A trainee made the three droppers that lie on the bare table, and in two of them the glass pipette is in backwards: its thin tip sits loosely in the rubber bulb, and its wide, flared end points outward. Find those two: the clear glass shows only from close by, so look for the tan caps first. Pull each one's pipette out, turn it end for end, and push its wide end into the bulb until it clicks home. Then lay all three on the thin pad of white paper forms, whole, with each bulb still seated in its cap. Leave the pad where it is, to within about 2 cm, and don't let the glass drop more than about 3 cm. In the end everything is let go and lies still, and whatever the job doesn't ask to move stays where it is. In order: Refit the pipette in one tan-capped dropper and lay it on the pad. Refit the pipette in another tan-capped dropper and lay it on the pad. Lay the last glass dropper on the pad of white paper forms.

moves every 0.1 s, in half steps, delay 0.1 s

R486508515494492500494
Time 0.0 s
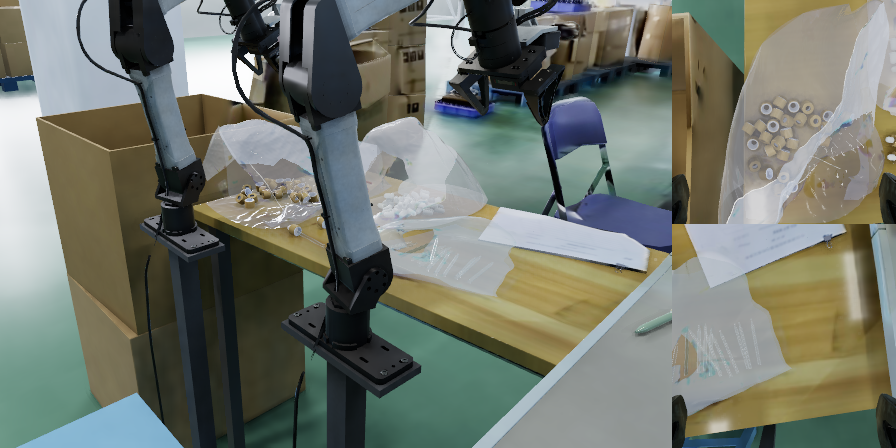C523 R566546460537588530565498424098 L467548573533589530567500426098

R471516531488484499494
R442534561477466500489
R422548578470456502489
R412554588466450501489
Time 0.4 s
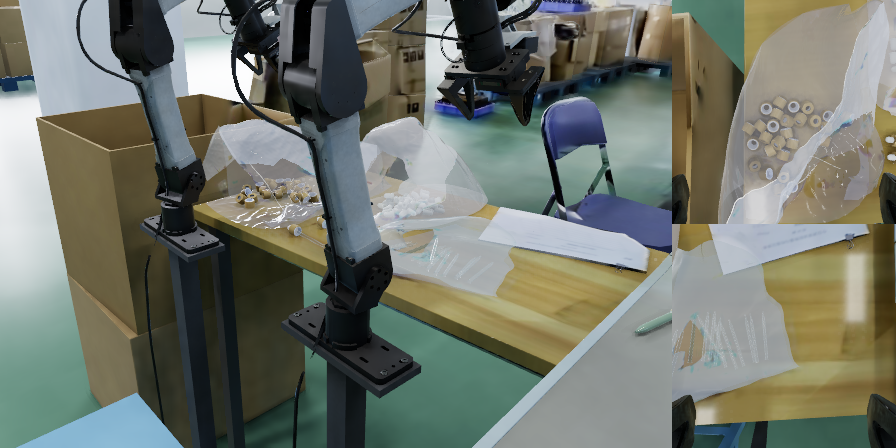C523 R562548465535589529572494431089 L467548573533589530567500426098

R412560588462450502489
R415570584462450504489
R415572582462450504489
R416576580464450504489
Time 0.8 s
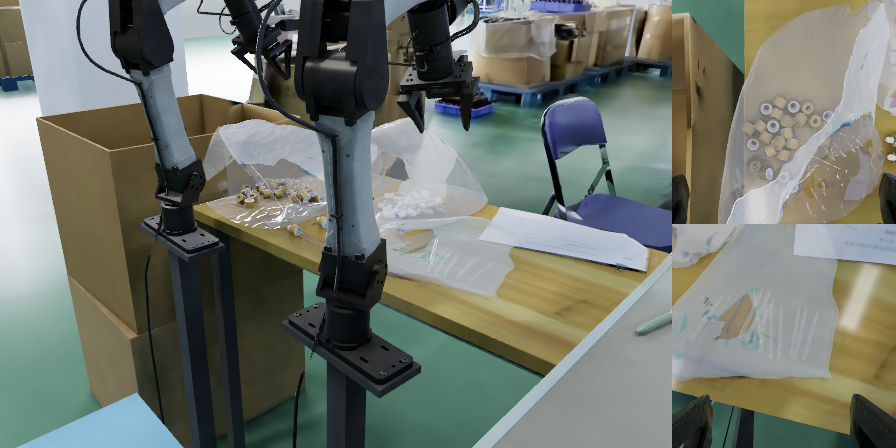C523 R544558485523595523593486466070 L467548573533589530567500426098

R415576584465446505489
R416578585469444506489
R417576589476440506489
R419576590481438509489
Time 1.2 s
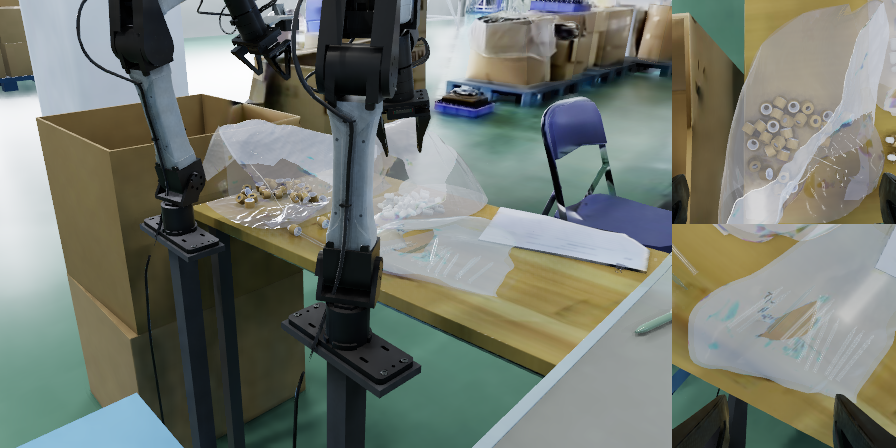C523 R529572499514599509599486497053 L467548573533589530567500426098

R417580591484438512489
R423592584486440515489
R424600579488442515489
R437598562490450514489
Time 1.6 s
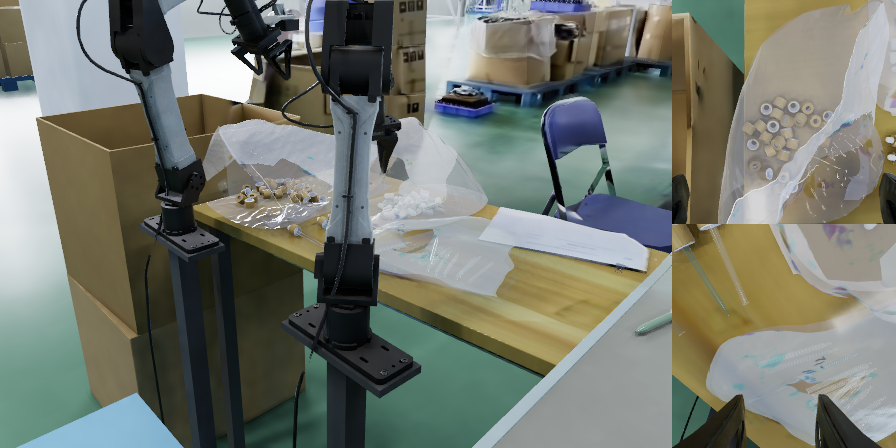C523 R519585511509600503596491525038 L467548573533589530567500426098

R449590550494458513493
R465570536497470510500
R473560522497478510500
R482542505496486507500
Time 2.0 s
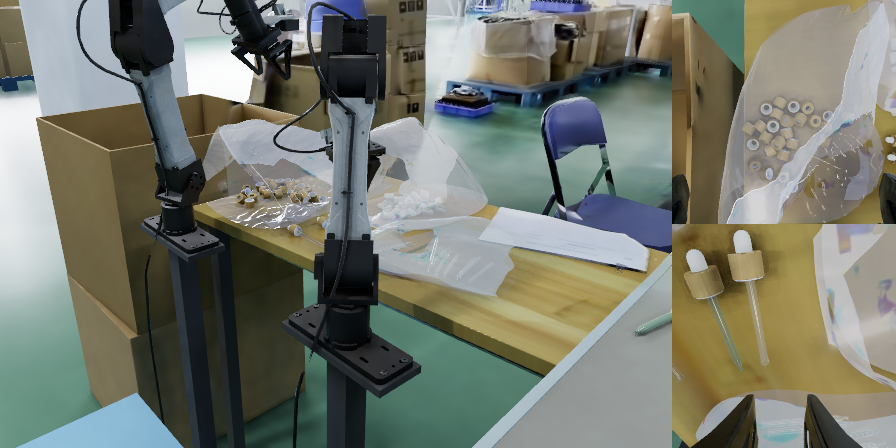C523 R511600521503600501589497546027 L467548573533589530567500426098

R484528498494490507500
R486516492495492505500
R486512492493494504500
R487512488493496504500
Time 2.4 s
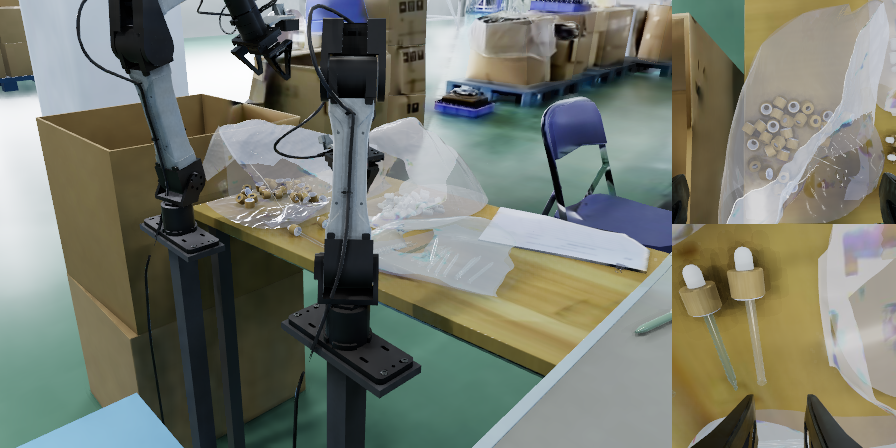C523 R511603523502600502587497548027 L467548573533589530567500426098

R487512486491496504500
R487512486491496504500
R487512486491496504500
R487512486491496504500
R487512486491496504500
R489512487491496504500
R493508488493498502500
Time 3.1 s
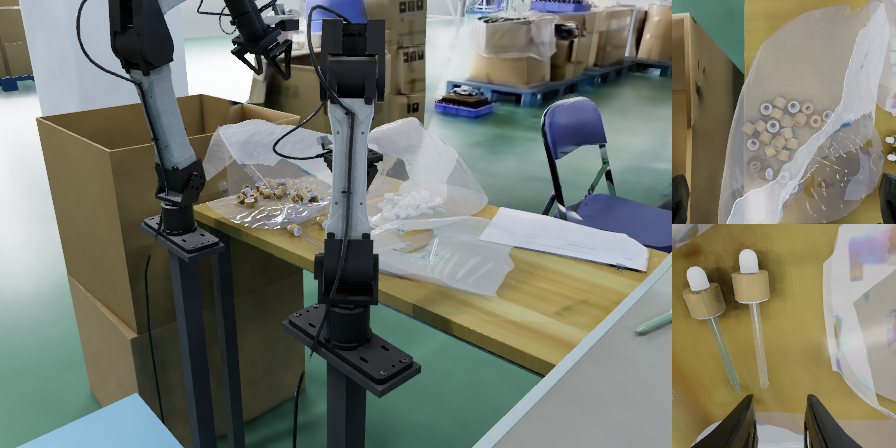C523 R510604523502600502587498549027 L467548573533589530567500426098

R496504491
R498500493
R498500493
R498500493
R498500493
R498500493
R500500494
R500500494
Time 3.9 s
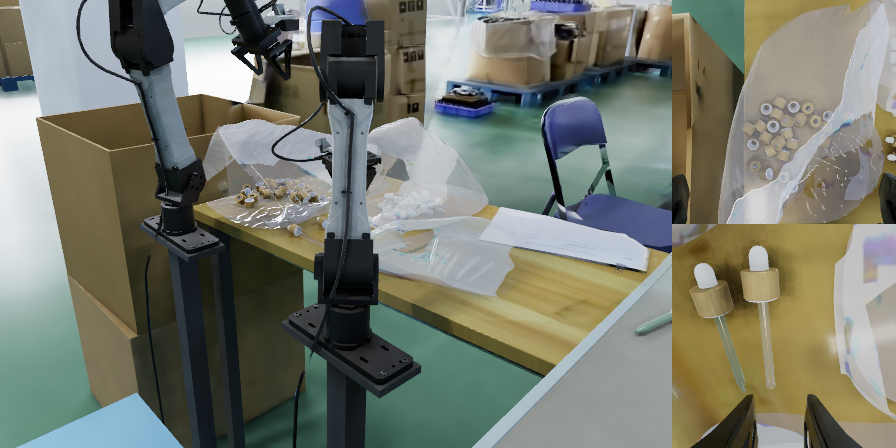C523 R509605522501600499587500550027 L467548573533589530567500426098

hold
hold
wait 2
R495522505500496500500
R489540509
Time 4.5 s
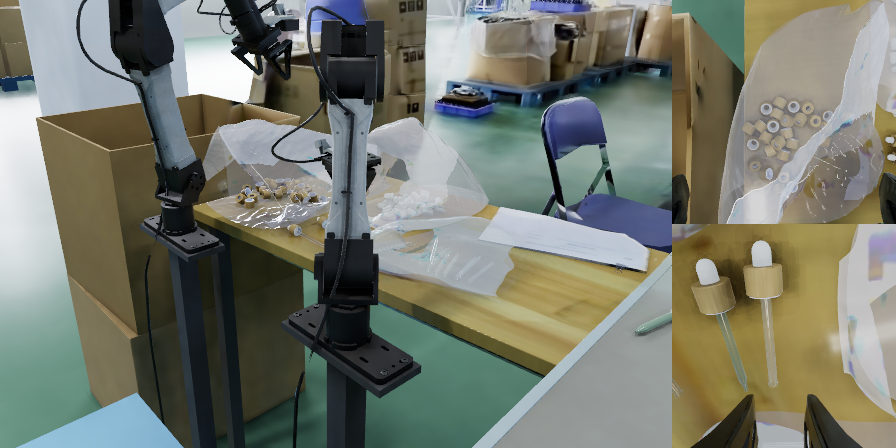C523 R509605521501600498586500550027 L467548573533589530567500426098

R486548513502494501500
R489552516502494501500
R495544517
R501538519
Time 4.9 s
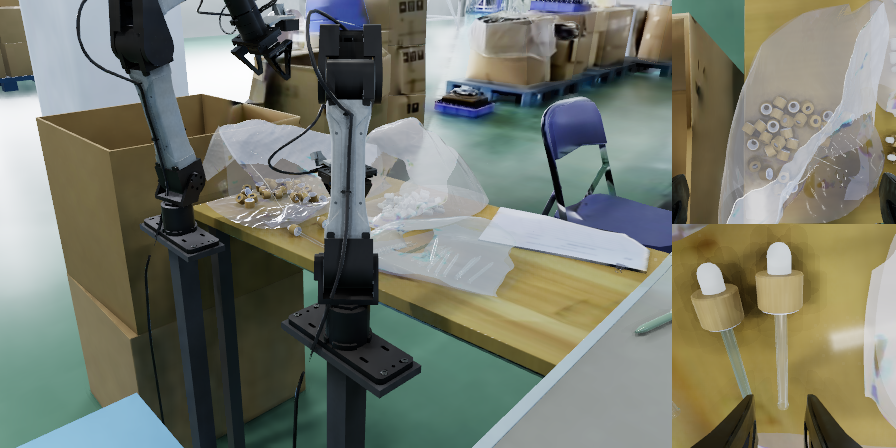C523 R507612520500600496585502552027 L467548573533589530567500426098

R502532517506498500500
R500528515
R501526513
R500518515
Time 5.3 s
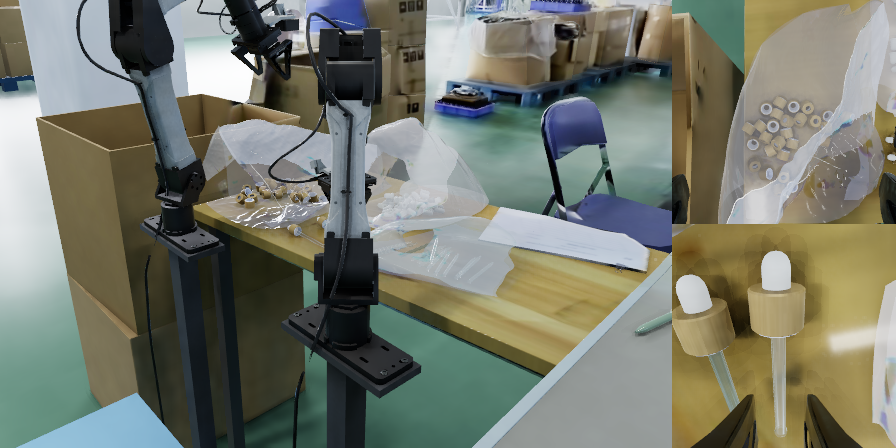C523 R507616521500600497585501553027 L467548573533589530567500426098

R501520513
R501522511
R500522508
R500516508
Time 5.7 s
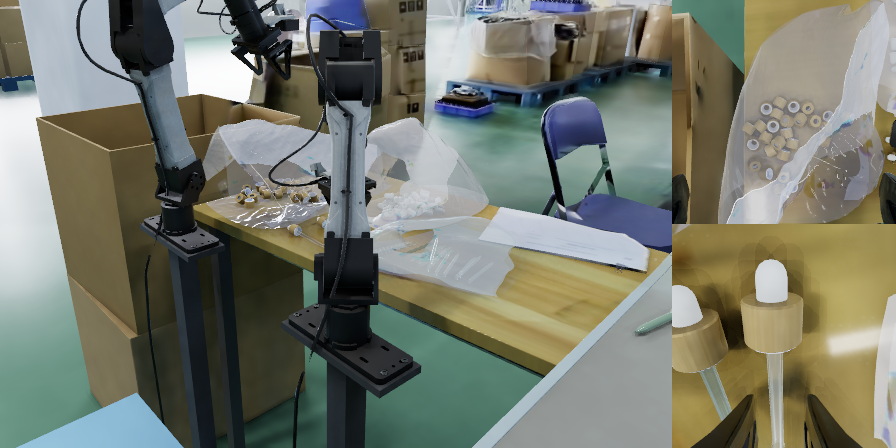C523 R507618521500600498585501553027 L467548573533589530567500426098

R501512511
R501508511
R500508508
R500508508
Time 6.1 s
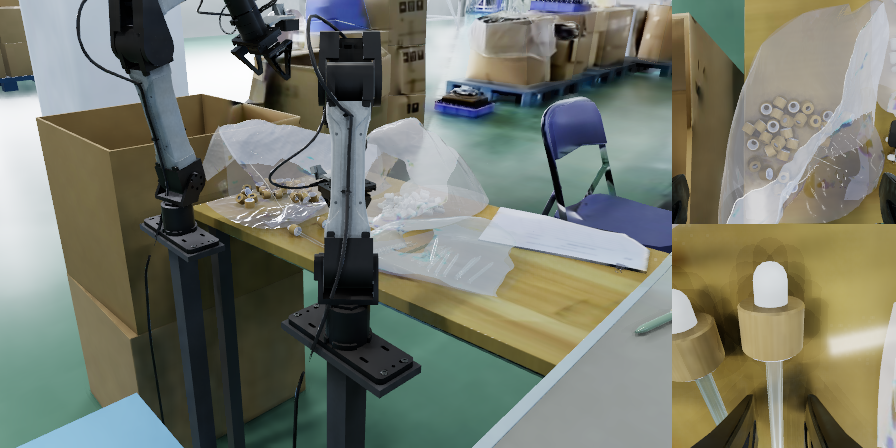C523 R507619522500600498585501553027 L467548573533589530567500426098

R500508508
R500508506
R500508506
R500508506
R500506506
R500506506
R500506506
R500506506
R500506506
R500506506
R500506506
R500506506
R501506504
R501504504
R501504504
R501504502
R501504502
R499504502
R501506502
R501506502500500500494
R499504502500500500494
R499504502499500502489
R499504502499500502489
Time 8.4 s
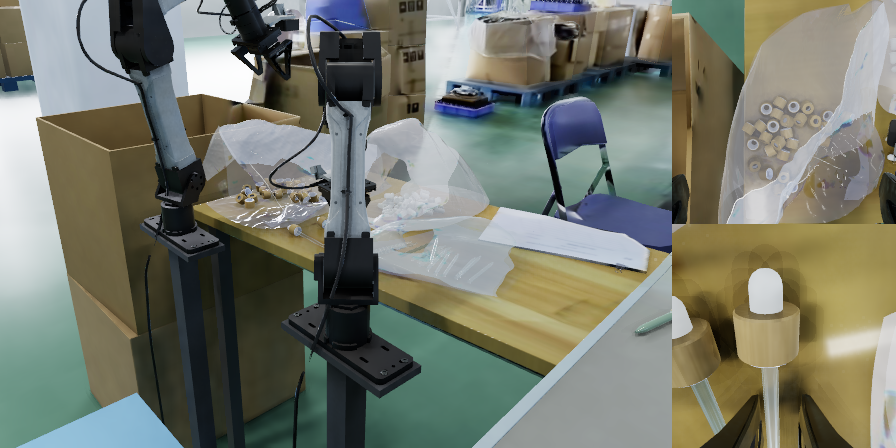C523 R507619522501600499585500553020 L467548573533589530567500426098

R499504502500500500491
R500504500498502499493
R501504498498502499495
R501504498498502499495
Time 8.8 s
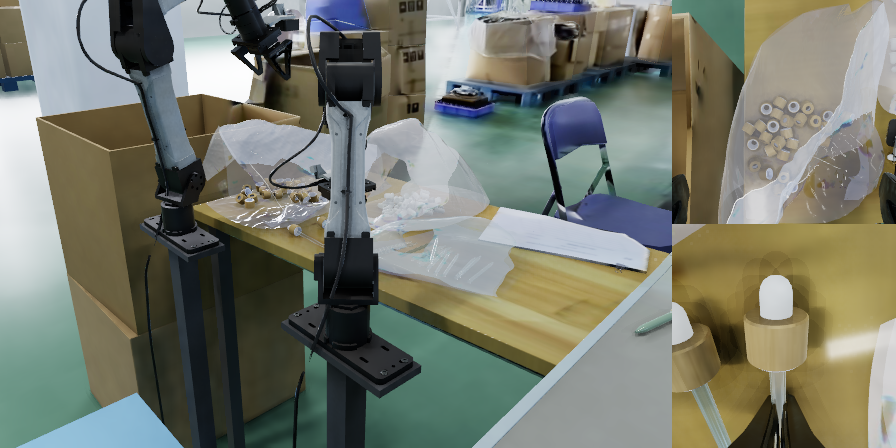C523 R507619523500600499584500554005 L467548573533589530567500426098

R501504498
R501504498
R505502495498502499504
R510500492
R515500483
R521498475
R524496467
R528494460
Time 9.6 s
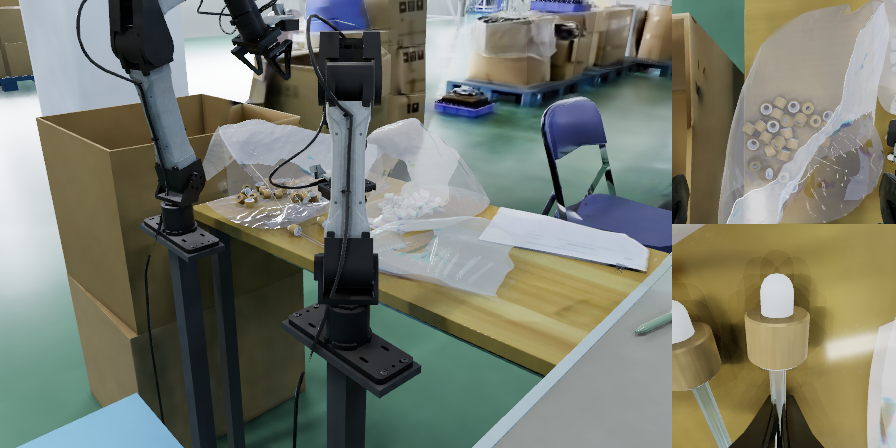C523 R507619522500600500584500554005 L467548573533589530567500426098

R527484462
R525474463
R521432468496504499500
R521392470499506498500
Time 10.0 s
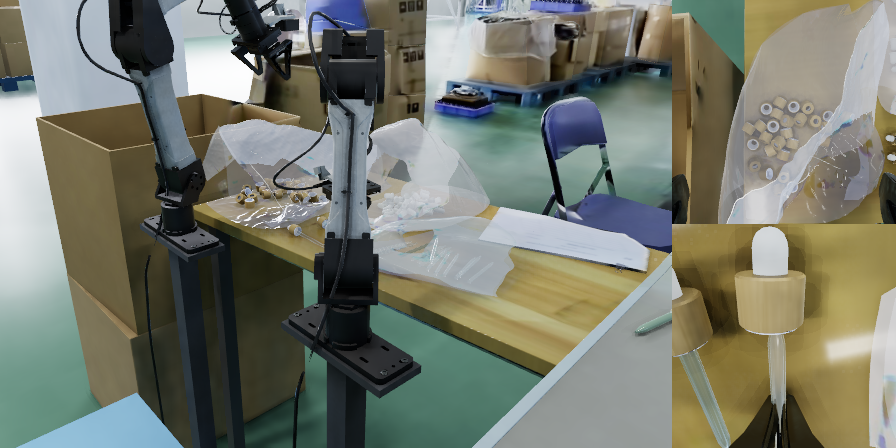C523 R509619519499600499584501554005 L467548573533589530567500426098

R528350473514532495500 L512512487500520508494
R535320479531556492500 L524524471500538515494
R543330470541580493500 L538542452499564525489
R548356468547596496500 L545558442498582531489
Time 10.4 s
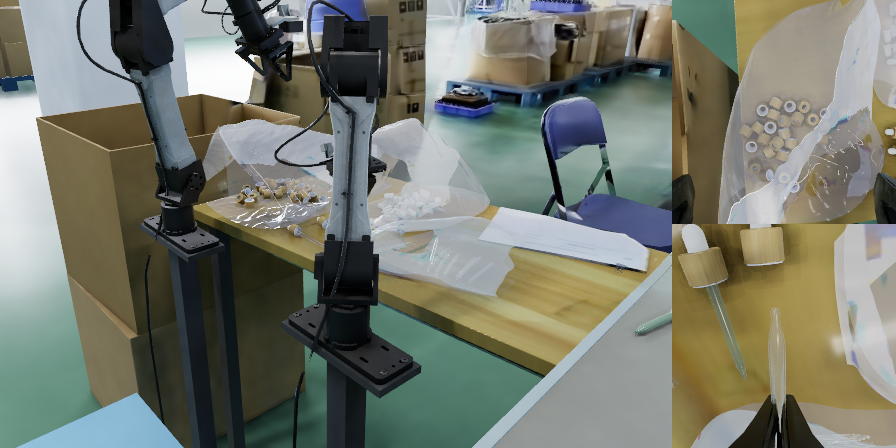C523 R512603517501600505591497542005 L470549571534590527559502419091

R549394464547602503500 L545568436495592532489
R551416466547606509500 L546570432496598530489
R551420481552606514500 L547572428496602524489
R554416492560606516500 L548572424493604519489
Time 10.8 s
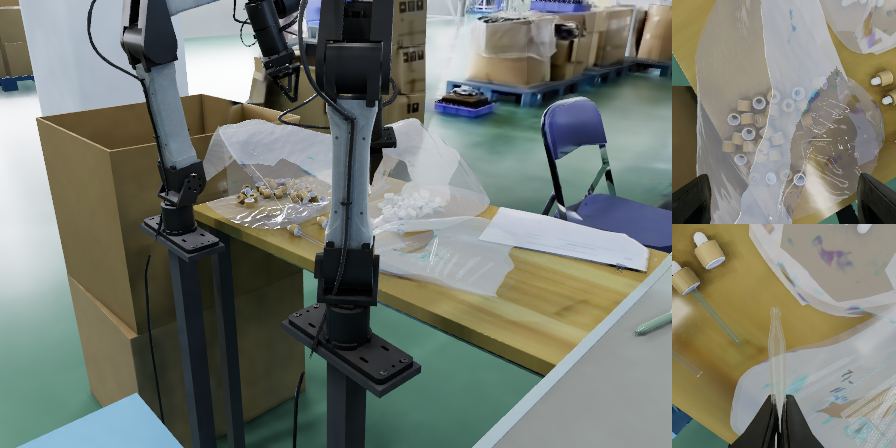C523 R517588510506597522600495497005 L479559562529595512517507402073

R555416503564604522500 L552576423490606512489
R556416507567602527500 L558580425488606505489
R558418516570598532500 L561592421488608499489
R558420522573596537500 L564600418485606494489
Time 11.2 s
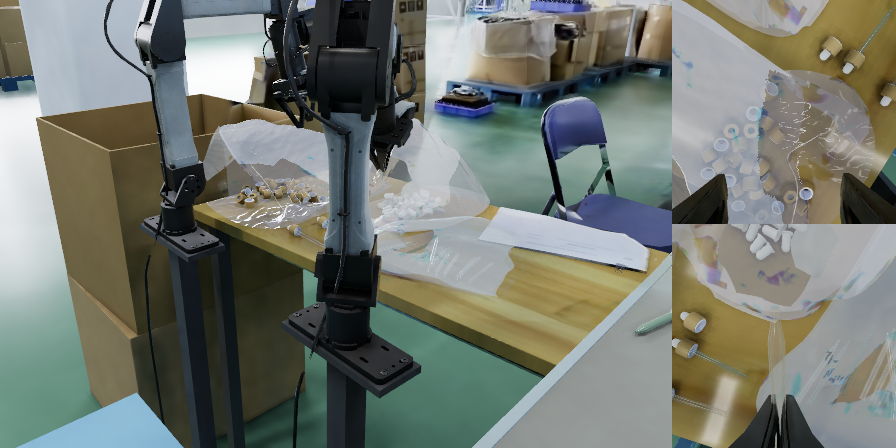C523 R523581508511592539589508456005 L486570552522597496472503404059

R560422531576590542500 L564608420484596489489
R562420538579588545500 L564612424485586486489
R563420549582582550500 L554604438488566484489
R563418557585578553500 L549592451490548485492
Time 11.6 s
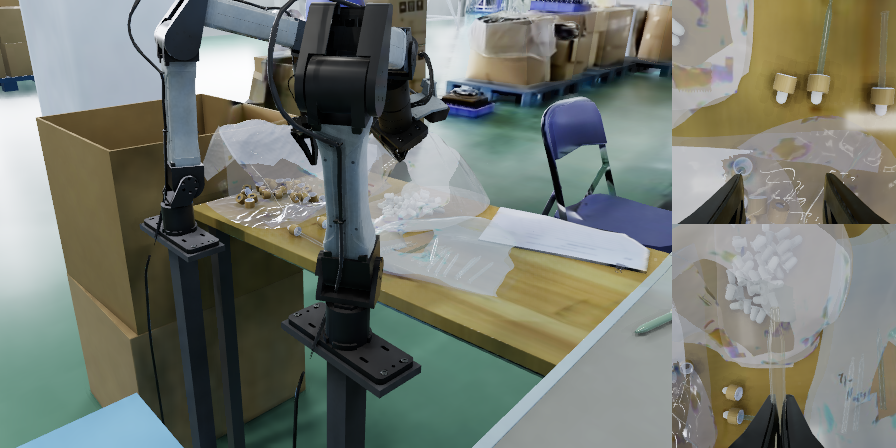C523 R532576510518580558553542426005 L495590539516597479427497432040

R566416562588572557500 L539568465492530485500
R566414562591568560500 L530554473492518490500
R563412559588560557500 L518530480494510492500
R557414557583552554500 L509516484493506496500
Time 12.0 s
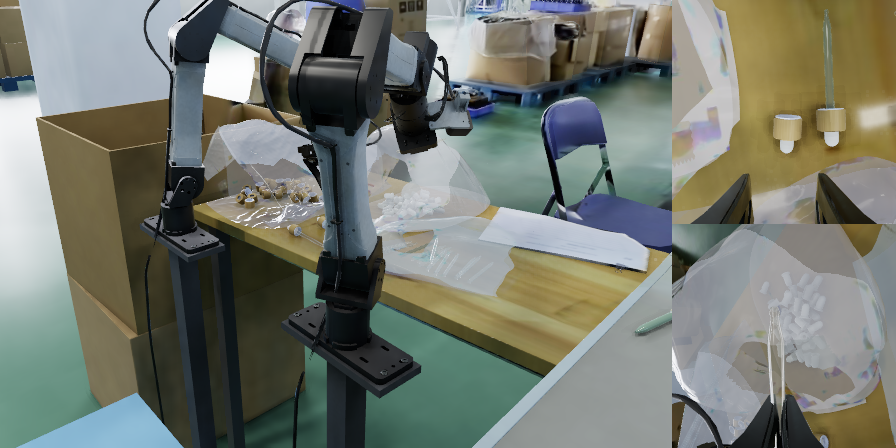C523 R541573517522564573509573433005 L501602535517595476417500444034

R540422542563534536500 L502506486492504500500
R526432528545522519500 L497504482491504502500
R515440512531512507500 L495504482491504504500
R513448506525508501500 L493504481491504504500
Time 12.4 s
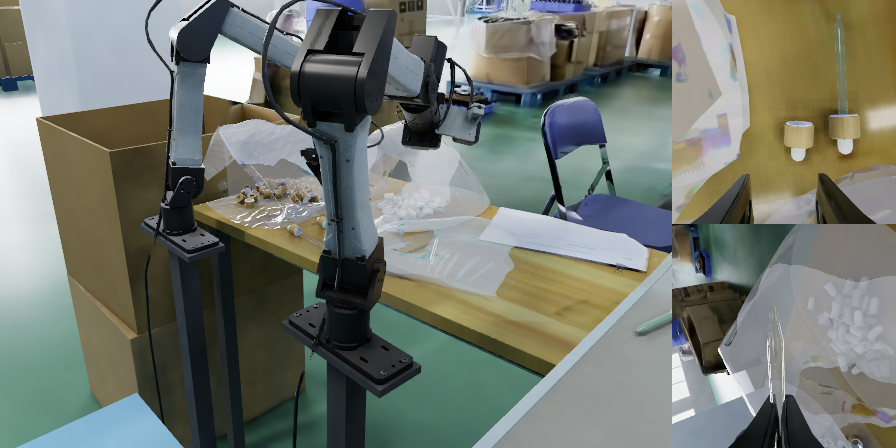C523 R546569523525552582484586451005 L502603536519595476417503445034

R512456501519506499500 L493506481491504504500
R511460499518506497500 L493506481491504504500
R513460499516506496500 L493504481491504504500
R513460497516506496500 L491504481491504504500
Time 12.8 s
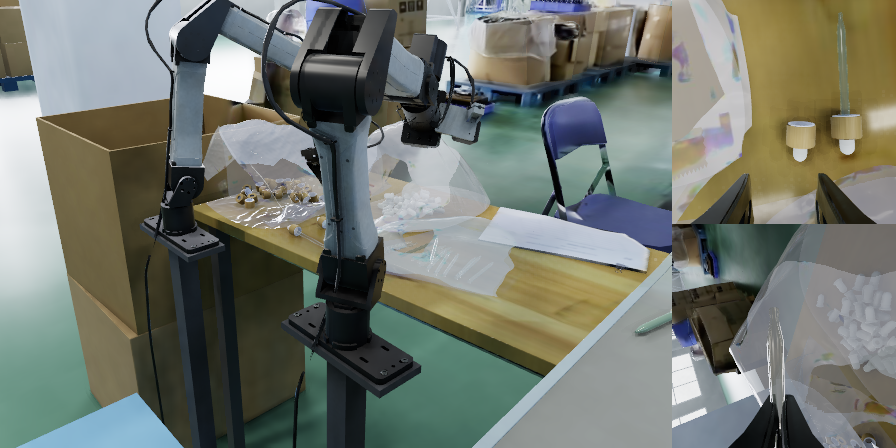C523 R546568524525550583482587453005 L503603536520595476417503445034

R513460497514506495500 L491506481490504506500
R513460497514506494500 L491506481490504506500
R513460497514506494500 L491506481490504506500
R513460499514506494500 L491506481490504506500
R511460499514504494500 L491506481490504506500
R511460499514504494500 L490504483491502504500
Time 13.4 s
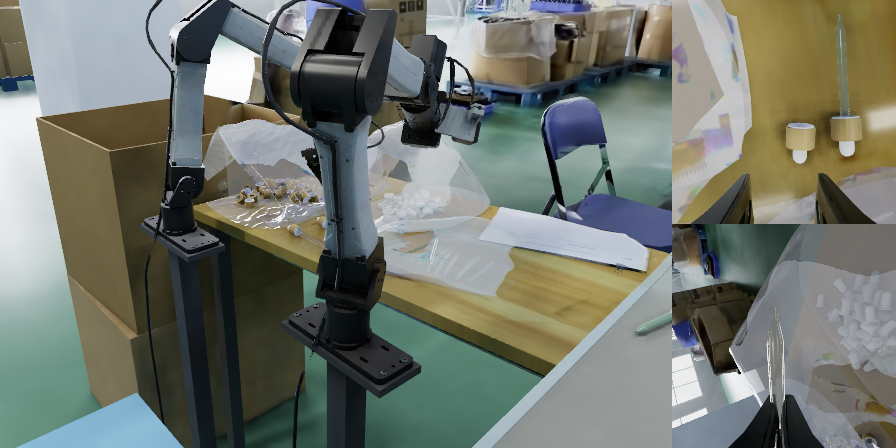C523 R546568523525550583481587454005 L503603535519595475417503445034

R513460497514504495500 L491502489493502504500
R513460497514504494500 L491500493
R513460499514506494500 L491500495
R513460497514506494500 L493500496
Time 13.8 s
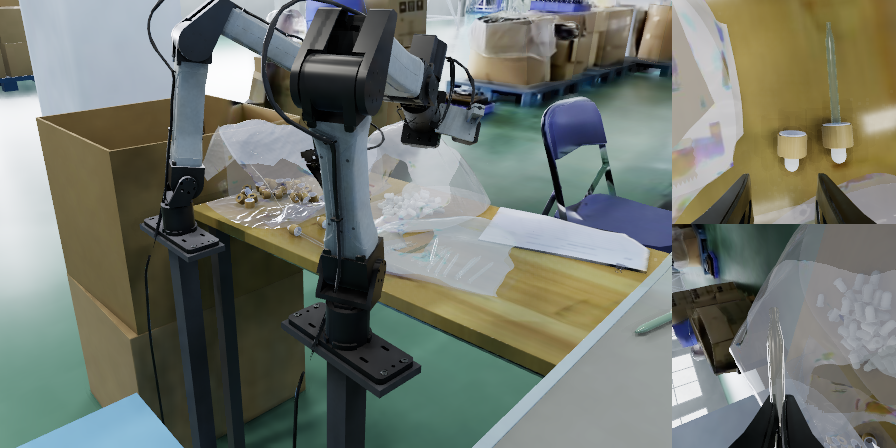C523 R546568523524550583481587454005 L502603534518594473416501446034

R513460497514506494500 L495500496
R513460497514504494500 L494500498
R511460499514504494500 L494500498
R511460499514504494500 L494500498
R513460497514506494500 L494500498
R513460497514506494500 L494500498
R513460497514506494500 L496500499
R511460499514504494500
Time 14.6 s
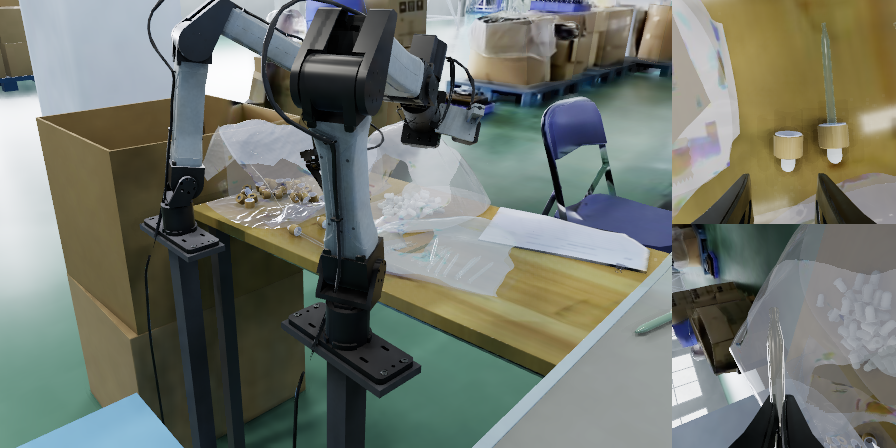C523 R546568524524550583481587454005 L502603533517594472416500446034

R500500500500500500500
R500500500
hold
R505492497
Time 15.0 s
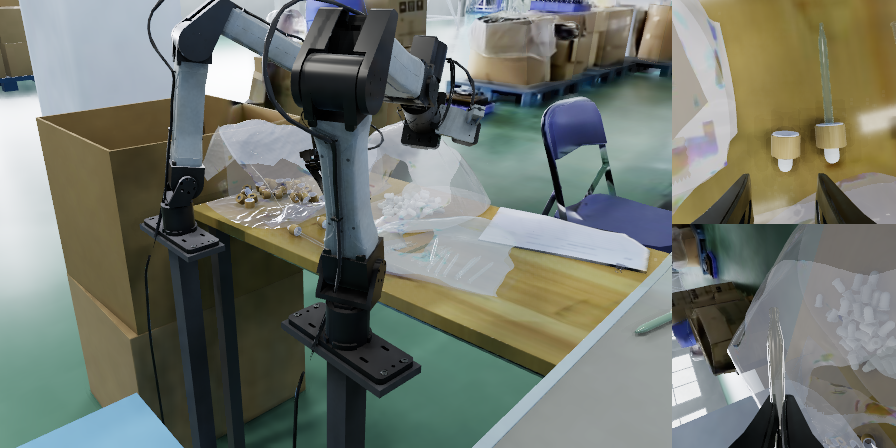C523 R546569524524551583481586453005 L501603533517594472416499446034

R505482497505502497500
R505480497505502497500
R505482497505502497500
R505482497505502497500 L505522495
R505482497505502497500 L508540492501502498500
R502482499505502497500 L510550492
R502482499505502497500 L510548494
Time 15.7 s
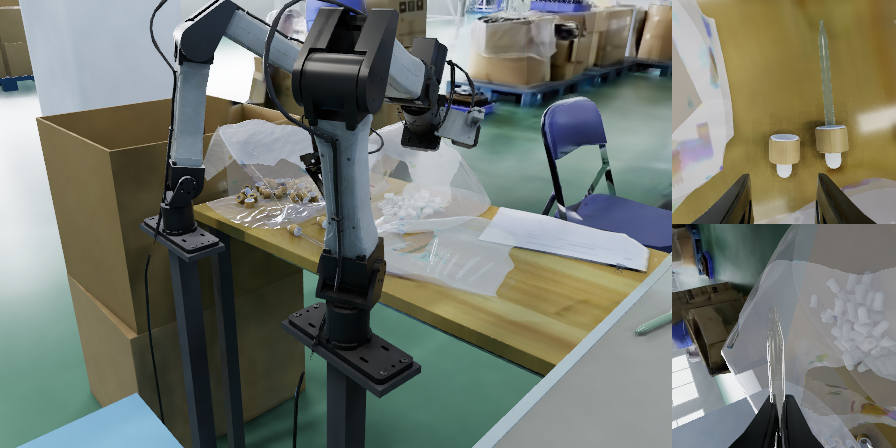C523 R546570524524552582480585452005 L501607533516594471415498447034

R502482499505502497500 L515538498
R502482499505502497500 L514532502502500494500
R502482499505500497500 L512528501
R505482497505502497500 L510524501
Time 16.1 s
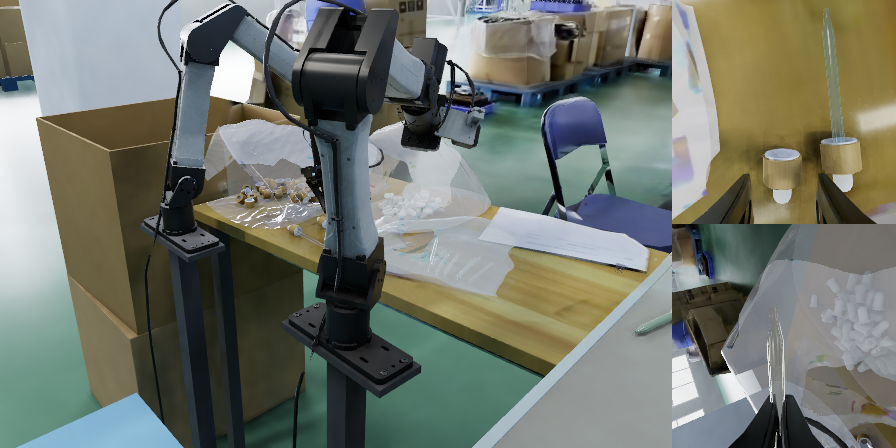C523 R546570524524552582480585452005 L502613532515594471415498447034

R502482499505502497500 L508522500
R502482499505500497500 L506516500
R502482499505500497500 L506518500
R502482499505502497500 L504518499
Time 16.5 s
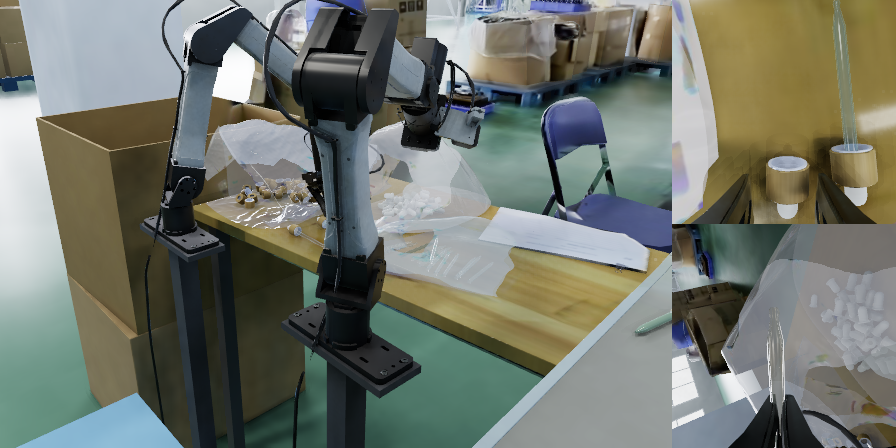C523 R546570524524552582480585452005 L502615532516594471415498447034

R501482498505500497500 L504518499
R502482499505502497500 L502514499
R502482499505502497500 L504508499
R502482499505500497500 L502506499
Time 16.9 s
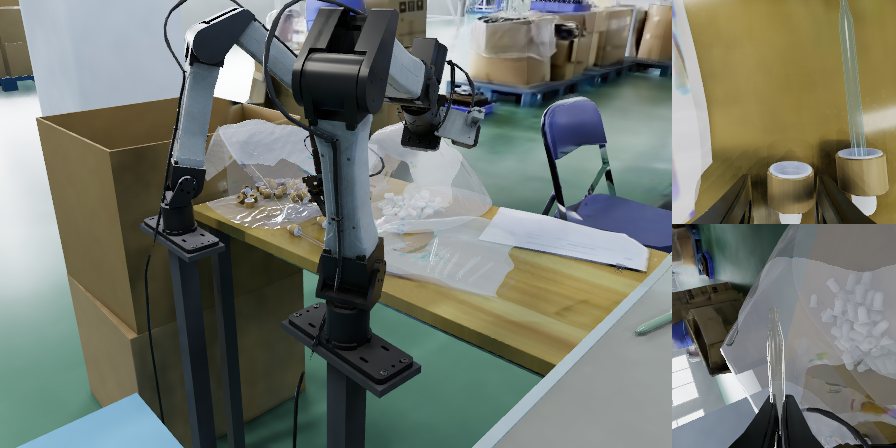C523 R546570524524552582480585452005 L502617532516594471415498447034

R505482497505502497500 L502506499
R502482499505502497500 L502506499
R501482498505500497500 L501506498
R502482499505500497500 L501506496
R502482499505502497500 L501504498
R502482499505500497500 L501504498
R502482499505502497500 L502504499
R502482499505502497500 L502504499
R502482499505500497500 L502504499
R503482497505502497500 L502504499
R502482499505502497500 L503506497
R502482499505500497500 L503510497
R505482497505502497500 L501510496500500500494
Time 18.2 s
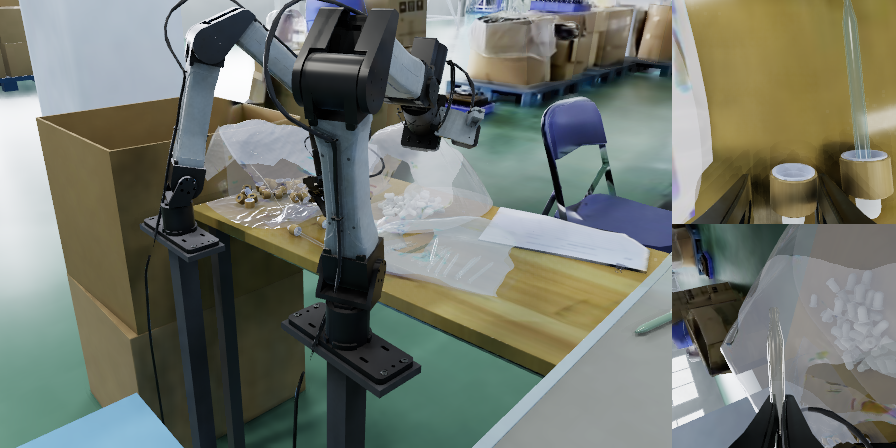C523 R546570524524552582480585452005 L503618532517594471415499448034

R502482499505500497500 L501506496500500500494
R501482498505500497500 L501504498500500500489
R502482499505500497500 L499504498500500500489
R502482499505502497500 L499504498500498500489
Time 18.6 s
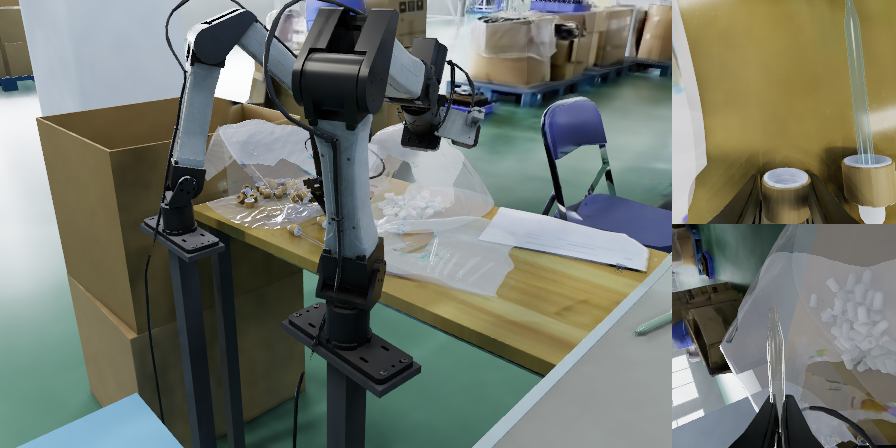C523 R546570524524552582480585452005 L503618532517594471415500448023

R502482499505502497500 L499504498502498501489
R502482499505502497500 L499504498502498501494
R502482499505500497500 L496504499502500501494
R502482499505500497500 L496474499502498501494
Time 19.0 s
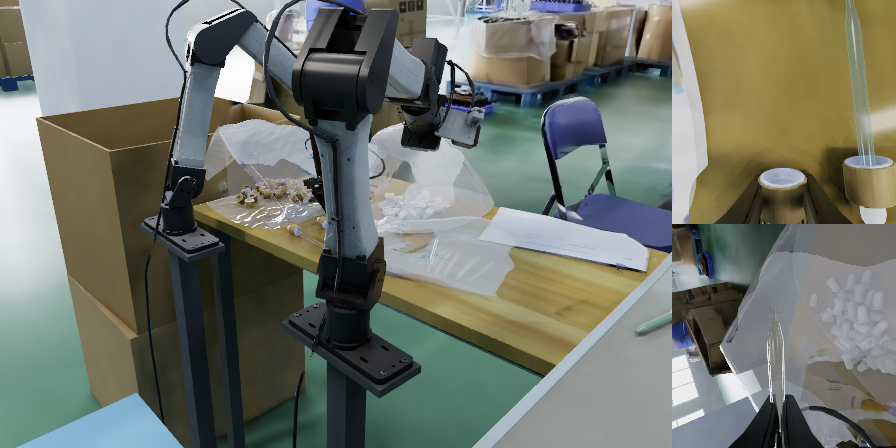C523 R546570524524552582480585452005 L503618532517594471415500448020

R502482499505500497500 L496446499502498501504
R501482498505500497500 L483398493495482505500
R501482498505500497500 L477352492490466506500
R501482498505500497500 L459336483482440512500
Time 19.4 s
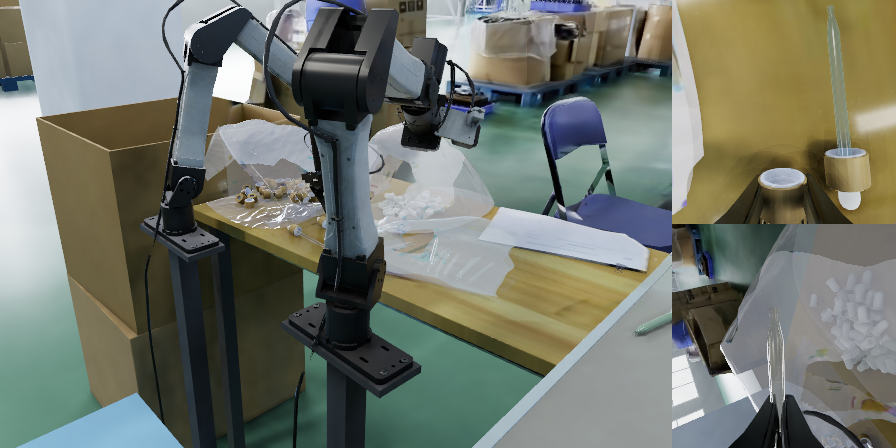C523 R546570524524552582480585452005 L502612531516594470416497446020

R501482498505500497500 L435344472472420519500
R482472505509496496500 L414374466462406531500
R461462512512490495500 L408394466459398536500
R421452524516480494500 L413396470457396536500
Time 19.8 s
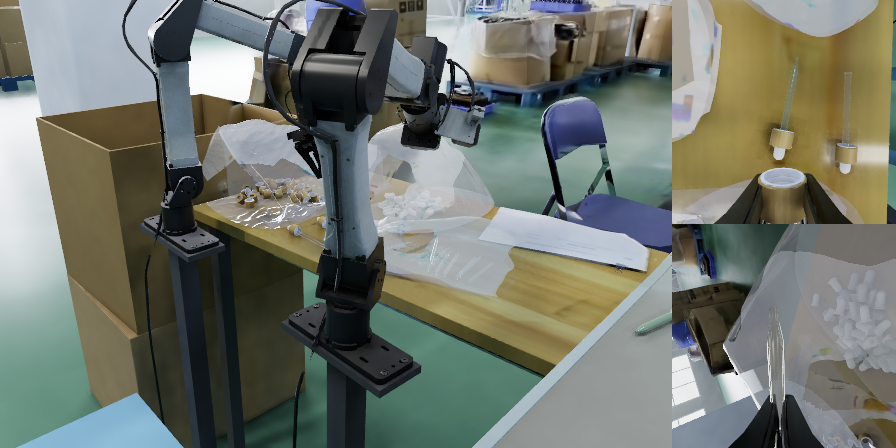C523 R546569524524551582481586452005 L496592528522592467435489425020

R385448535519470493500 L416390473456394533500
R359460536514464495500 L428388484459404522500
R353474530509462496500 L436390493463412513500
R355488520505464497500 L451410497471434507500
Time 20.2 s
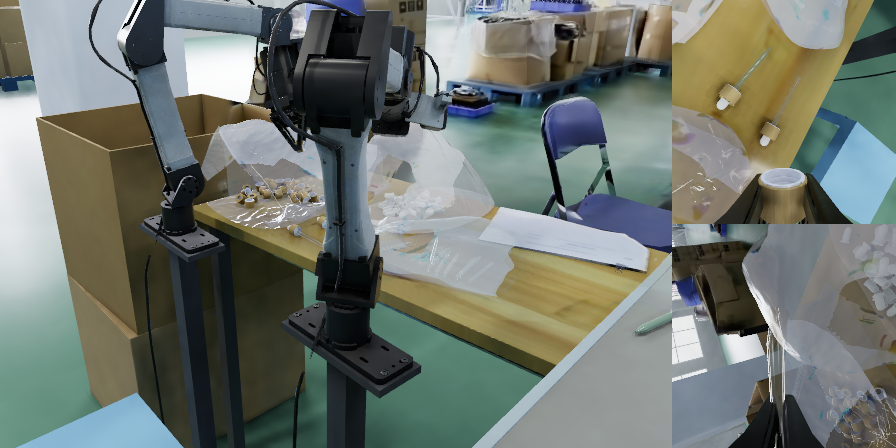C523 R529563528511545589490589456005 L484577525526588461481466408020

R357492514504464499500 L465430499479450502500
R378492508504470499500 L481456495487470503500
R395492504504474499500 L489472495494484500500
R427494503504482499500 L495480496498490499500
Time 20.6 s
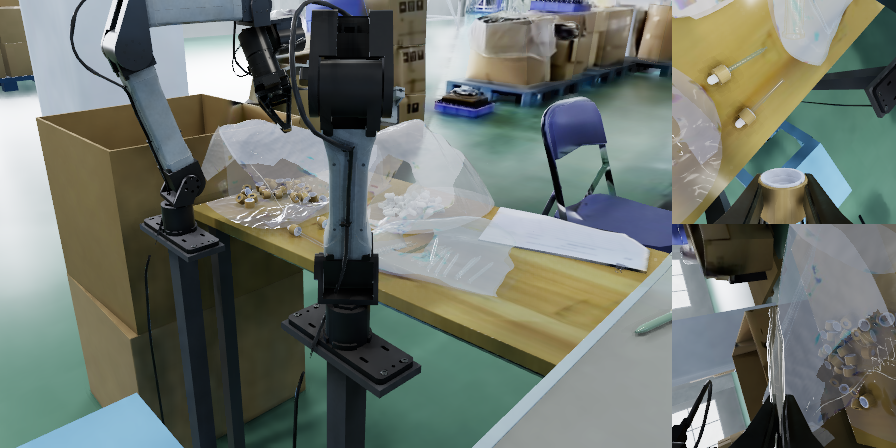C523 R502562530489544589502590456005 L478567526535584460508454412020

R445494504504488499500 L496480501501494496500
R472494505504494499500 L498480501502494494500
R488496507 L498480501504496495500
R498496508 L499482504504496495500
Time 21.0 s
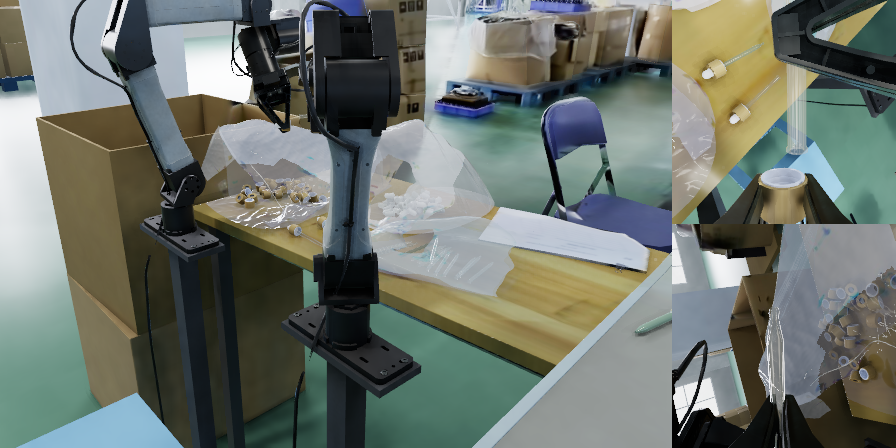C523 R493562530482544588505590457005 L478567525535584459510453413020

R498496506 L499482504504496495500
R498498506 L499482504504496495500
R498498506 L499482504504496495500
R498498506 L499482504504496495500
R498498506 L499482504504496495500
R498498506 L499482504504496495500
R498500506 L499482504504496495500
R499502504 L499484504504496495500
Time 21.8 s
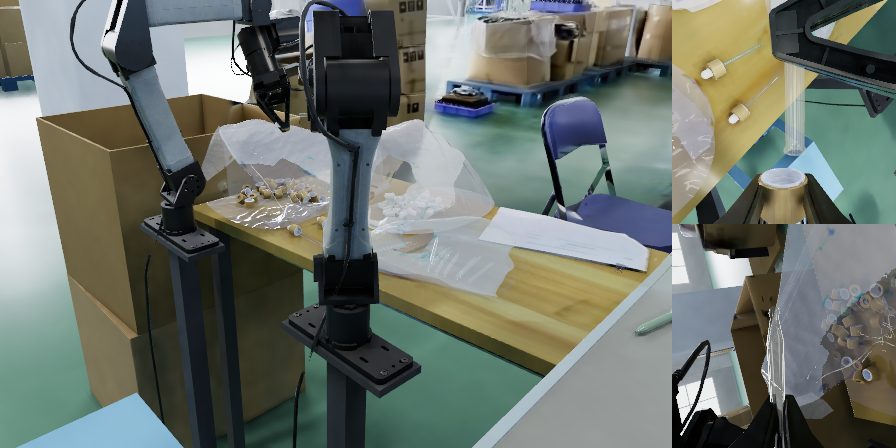C523 R493561530482543589505590458005 L478566525535584458510452413020

R499504504 L498490501
R499506502 L500494500
R499506502 L500498500
R499506502
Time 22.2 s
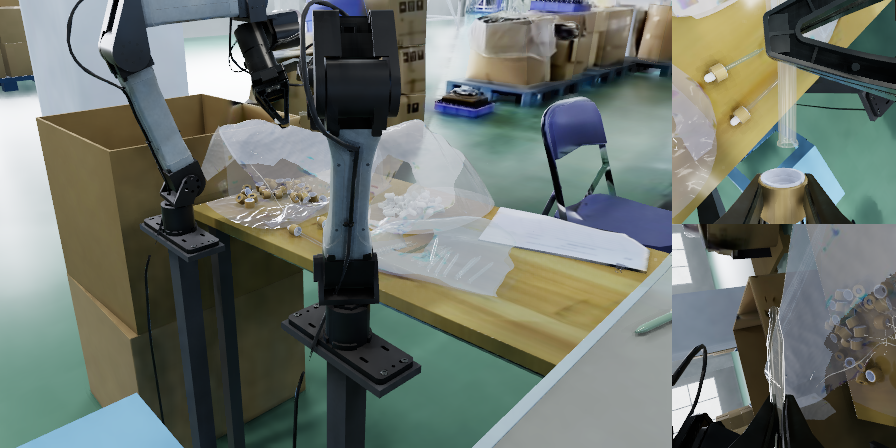C523 R493561531482542589505591459005 L477565525537584460511453412020

R499506502
R494506500 L499498502502498499500
R487506501498498499500 L498496506
R482506499498496499500 L498494506503496497500
R482506499 L496494505503496497500
R487506501498496499500 L497496503
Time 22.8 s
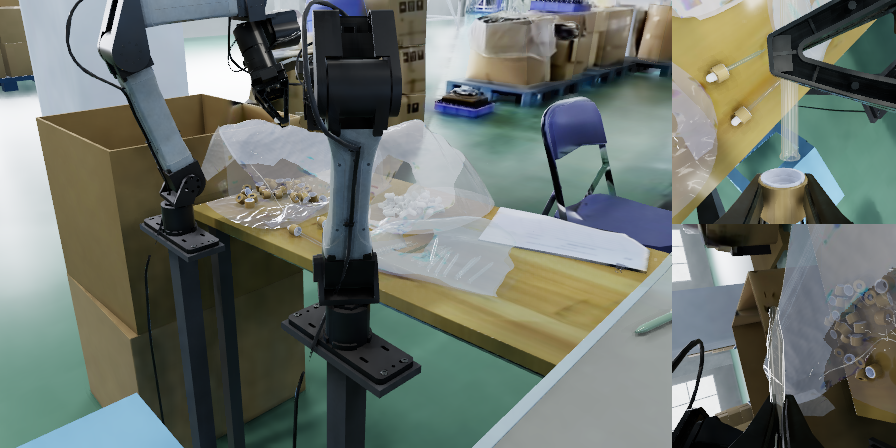C523 R491561530481542589506591459005 L477564526538584461512454412020

R492506500
R496506501
R496506501
R498504501
R498504501
R498504501
R498504501
R498504501
R498504501
hold
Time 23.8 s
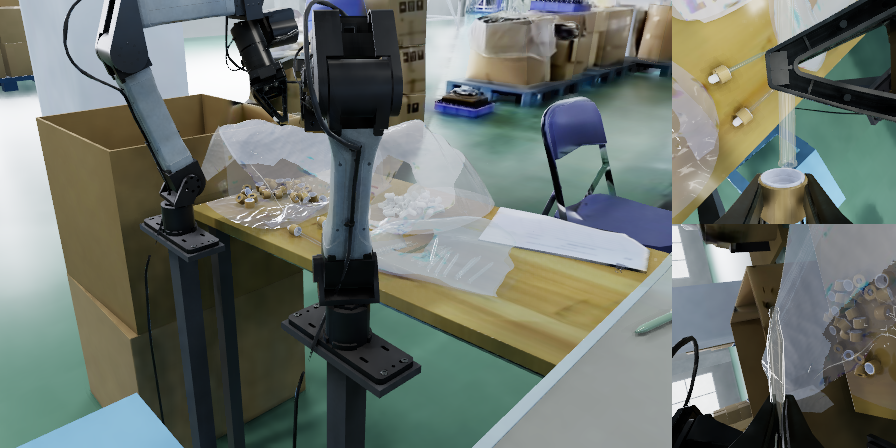C523 R490561530480542588507591458005 L477564526539584462512454412020

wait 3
R496500499 L500500500
R492500498500498500500 L501498498501500498500
R490500499
R488500499500496500500 L499498498
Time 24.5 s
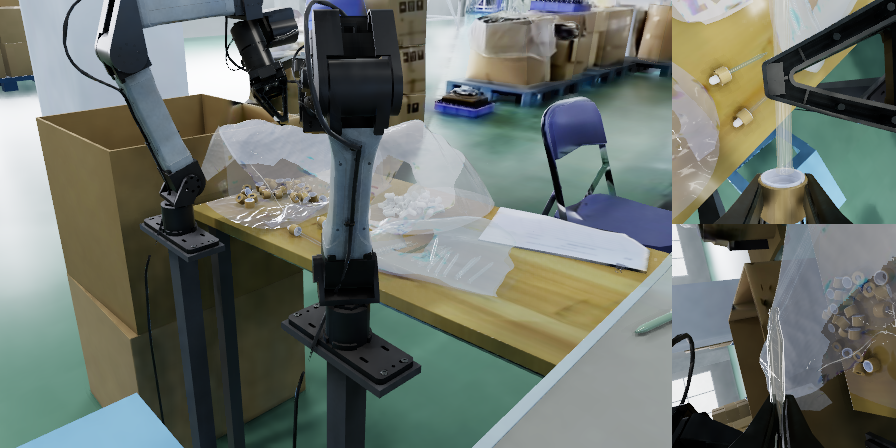C523 R489562530480543588507590458005 L477563526540584462512454412020

R488500499
R488500497500496500500
R488500497
R488500497
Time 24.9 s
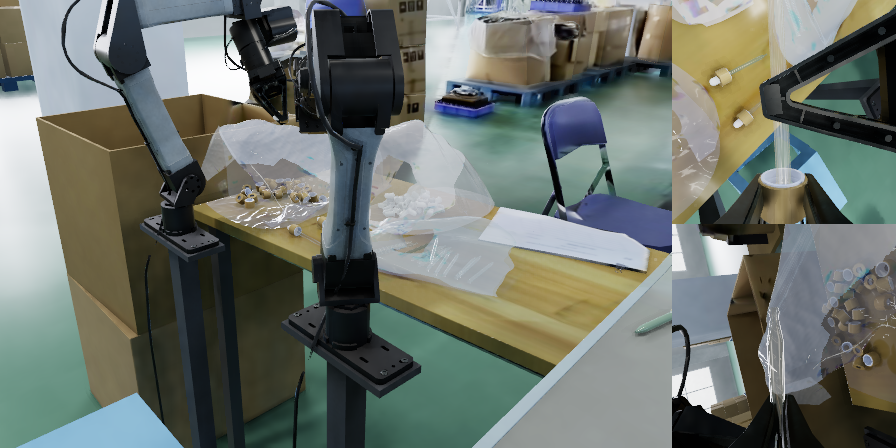C523 R486562530478543588508590458005 L477563526540583463511455412020

R490500497500496500500
R492500498
R494498498
R494498498
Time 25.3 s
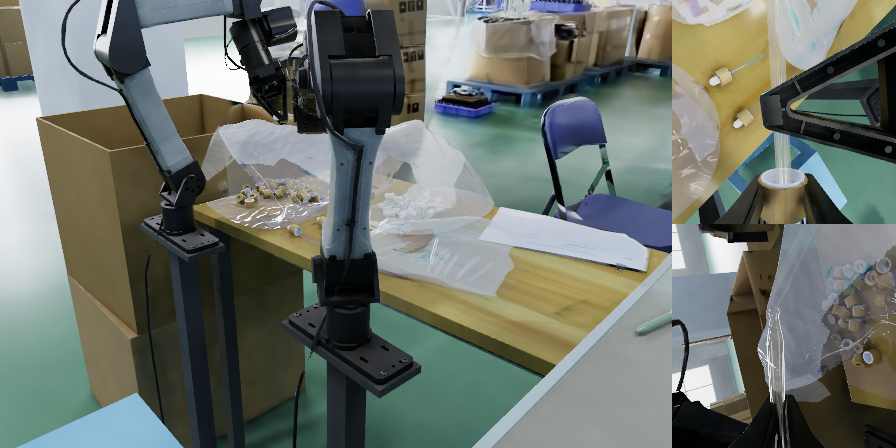C523 R485562530477543587509590458005 L477563526540583462512455412020

R494498498
R496500499
R496498499
R496500499
R496498499
R496498499
hold
R496500499
R496498499
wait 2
R496498499 L502498499
R496498499 L502498499498500499500
R496498499 L503498497
R496498499 L503498497
R496498499 L502498499499502498500
R496498499
R496498499 L503498497
hold
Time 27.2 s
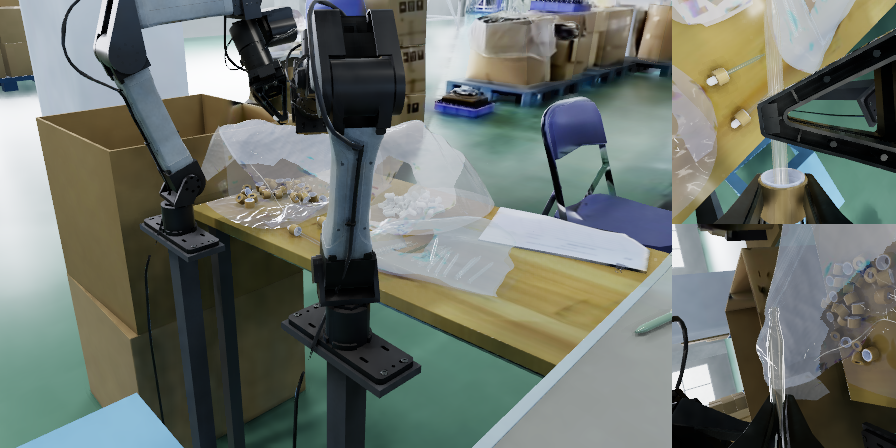C523 R485562530477543587509590458005 L477563526540583462512454412020

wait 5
R496498499
R492498498502498501500
R488498497502496501500
R484498498
R480498497502494501500
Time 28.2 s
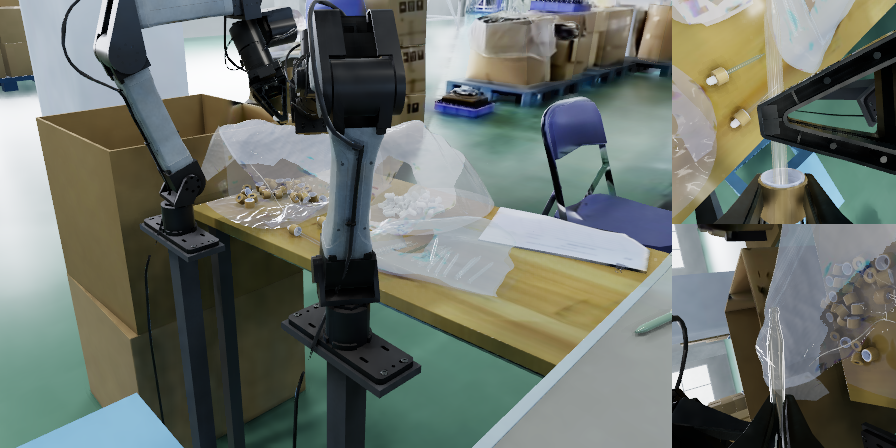C523 R484562529477543587509590458005 L477563525540583462512454412020

R478498496501492502500
R483498495501494502500
R485498496501494502500 L504498501
R488498497501494502500 L504498501
R494496498 L504498501
R494496498 L504498501
R492498498 L504498501
R492498498 L504498501
R492496498
R492496498
R492496498
R492498498
R492498498
R492498498
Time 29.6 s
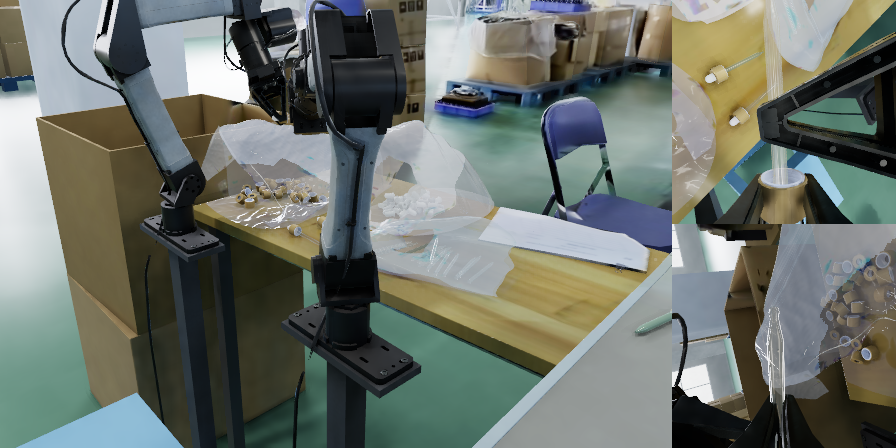C523 R484562529477543587510590458005 L476563525540583461512453412020

R492496498
R492496498
R492498498
R492498498
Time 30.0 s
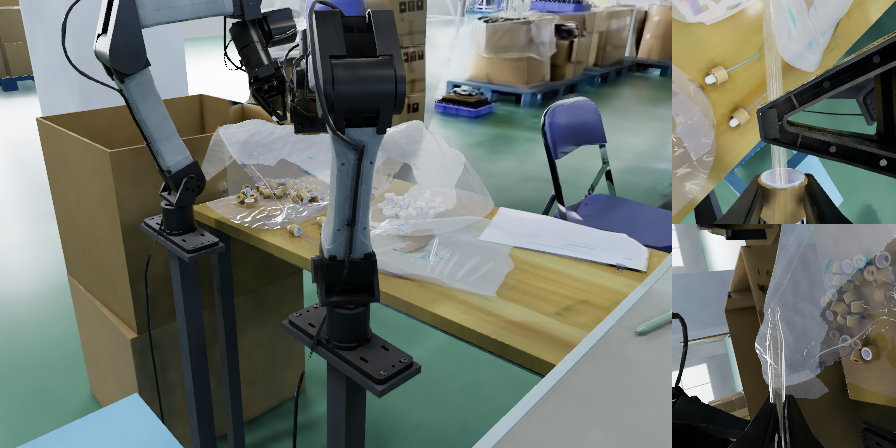C523 R484562529476543587510590458005 L477563525540583461511453412020

R494498498
R496498499
R496498499
R496498499
R496498499
R496498499
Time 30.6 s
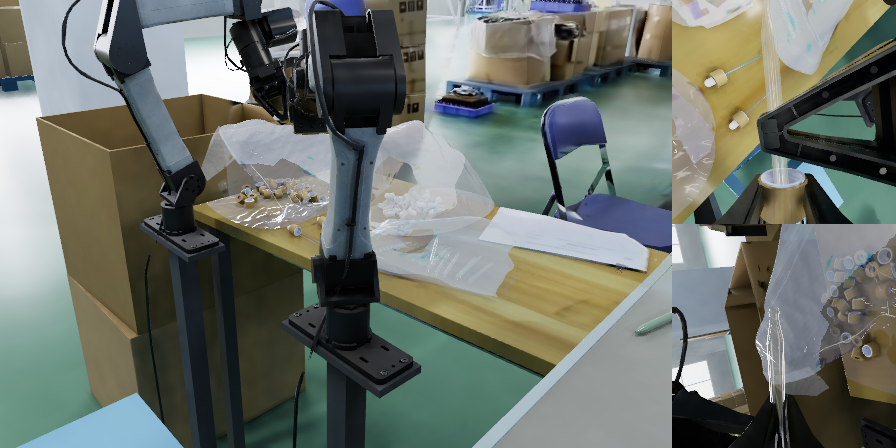C523 R483562529475543587510590458005 L477563525541582461511453412020

hold
hold
L498500501500498500514
L498500501500498500514
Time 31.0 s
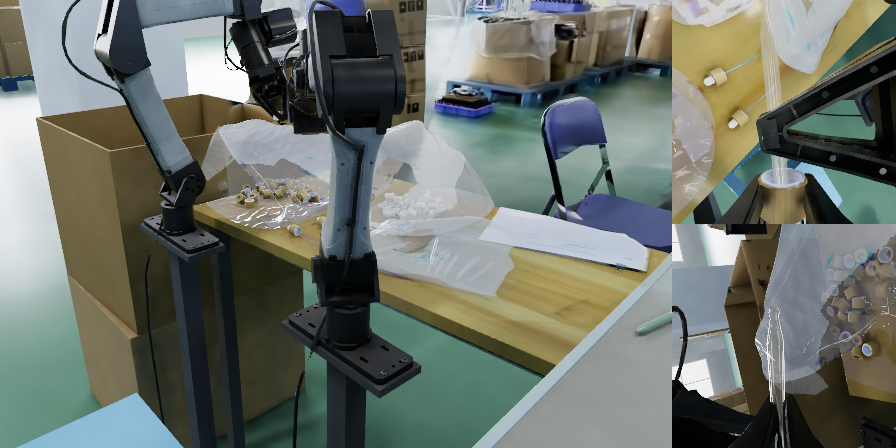C523 R483562529474543587510590458005 L477563525541582461511453413022

L498500501502500501509
R508504500499506498500 L496504501
R508504500499506498500 L495504503
R508504500499506498500 L495504503
R508504500499506498500 L495504505
R508504500499506498500 L495504505
R541504503499516498500 L495504505
R575502508498524499500 L495504505
R623502507496536499500 L495504505
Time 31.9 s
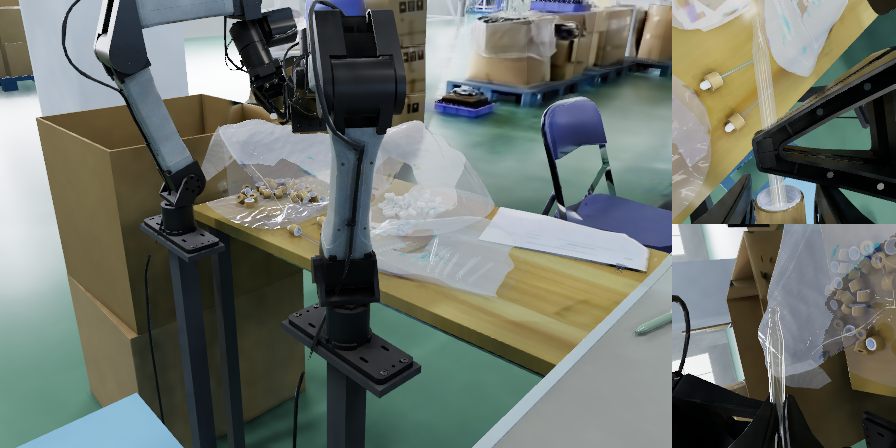C523 R483561529473542587510591459005 L478562525542581460510452413033

R660502507496546499500 L493504504503498505500
R672504492494550500500 L491504502502498507500
R670508478491550502500 L491506502502498507500
R666510463489550501500 L483508518513510504500
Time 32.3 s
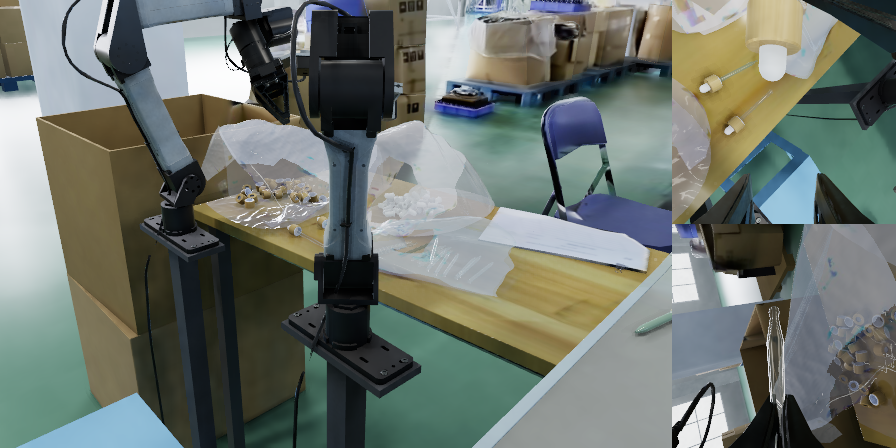C523 R506559531492541591501591459005 L478562525543581460510451413033

R664512456487550503500 L475510537522520502500
R661516449487548503500 L462512562542536497500
R662516445489548503500 L448518583558548493500
R660516447488544505500 L436522590569562496500
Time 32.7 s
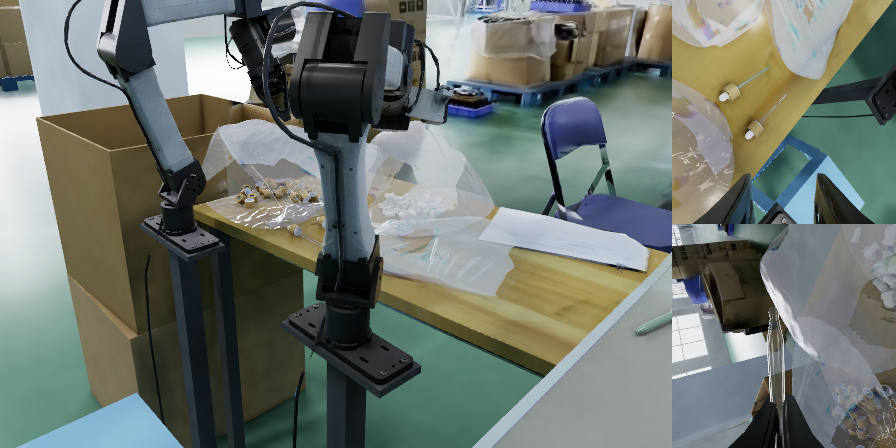C523 R532560525514543589490590459005 L477562531544582464499461408033

R659516449488540505500 L431524593573570499500
R657526458483532508500 L433522585569574507500
R657536466479526509500 L437522578561572513500
R651552471472518513500 L444518559548560515500
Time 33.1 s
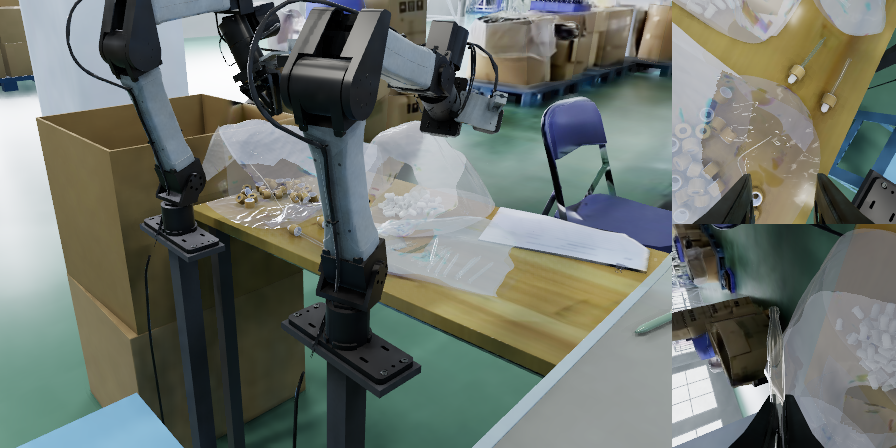C523 R558561518532546583478589459005 L471564545543588480471493405033

R645560471467512516500 L450516544535550516500
R640570474461506522500 L460514524522532517500
R635580475456500525500 L468510510512520516500
R629596475450494530500 L473510501506510516500
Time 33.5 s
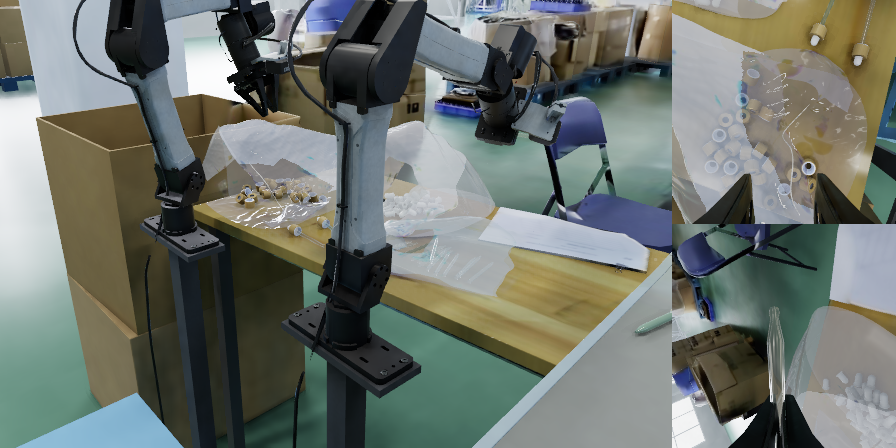C523 R584567516536558573469581451005 L467565552538591487450509414033

R620610473447492533500 L473508499504504516500
R605626473447490535500 L473508499502500515500
R592636474447490535500 L476508497500498515500
R571644476453492535500 L476508497500498515500
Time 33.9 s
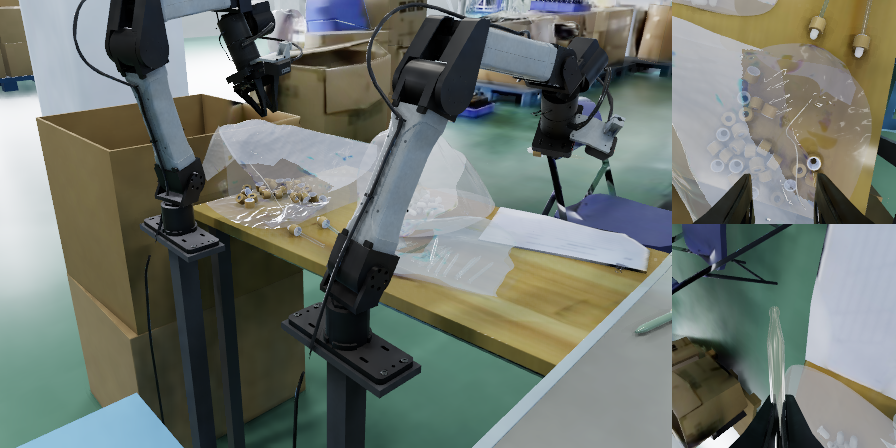C523 R609579518527574562462567436005 L467565553537592488447511416033

R554648478458494532500 L476508497500498515500
R530642475463496529500 L476508497500498515500
R518632478469498523500 L476508497500498515500
R506614477474502518500 L476508497500498515500
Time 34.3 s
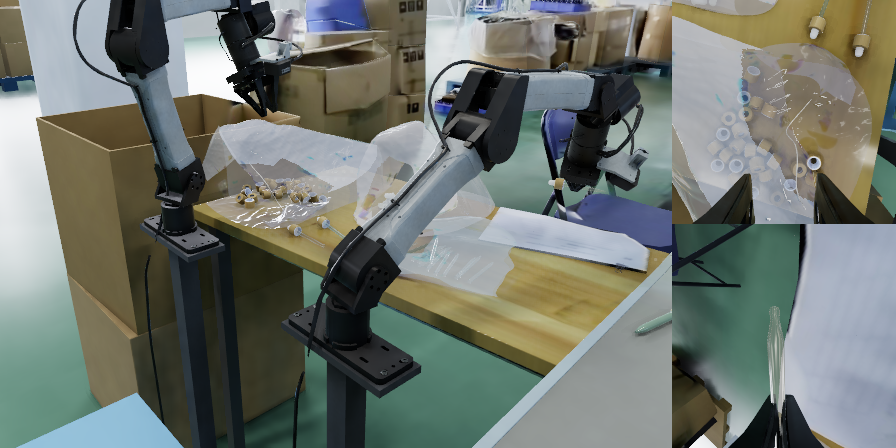C523 R620595521518583553460556427005 L467565553537592488447511416033

R502600478479504515500 L480506497499498512500
R502580478485504510500 L484504498500498508500
R505566481486504506500 L490502497
R505550481488504507500 L494502498
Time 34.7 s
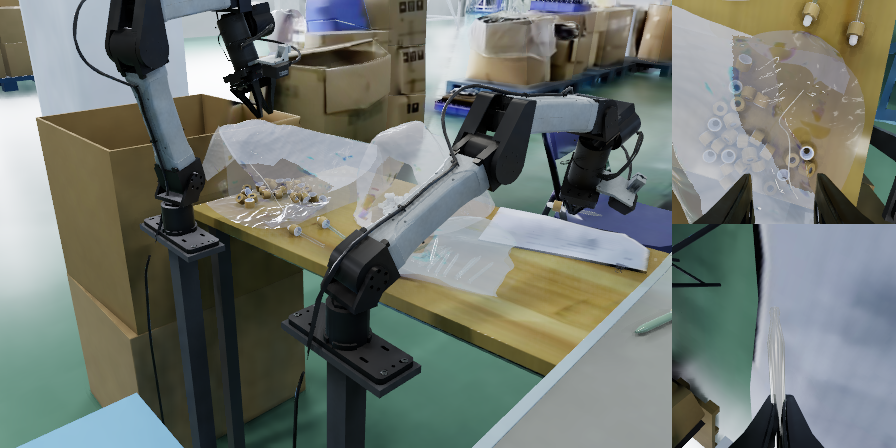C523 R621608521513586549458550424005 L465566552533594488447508416033

R502548478488504507500 L496500499
R499546475487504509500 L496500499
R495540474485504508500
R497540474485504508500
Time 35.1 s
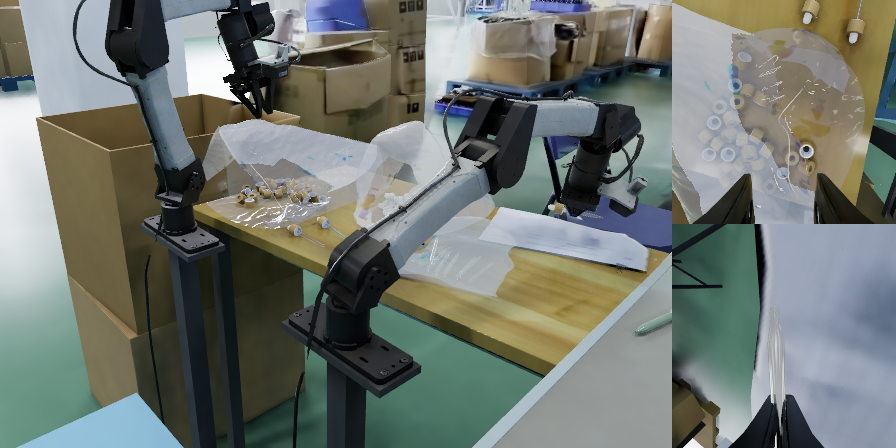C523 R623609522514586549458550424005 L464566553532594489447508416033

R497538472485504508500
R495540474485504508500
R491540471485504508500
R491542471485504508500
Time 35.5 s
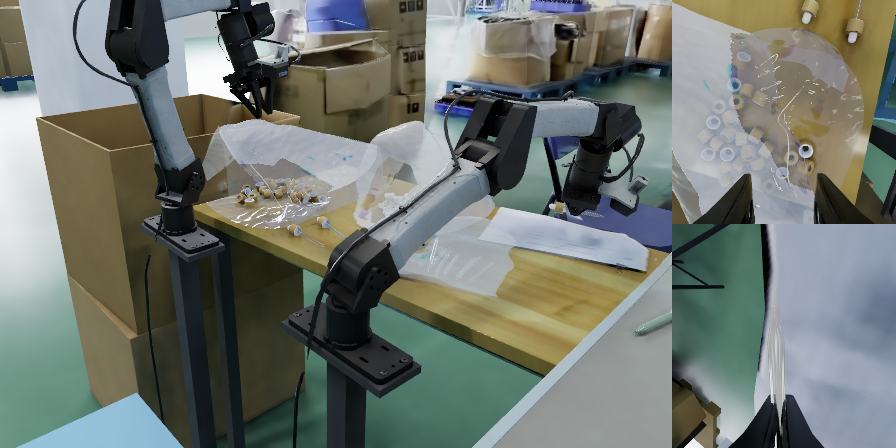C523 R623609523514586550459551424005 L464566552532594489447508416033

R491540471487504509500
R497526474488504507500
R500516477488504505500
R500514477489504503500
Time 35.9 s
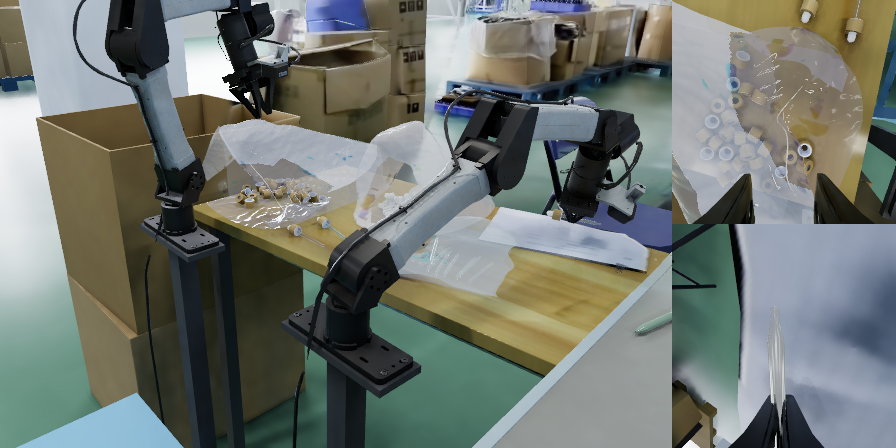C523 R622612522513587548458549424005 L464566552532594488447508416033

R497524474488504505500
R491538471485504510500
R493532473487504509500
R495524474488504507500
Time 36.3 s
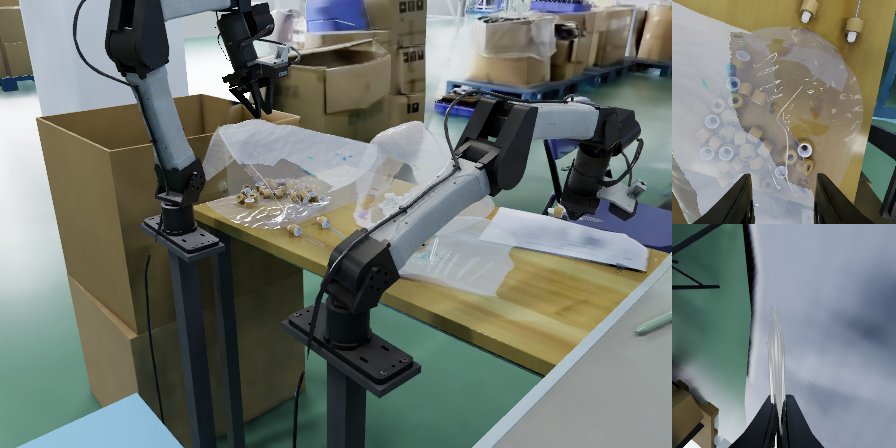C523 R623611522513586549458550424005 L464566552532594488447508416033

R495530474488504507500
R495530474488504507500
R495530474488504507500
R495528474488504507500
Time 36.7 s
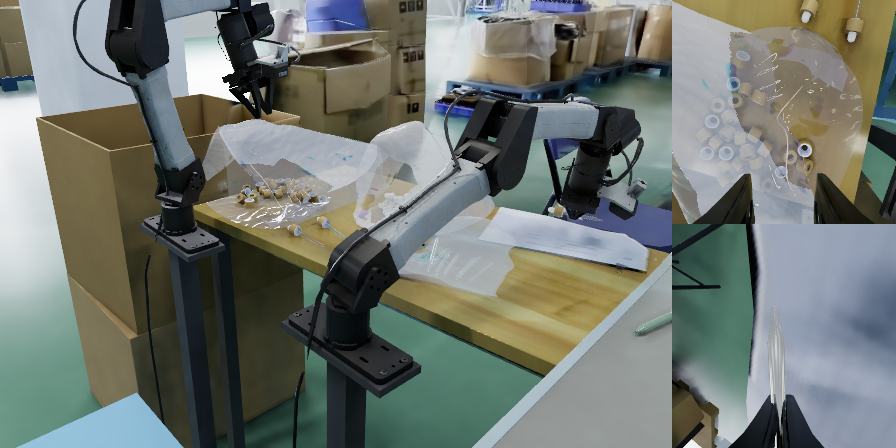C523 R623611522513586549458550424005 L464566552532594488447508416033

R497526474488504507500
R495526474488504507500
R494524476490504508500
R496524478490504506500
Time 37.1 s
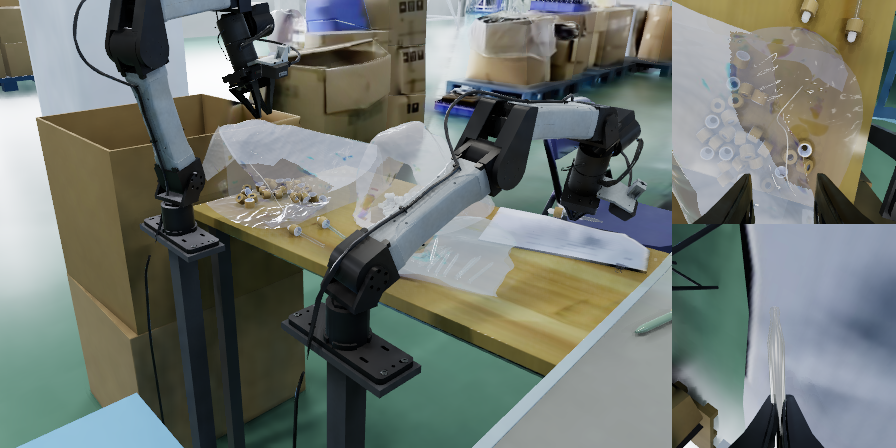C523 R623611522513587548458549424005 L464566552532594488447508416033

R496524478490504506500
R498520479490504506500
R499512481493502504500
R501510482493502504500
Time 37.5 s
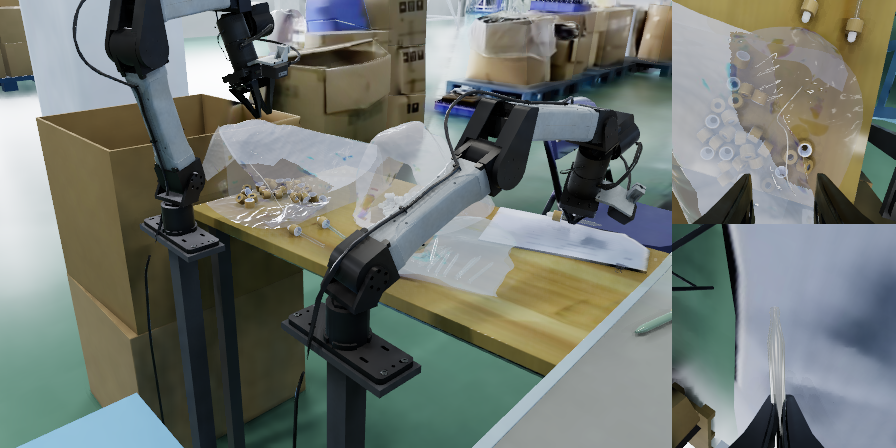C523 R622613521512587547457547423005 L464566552532594489447508416033

R499510481493502504500
R499512481493502504500
R498522479490504506500
R498522479490504506500
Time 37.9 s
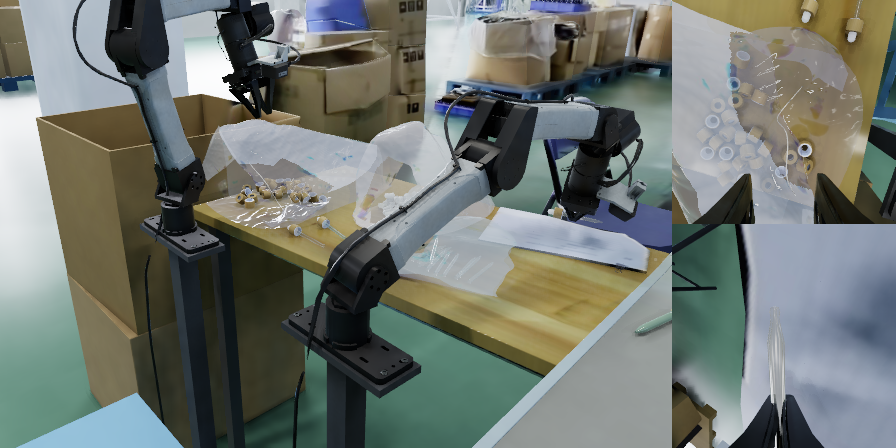C523 R622611521513587547458548423005 L464566552532594489447508416033

R487528472487502511500
R474534466483502516500
R466536459482502522500
R462538456479502523500
R464538457480502521500
R469534460482502520500
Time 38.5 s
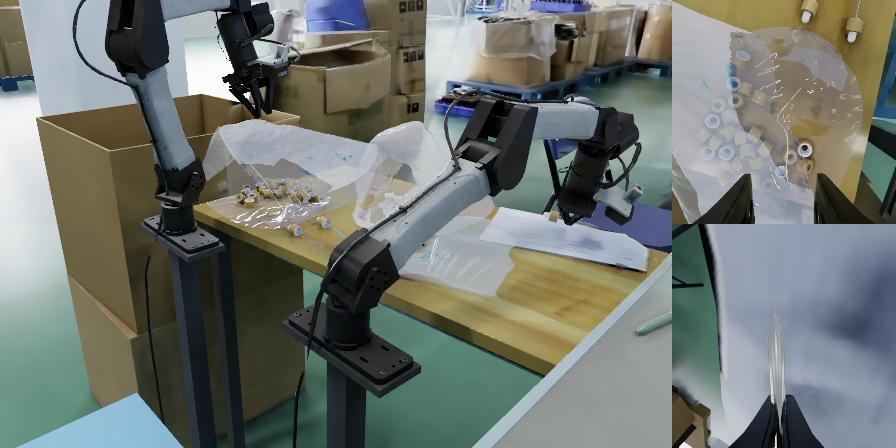C523 R619613519508589544455543422005 L464566552532594489447508416033

R478530467486502515500
R483528470486502513500
R487528473487502511500
R488526474487502509500
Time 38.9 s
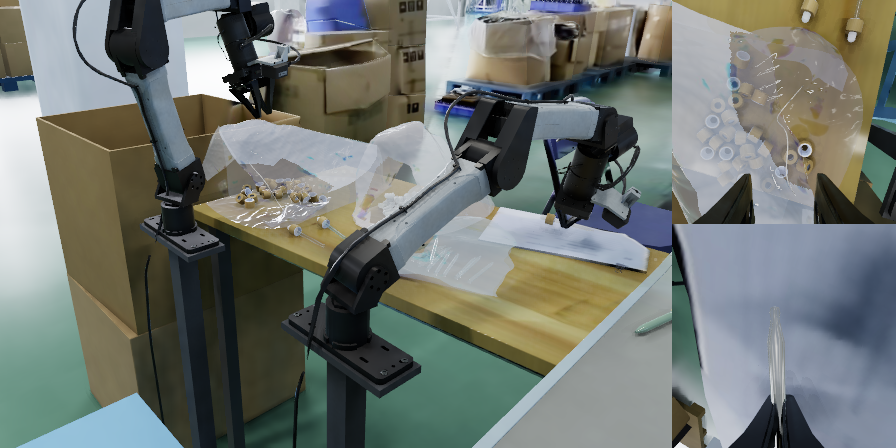C523 R617614518505591542454539421005 L464566552532594489447508416033

R492526477490502508500
R492526477490502508500
R492526477490502508500
R492524477490502508500
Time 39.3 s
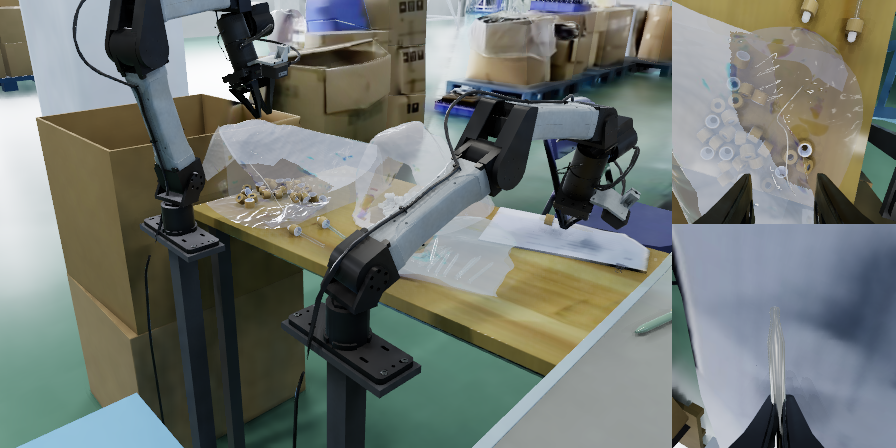C523 R617614517504591541453538420005 L464566552532594489447508416033

R494522478490502508500
R494522478490502508500
R494522478490502508500
R494524478490502508500
R492526477490502508500
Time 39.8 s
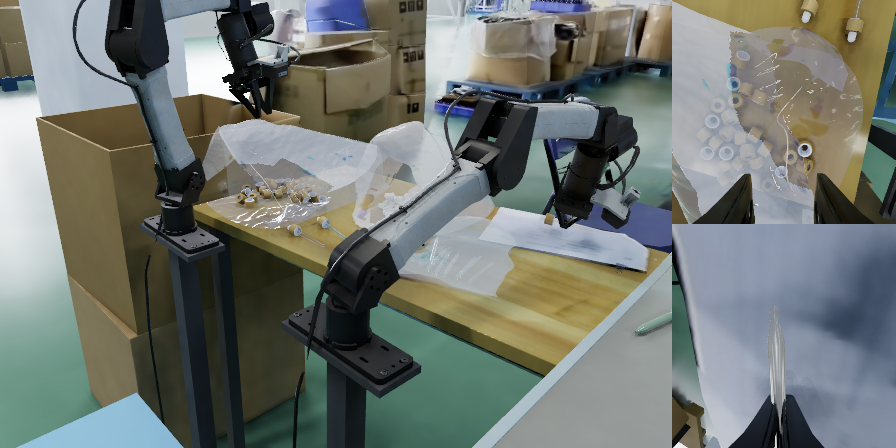C523 R617614517504591541453538420005 L464566552532594489447508416033

R493524479492502506500
R495522482492502506500
R495518482492502506500
R498510485493502504500
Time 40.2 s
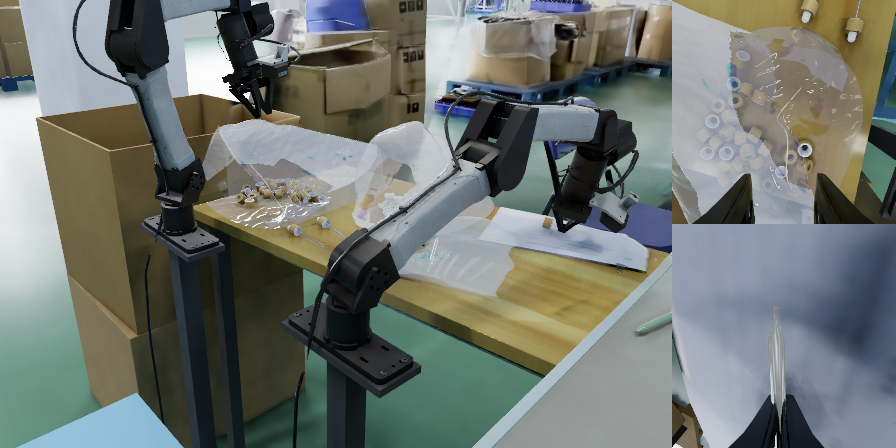C523 R616616517503592540453536420005 L464566552532594489447508416033

R498510485493502504500
R498514485495502505500
R495522482492502506500
R495522482492502506500
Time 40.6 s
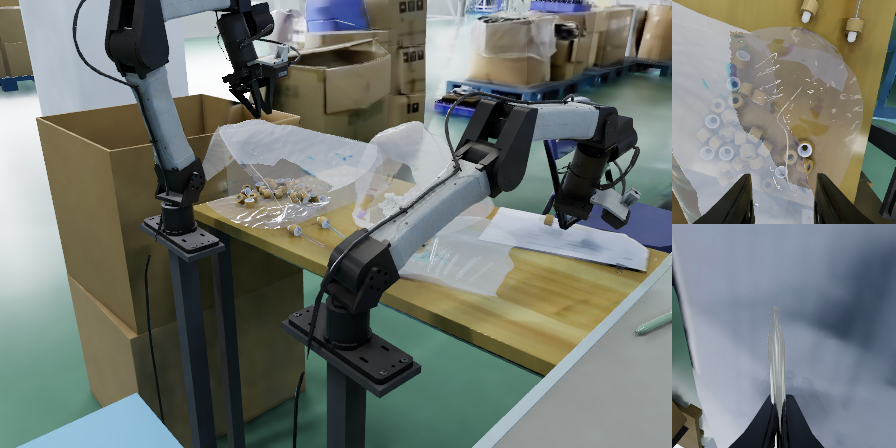C523 R617614517504591540453537420005 L464566552532594489447508416033

R495522482492502506500
R495522482492502506500
R495524482492502506500
R493528481492502506500
R493534481492502508500
R493534481492502508500
R496526484492502506500
R496526484492502506500
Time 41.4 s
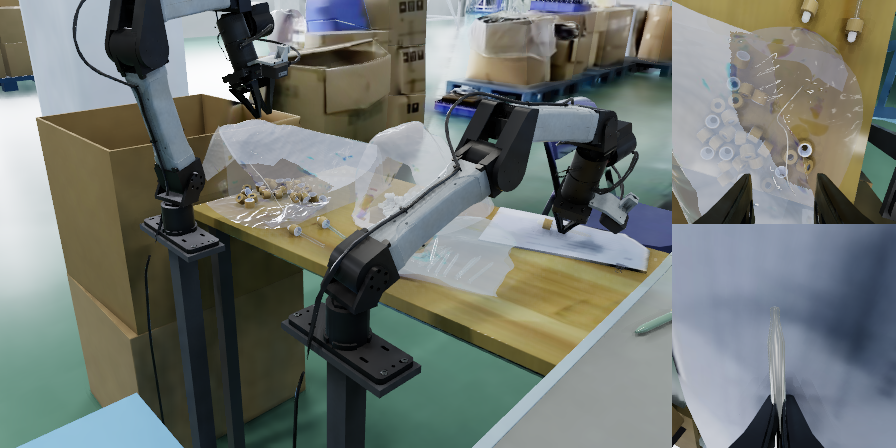C523 R616616516502592539452536420005 L464566552532594489447508416033

R496524484492502506500
R496522484494502507515
R498518485495502505515
R498516485495502505511
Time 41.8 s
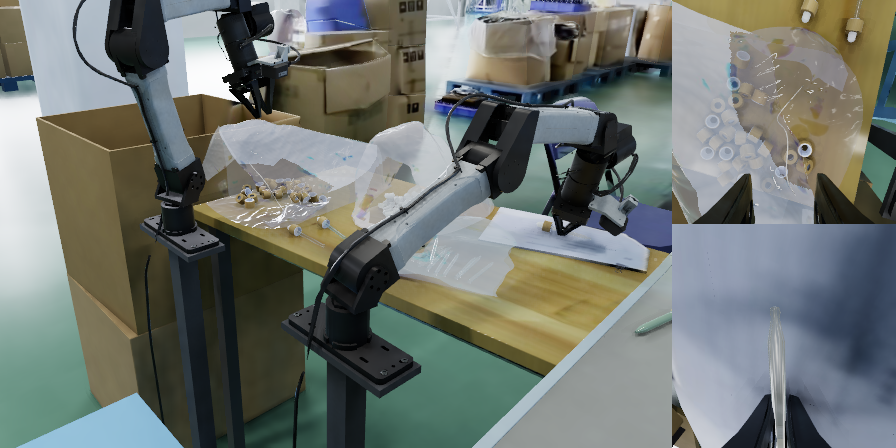C523 R616617517502592540452536420014 L464566552532594489447508416033

R493520481492502506500
R491520479490502508500
R491522479490502508500
R495496480493502502500
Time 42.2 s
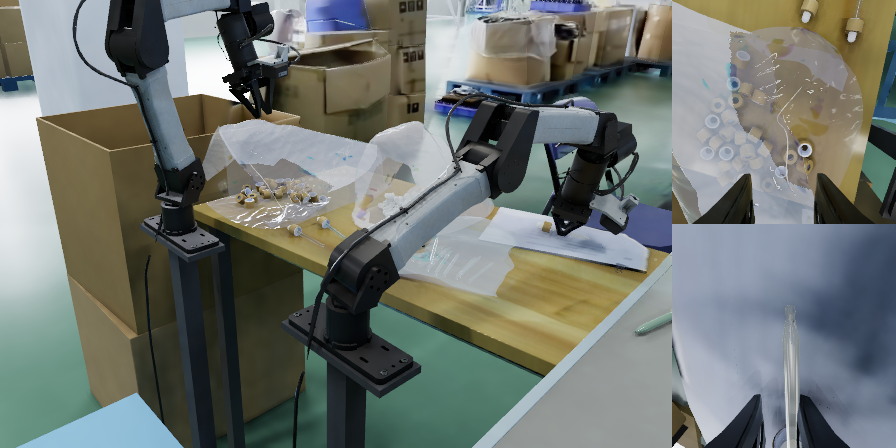C523 R616617517503591541453537420020 L464566552532594489447508416033

R500474484497502497500
R504440487502502492500
R507408489506502487500
R492362483505494481505
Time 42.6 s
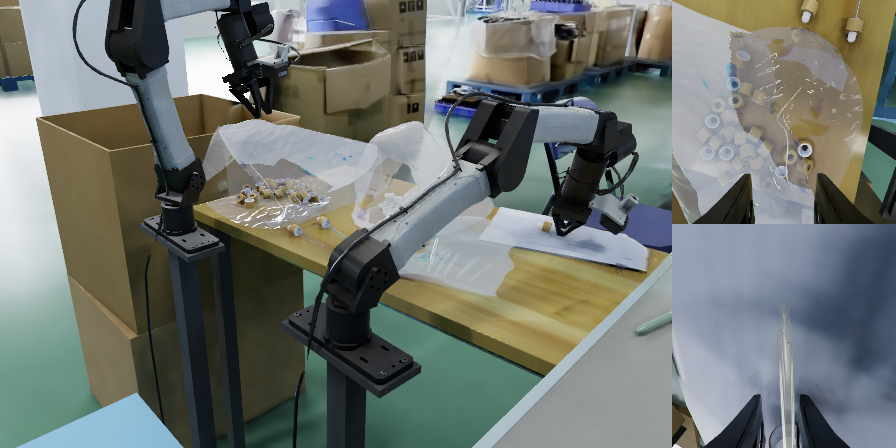C523 R616616517503592540453537420020 L464566552532594489447508416033

R475326479502484478505
R429334464491458473500
R388360455479434471500
R351408446471414469500
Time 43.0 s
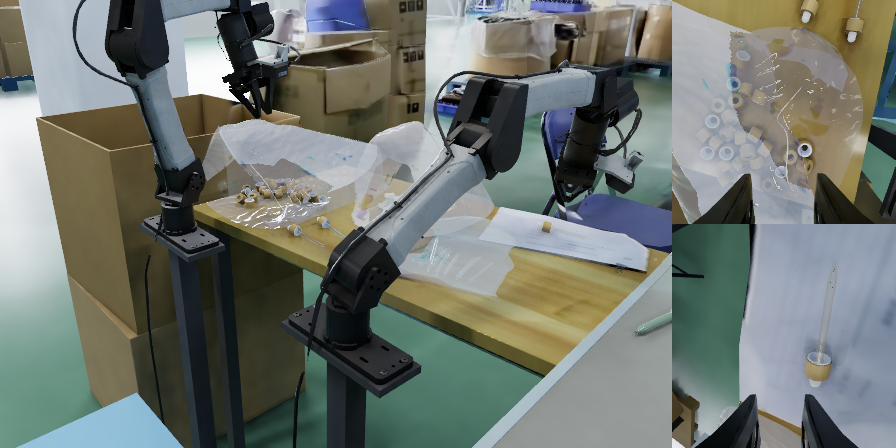C523 R613595515509590542466543416025 L464566552532594489447508416033

R346438449470402465500
R350468448471398463500
R364476450476396460500
R372478452478394461500
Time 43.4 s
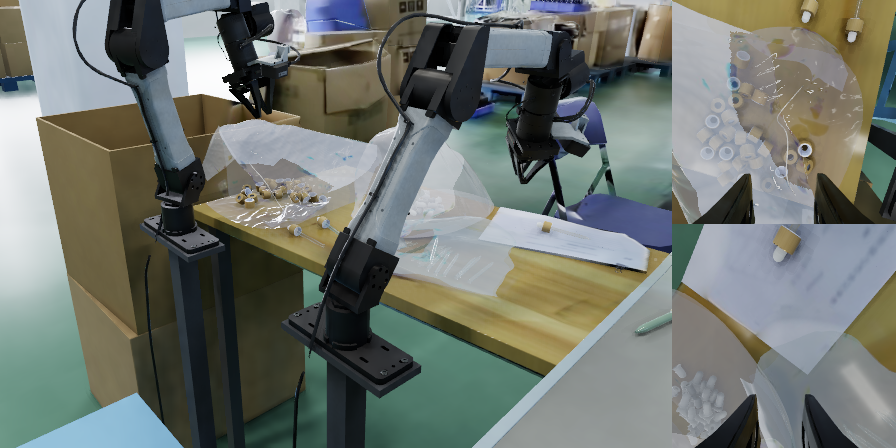C523 R586585508503595532515532406025 L464566552532594489447508416033

R372476454480392461500
R369476456481392464500
R365480456480392467500
R362486460479392471500
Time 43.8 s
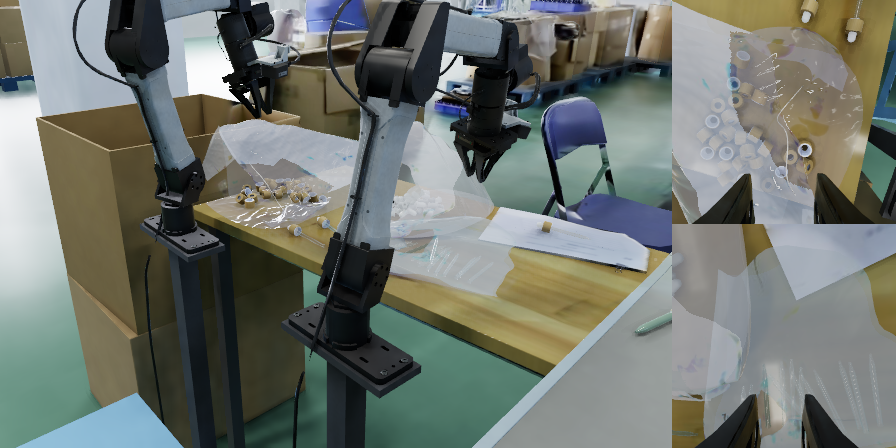C523 R563583502502597525566517427025 L464566552532594489447508416033

R360492459478394475500
R353500462475394479500
R352504463474396482500
R351512477475398485500
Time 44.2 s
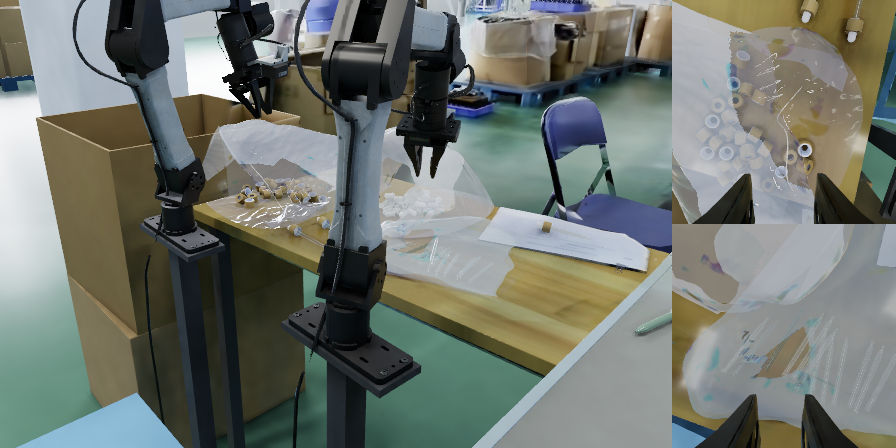C523 R539582500503598519597502474025 L464566552532594489447508416033

R352520488475402487500
R358530504477410487500
R365540517476416489500
R378560529475424491500
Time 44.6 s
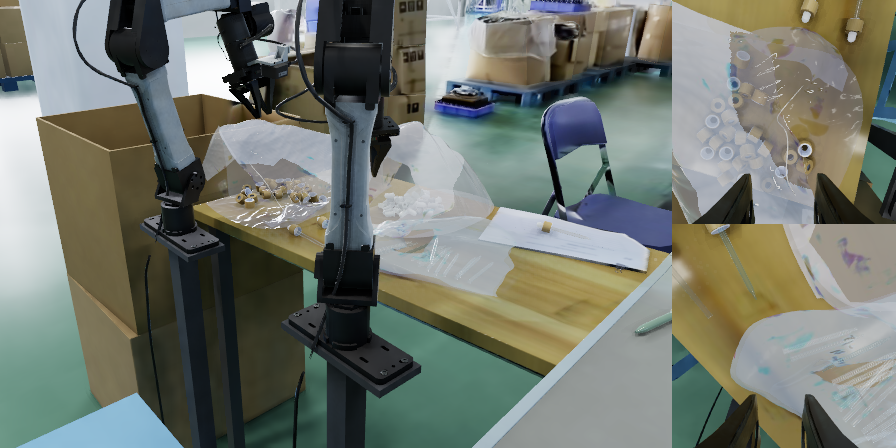C523 R515583502501599513597496523025 L464566552532594489447508416033

R386566537479428492500
R412570532487442494500
R432570527491454495500
R467558516494474498500
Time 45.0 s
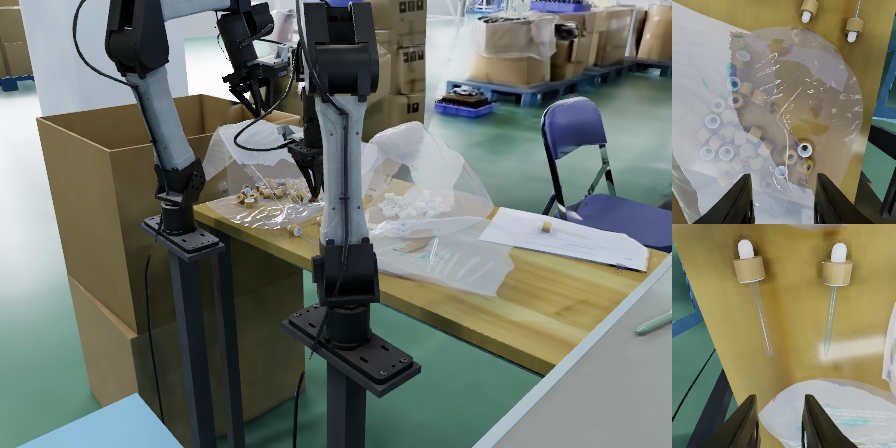C523 R492596509501600503578498562025 L464566552532594489447508416033

R486552506496486499500
R499534496496494499500
R503522488495496496500
R503514488493498496500
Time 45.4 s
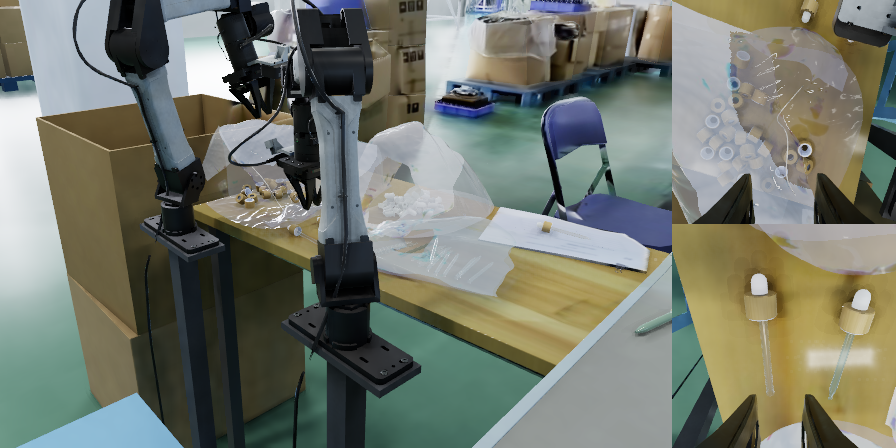C523 R489602512500600504572497569025 L464566552532594489447508416033

R504514485493498496500
R505514483490500497500
R505512481490500497500
R506512479490500497500
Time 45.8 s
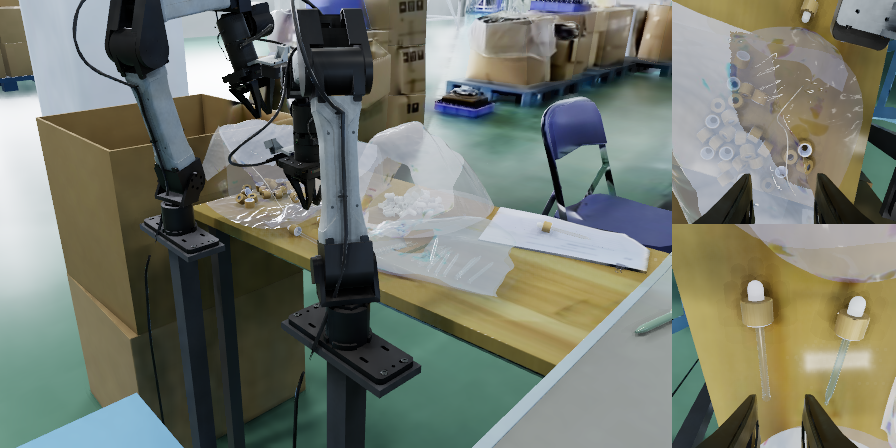C523 R489602513501600505572496569025 L464566552532594489447508416033

R506512479490500497500
R506512479488500497500
R506512479488500497500
R506512479490500497500
R506512479488500497500
R506512479488500497500
R505534474488498497508
R504554470488496497508
R505562468488494497500
R503558474490496497500
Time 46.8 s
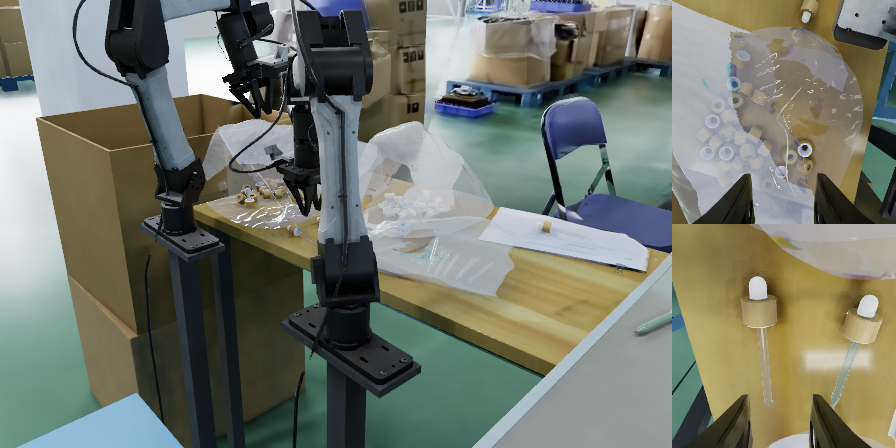C523 R489606511501600504571497570032 L464566552532594489447508416033

R502548486494498498500
R501542488
R502538486494498498500
R502534484492498498500
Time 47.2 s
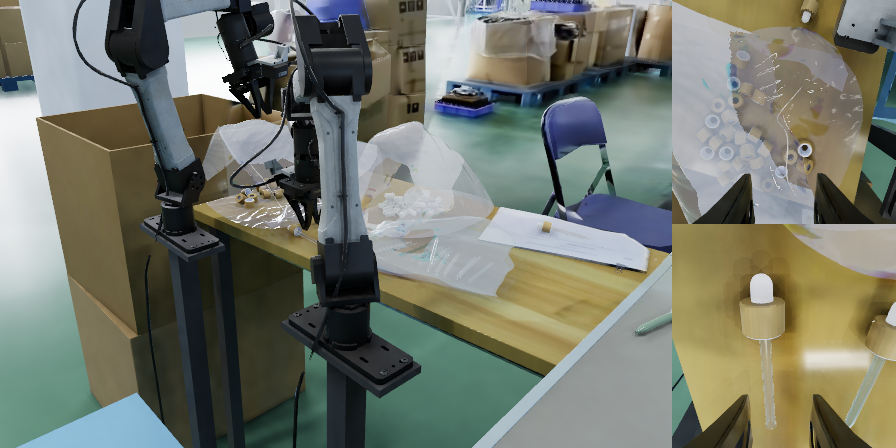C523 R489612510501600504571497571032 L464566552532594489447508416033

R502532484492498498500
R503526482492500498500
R503526480490500497500
R503528480490500497500
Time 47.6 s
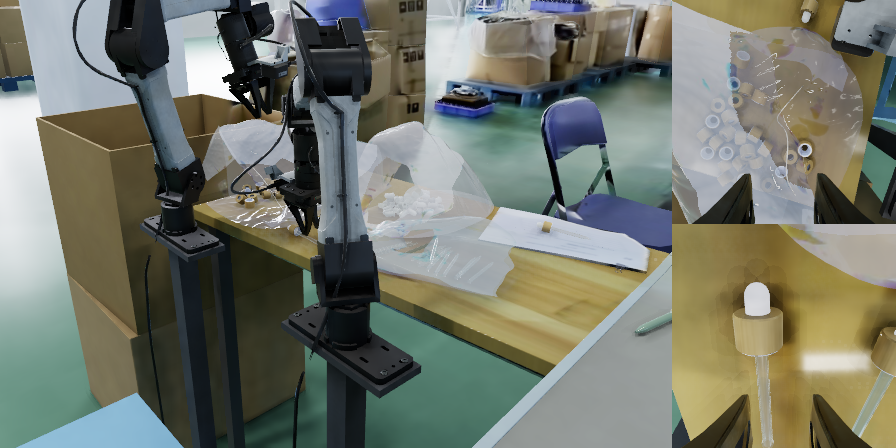C523 R489615511501600505570496571032 L464566552532594489447508416033

R503528480490500497500
R504524478488500497500
R504518476488500497500
R504514478490500497500
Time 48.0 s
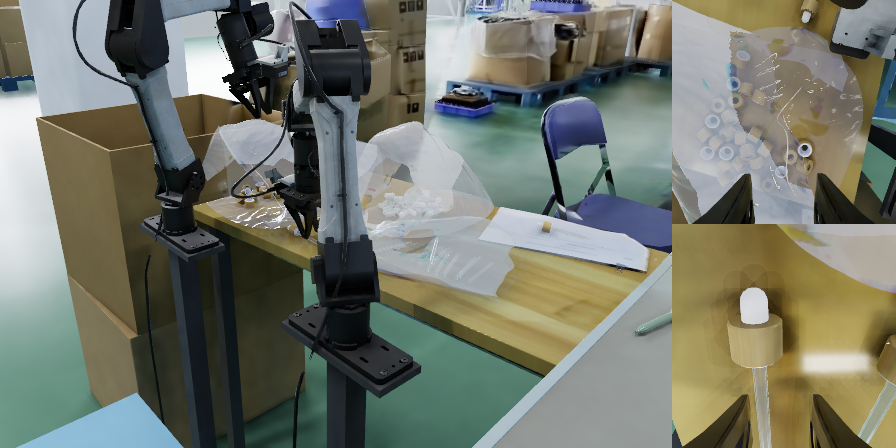C523 R489617511501600505570496571032 L464566552532594489447508416033

R504512478490500497500
R504512478490500497500
R504512476490500497500
R504512476490500497500
R504512476488500497500
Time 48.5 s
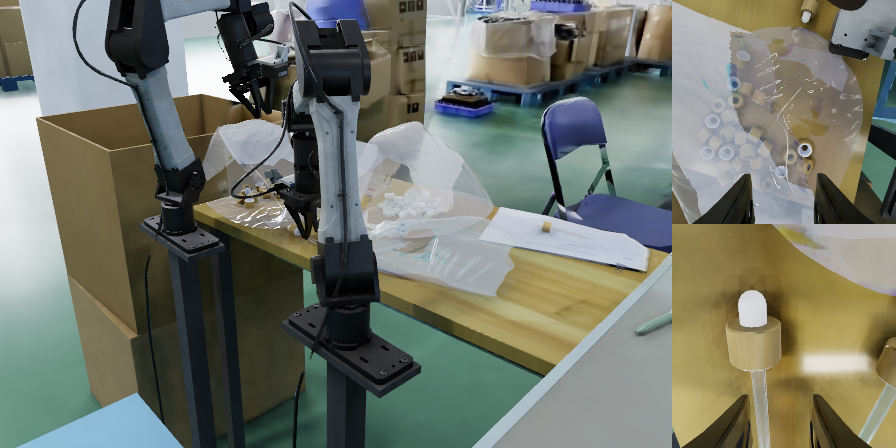C523 R489617511501600505570496571032 L464566552532594489447508416033

R504512476488500497500
R504512476488500497500
R504512476488500497500
R504512476488500497500
R504512476488500497500
R504510476490500497500
R505506481492500498500
R504504487
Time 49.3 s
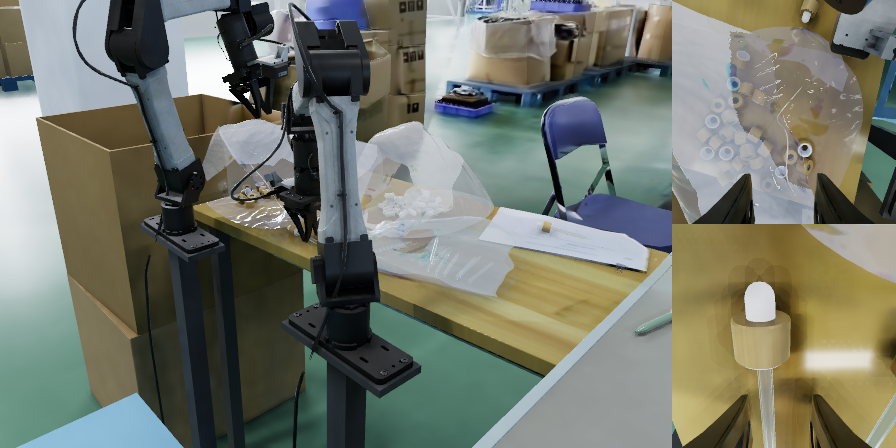C523 R489618510501600503570497571032 L464566552532594489447508416033

R503502490
R502500492
R504502493
R504502493
R502502492
R502502492
R504502493
R504502493
R502502492
R502502492
R501506490
R500510485
R499508487
R500504494
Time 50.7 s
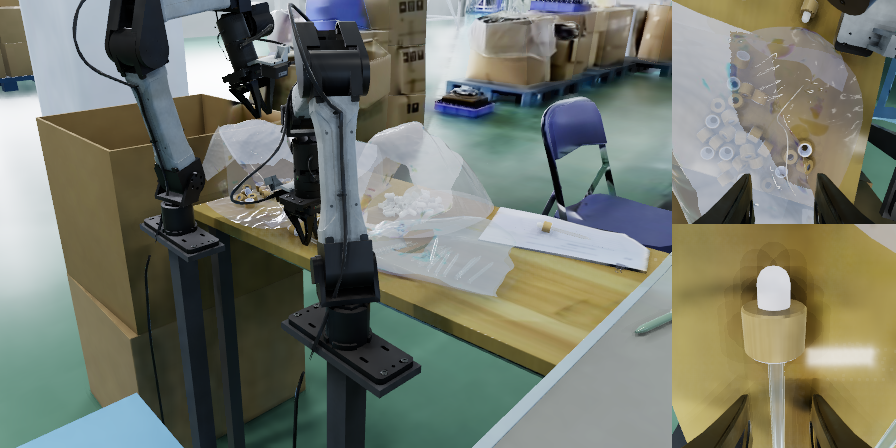C523 R489619508502600501570499572032 L464566552532594489447508416033

R499502496
R499502496
R499502496
R499502496500500500494
R499502496500500500494
R501502498500500500489
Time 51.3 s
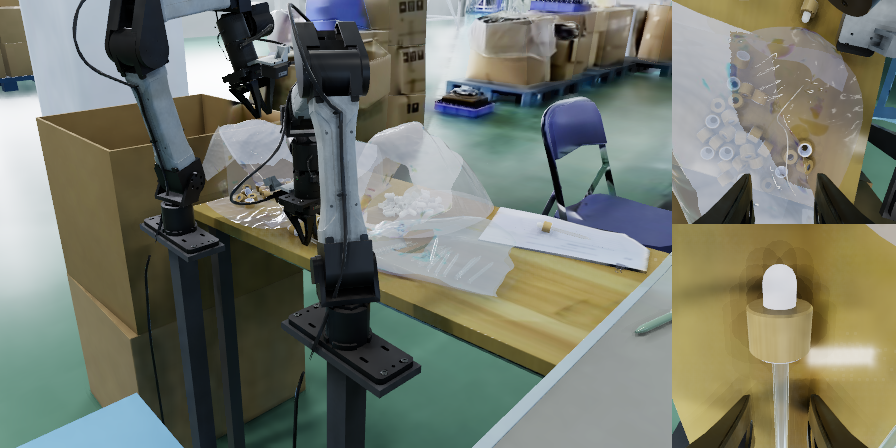C523 R489619508502600500569499572028 L464566552532594489447508416033

R502502499502502499489
R504502501502502499489
R506502502502502499491
R508502502502502499492
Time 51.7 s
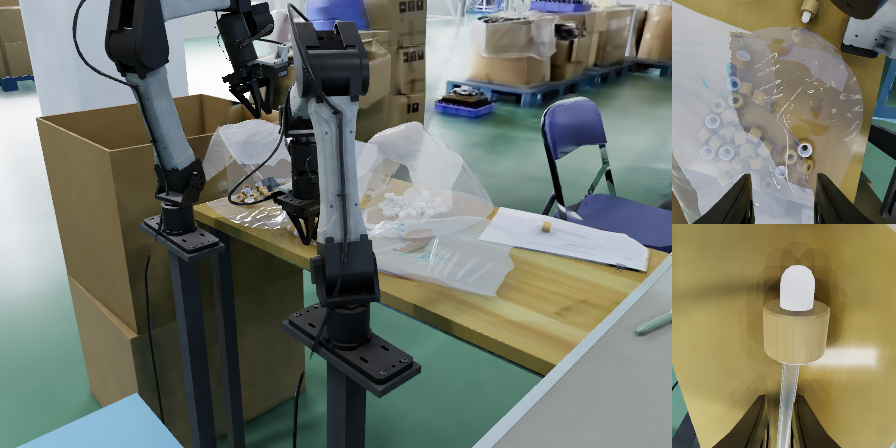C523 R488619507501600499569500572015 L464566552532594489447508416033

R508502502502502499494
R508502502502502499495
R508502502502504499495
R508502502
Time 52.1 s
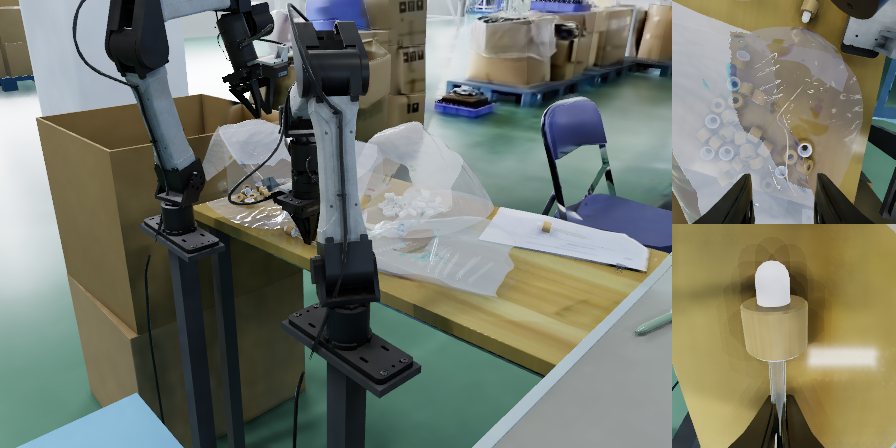C523 R488619507501600499569500572005 L464566552532594489447508416033

R508502502502502499504
R511498499
R514496495
R522494487
R528492483
R531490477
R534486476
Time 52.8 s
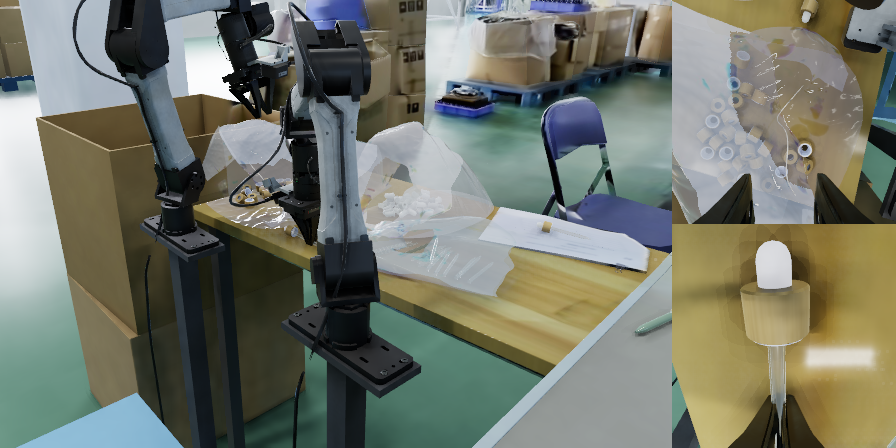C523 R489619505501600501569499572005 L464566552532594489447508416033

R531476479
R525464484
R519426491502504499500
R514388494504506499500
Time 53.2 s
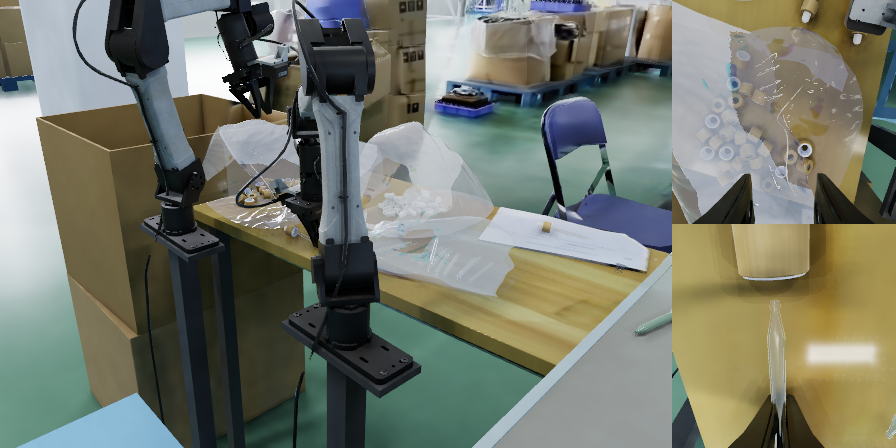C523 R493618502502600499569499572005 L464566552532594489447508416033

R529356500517532498500
R547340503530556498500
R566356493535582499500
R573376491537596500500
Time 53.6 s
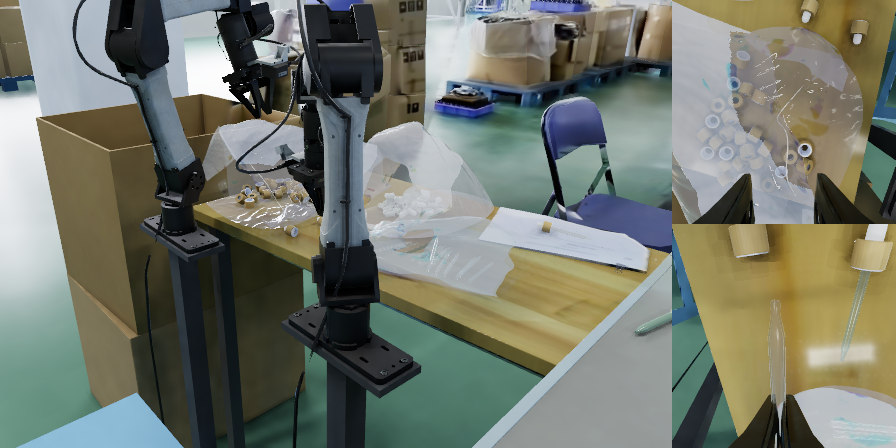C523 R496599503502600508578493562005 L464566552532594489447508416033

R572400495540602505500
R572412501545604510500
R573420508550604516500
R574426510555604519500
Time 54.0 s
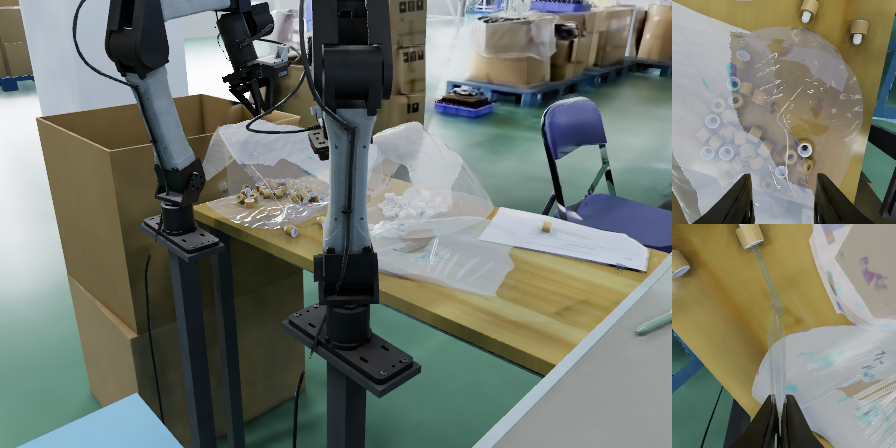C523 R506585501508597524597487518005 L464566552532594489447508416033

R572428518558600524500
R570428525562598530500
R571426534567596535500 L510512480498504501500
R570424538570594538500 L517522461498508501500
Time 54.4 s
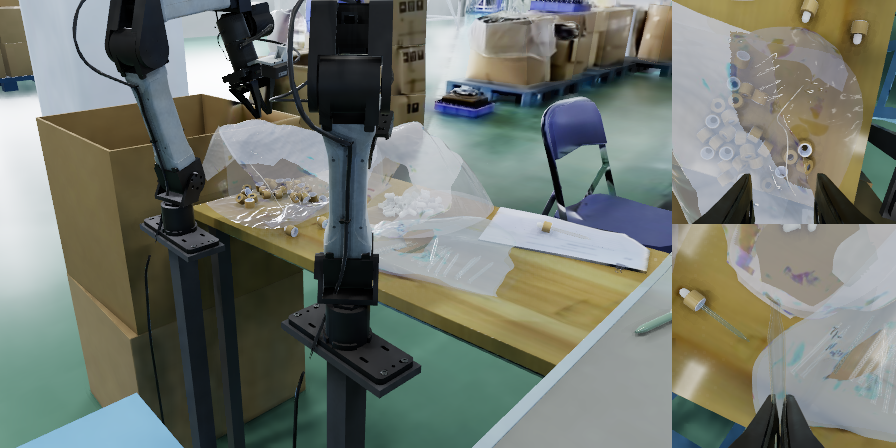C523 R517577501514590540595499469005 L464566552532594489447508415033

R569424544573588543500 L533546426495514505500
R565422549577584546500 L544566400495518505500
R566422555581578551500 L553584392495516505500
R564418561585574553500 L557592399496510505500
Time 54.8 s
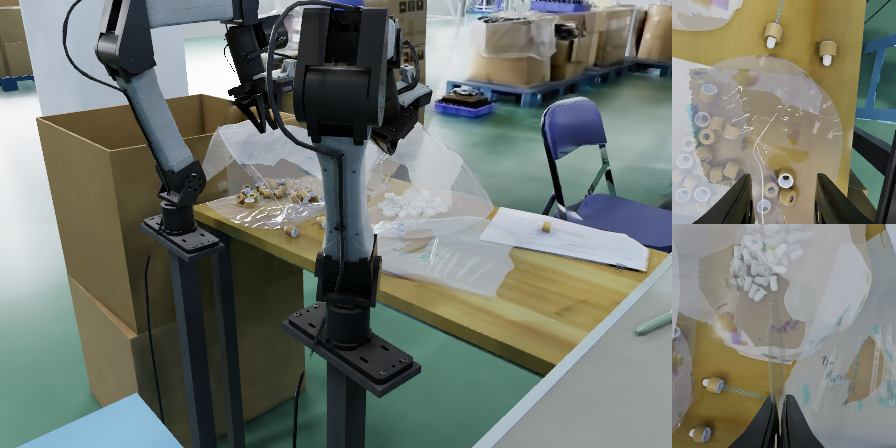C523 R527571504520580556571528435005 L469573538528594481437503423033

R564414568588570557500 L559600415498504501500
R565410572590566558500 L564608426500500500500
R567406572593560561500 L559604446501494496500
R568406571595556563500 L557594460502492492500
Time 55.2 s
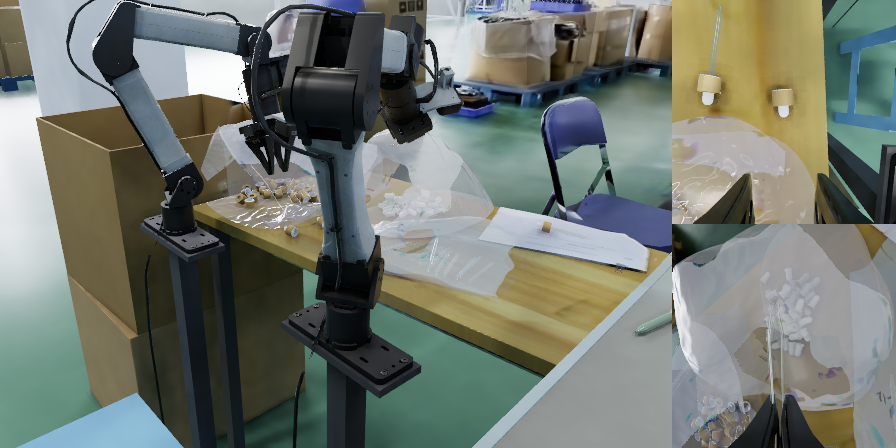C523 R537566511525565572533564431005 L474590521520595475429497430033

R562410567589546560500 L550576478503490490500
R558414562584538556500 L543560487505492491500
R539422546564524538500 L534536497504494493500
R523430529548514522500 L525520501504496495500
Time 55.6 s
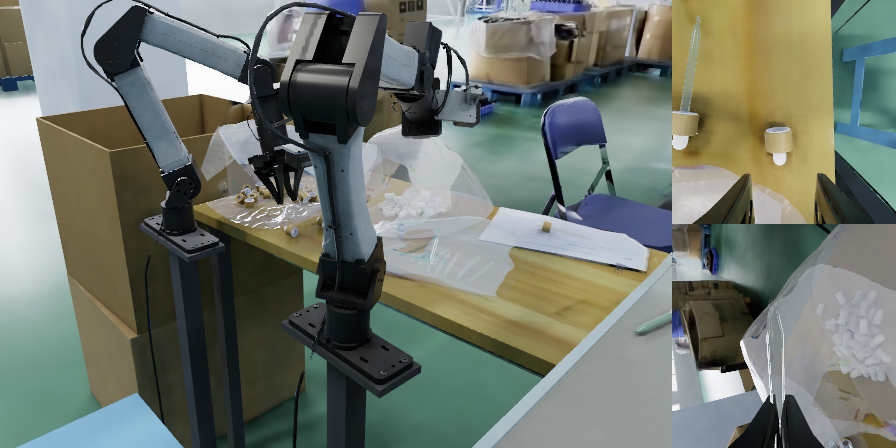C523 R545562519529547583494588452005 L479601516521595476430497429033

R513466520526508511500 L515512504503496497500
R512506516508506510500 L508510502
R513512512502504507500 L504512501
R512500508503504503500 L502512501
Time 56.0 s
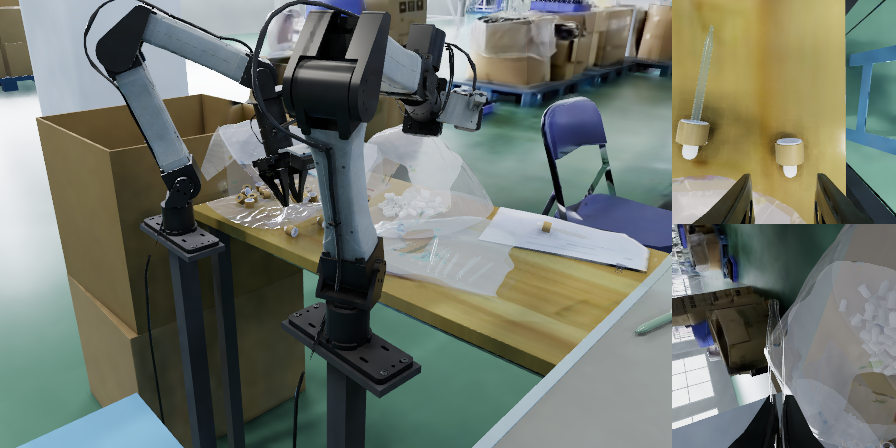C523 R547562522528544585484590459005 L481602516524594476431499427033

R510480503508502500500 L500512500
R510472501511502497500 L500512500
R510472501511502497500 L500512500
R510472501511502497500 L500512500
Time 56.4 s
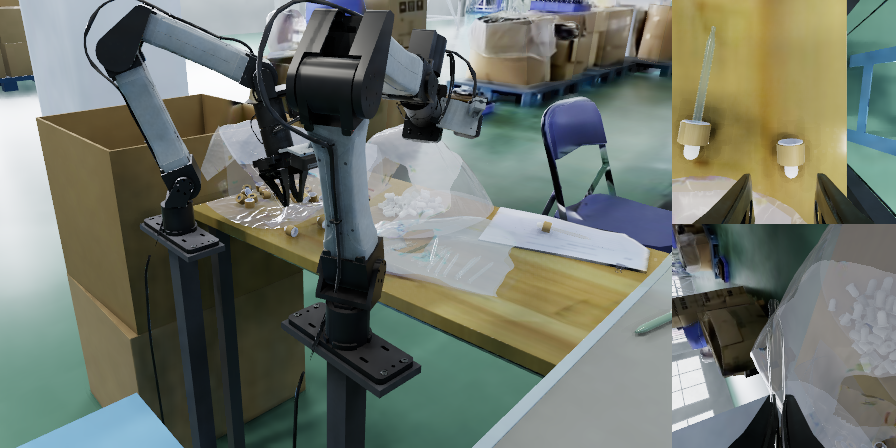C523 R547564523527546584483589457005 L481602516524594476431499427033

R510472501511504497500 L500512500
R510472501511504497500 L500512500
R510472501511504497500 L498512499
R510472501511502497500 L498508499
R510470501511502497500
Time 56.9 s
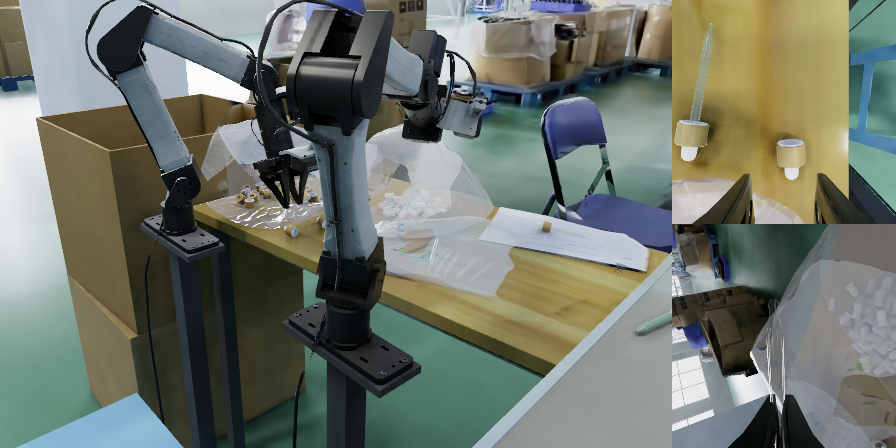C523 R547565523527546584483589457005 L481603516523594477431499427033

R508472502511502497500
R508470502511502497500
R508472502511502497500
R508472502511502497500 L497526497
R508472502511502497500 L495546495
R508472502511502497500 L494552492
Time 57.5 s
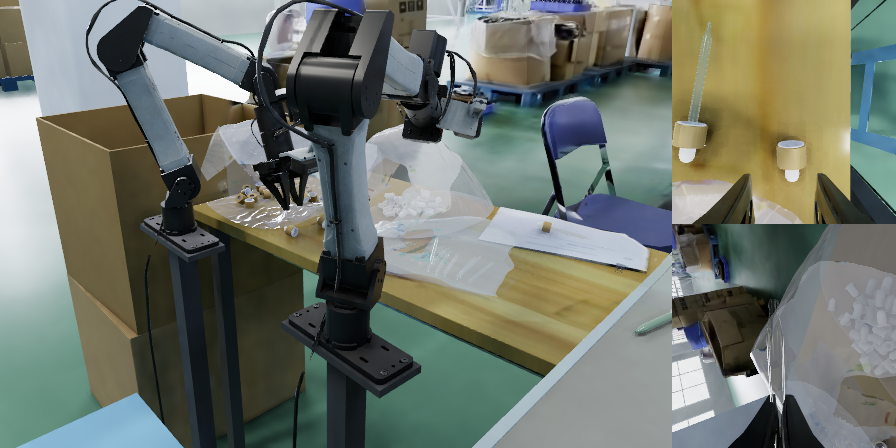C523 R547565523527546584482589457005 L480605516523595477431499427033

R508472502511502497500 L503542497
R508474500509502496500 L515530500502500492500
R504478499507502496500 L514526502502500492500
R502484499 L512522501
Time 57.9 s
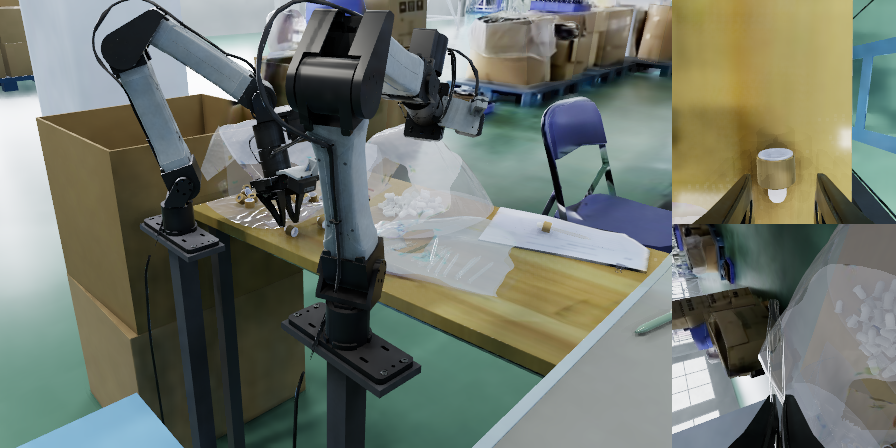C523 R548563523528544585483590460005 L479613515521595477431498428033

R500488500 L510518503
R500490500 L510516503
R500492500 L506512502
R500492500 L506512502
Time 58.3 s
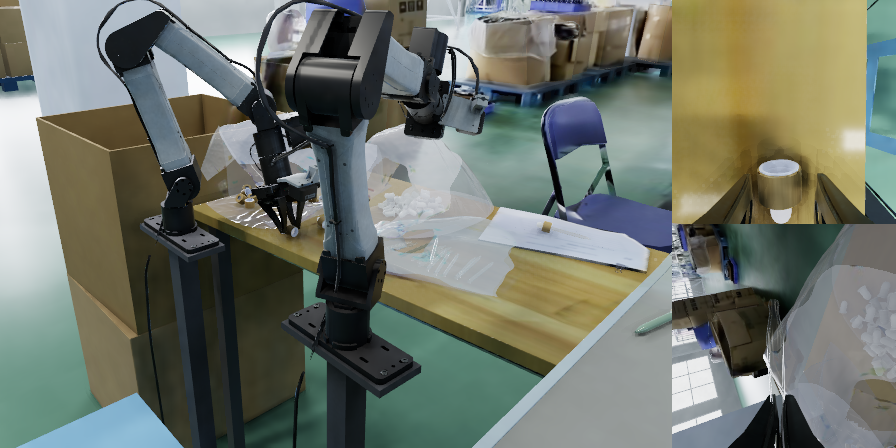C523 R548562523529543586483590461005 L479616515523595477431499428033

R498492499 L504514501
R498492499 L504512501
R500492500 L504508501
R500492500 L504502501
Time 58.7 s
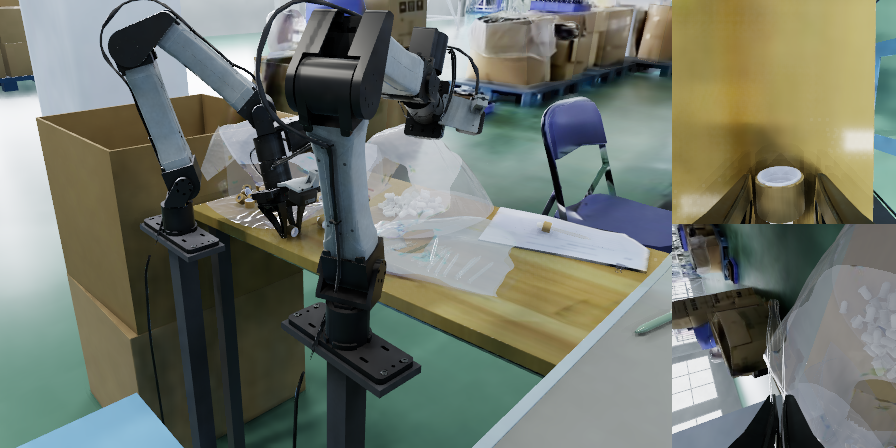C523 R548562523529543586483590461005 L480618515523595478431499428033

R498492499 L504500501
R498492499
R498492499
R500492500
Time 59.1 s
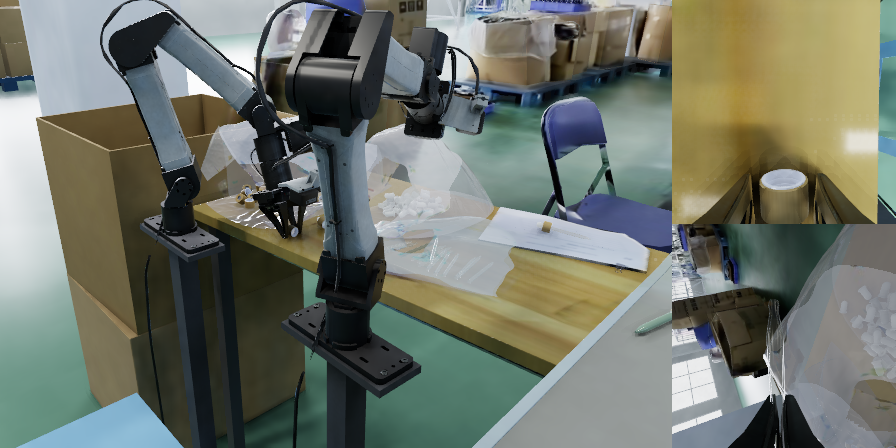C523 R548562523529543586483590461005 L480618515524595478431500428033

R500492500
R500492500
R500492500
R500492500
R500492500
R498492499
R500494500
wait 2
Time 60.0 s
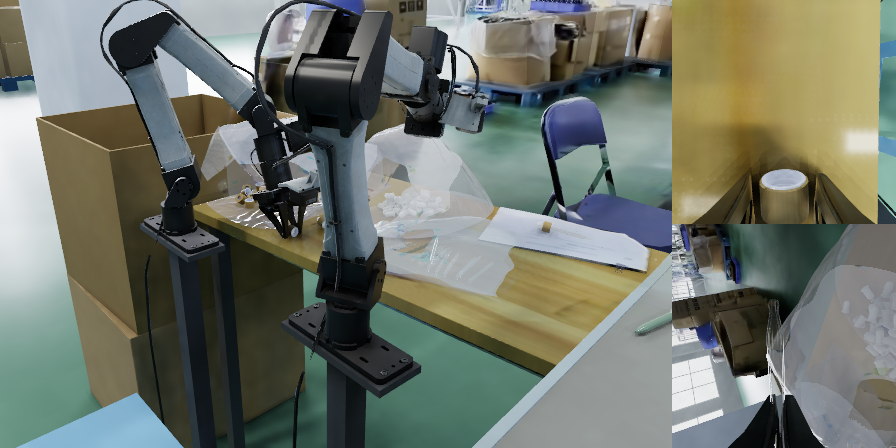C523 R548561523529542586483591461005 L480618515524595478431500428033

hold
L500500500500500500494
L500500500500500500494
L500500500500500500489
L500502500500500500489
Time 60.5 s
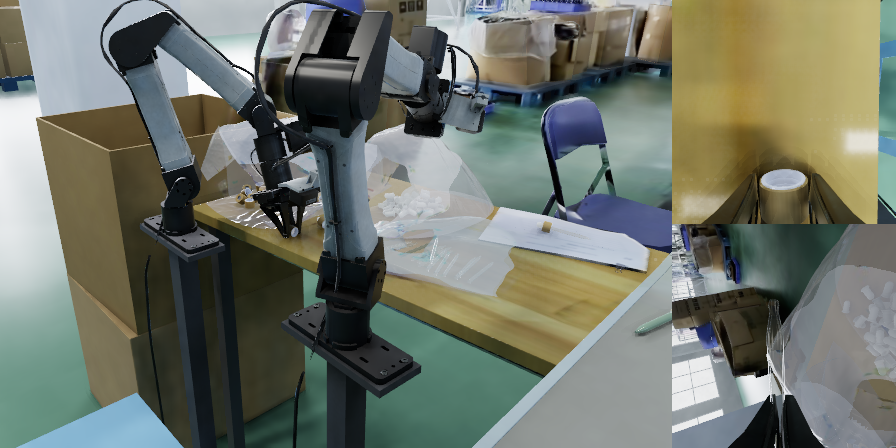C523 R548561523529542586483591462005 L480618515524595478431500428026

L500500500500500500489
L500500500500500500489
L500500500500500500494
L500500500500500500494
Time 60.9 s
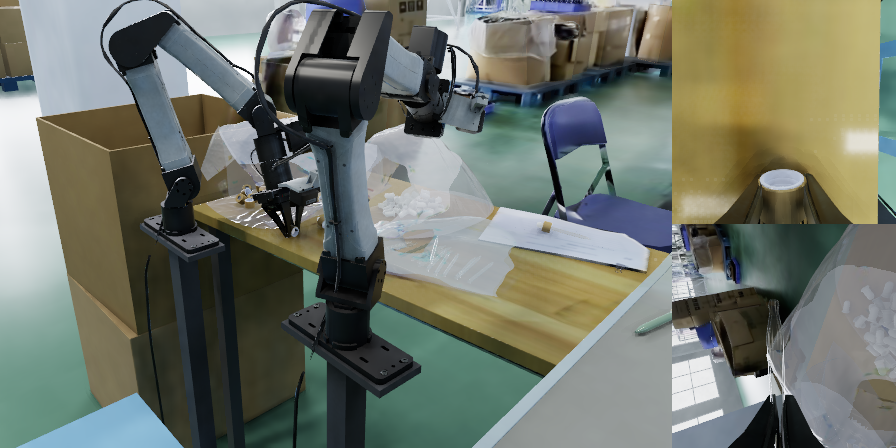C523 R548561523529542586483591462005 L480618515524595478431500428020

L500476500500500500494
L500452500500500500504
L503406503494492500500
L508366508489482501500
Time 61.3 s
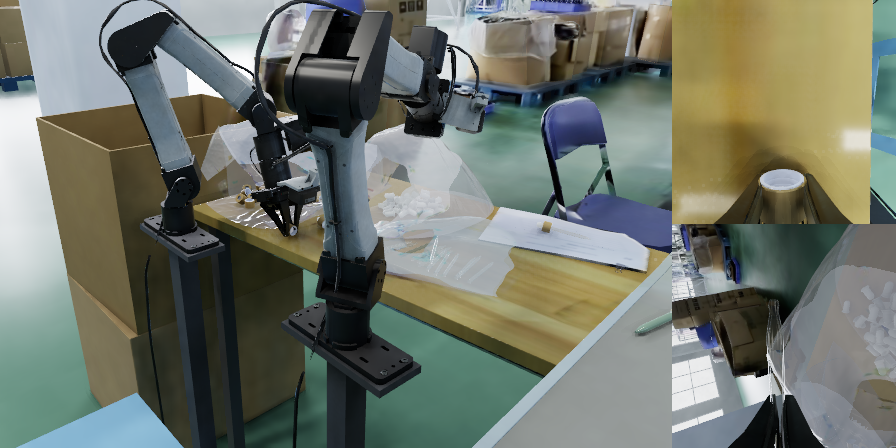C523 R548561523529542586483591462005 L480616515523595477431499428020

L506350514477462508500
L491354516466444520500
R477498508500494500500 L477376516455432529500
R454500516500486500500 L472390513447426535500
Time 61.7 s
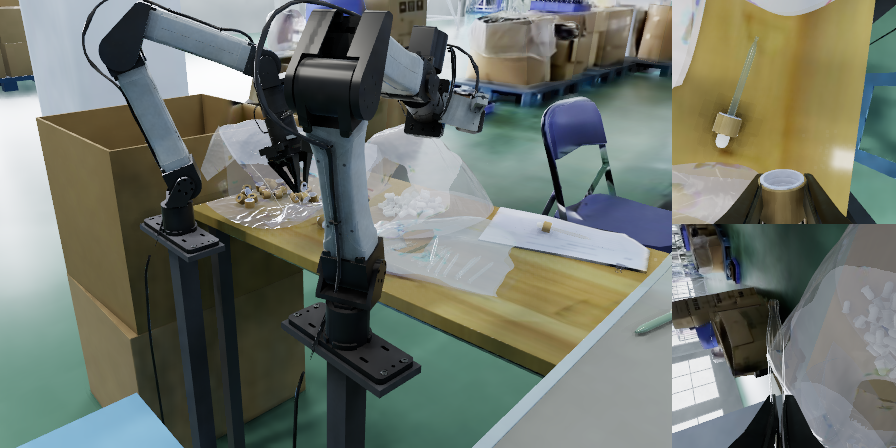C523 R548561523529542586483591462005 L485593520529593476446495416020

R412500527500474500500 L468396510443424534500
R376500536498466499500 L469392508441422532500
R352500534498460499500 L466394501451430520500
R345502528498458499500 L464400496458438511500
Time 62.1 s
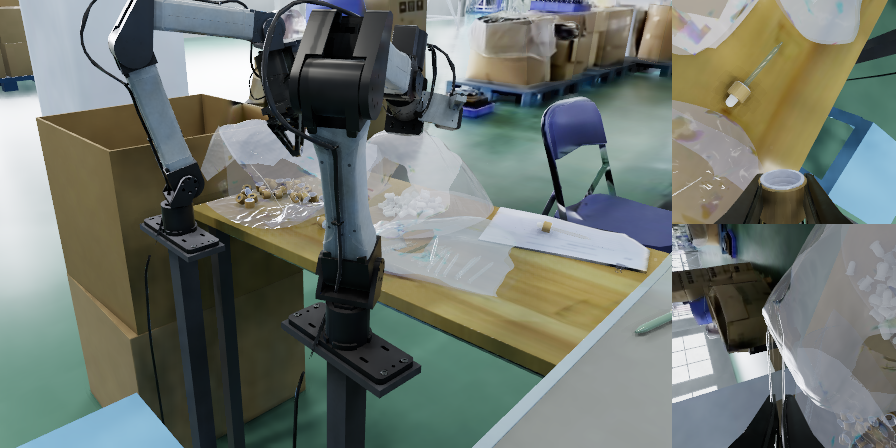C523 R533561528516542589489591460005 L483578526529590467485470406020

R348502516498460499500 L465424490467454506500
R350502509498460499500 L468436487475466499500
R369502501499466498500 L480452484485480496500
R389502496499470498500 L488464484489490495500
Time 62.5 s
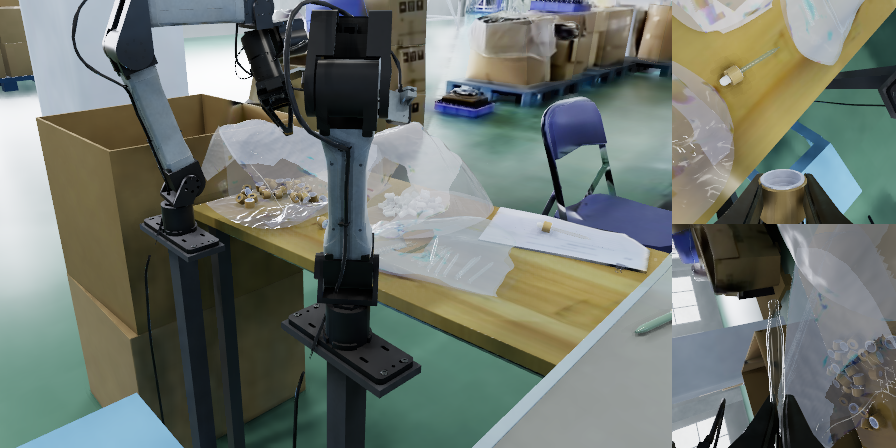C523 R507561531494542591499591458005 L478569528535586463509458410020

R422504497499478498500 L495472488493496496500
R445504497499486498500 L498476491495498495500
R469504500499492498500 L500476494495498495500
R484502500 L500478494495498495500
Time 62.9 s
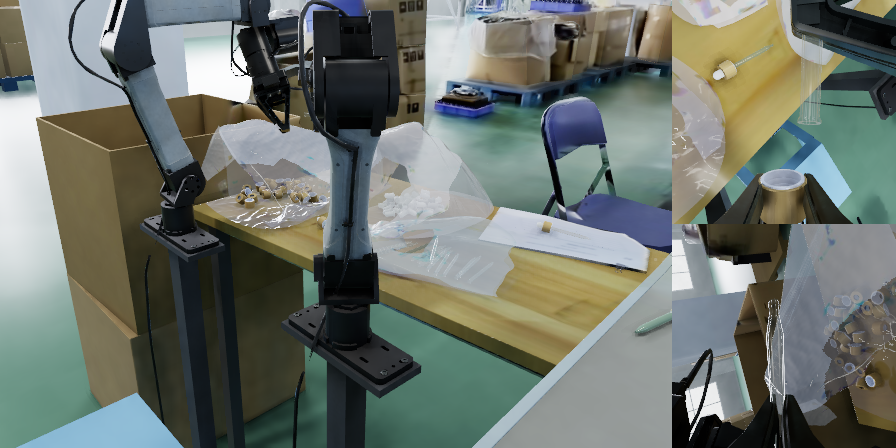C523 R495561531484542589504591458005 L477567527535585462511456411020

R496504501 L500478494495498495500
R498502501 L502478494497498495500
R498504501 L502478494497498495500
R498504501 L502478494498498493500
R498504501 L502480494498498493500
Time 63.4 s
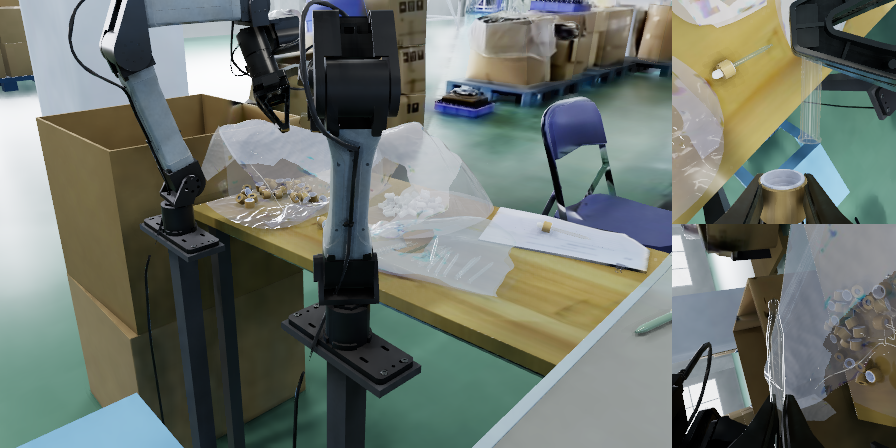C523 R493561531483542589505591458005 L477567526535585461512455411020

R498504501 L502480494498500493500
R498504501 L502480494498500493500
R498504501 L502480494498500493500
R498504501 L502480494497498495500
R498506501 L502480494497498495500
R498506499 L501482496
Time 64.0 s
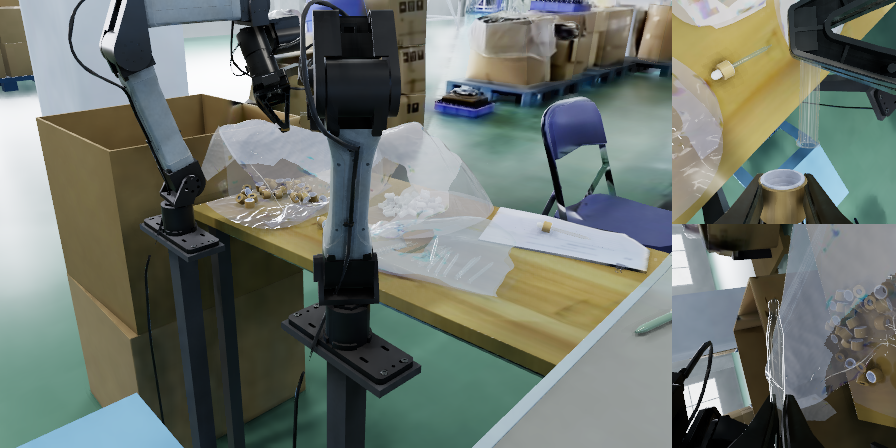C523 R493561531483541589505591459005 L477567526535585461512455412020

R500506500 L499484496
R500506500 L499484496
R500506500 L499484496
R500508500 L499484496
R500508500 L499484496
R500506500 L501484496
R501506498 L501488496
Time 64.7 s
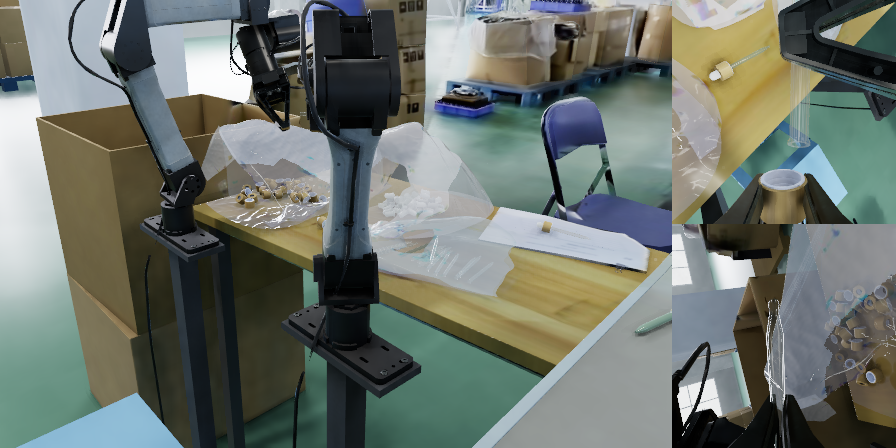C523 R493561531483542589505591459005 L477566526536585461512454412020

R501506498 L499492498
R501506498 L499494498
R501506498 L499496498
R501506498 L498496499
R501504498 L498496499
R501504498 L498496499
R500504500 L499496498
L499496498
L499496498
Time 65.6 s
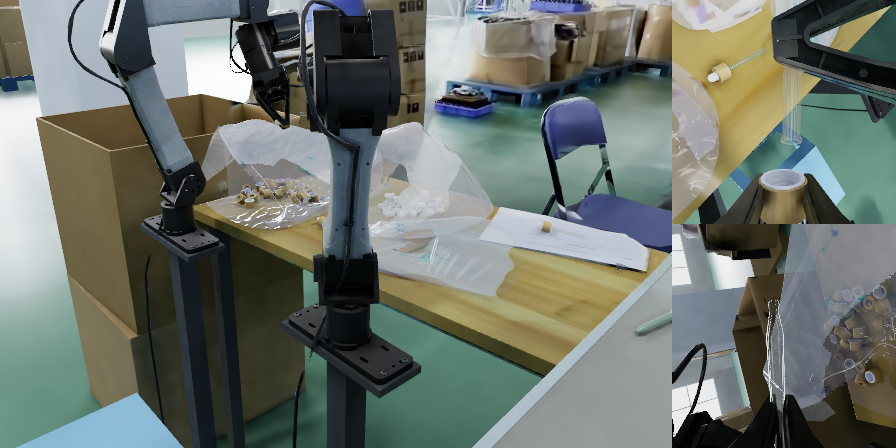C523 R493561531483542589506591458005 L478565526537584460512454412020

hold
hold
hold
hold
hold
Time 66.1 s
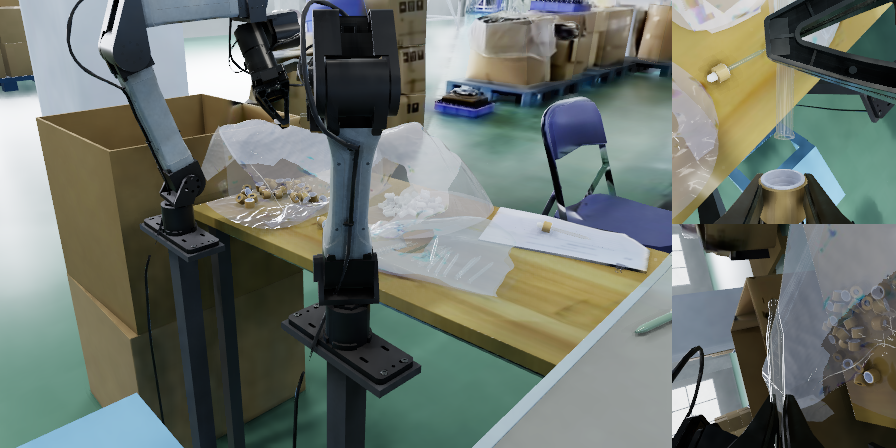C523 R493562531483542589506590458005 L477565526537584461511454412020

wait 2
R496500499 L502494501503500497500
R492500498502498501500 L502490501
R484500498500496500500 L501488502504500495500
R482500497500494500500 L502488501504502495500
R478500496502494501500 L500492500
R476500496502494501500 L500494500503500497500
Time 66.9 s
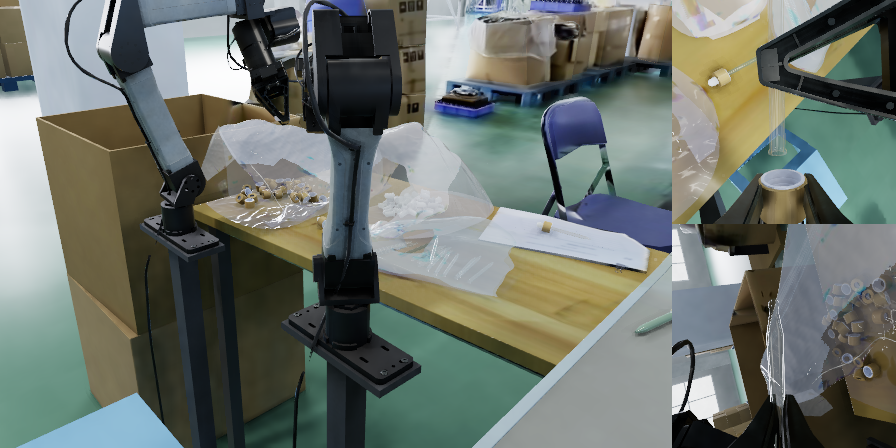C523 R490562531481543588507590458005 L477563526539584462511455412020

R476500496502494501500
R480500497500494500500
R487500496
R487500496502496501500 L503502503
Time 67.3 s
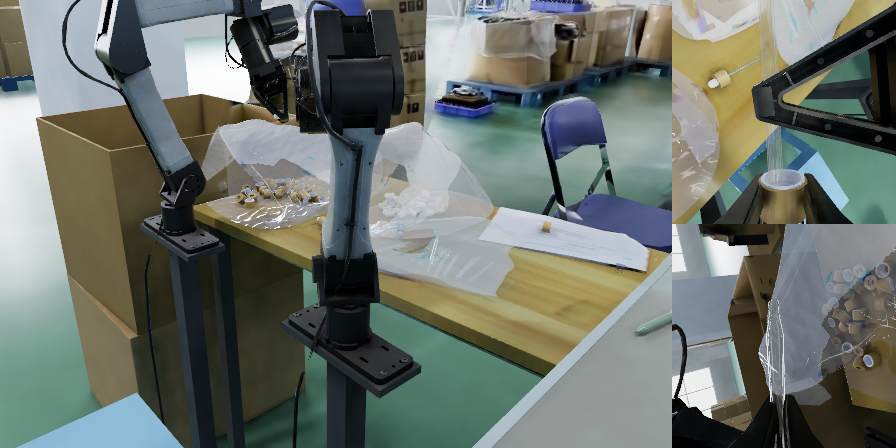C523 R487562530478543588508590458005 L477562526540583462510455411020

R488500497 L503502503
R488500497502496501500 L503502503
R492500498 L503502503
R492500498 L503502503
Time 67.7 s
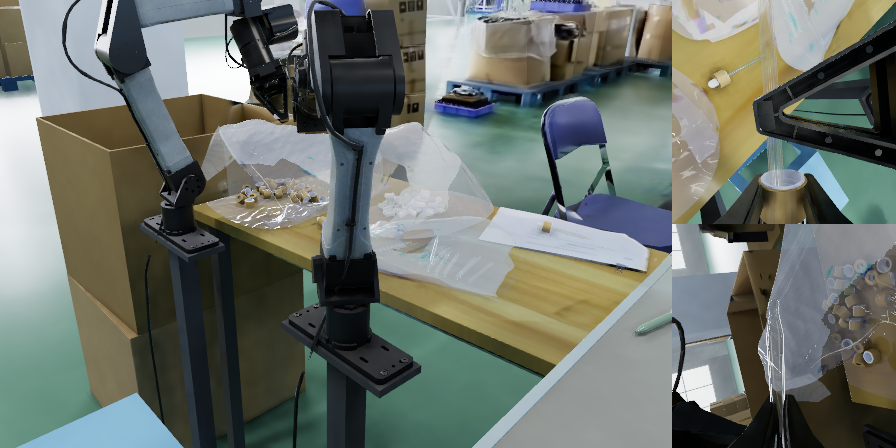C523 R485562530477543588509590458005 L477562526540583462510455411020

R492500498 L503502503
R492500498 L501502502
R492500498
R494500498
R494500498
R496500499
R496500499
R496500499
R496500499
R496500499
R496500499
R496500499
R496500499
R497500497
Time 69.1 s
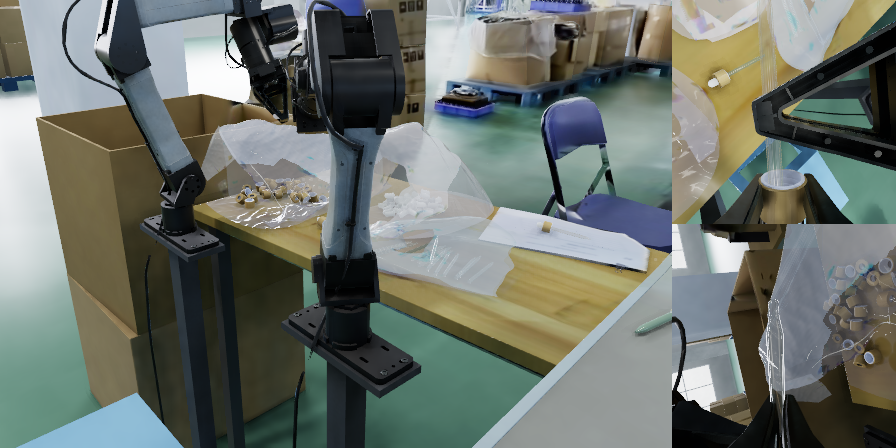C523 R485562530477542588509591459005 L477562525540584462510455411020

R497500497
R497500497499500504500 L501502502
R497500497496502507500 L501502504
R497500497495502509500 L501502504
R497500497495504511500 L500500506500498500500
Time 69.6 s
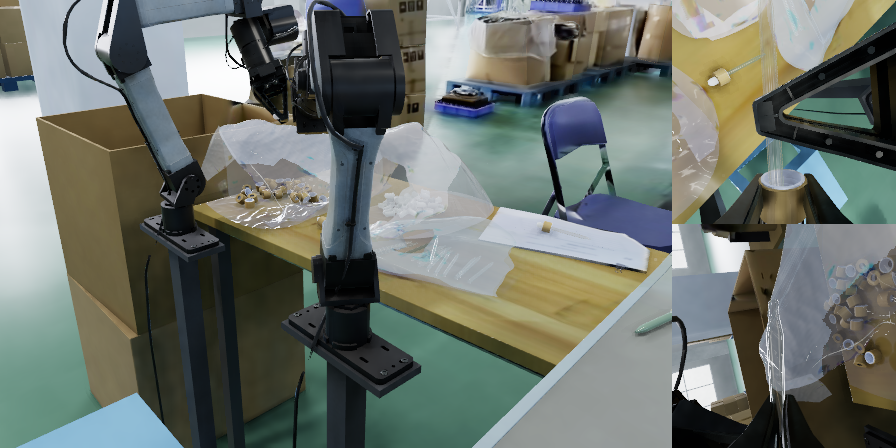C523 R485562530477542588509591459005 L477562526540584462511455411020

R497500497495504511500 L500500506
R499500498497504512500 L500500506
R504498499498504508500
R504498499498504506500
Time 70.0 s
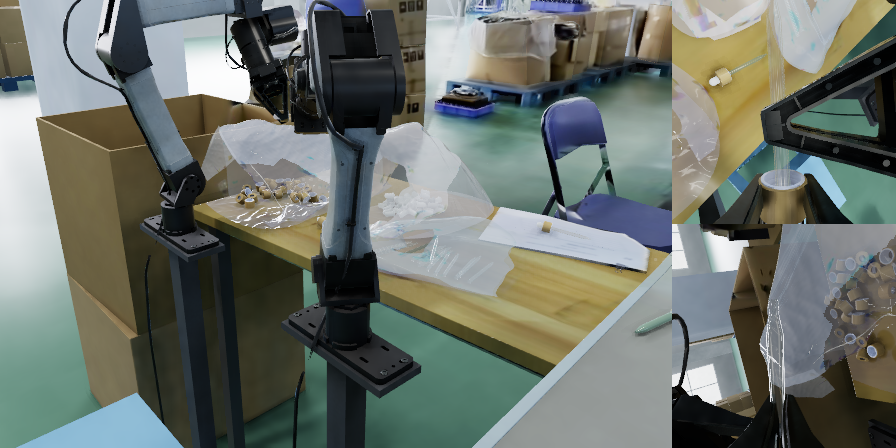C523 R484562530476542588506591458005 L477563526540584462512454412020

R504498499496504505500
R504498499498504506500
R504498499
R504498499
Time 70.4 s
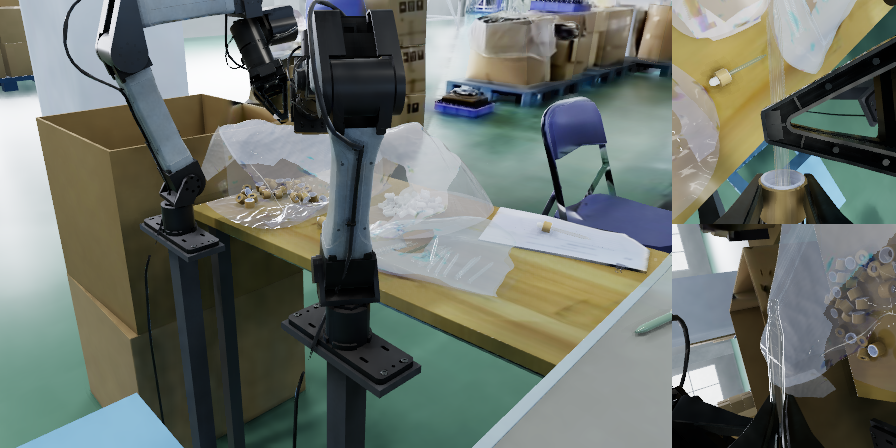C523 R484562530476542588505591458005 L477562526540583462511454412020

R504498499
R504498499
R504498499
R504498499
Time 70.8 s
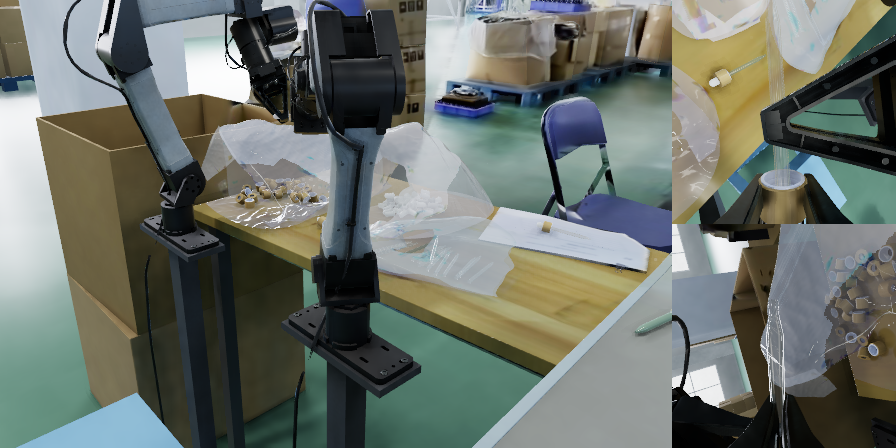C523 R484562530476542588504591458005 L477562526540583462511454412020

R504498499
R504498499
R504498499
R499498498500500500500 L500500500
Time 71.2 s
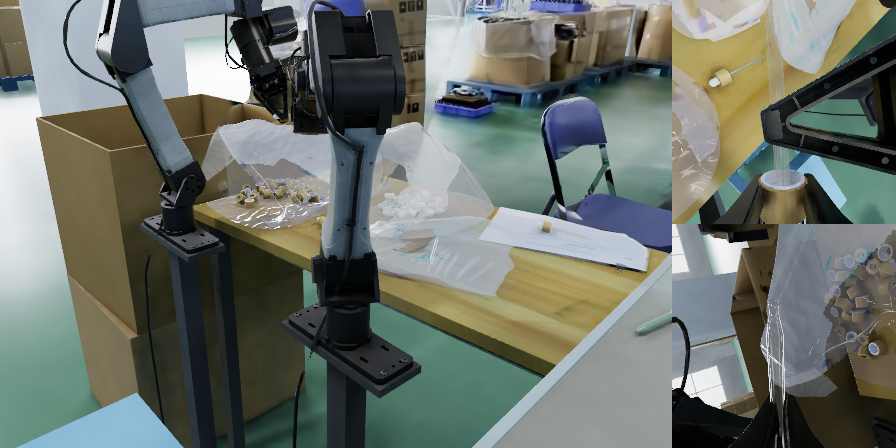C523 R484562530476542587503590457005 L477562526540583462511454412020

R494498498501498498500 L502500501
R488498497 L502498501501500498500
R485498496501496498500 L502498499
R483498495
R479498494500494500500
R481498495500494500500
R481498495500494500500
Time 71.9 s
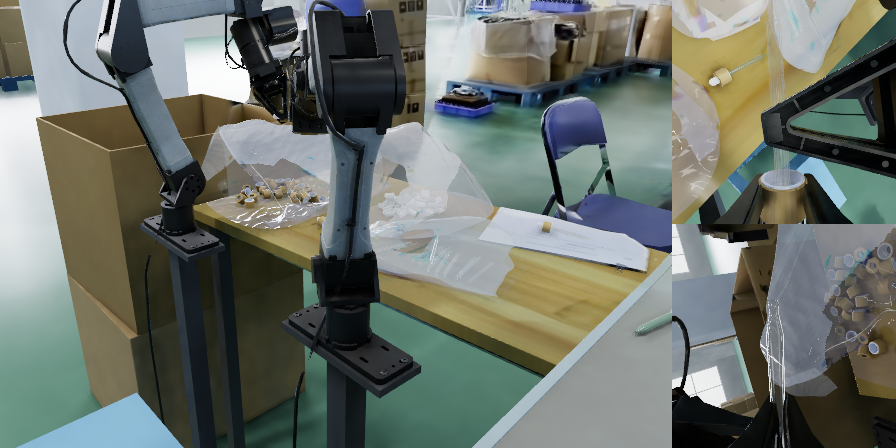C523 R484562530476542588503590457005 L477562526540583462511454412020

R487498496
R492498498500496500500
R492498498
R490498497
R490498497
R490498497
R490496497
R490498497
R490498497
R492498498
R493498496
R491498495
R491498495
R491498495
R493498496
R487498494
R483500495498494499500
R479500494498492499500
R473498493499492498500
R473498493498492499500
R475500491498492499500
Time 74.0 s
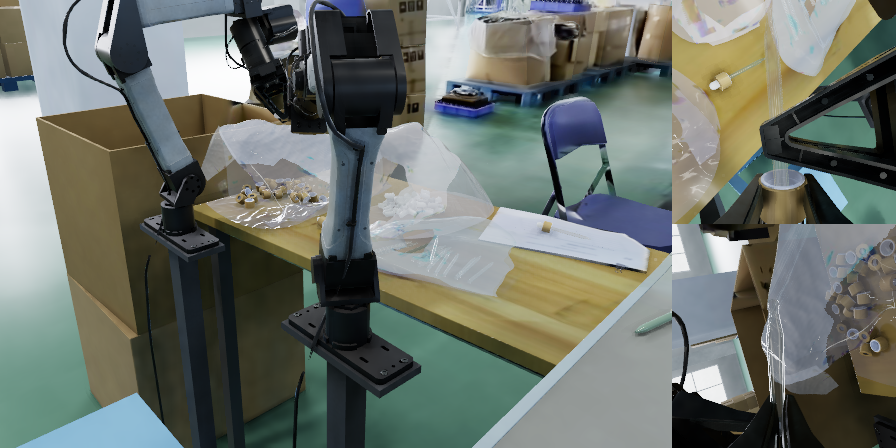C523 R483562529475542588503591458005 L477562526541583462510455411020

R475500491498490499500
R475500491498490499500
R475500491498490499500
R475500491498490499500
R483500493498492499500
R491500495498494499500
R493500496
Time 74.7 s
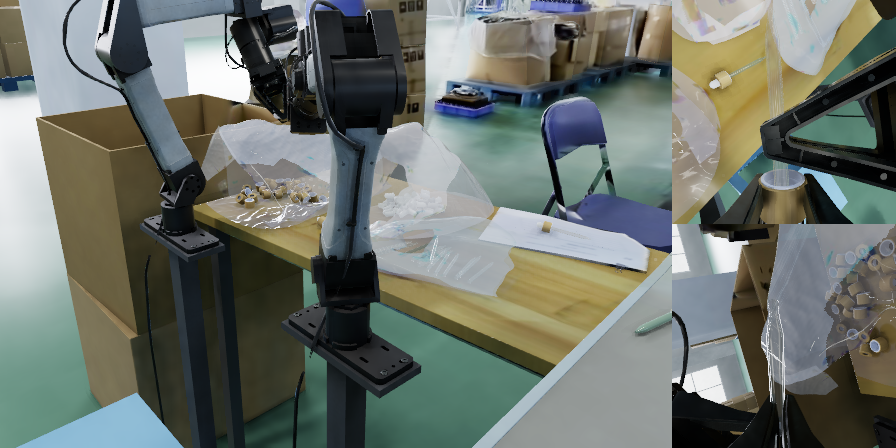C523 R483562529476542588503591458005 L477562526541583462511455412020

R491498495
R491500495
R491500495
R491500495
R491498495
R491500495
R491498495
R491498495
R491498495
R491500495
R490498497
R492498498
R492498498 L500500500500500500514
R492498498 L500500500500500500512
R494498498 L498500499499500502507
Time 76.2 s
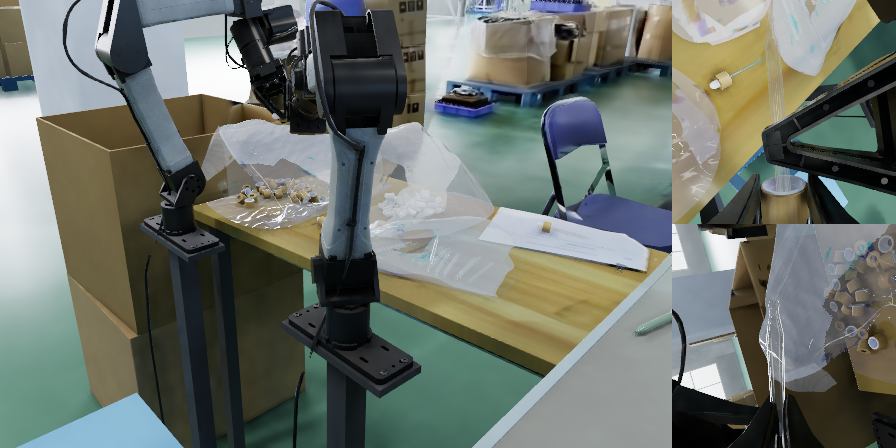C523 R482562529474542587503590457005 L477562527541583463510455411028

L497498495
R499496502 L497498495
R499496502 L497498495
R534496505501508498500 L497500497
R568496510501518498500 L497498497
R619496512501532498500 L497498497
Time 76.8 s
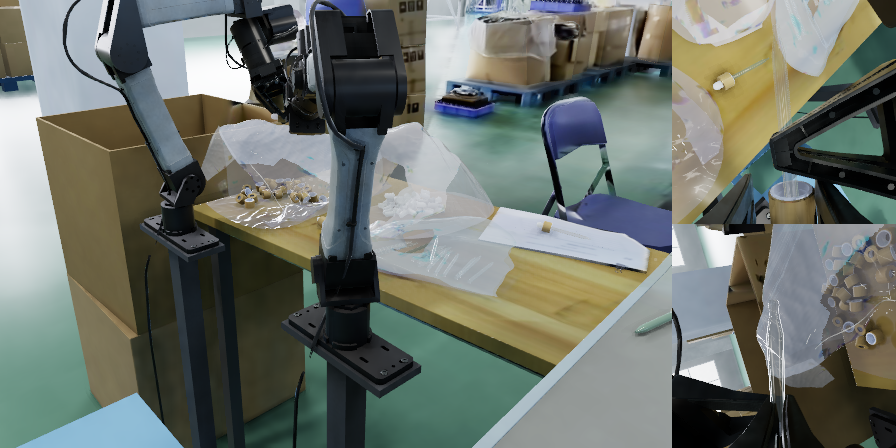C523 R482562529473543586503590456005 L478562527541583463510456411032

R662496514499546496500 L495500496
R684496503499554496500 L491502493496500505500
R683498490495554495500 L489502493495500505500
R681498477495554495500 L488502492494500507500
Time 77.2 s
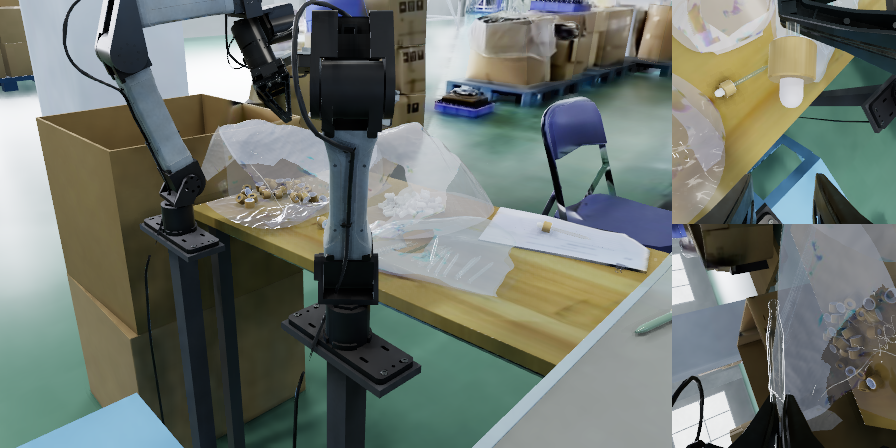C523 R503562530488544589494589455005 L479562527543583464510456411032

R681498467495556495500 L488502490494500507500
R681498459495556495500 L473504509496498505500
R680498456497554495500 L459504530497496503500
R679506454495550496500 L432506564511488499500
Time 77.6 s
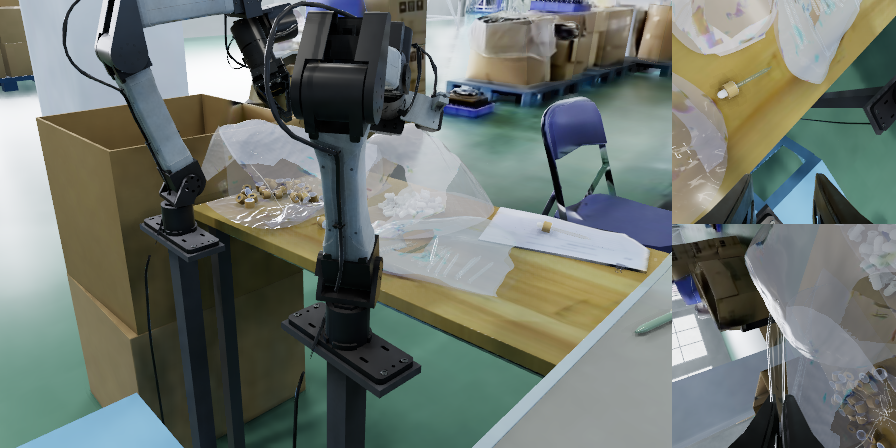C523 R529561525511546588483588456005 L478562530545583466511457411032

R676512455493546496500 L413506584524486494500
R675528461486538498500 L410508579530488498500
R674546465479532500500 L413508567531496502500
R669562466472524503500 L433510542521504508500
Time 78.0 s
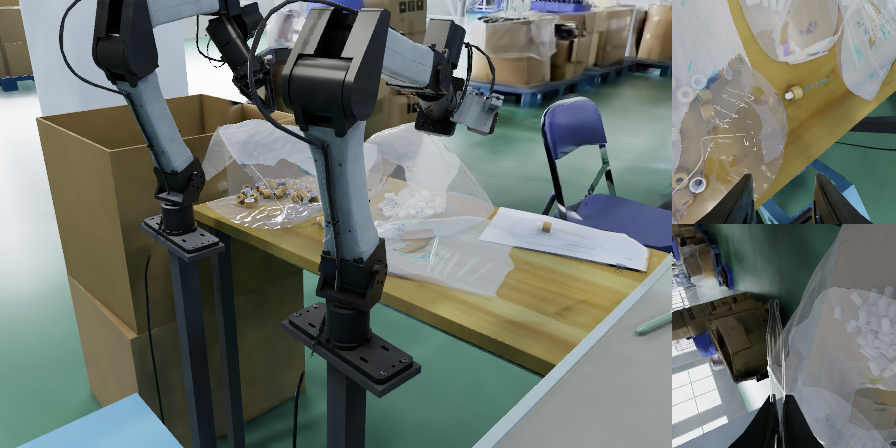C523 R556561519529547583474588459005 L468562547553583485524468408032

R665570467467518506500 L447510525514508510500
R658580469461510508500 L464510504506510510500
R654588468456506509500 L475506491500508508500
R647604464451500513500 L484504483496508507500
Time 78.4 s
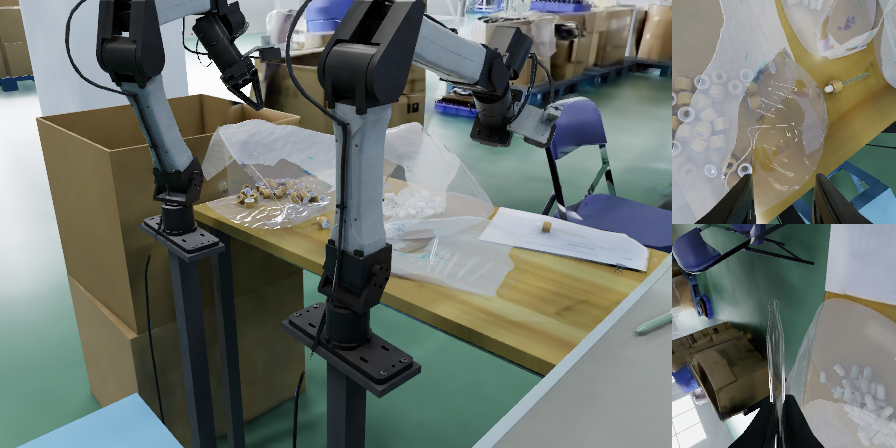C523 R582568516534559573467581450005 L462563554553585494525478406032

R640616460446498516500 L486504482494506507500
R631630455444496522500 L486504482492504506500
R620642450441496525500 L486504482492502508500
R593656447444496530500 L486504482492502508500
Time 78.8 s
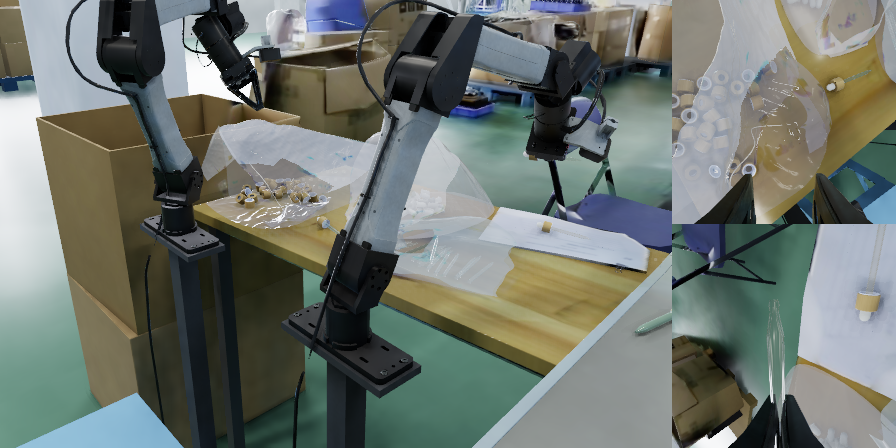C523 R606580516528574561465567435005 L462563554553585494523479405032

R570664442445496533500 L486504482492502508500
R533664441452500532500 L486504482492502508500
R510658441459502530500 L486504482492502506500
R494638440463504527500 L486504482490502506500
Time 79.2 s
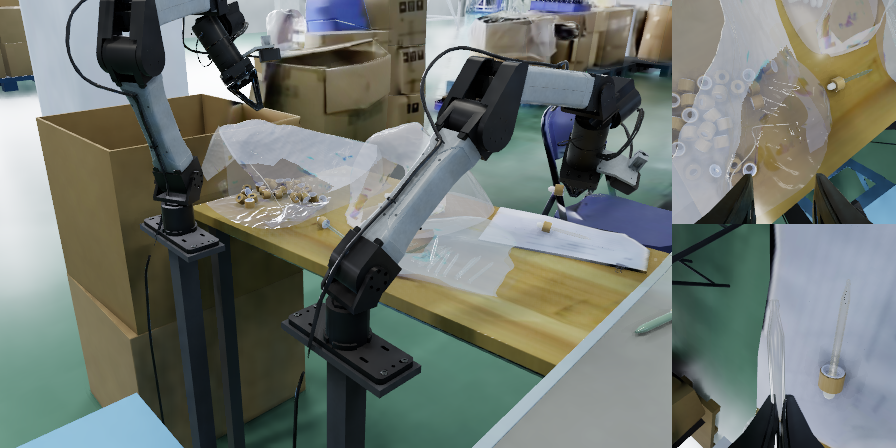C523 R618596515518585550462553424005 L461563554553585494523479405032

R500616448469506521500 L486504482490502506500
R506594454475506514500 L486504482490502506500
R508580457478508511500 L489504480490502506500
R510566457479508507500 L489504480490502506500
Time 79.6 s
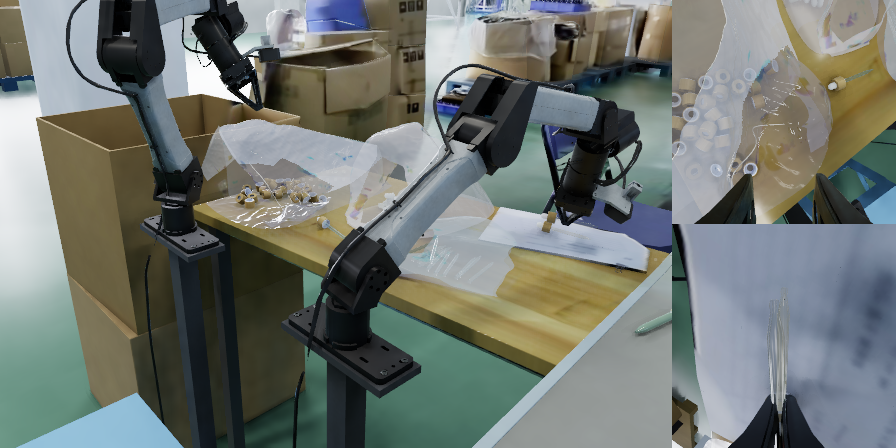C523 R615611513506591542458541419005 L461563554553585495523480405032

R511554460482508505500 L489504480490502506500
R511550460482508505500 L489504480490502506500
R511548460482508503500 L489504480490502506500
R511550460482508505500 L489504480490502506500
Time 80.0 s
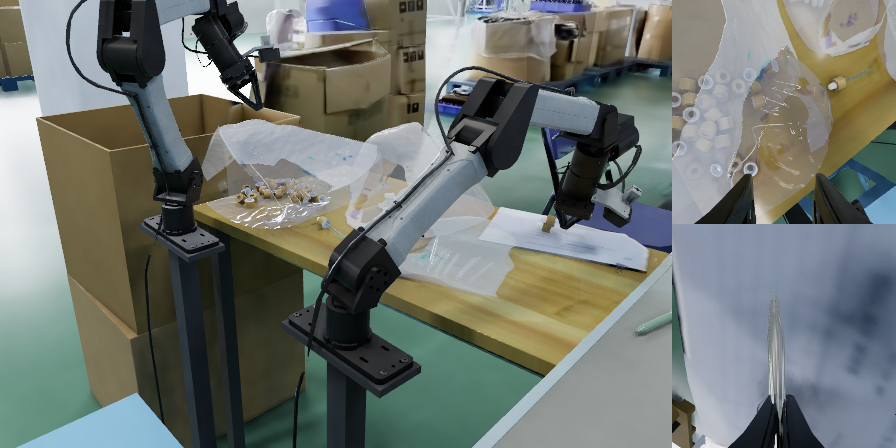C523 R615612513505591542458540418005 L461563554552585494523479405032

R511550460482508505500 L488502482492502506500
R511550460482508505500 L491502487495502505500
R510552457482508505500 L494500492
R510552457482508505500 L497498497
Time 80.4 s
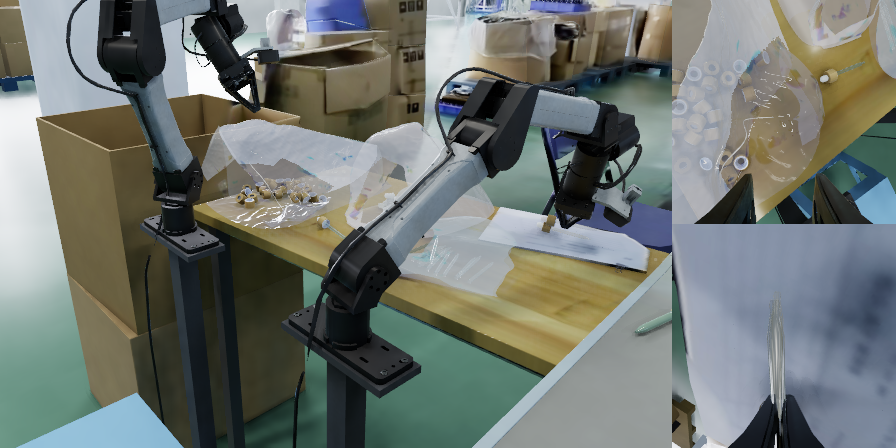C523 R615612513505591542458540418005 L460563552551586491523477405032

R510552457482508505500
R510552457482508505500
R510552457482510505500
R510552457482510505500
R509548461484508506500
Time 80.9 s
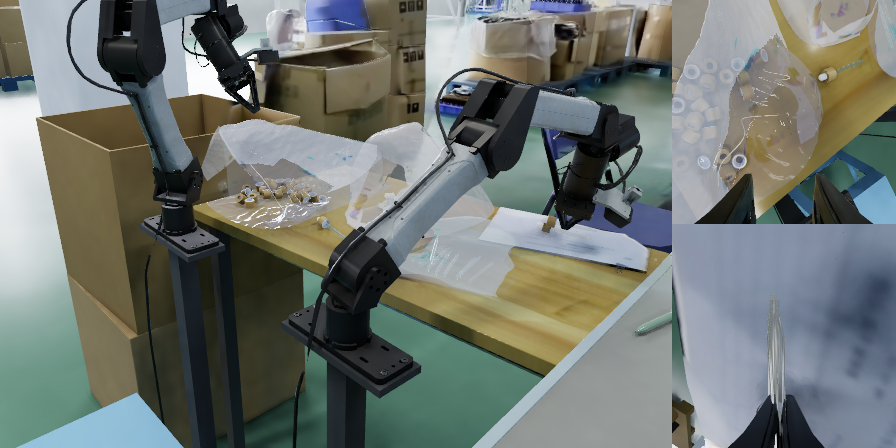C523 R616613512505591541458539418005 L460563552550586490523476406032

R505542466486508505500
R504540470486506505500
R504538470486506505500
R504536470488506505500
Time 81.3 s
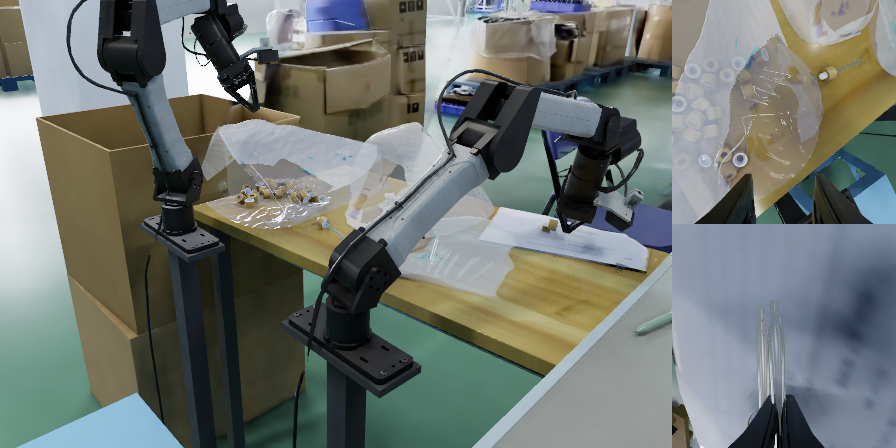C523 R616614511505592540457538418005 L460563552550586490523476406032

R504536472488506505500
R504536472488506505500
R504536472488506505500
R504536472488506505500
R504536470488506505500
R503534474489506503500
R501524480491504502500
R499516487493504502500
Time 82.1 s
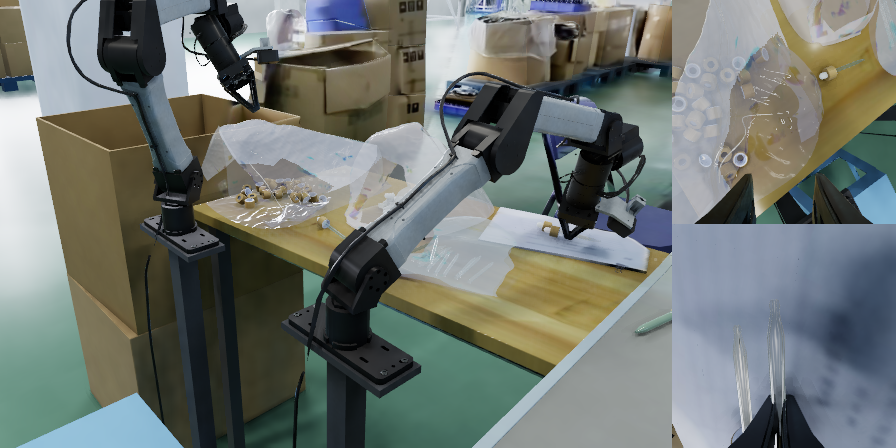C523 R616616509505593537456535417005 L460563552550586491523476405032

R500510492
R500510492
R500510494
R500510494
R500510494
R500510494
R500510492
R500510492
R500510494
R500510494
R500510494498502501515
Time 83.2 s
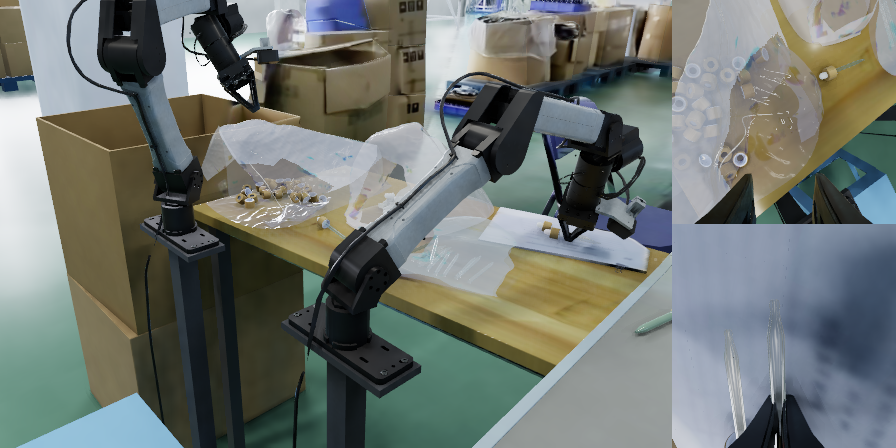C523 R616617508505593536456534417005 L460563552550586491523476405032

R500510494498502501515
R500510494496502501510
R500510492
R500510492
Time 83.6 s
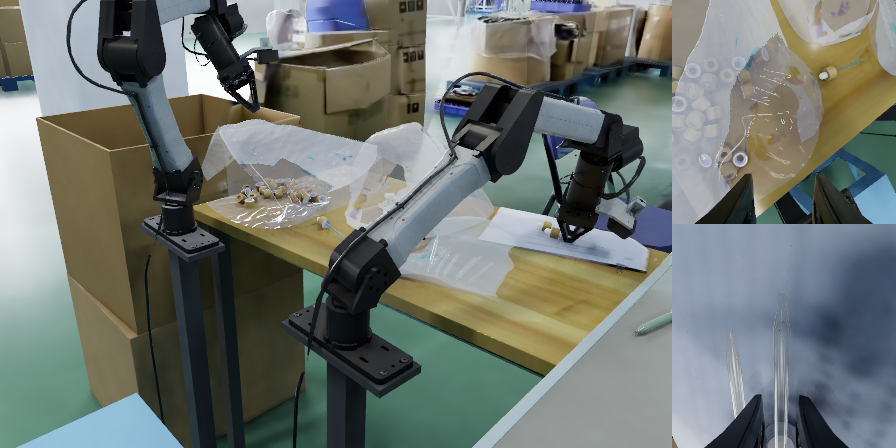C523 R616617509505593536456535417019 L460563552550586491523476405032

R500510492
R502488494499502498500
R505462495502502492500
R509430498506502487500
R513400499509502482500
R499354498506494479505
R482316497502484478505
R444318493493458471505
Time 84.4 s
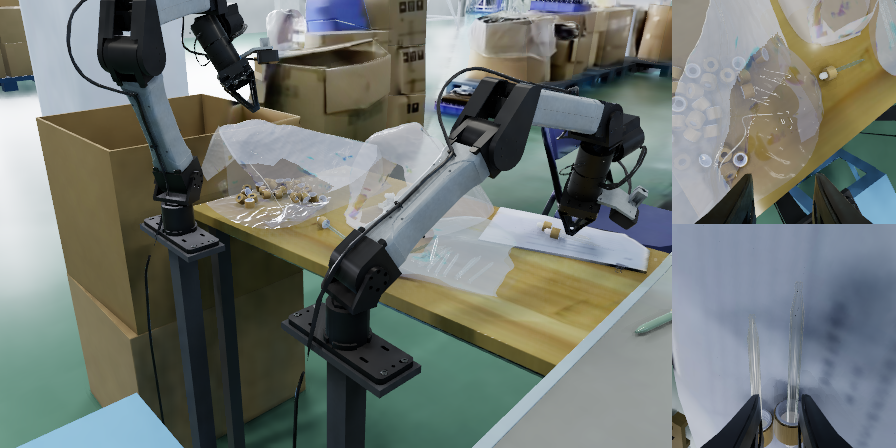C523 R617609509508593537458537417023 L460563552550586491523476405032

R402340486484434469500
R360394482475416470500
R350430486471404469500
R357458485473400470500
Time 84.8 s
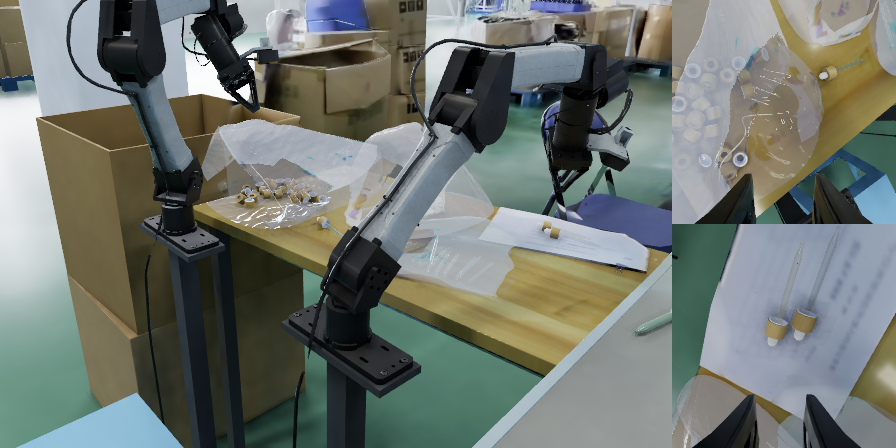C523 R604588507509594534489535407026 L460563552550586491523476405032

R371468485476398466500
R378470483478398467500
R380466485480396467500
R378464491484394469500
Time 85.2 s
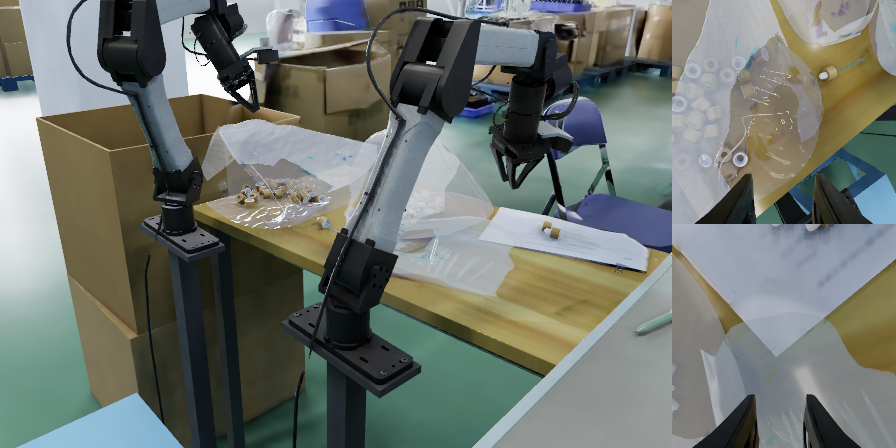C523 R581587505503597523540520411026 L460563552550586491523476405032

R374468492485394473500
R366476490484394477500
R363480491483396479500
R358488494482396483500
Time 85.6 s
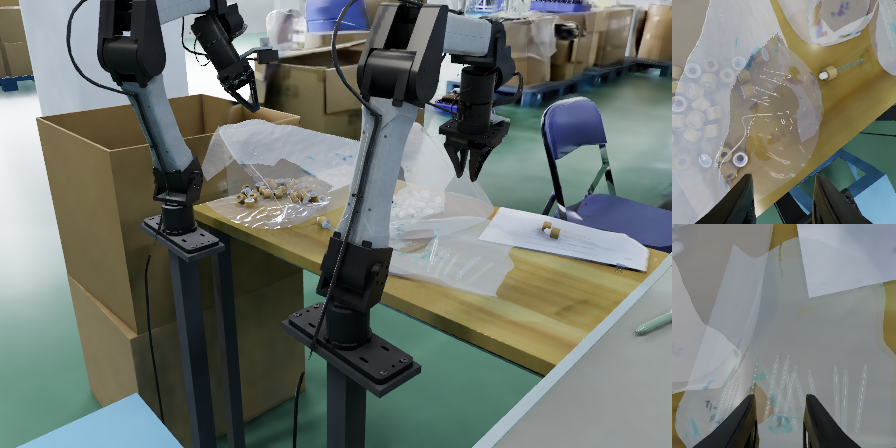C523 R559584506503599517582507444026 L460563552550586491523476405032

R357492498483396485500
R357500506484400489500
R356506512486406492500
R359516521487414494500
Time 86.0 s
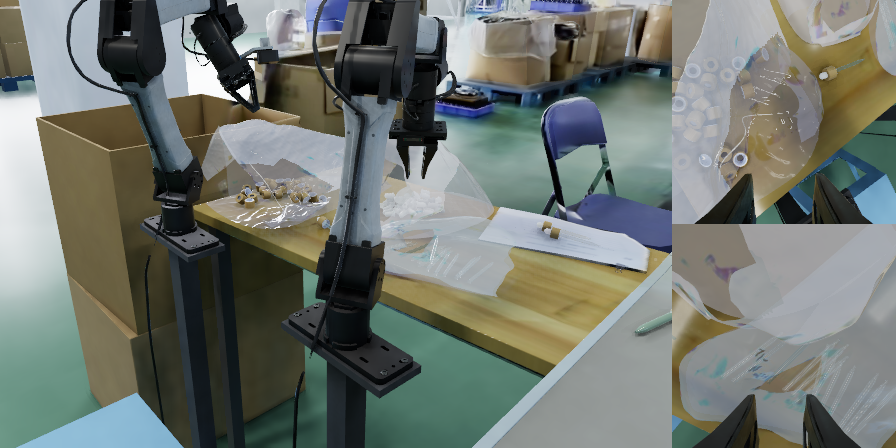C523 R536585509502600509600499494026 L460563552550586491523476405032

R362530526487420496500
R374552529484428498500
R383564534485432500500
R409566531492446500500
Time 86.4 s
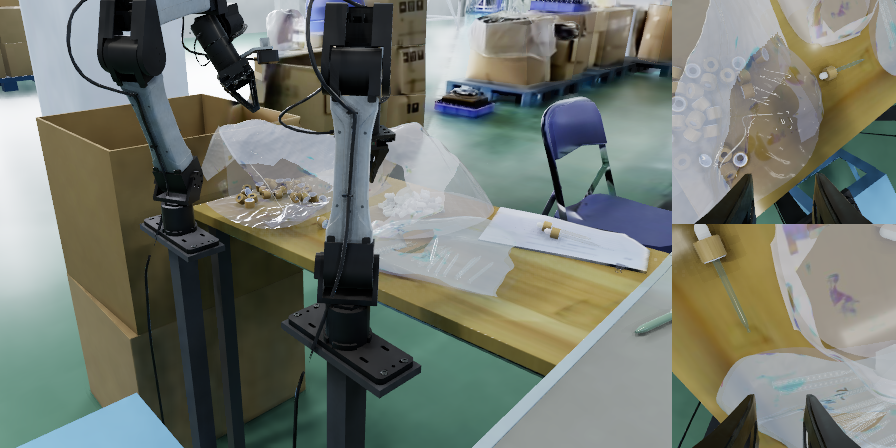C523 R512592514500600501593499538026 L460563552550586491523476405032

R431562531498458501500
R461550520504474501500
R480546511502486501500
R491530502502494501500
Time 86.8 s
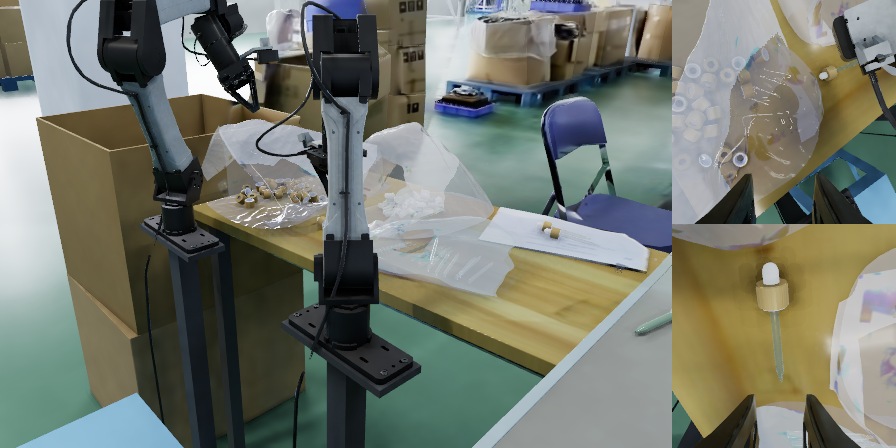C523 R502601518500600498583501556026 L460563552550586491523476405032

R495516503
R494508498
R495506495
R494506492
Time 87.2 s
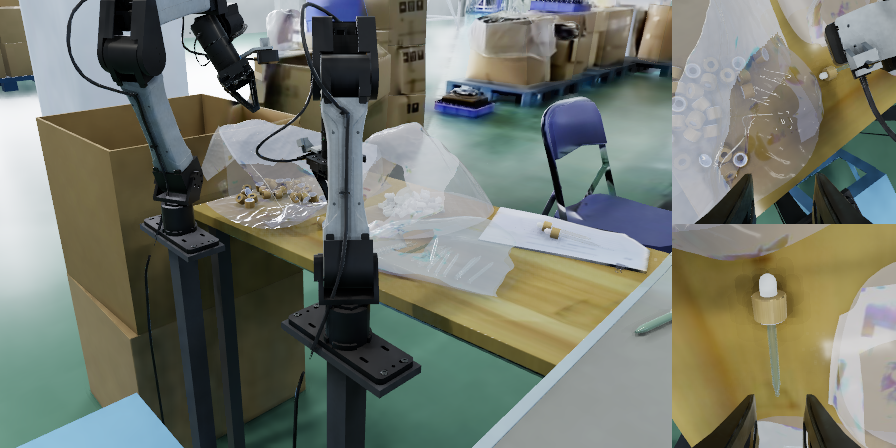C523 R501604520500600500582500557026 L460563552550586491523476405032

R494506490
R494506490
R494506490
R495506488
R494506490
R495506488
R494506490
R494506490
R494530486496494501500
R492548483496492501500
R493556481496492501500
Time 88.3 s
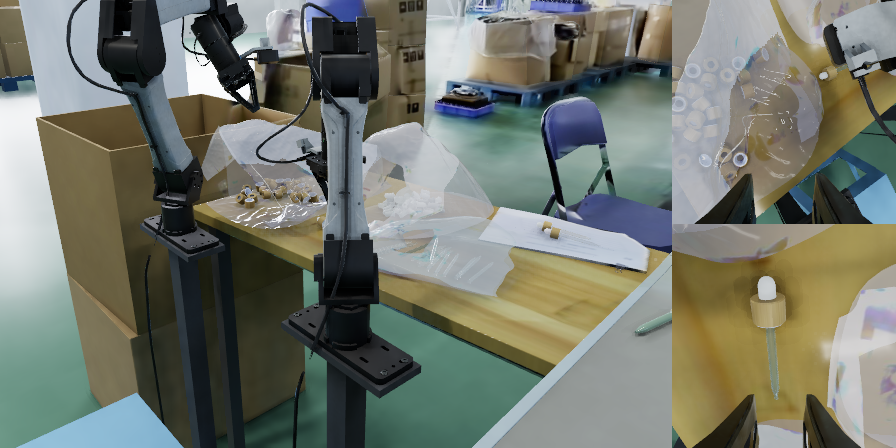C523 R501605519500600500582500558026 L460563552550586491523476405032

R492552490500492500500
R492542498502494501500
R492536500
R492530500
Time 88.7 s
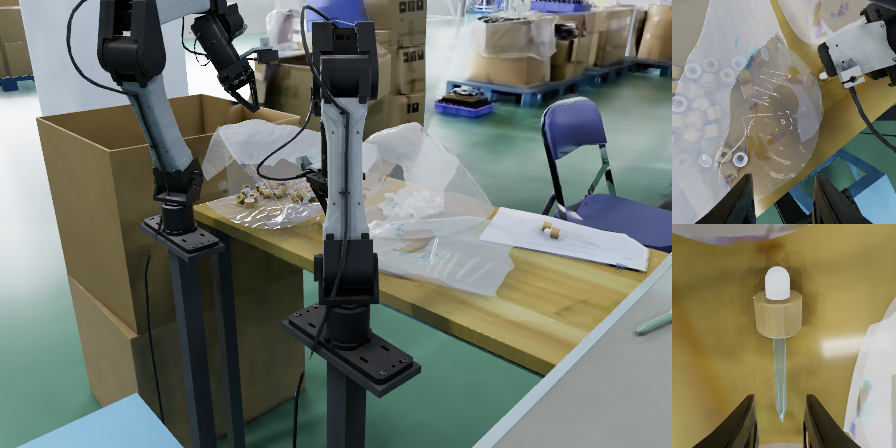C523 R501613517500600498580501560026 L460563552550586491523476405032

R493528496
R493526494
R493520494
R492520492
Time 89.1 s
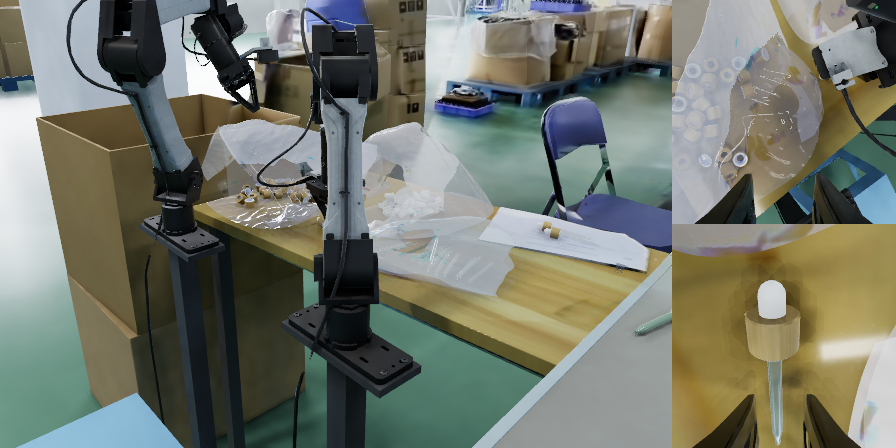C523 R501616518500600500580500560026 L460563552550586491523476405032

R492522492
R492522490
R492518490
R494512490
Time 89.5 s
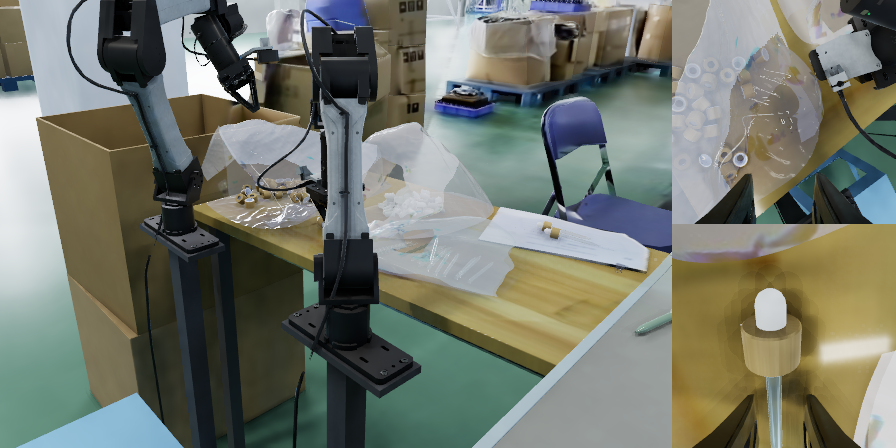C523 R501618518500600500580500560026 L460563552550586491523476405032

R494508490
R495506488
R493506488
R493506488
R493506488
R493506488
R493506488
R495506488
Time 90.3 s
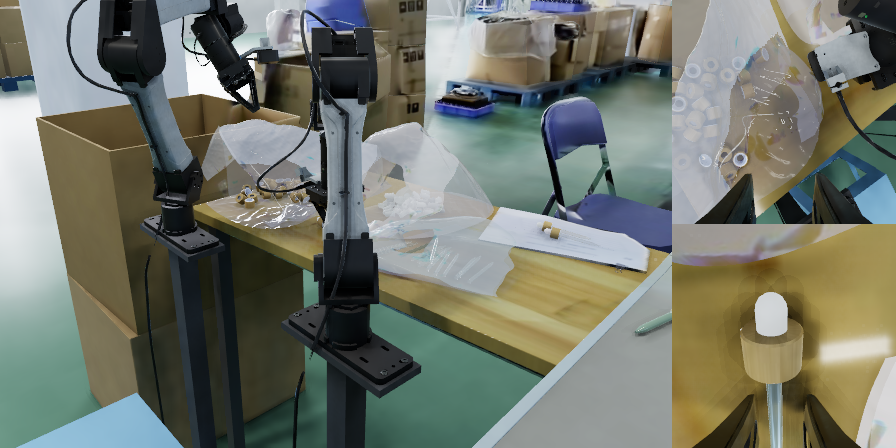C523 R501619518500600500580500561026 L460563552550586491523476405032

R498502493
R498504493
R498504493
R498504493
R498504493
R498504493
R498504493
R498504493
R498502493
R498502493
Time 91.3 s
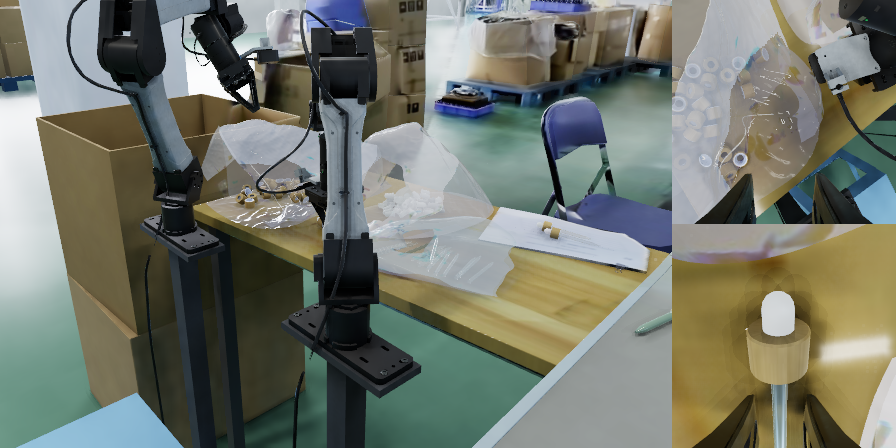C523 R501619518500600500579500561026 L460563552550586491523476405032

R498502493
R498502493498500501494
R498502493498500501494
R500502494498500499489
R501502496498500499489
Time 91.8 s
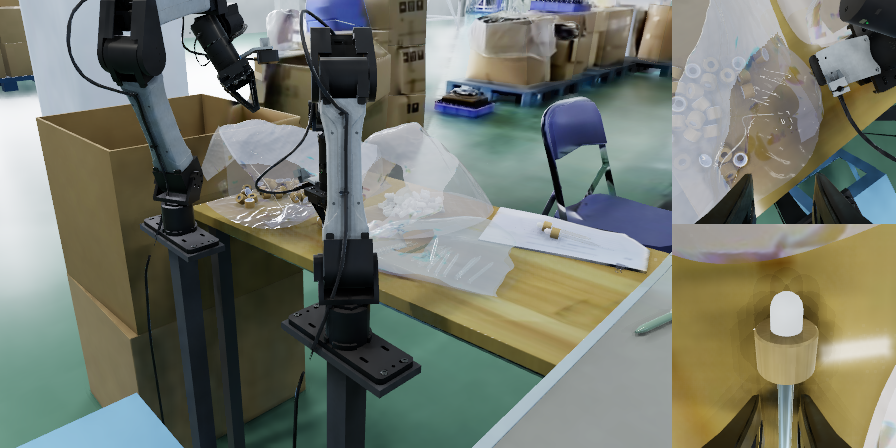C523 R500619518500600500579500561019 L460563552550586491523476405032

R503502497498500499491
R503502497498500499494
R503502497498500499495
R502502499498500499495
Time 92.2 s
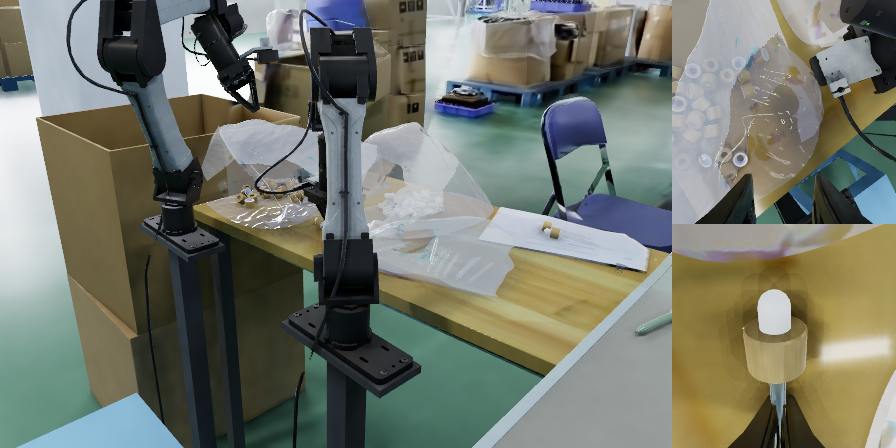C523 R500619517500600500579500561005 L460563552550586491523476405032

R502502499
R502502499
R503468497498500499504
R503434497
R515386490500514500500
R527340491506526500500
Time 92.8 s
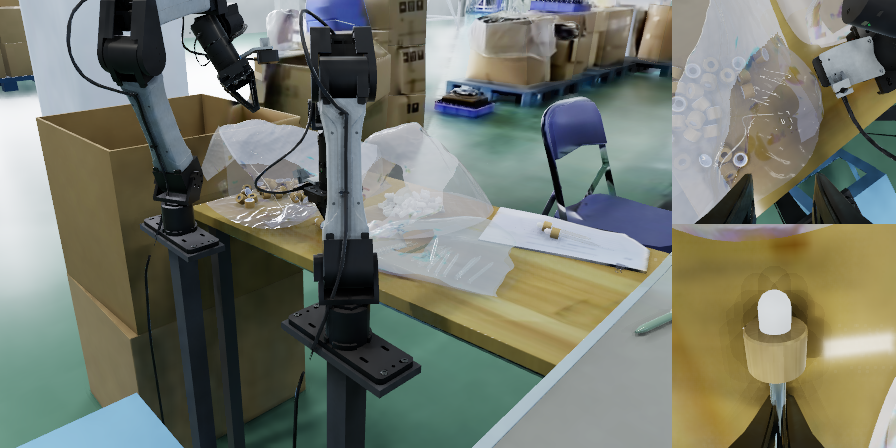C523 R500618516500600497579502561005 L460563552550586491523476405032

R560330471513556497500
R588338445516582496500
R611374423515604498500
R615408415513612497500
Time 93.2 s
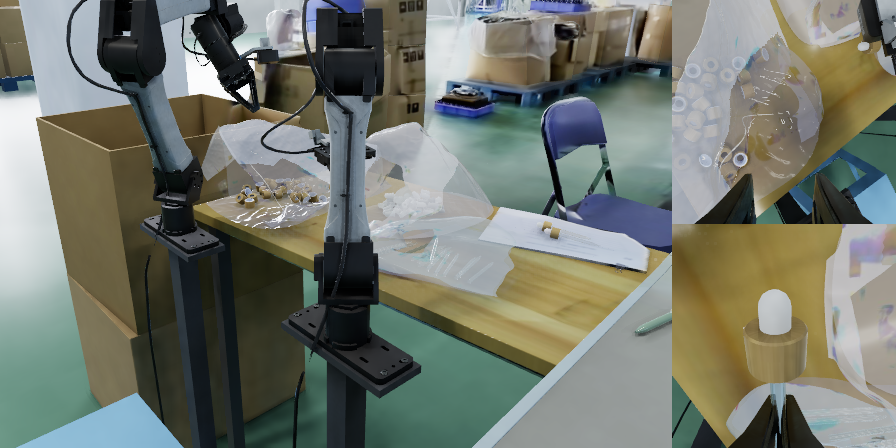C523 R506599513500600501588500547005 L460563552550586491523476405032

R615438420513614499500
R618448435515616500500
R627456452521616500500
R636460465525616499500
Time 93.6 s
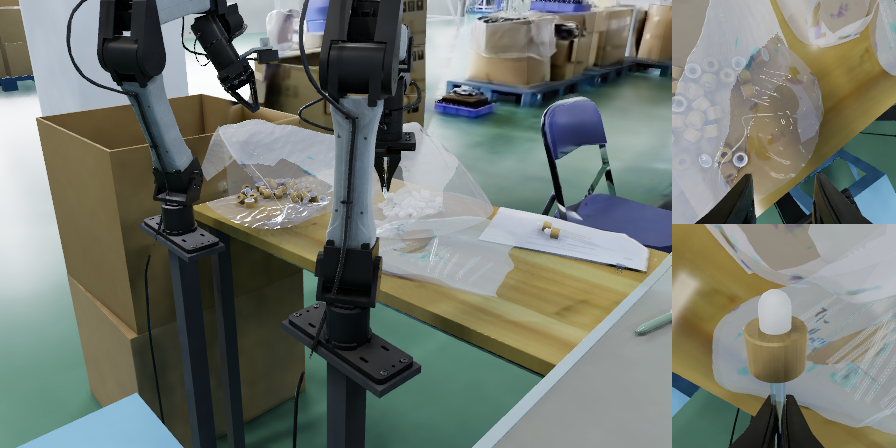C523 R527588499502600505599499486005 L460563552550586491523476405032

R647468478530614498500
R655472493534612497500
R664478508538608496500
R668484522540606497500
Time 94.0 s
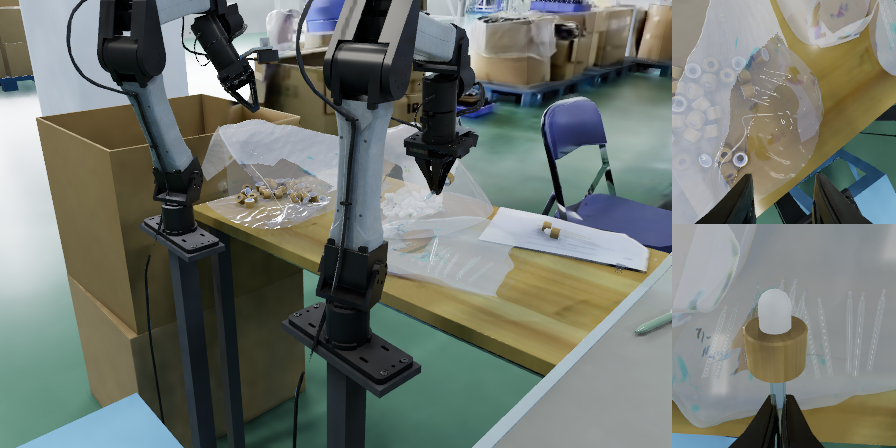C523 R549587492506599510575501434005 L460563552550586491523476405032

R676490538542602499500
R680490548544600498500
R683490551546596498500
R682492548546596498500
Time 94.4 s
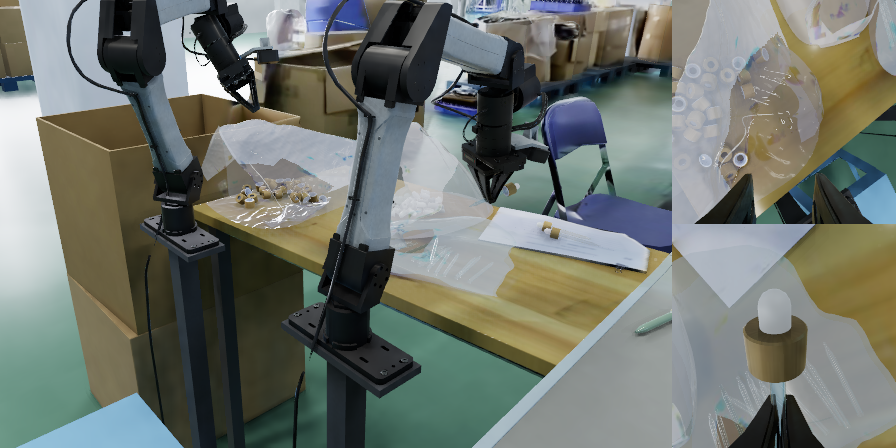C523 R574591493511598517533513406005 L460563552550586491523476405032

R682498546548594501500
R681506544546594505500
R664522539540586507500
R649536533535578510500
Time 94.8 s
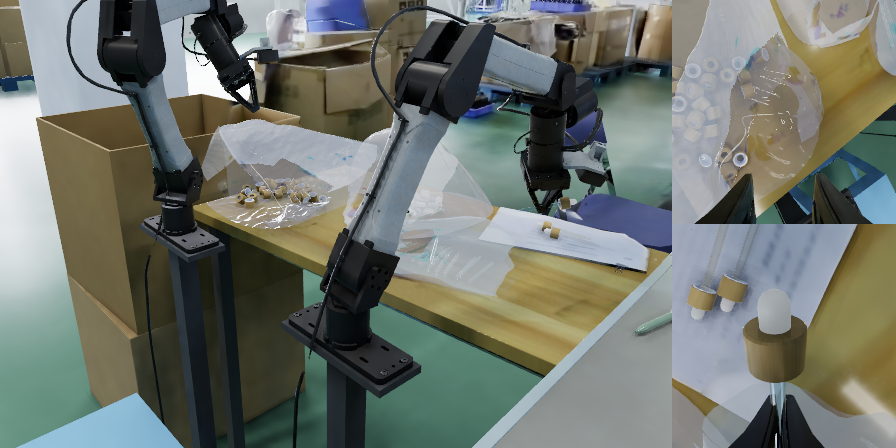C523 R599598497517595526488528405005 L460563552550586491523476405032

R604550522523558513500
R569558515513540512500
R539550511508524510500
R531538507505516505500
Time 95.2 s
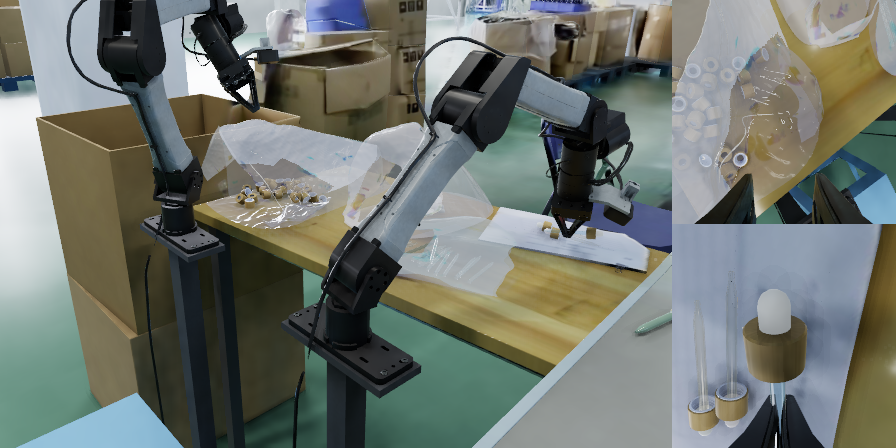C523 R611612499514596526460530413005 L460563552550586491523476405032

R529520506504512501500
R531508507503510497500
R529504506504508495500
R530502504504508495500
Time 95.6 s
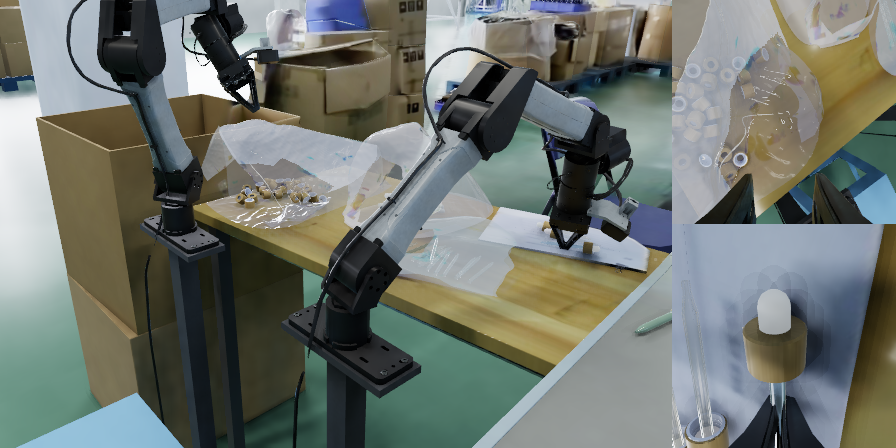C523 R611618500510596525456527414005 L460563552550586491523476405032

R531502502504508495500
R531502502504508495500
R531502502504508493500
R531502502506508493500
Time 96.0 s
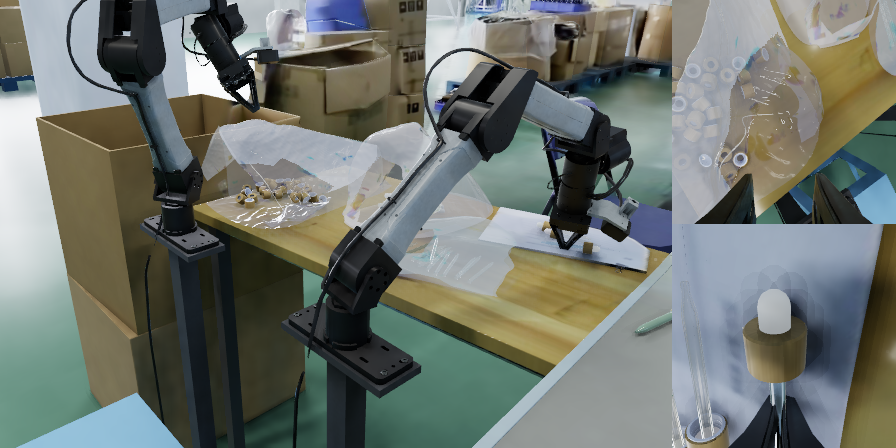C523 R611618500509596525456526414005 L460563552550586491523476405032

R531502502506508493500
R530502504506506493500
R530502504504506493500
R530502504504506493500
R530502504504506493500
R530502504504506493500
R530502504504506493500
R528502506506506493500
R524502504506504493500
R518502503504504495500
R513504499
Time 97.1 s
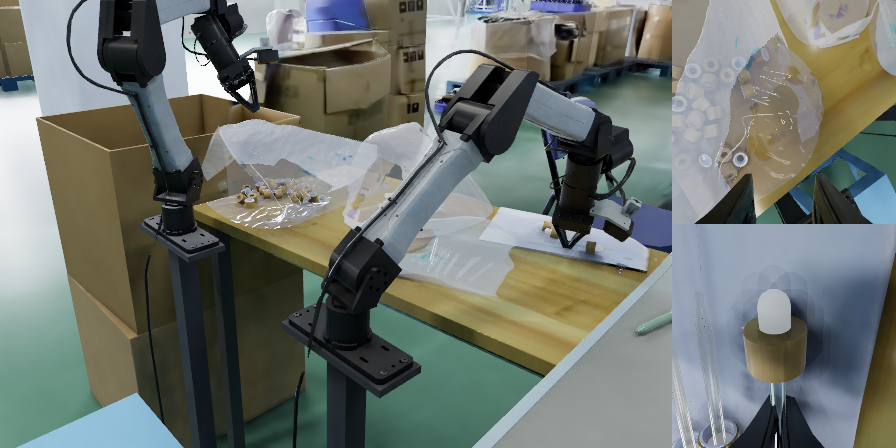C523 R613618501511596527455529415005 L460563552550586491523476405032

R509504498
R507504498
R507504498
R507504496
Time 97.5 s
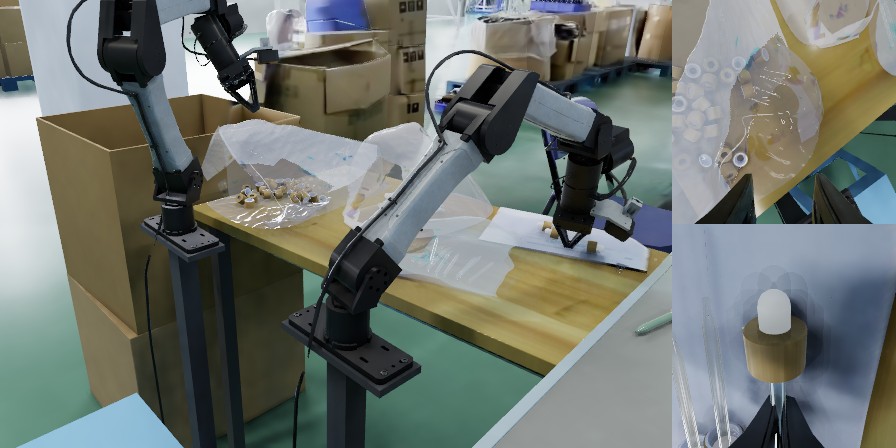C523 R614618501512595527455530416005 L460563552550586491523476405032

R505504495
R505504495
R505502495
R505504495
R505504495
R505504495
R505504495
R505498495498502499508
R505494497501502498500
R505494495501502498514
R505494495499502498514
R502496492498502499508
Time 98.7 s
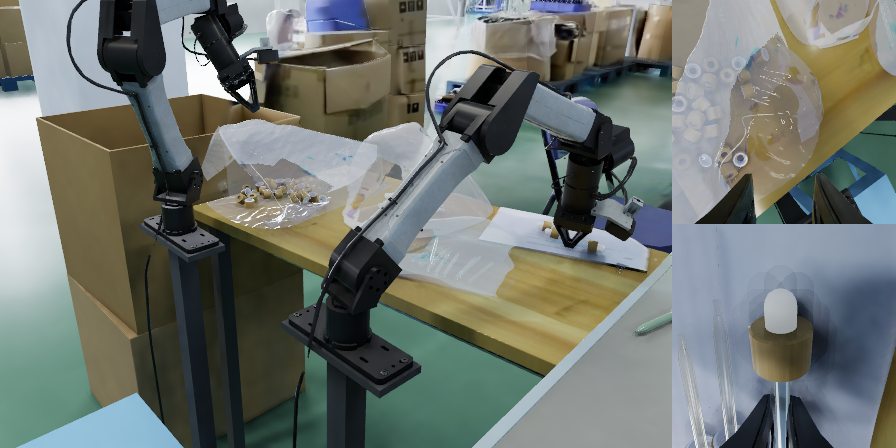C523 R615617502513595529455532416014 L460563552550586491523476405032

R498500485494502500500
R498500485494502500500
R498498485494502500500
R502480486497502497500
R503462488498502493500
R507432489501502488500
R510400492505502483500
R514370485505502483516
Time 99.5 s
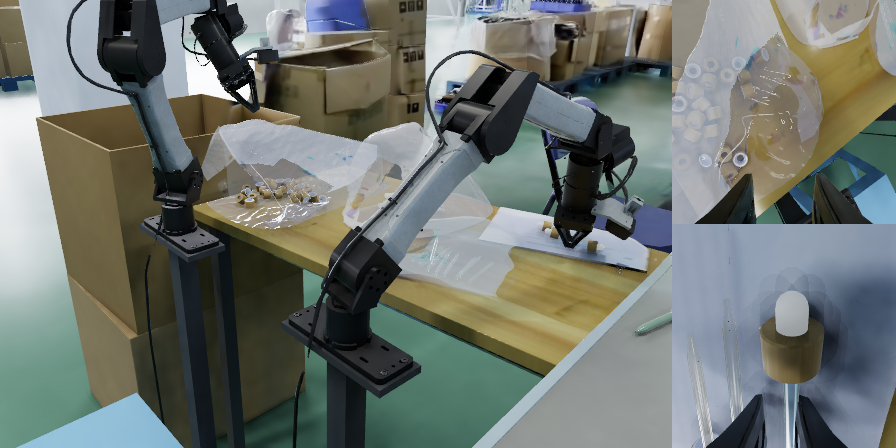C523 R615617503514594530455533417019 L460563552550586491523476405032

R518342480507502483516
R517342478506502485513
R507360473503502488506
R492400475
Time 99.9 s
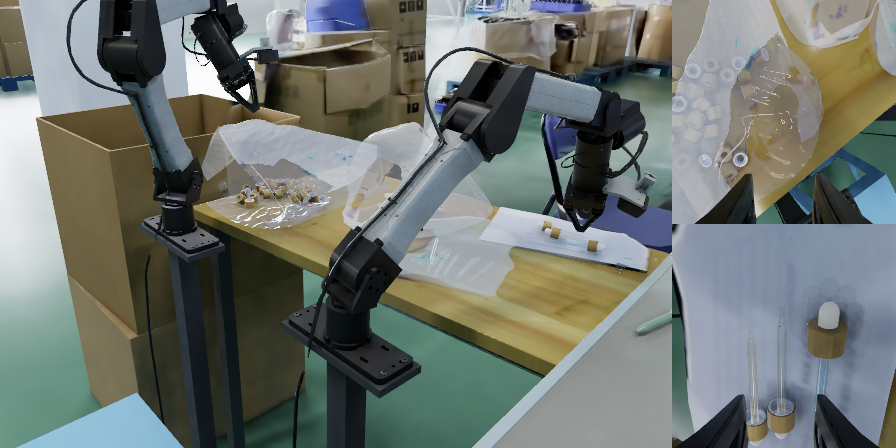C523 R620604502519593532456538419038 L460563552550586491523476405032

R483428481
R482444483
R487444486
R491442487500496494500
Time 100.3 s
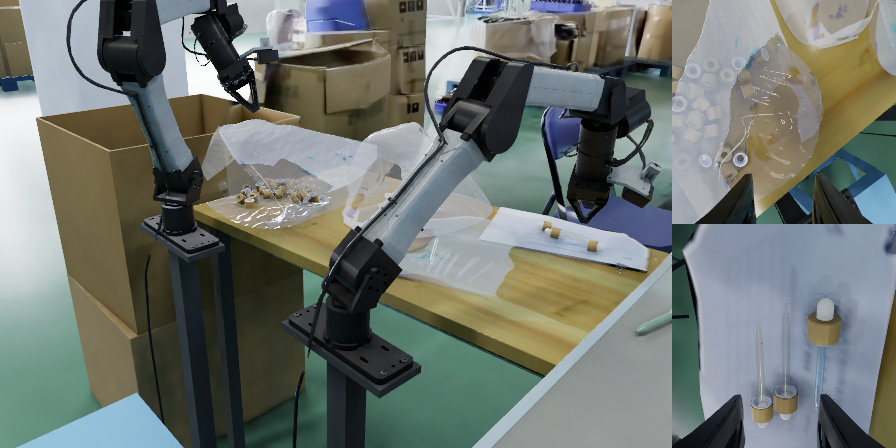C523 R619601501519593531455537419040 L460563552550586491523476405032

R492442490500496494500
R494442490502496492500
R494444490502498492500
R492450490502498494500
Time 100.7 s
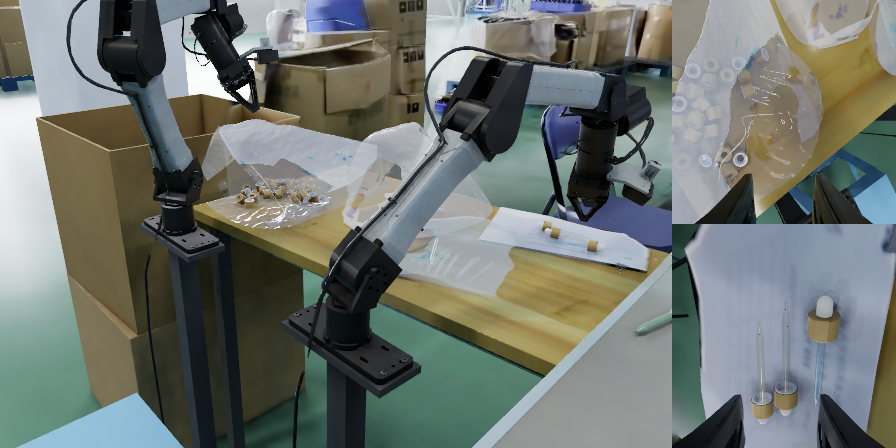C523 R619600501518593531455536418040 L460563552550586491523476405032

R492450490502498494500
R492450490502498494500
R492450490502498494500
R492450490502498494500
R494450490502498492500
R498454493502498492500
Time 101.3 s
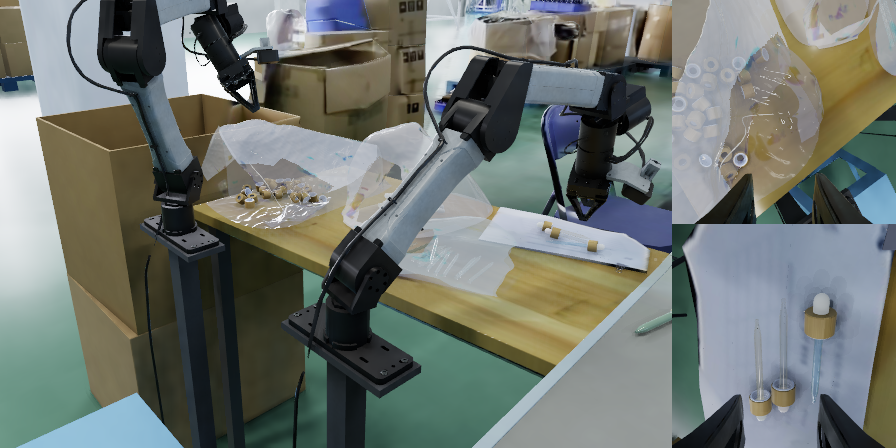C523 R618598500518593531455536418040 L460563552550586491523476405032

R499470496
R497492495
hold
hold
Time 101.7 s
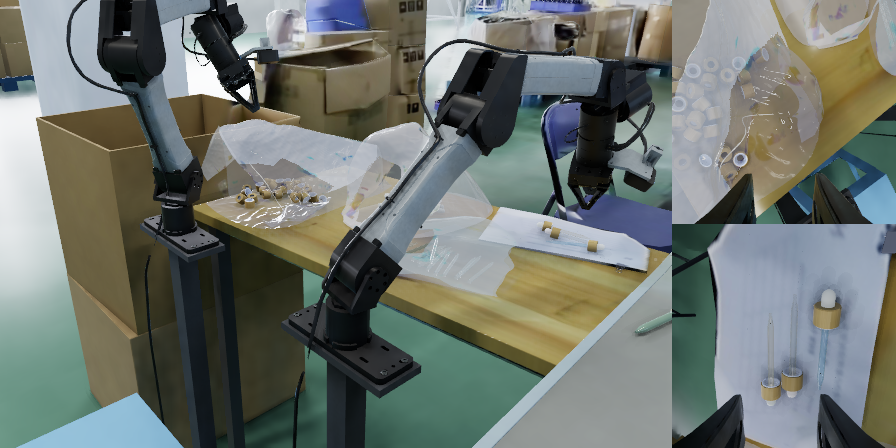C523 R618593500521592533457539419040 L460563552550586491523476405032

hold
hold
hold
hold
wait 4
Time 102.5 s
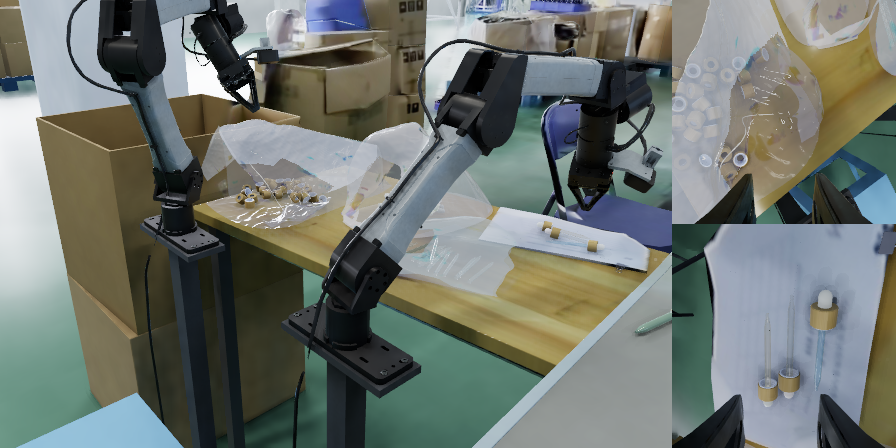C523 R618594500521592532457538418040 L460563552550586491523476405032

hold
hold
hold
hold
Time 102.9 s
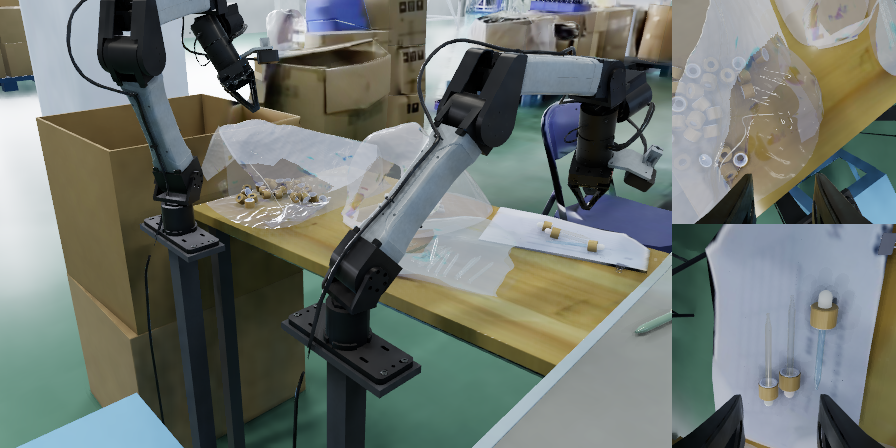C523 R618593500521592532457538418040 L460563552550586491523476405032

done
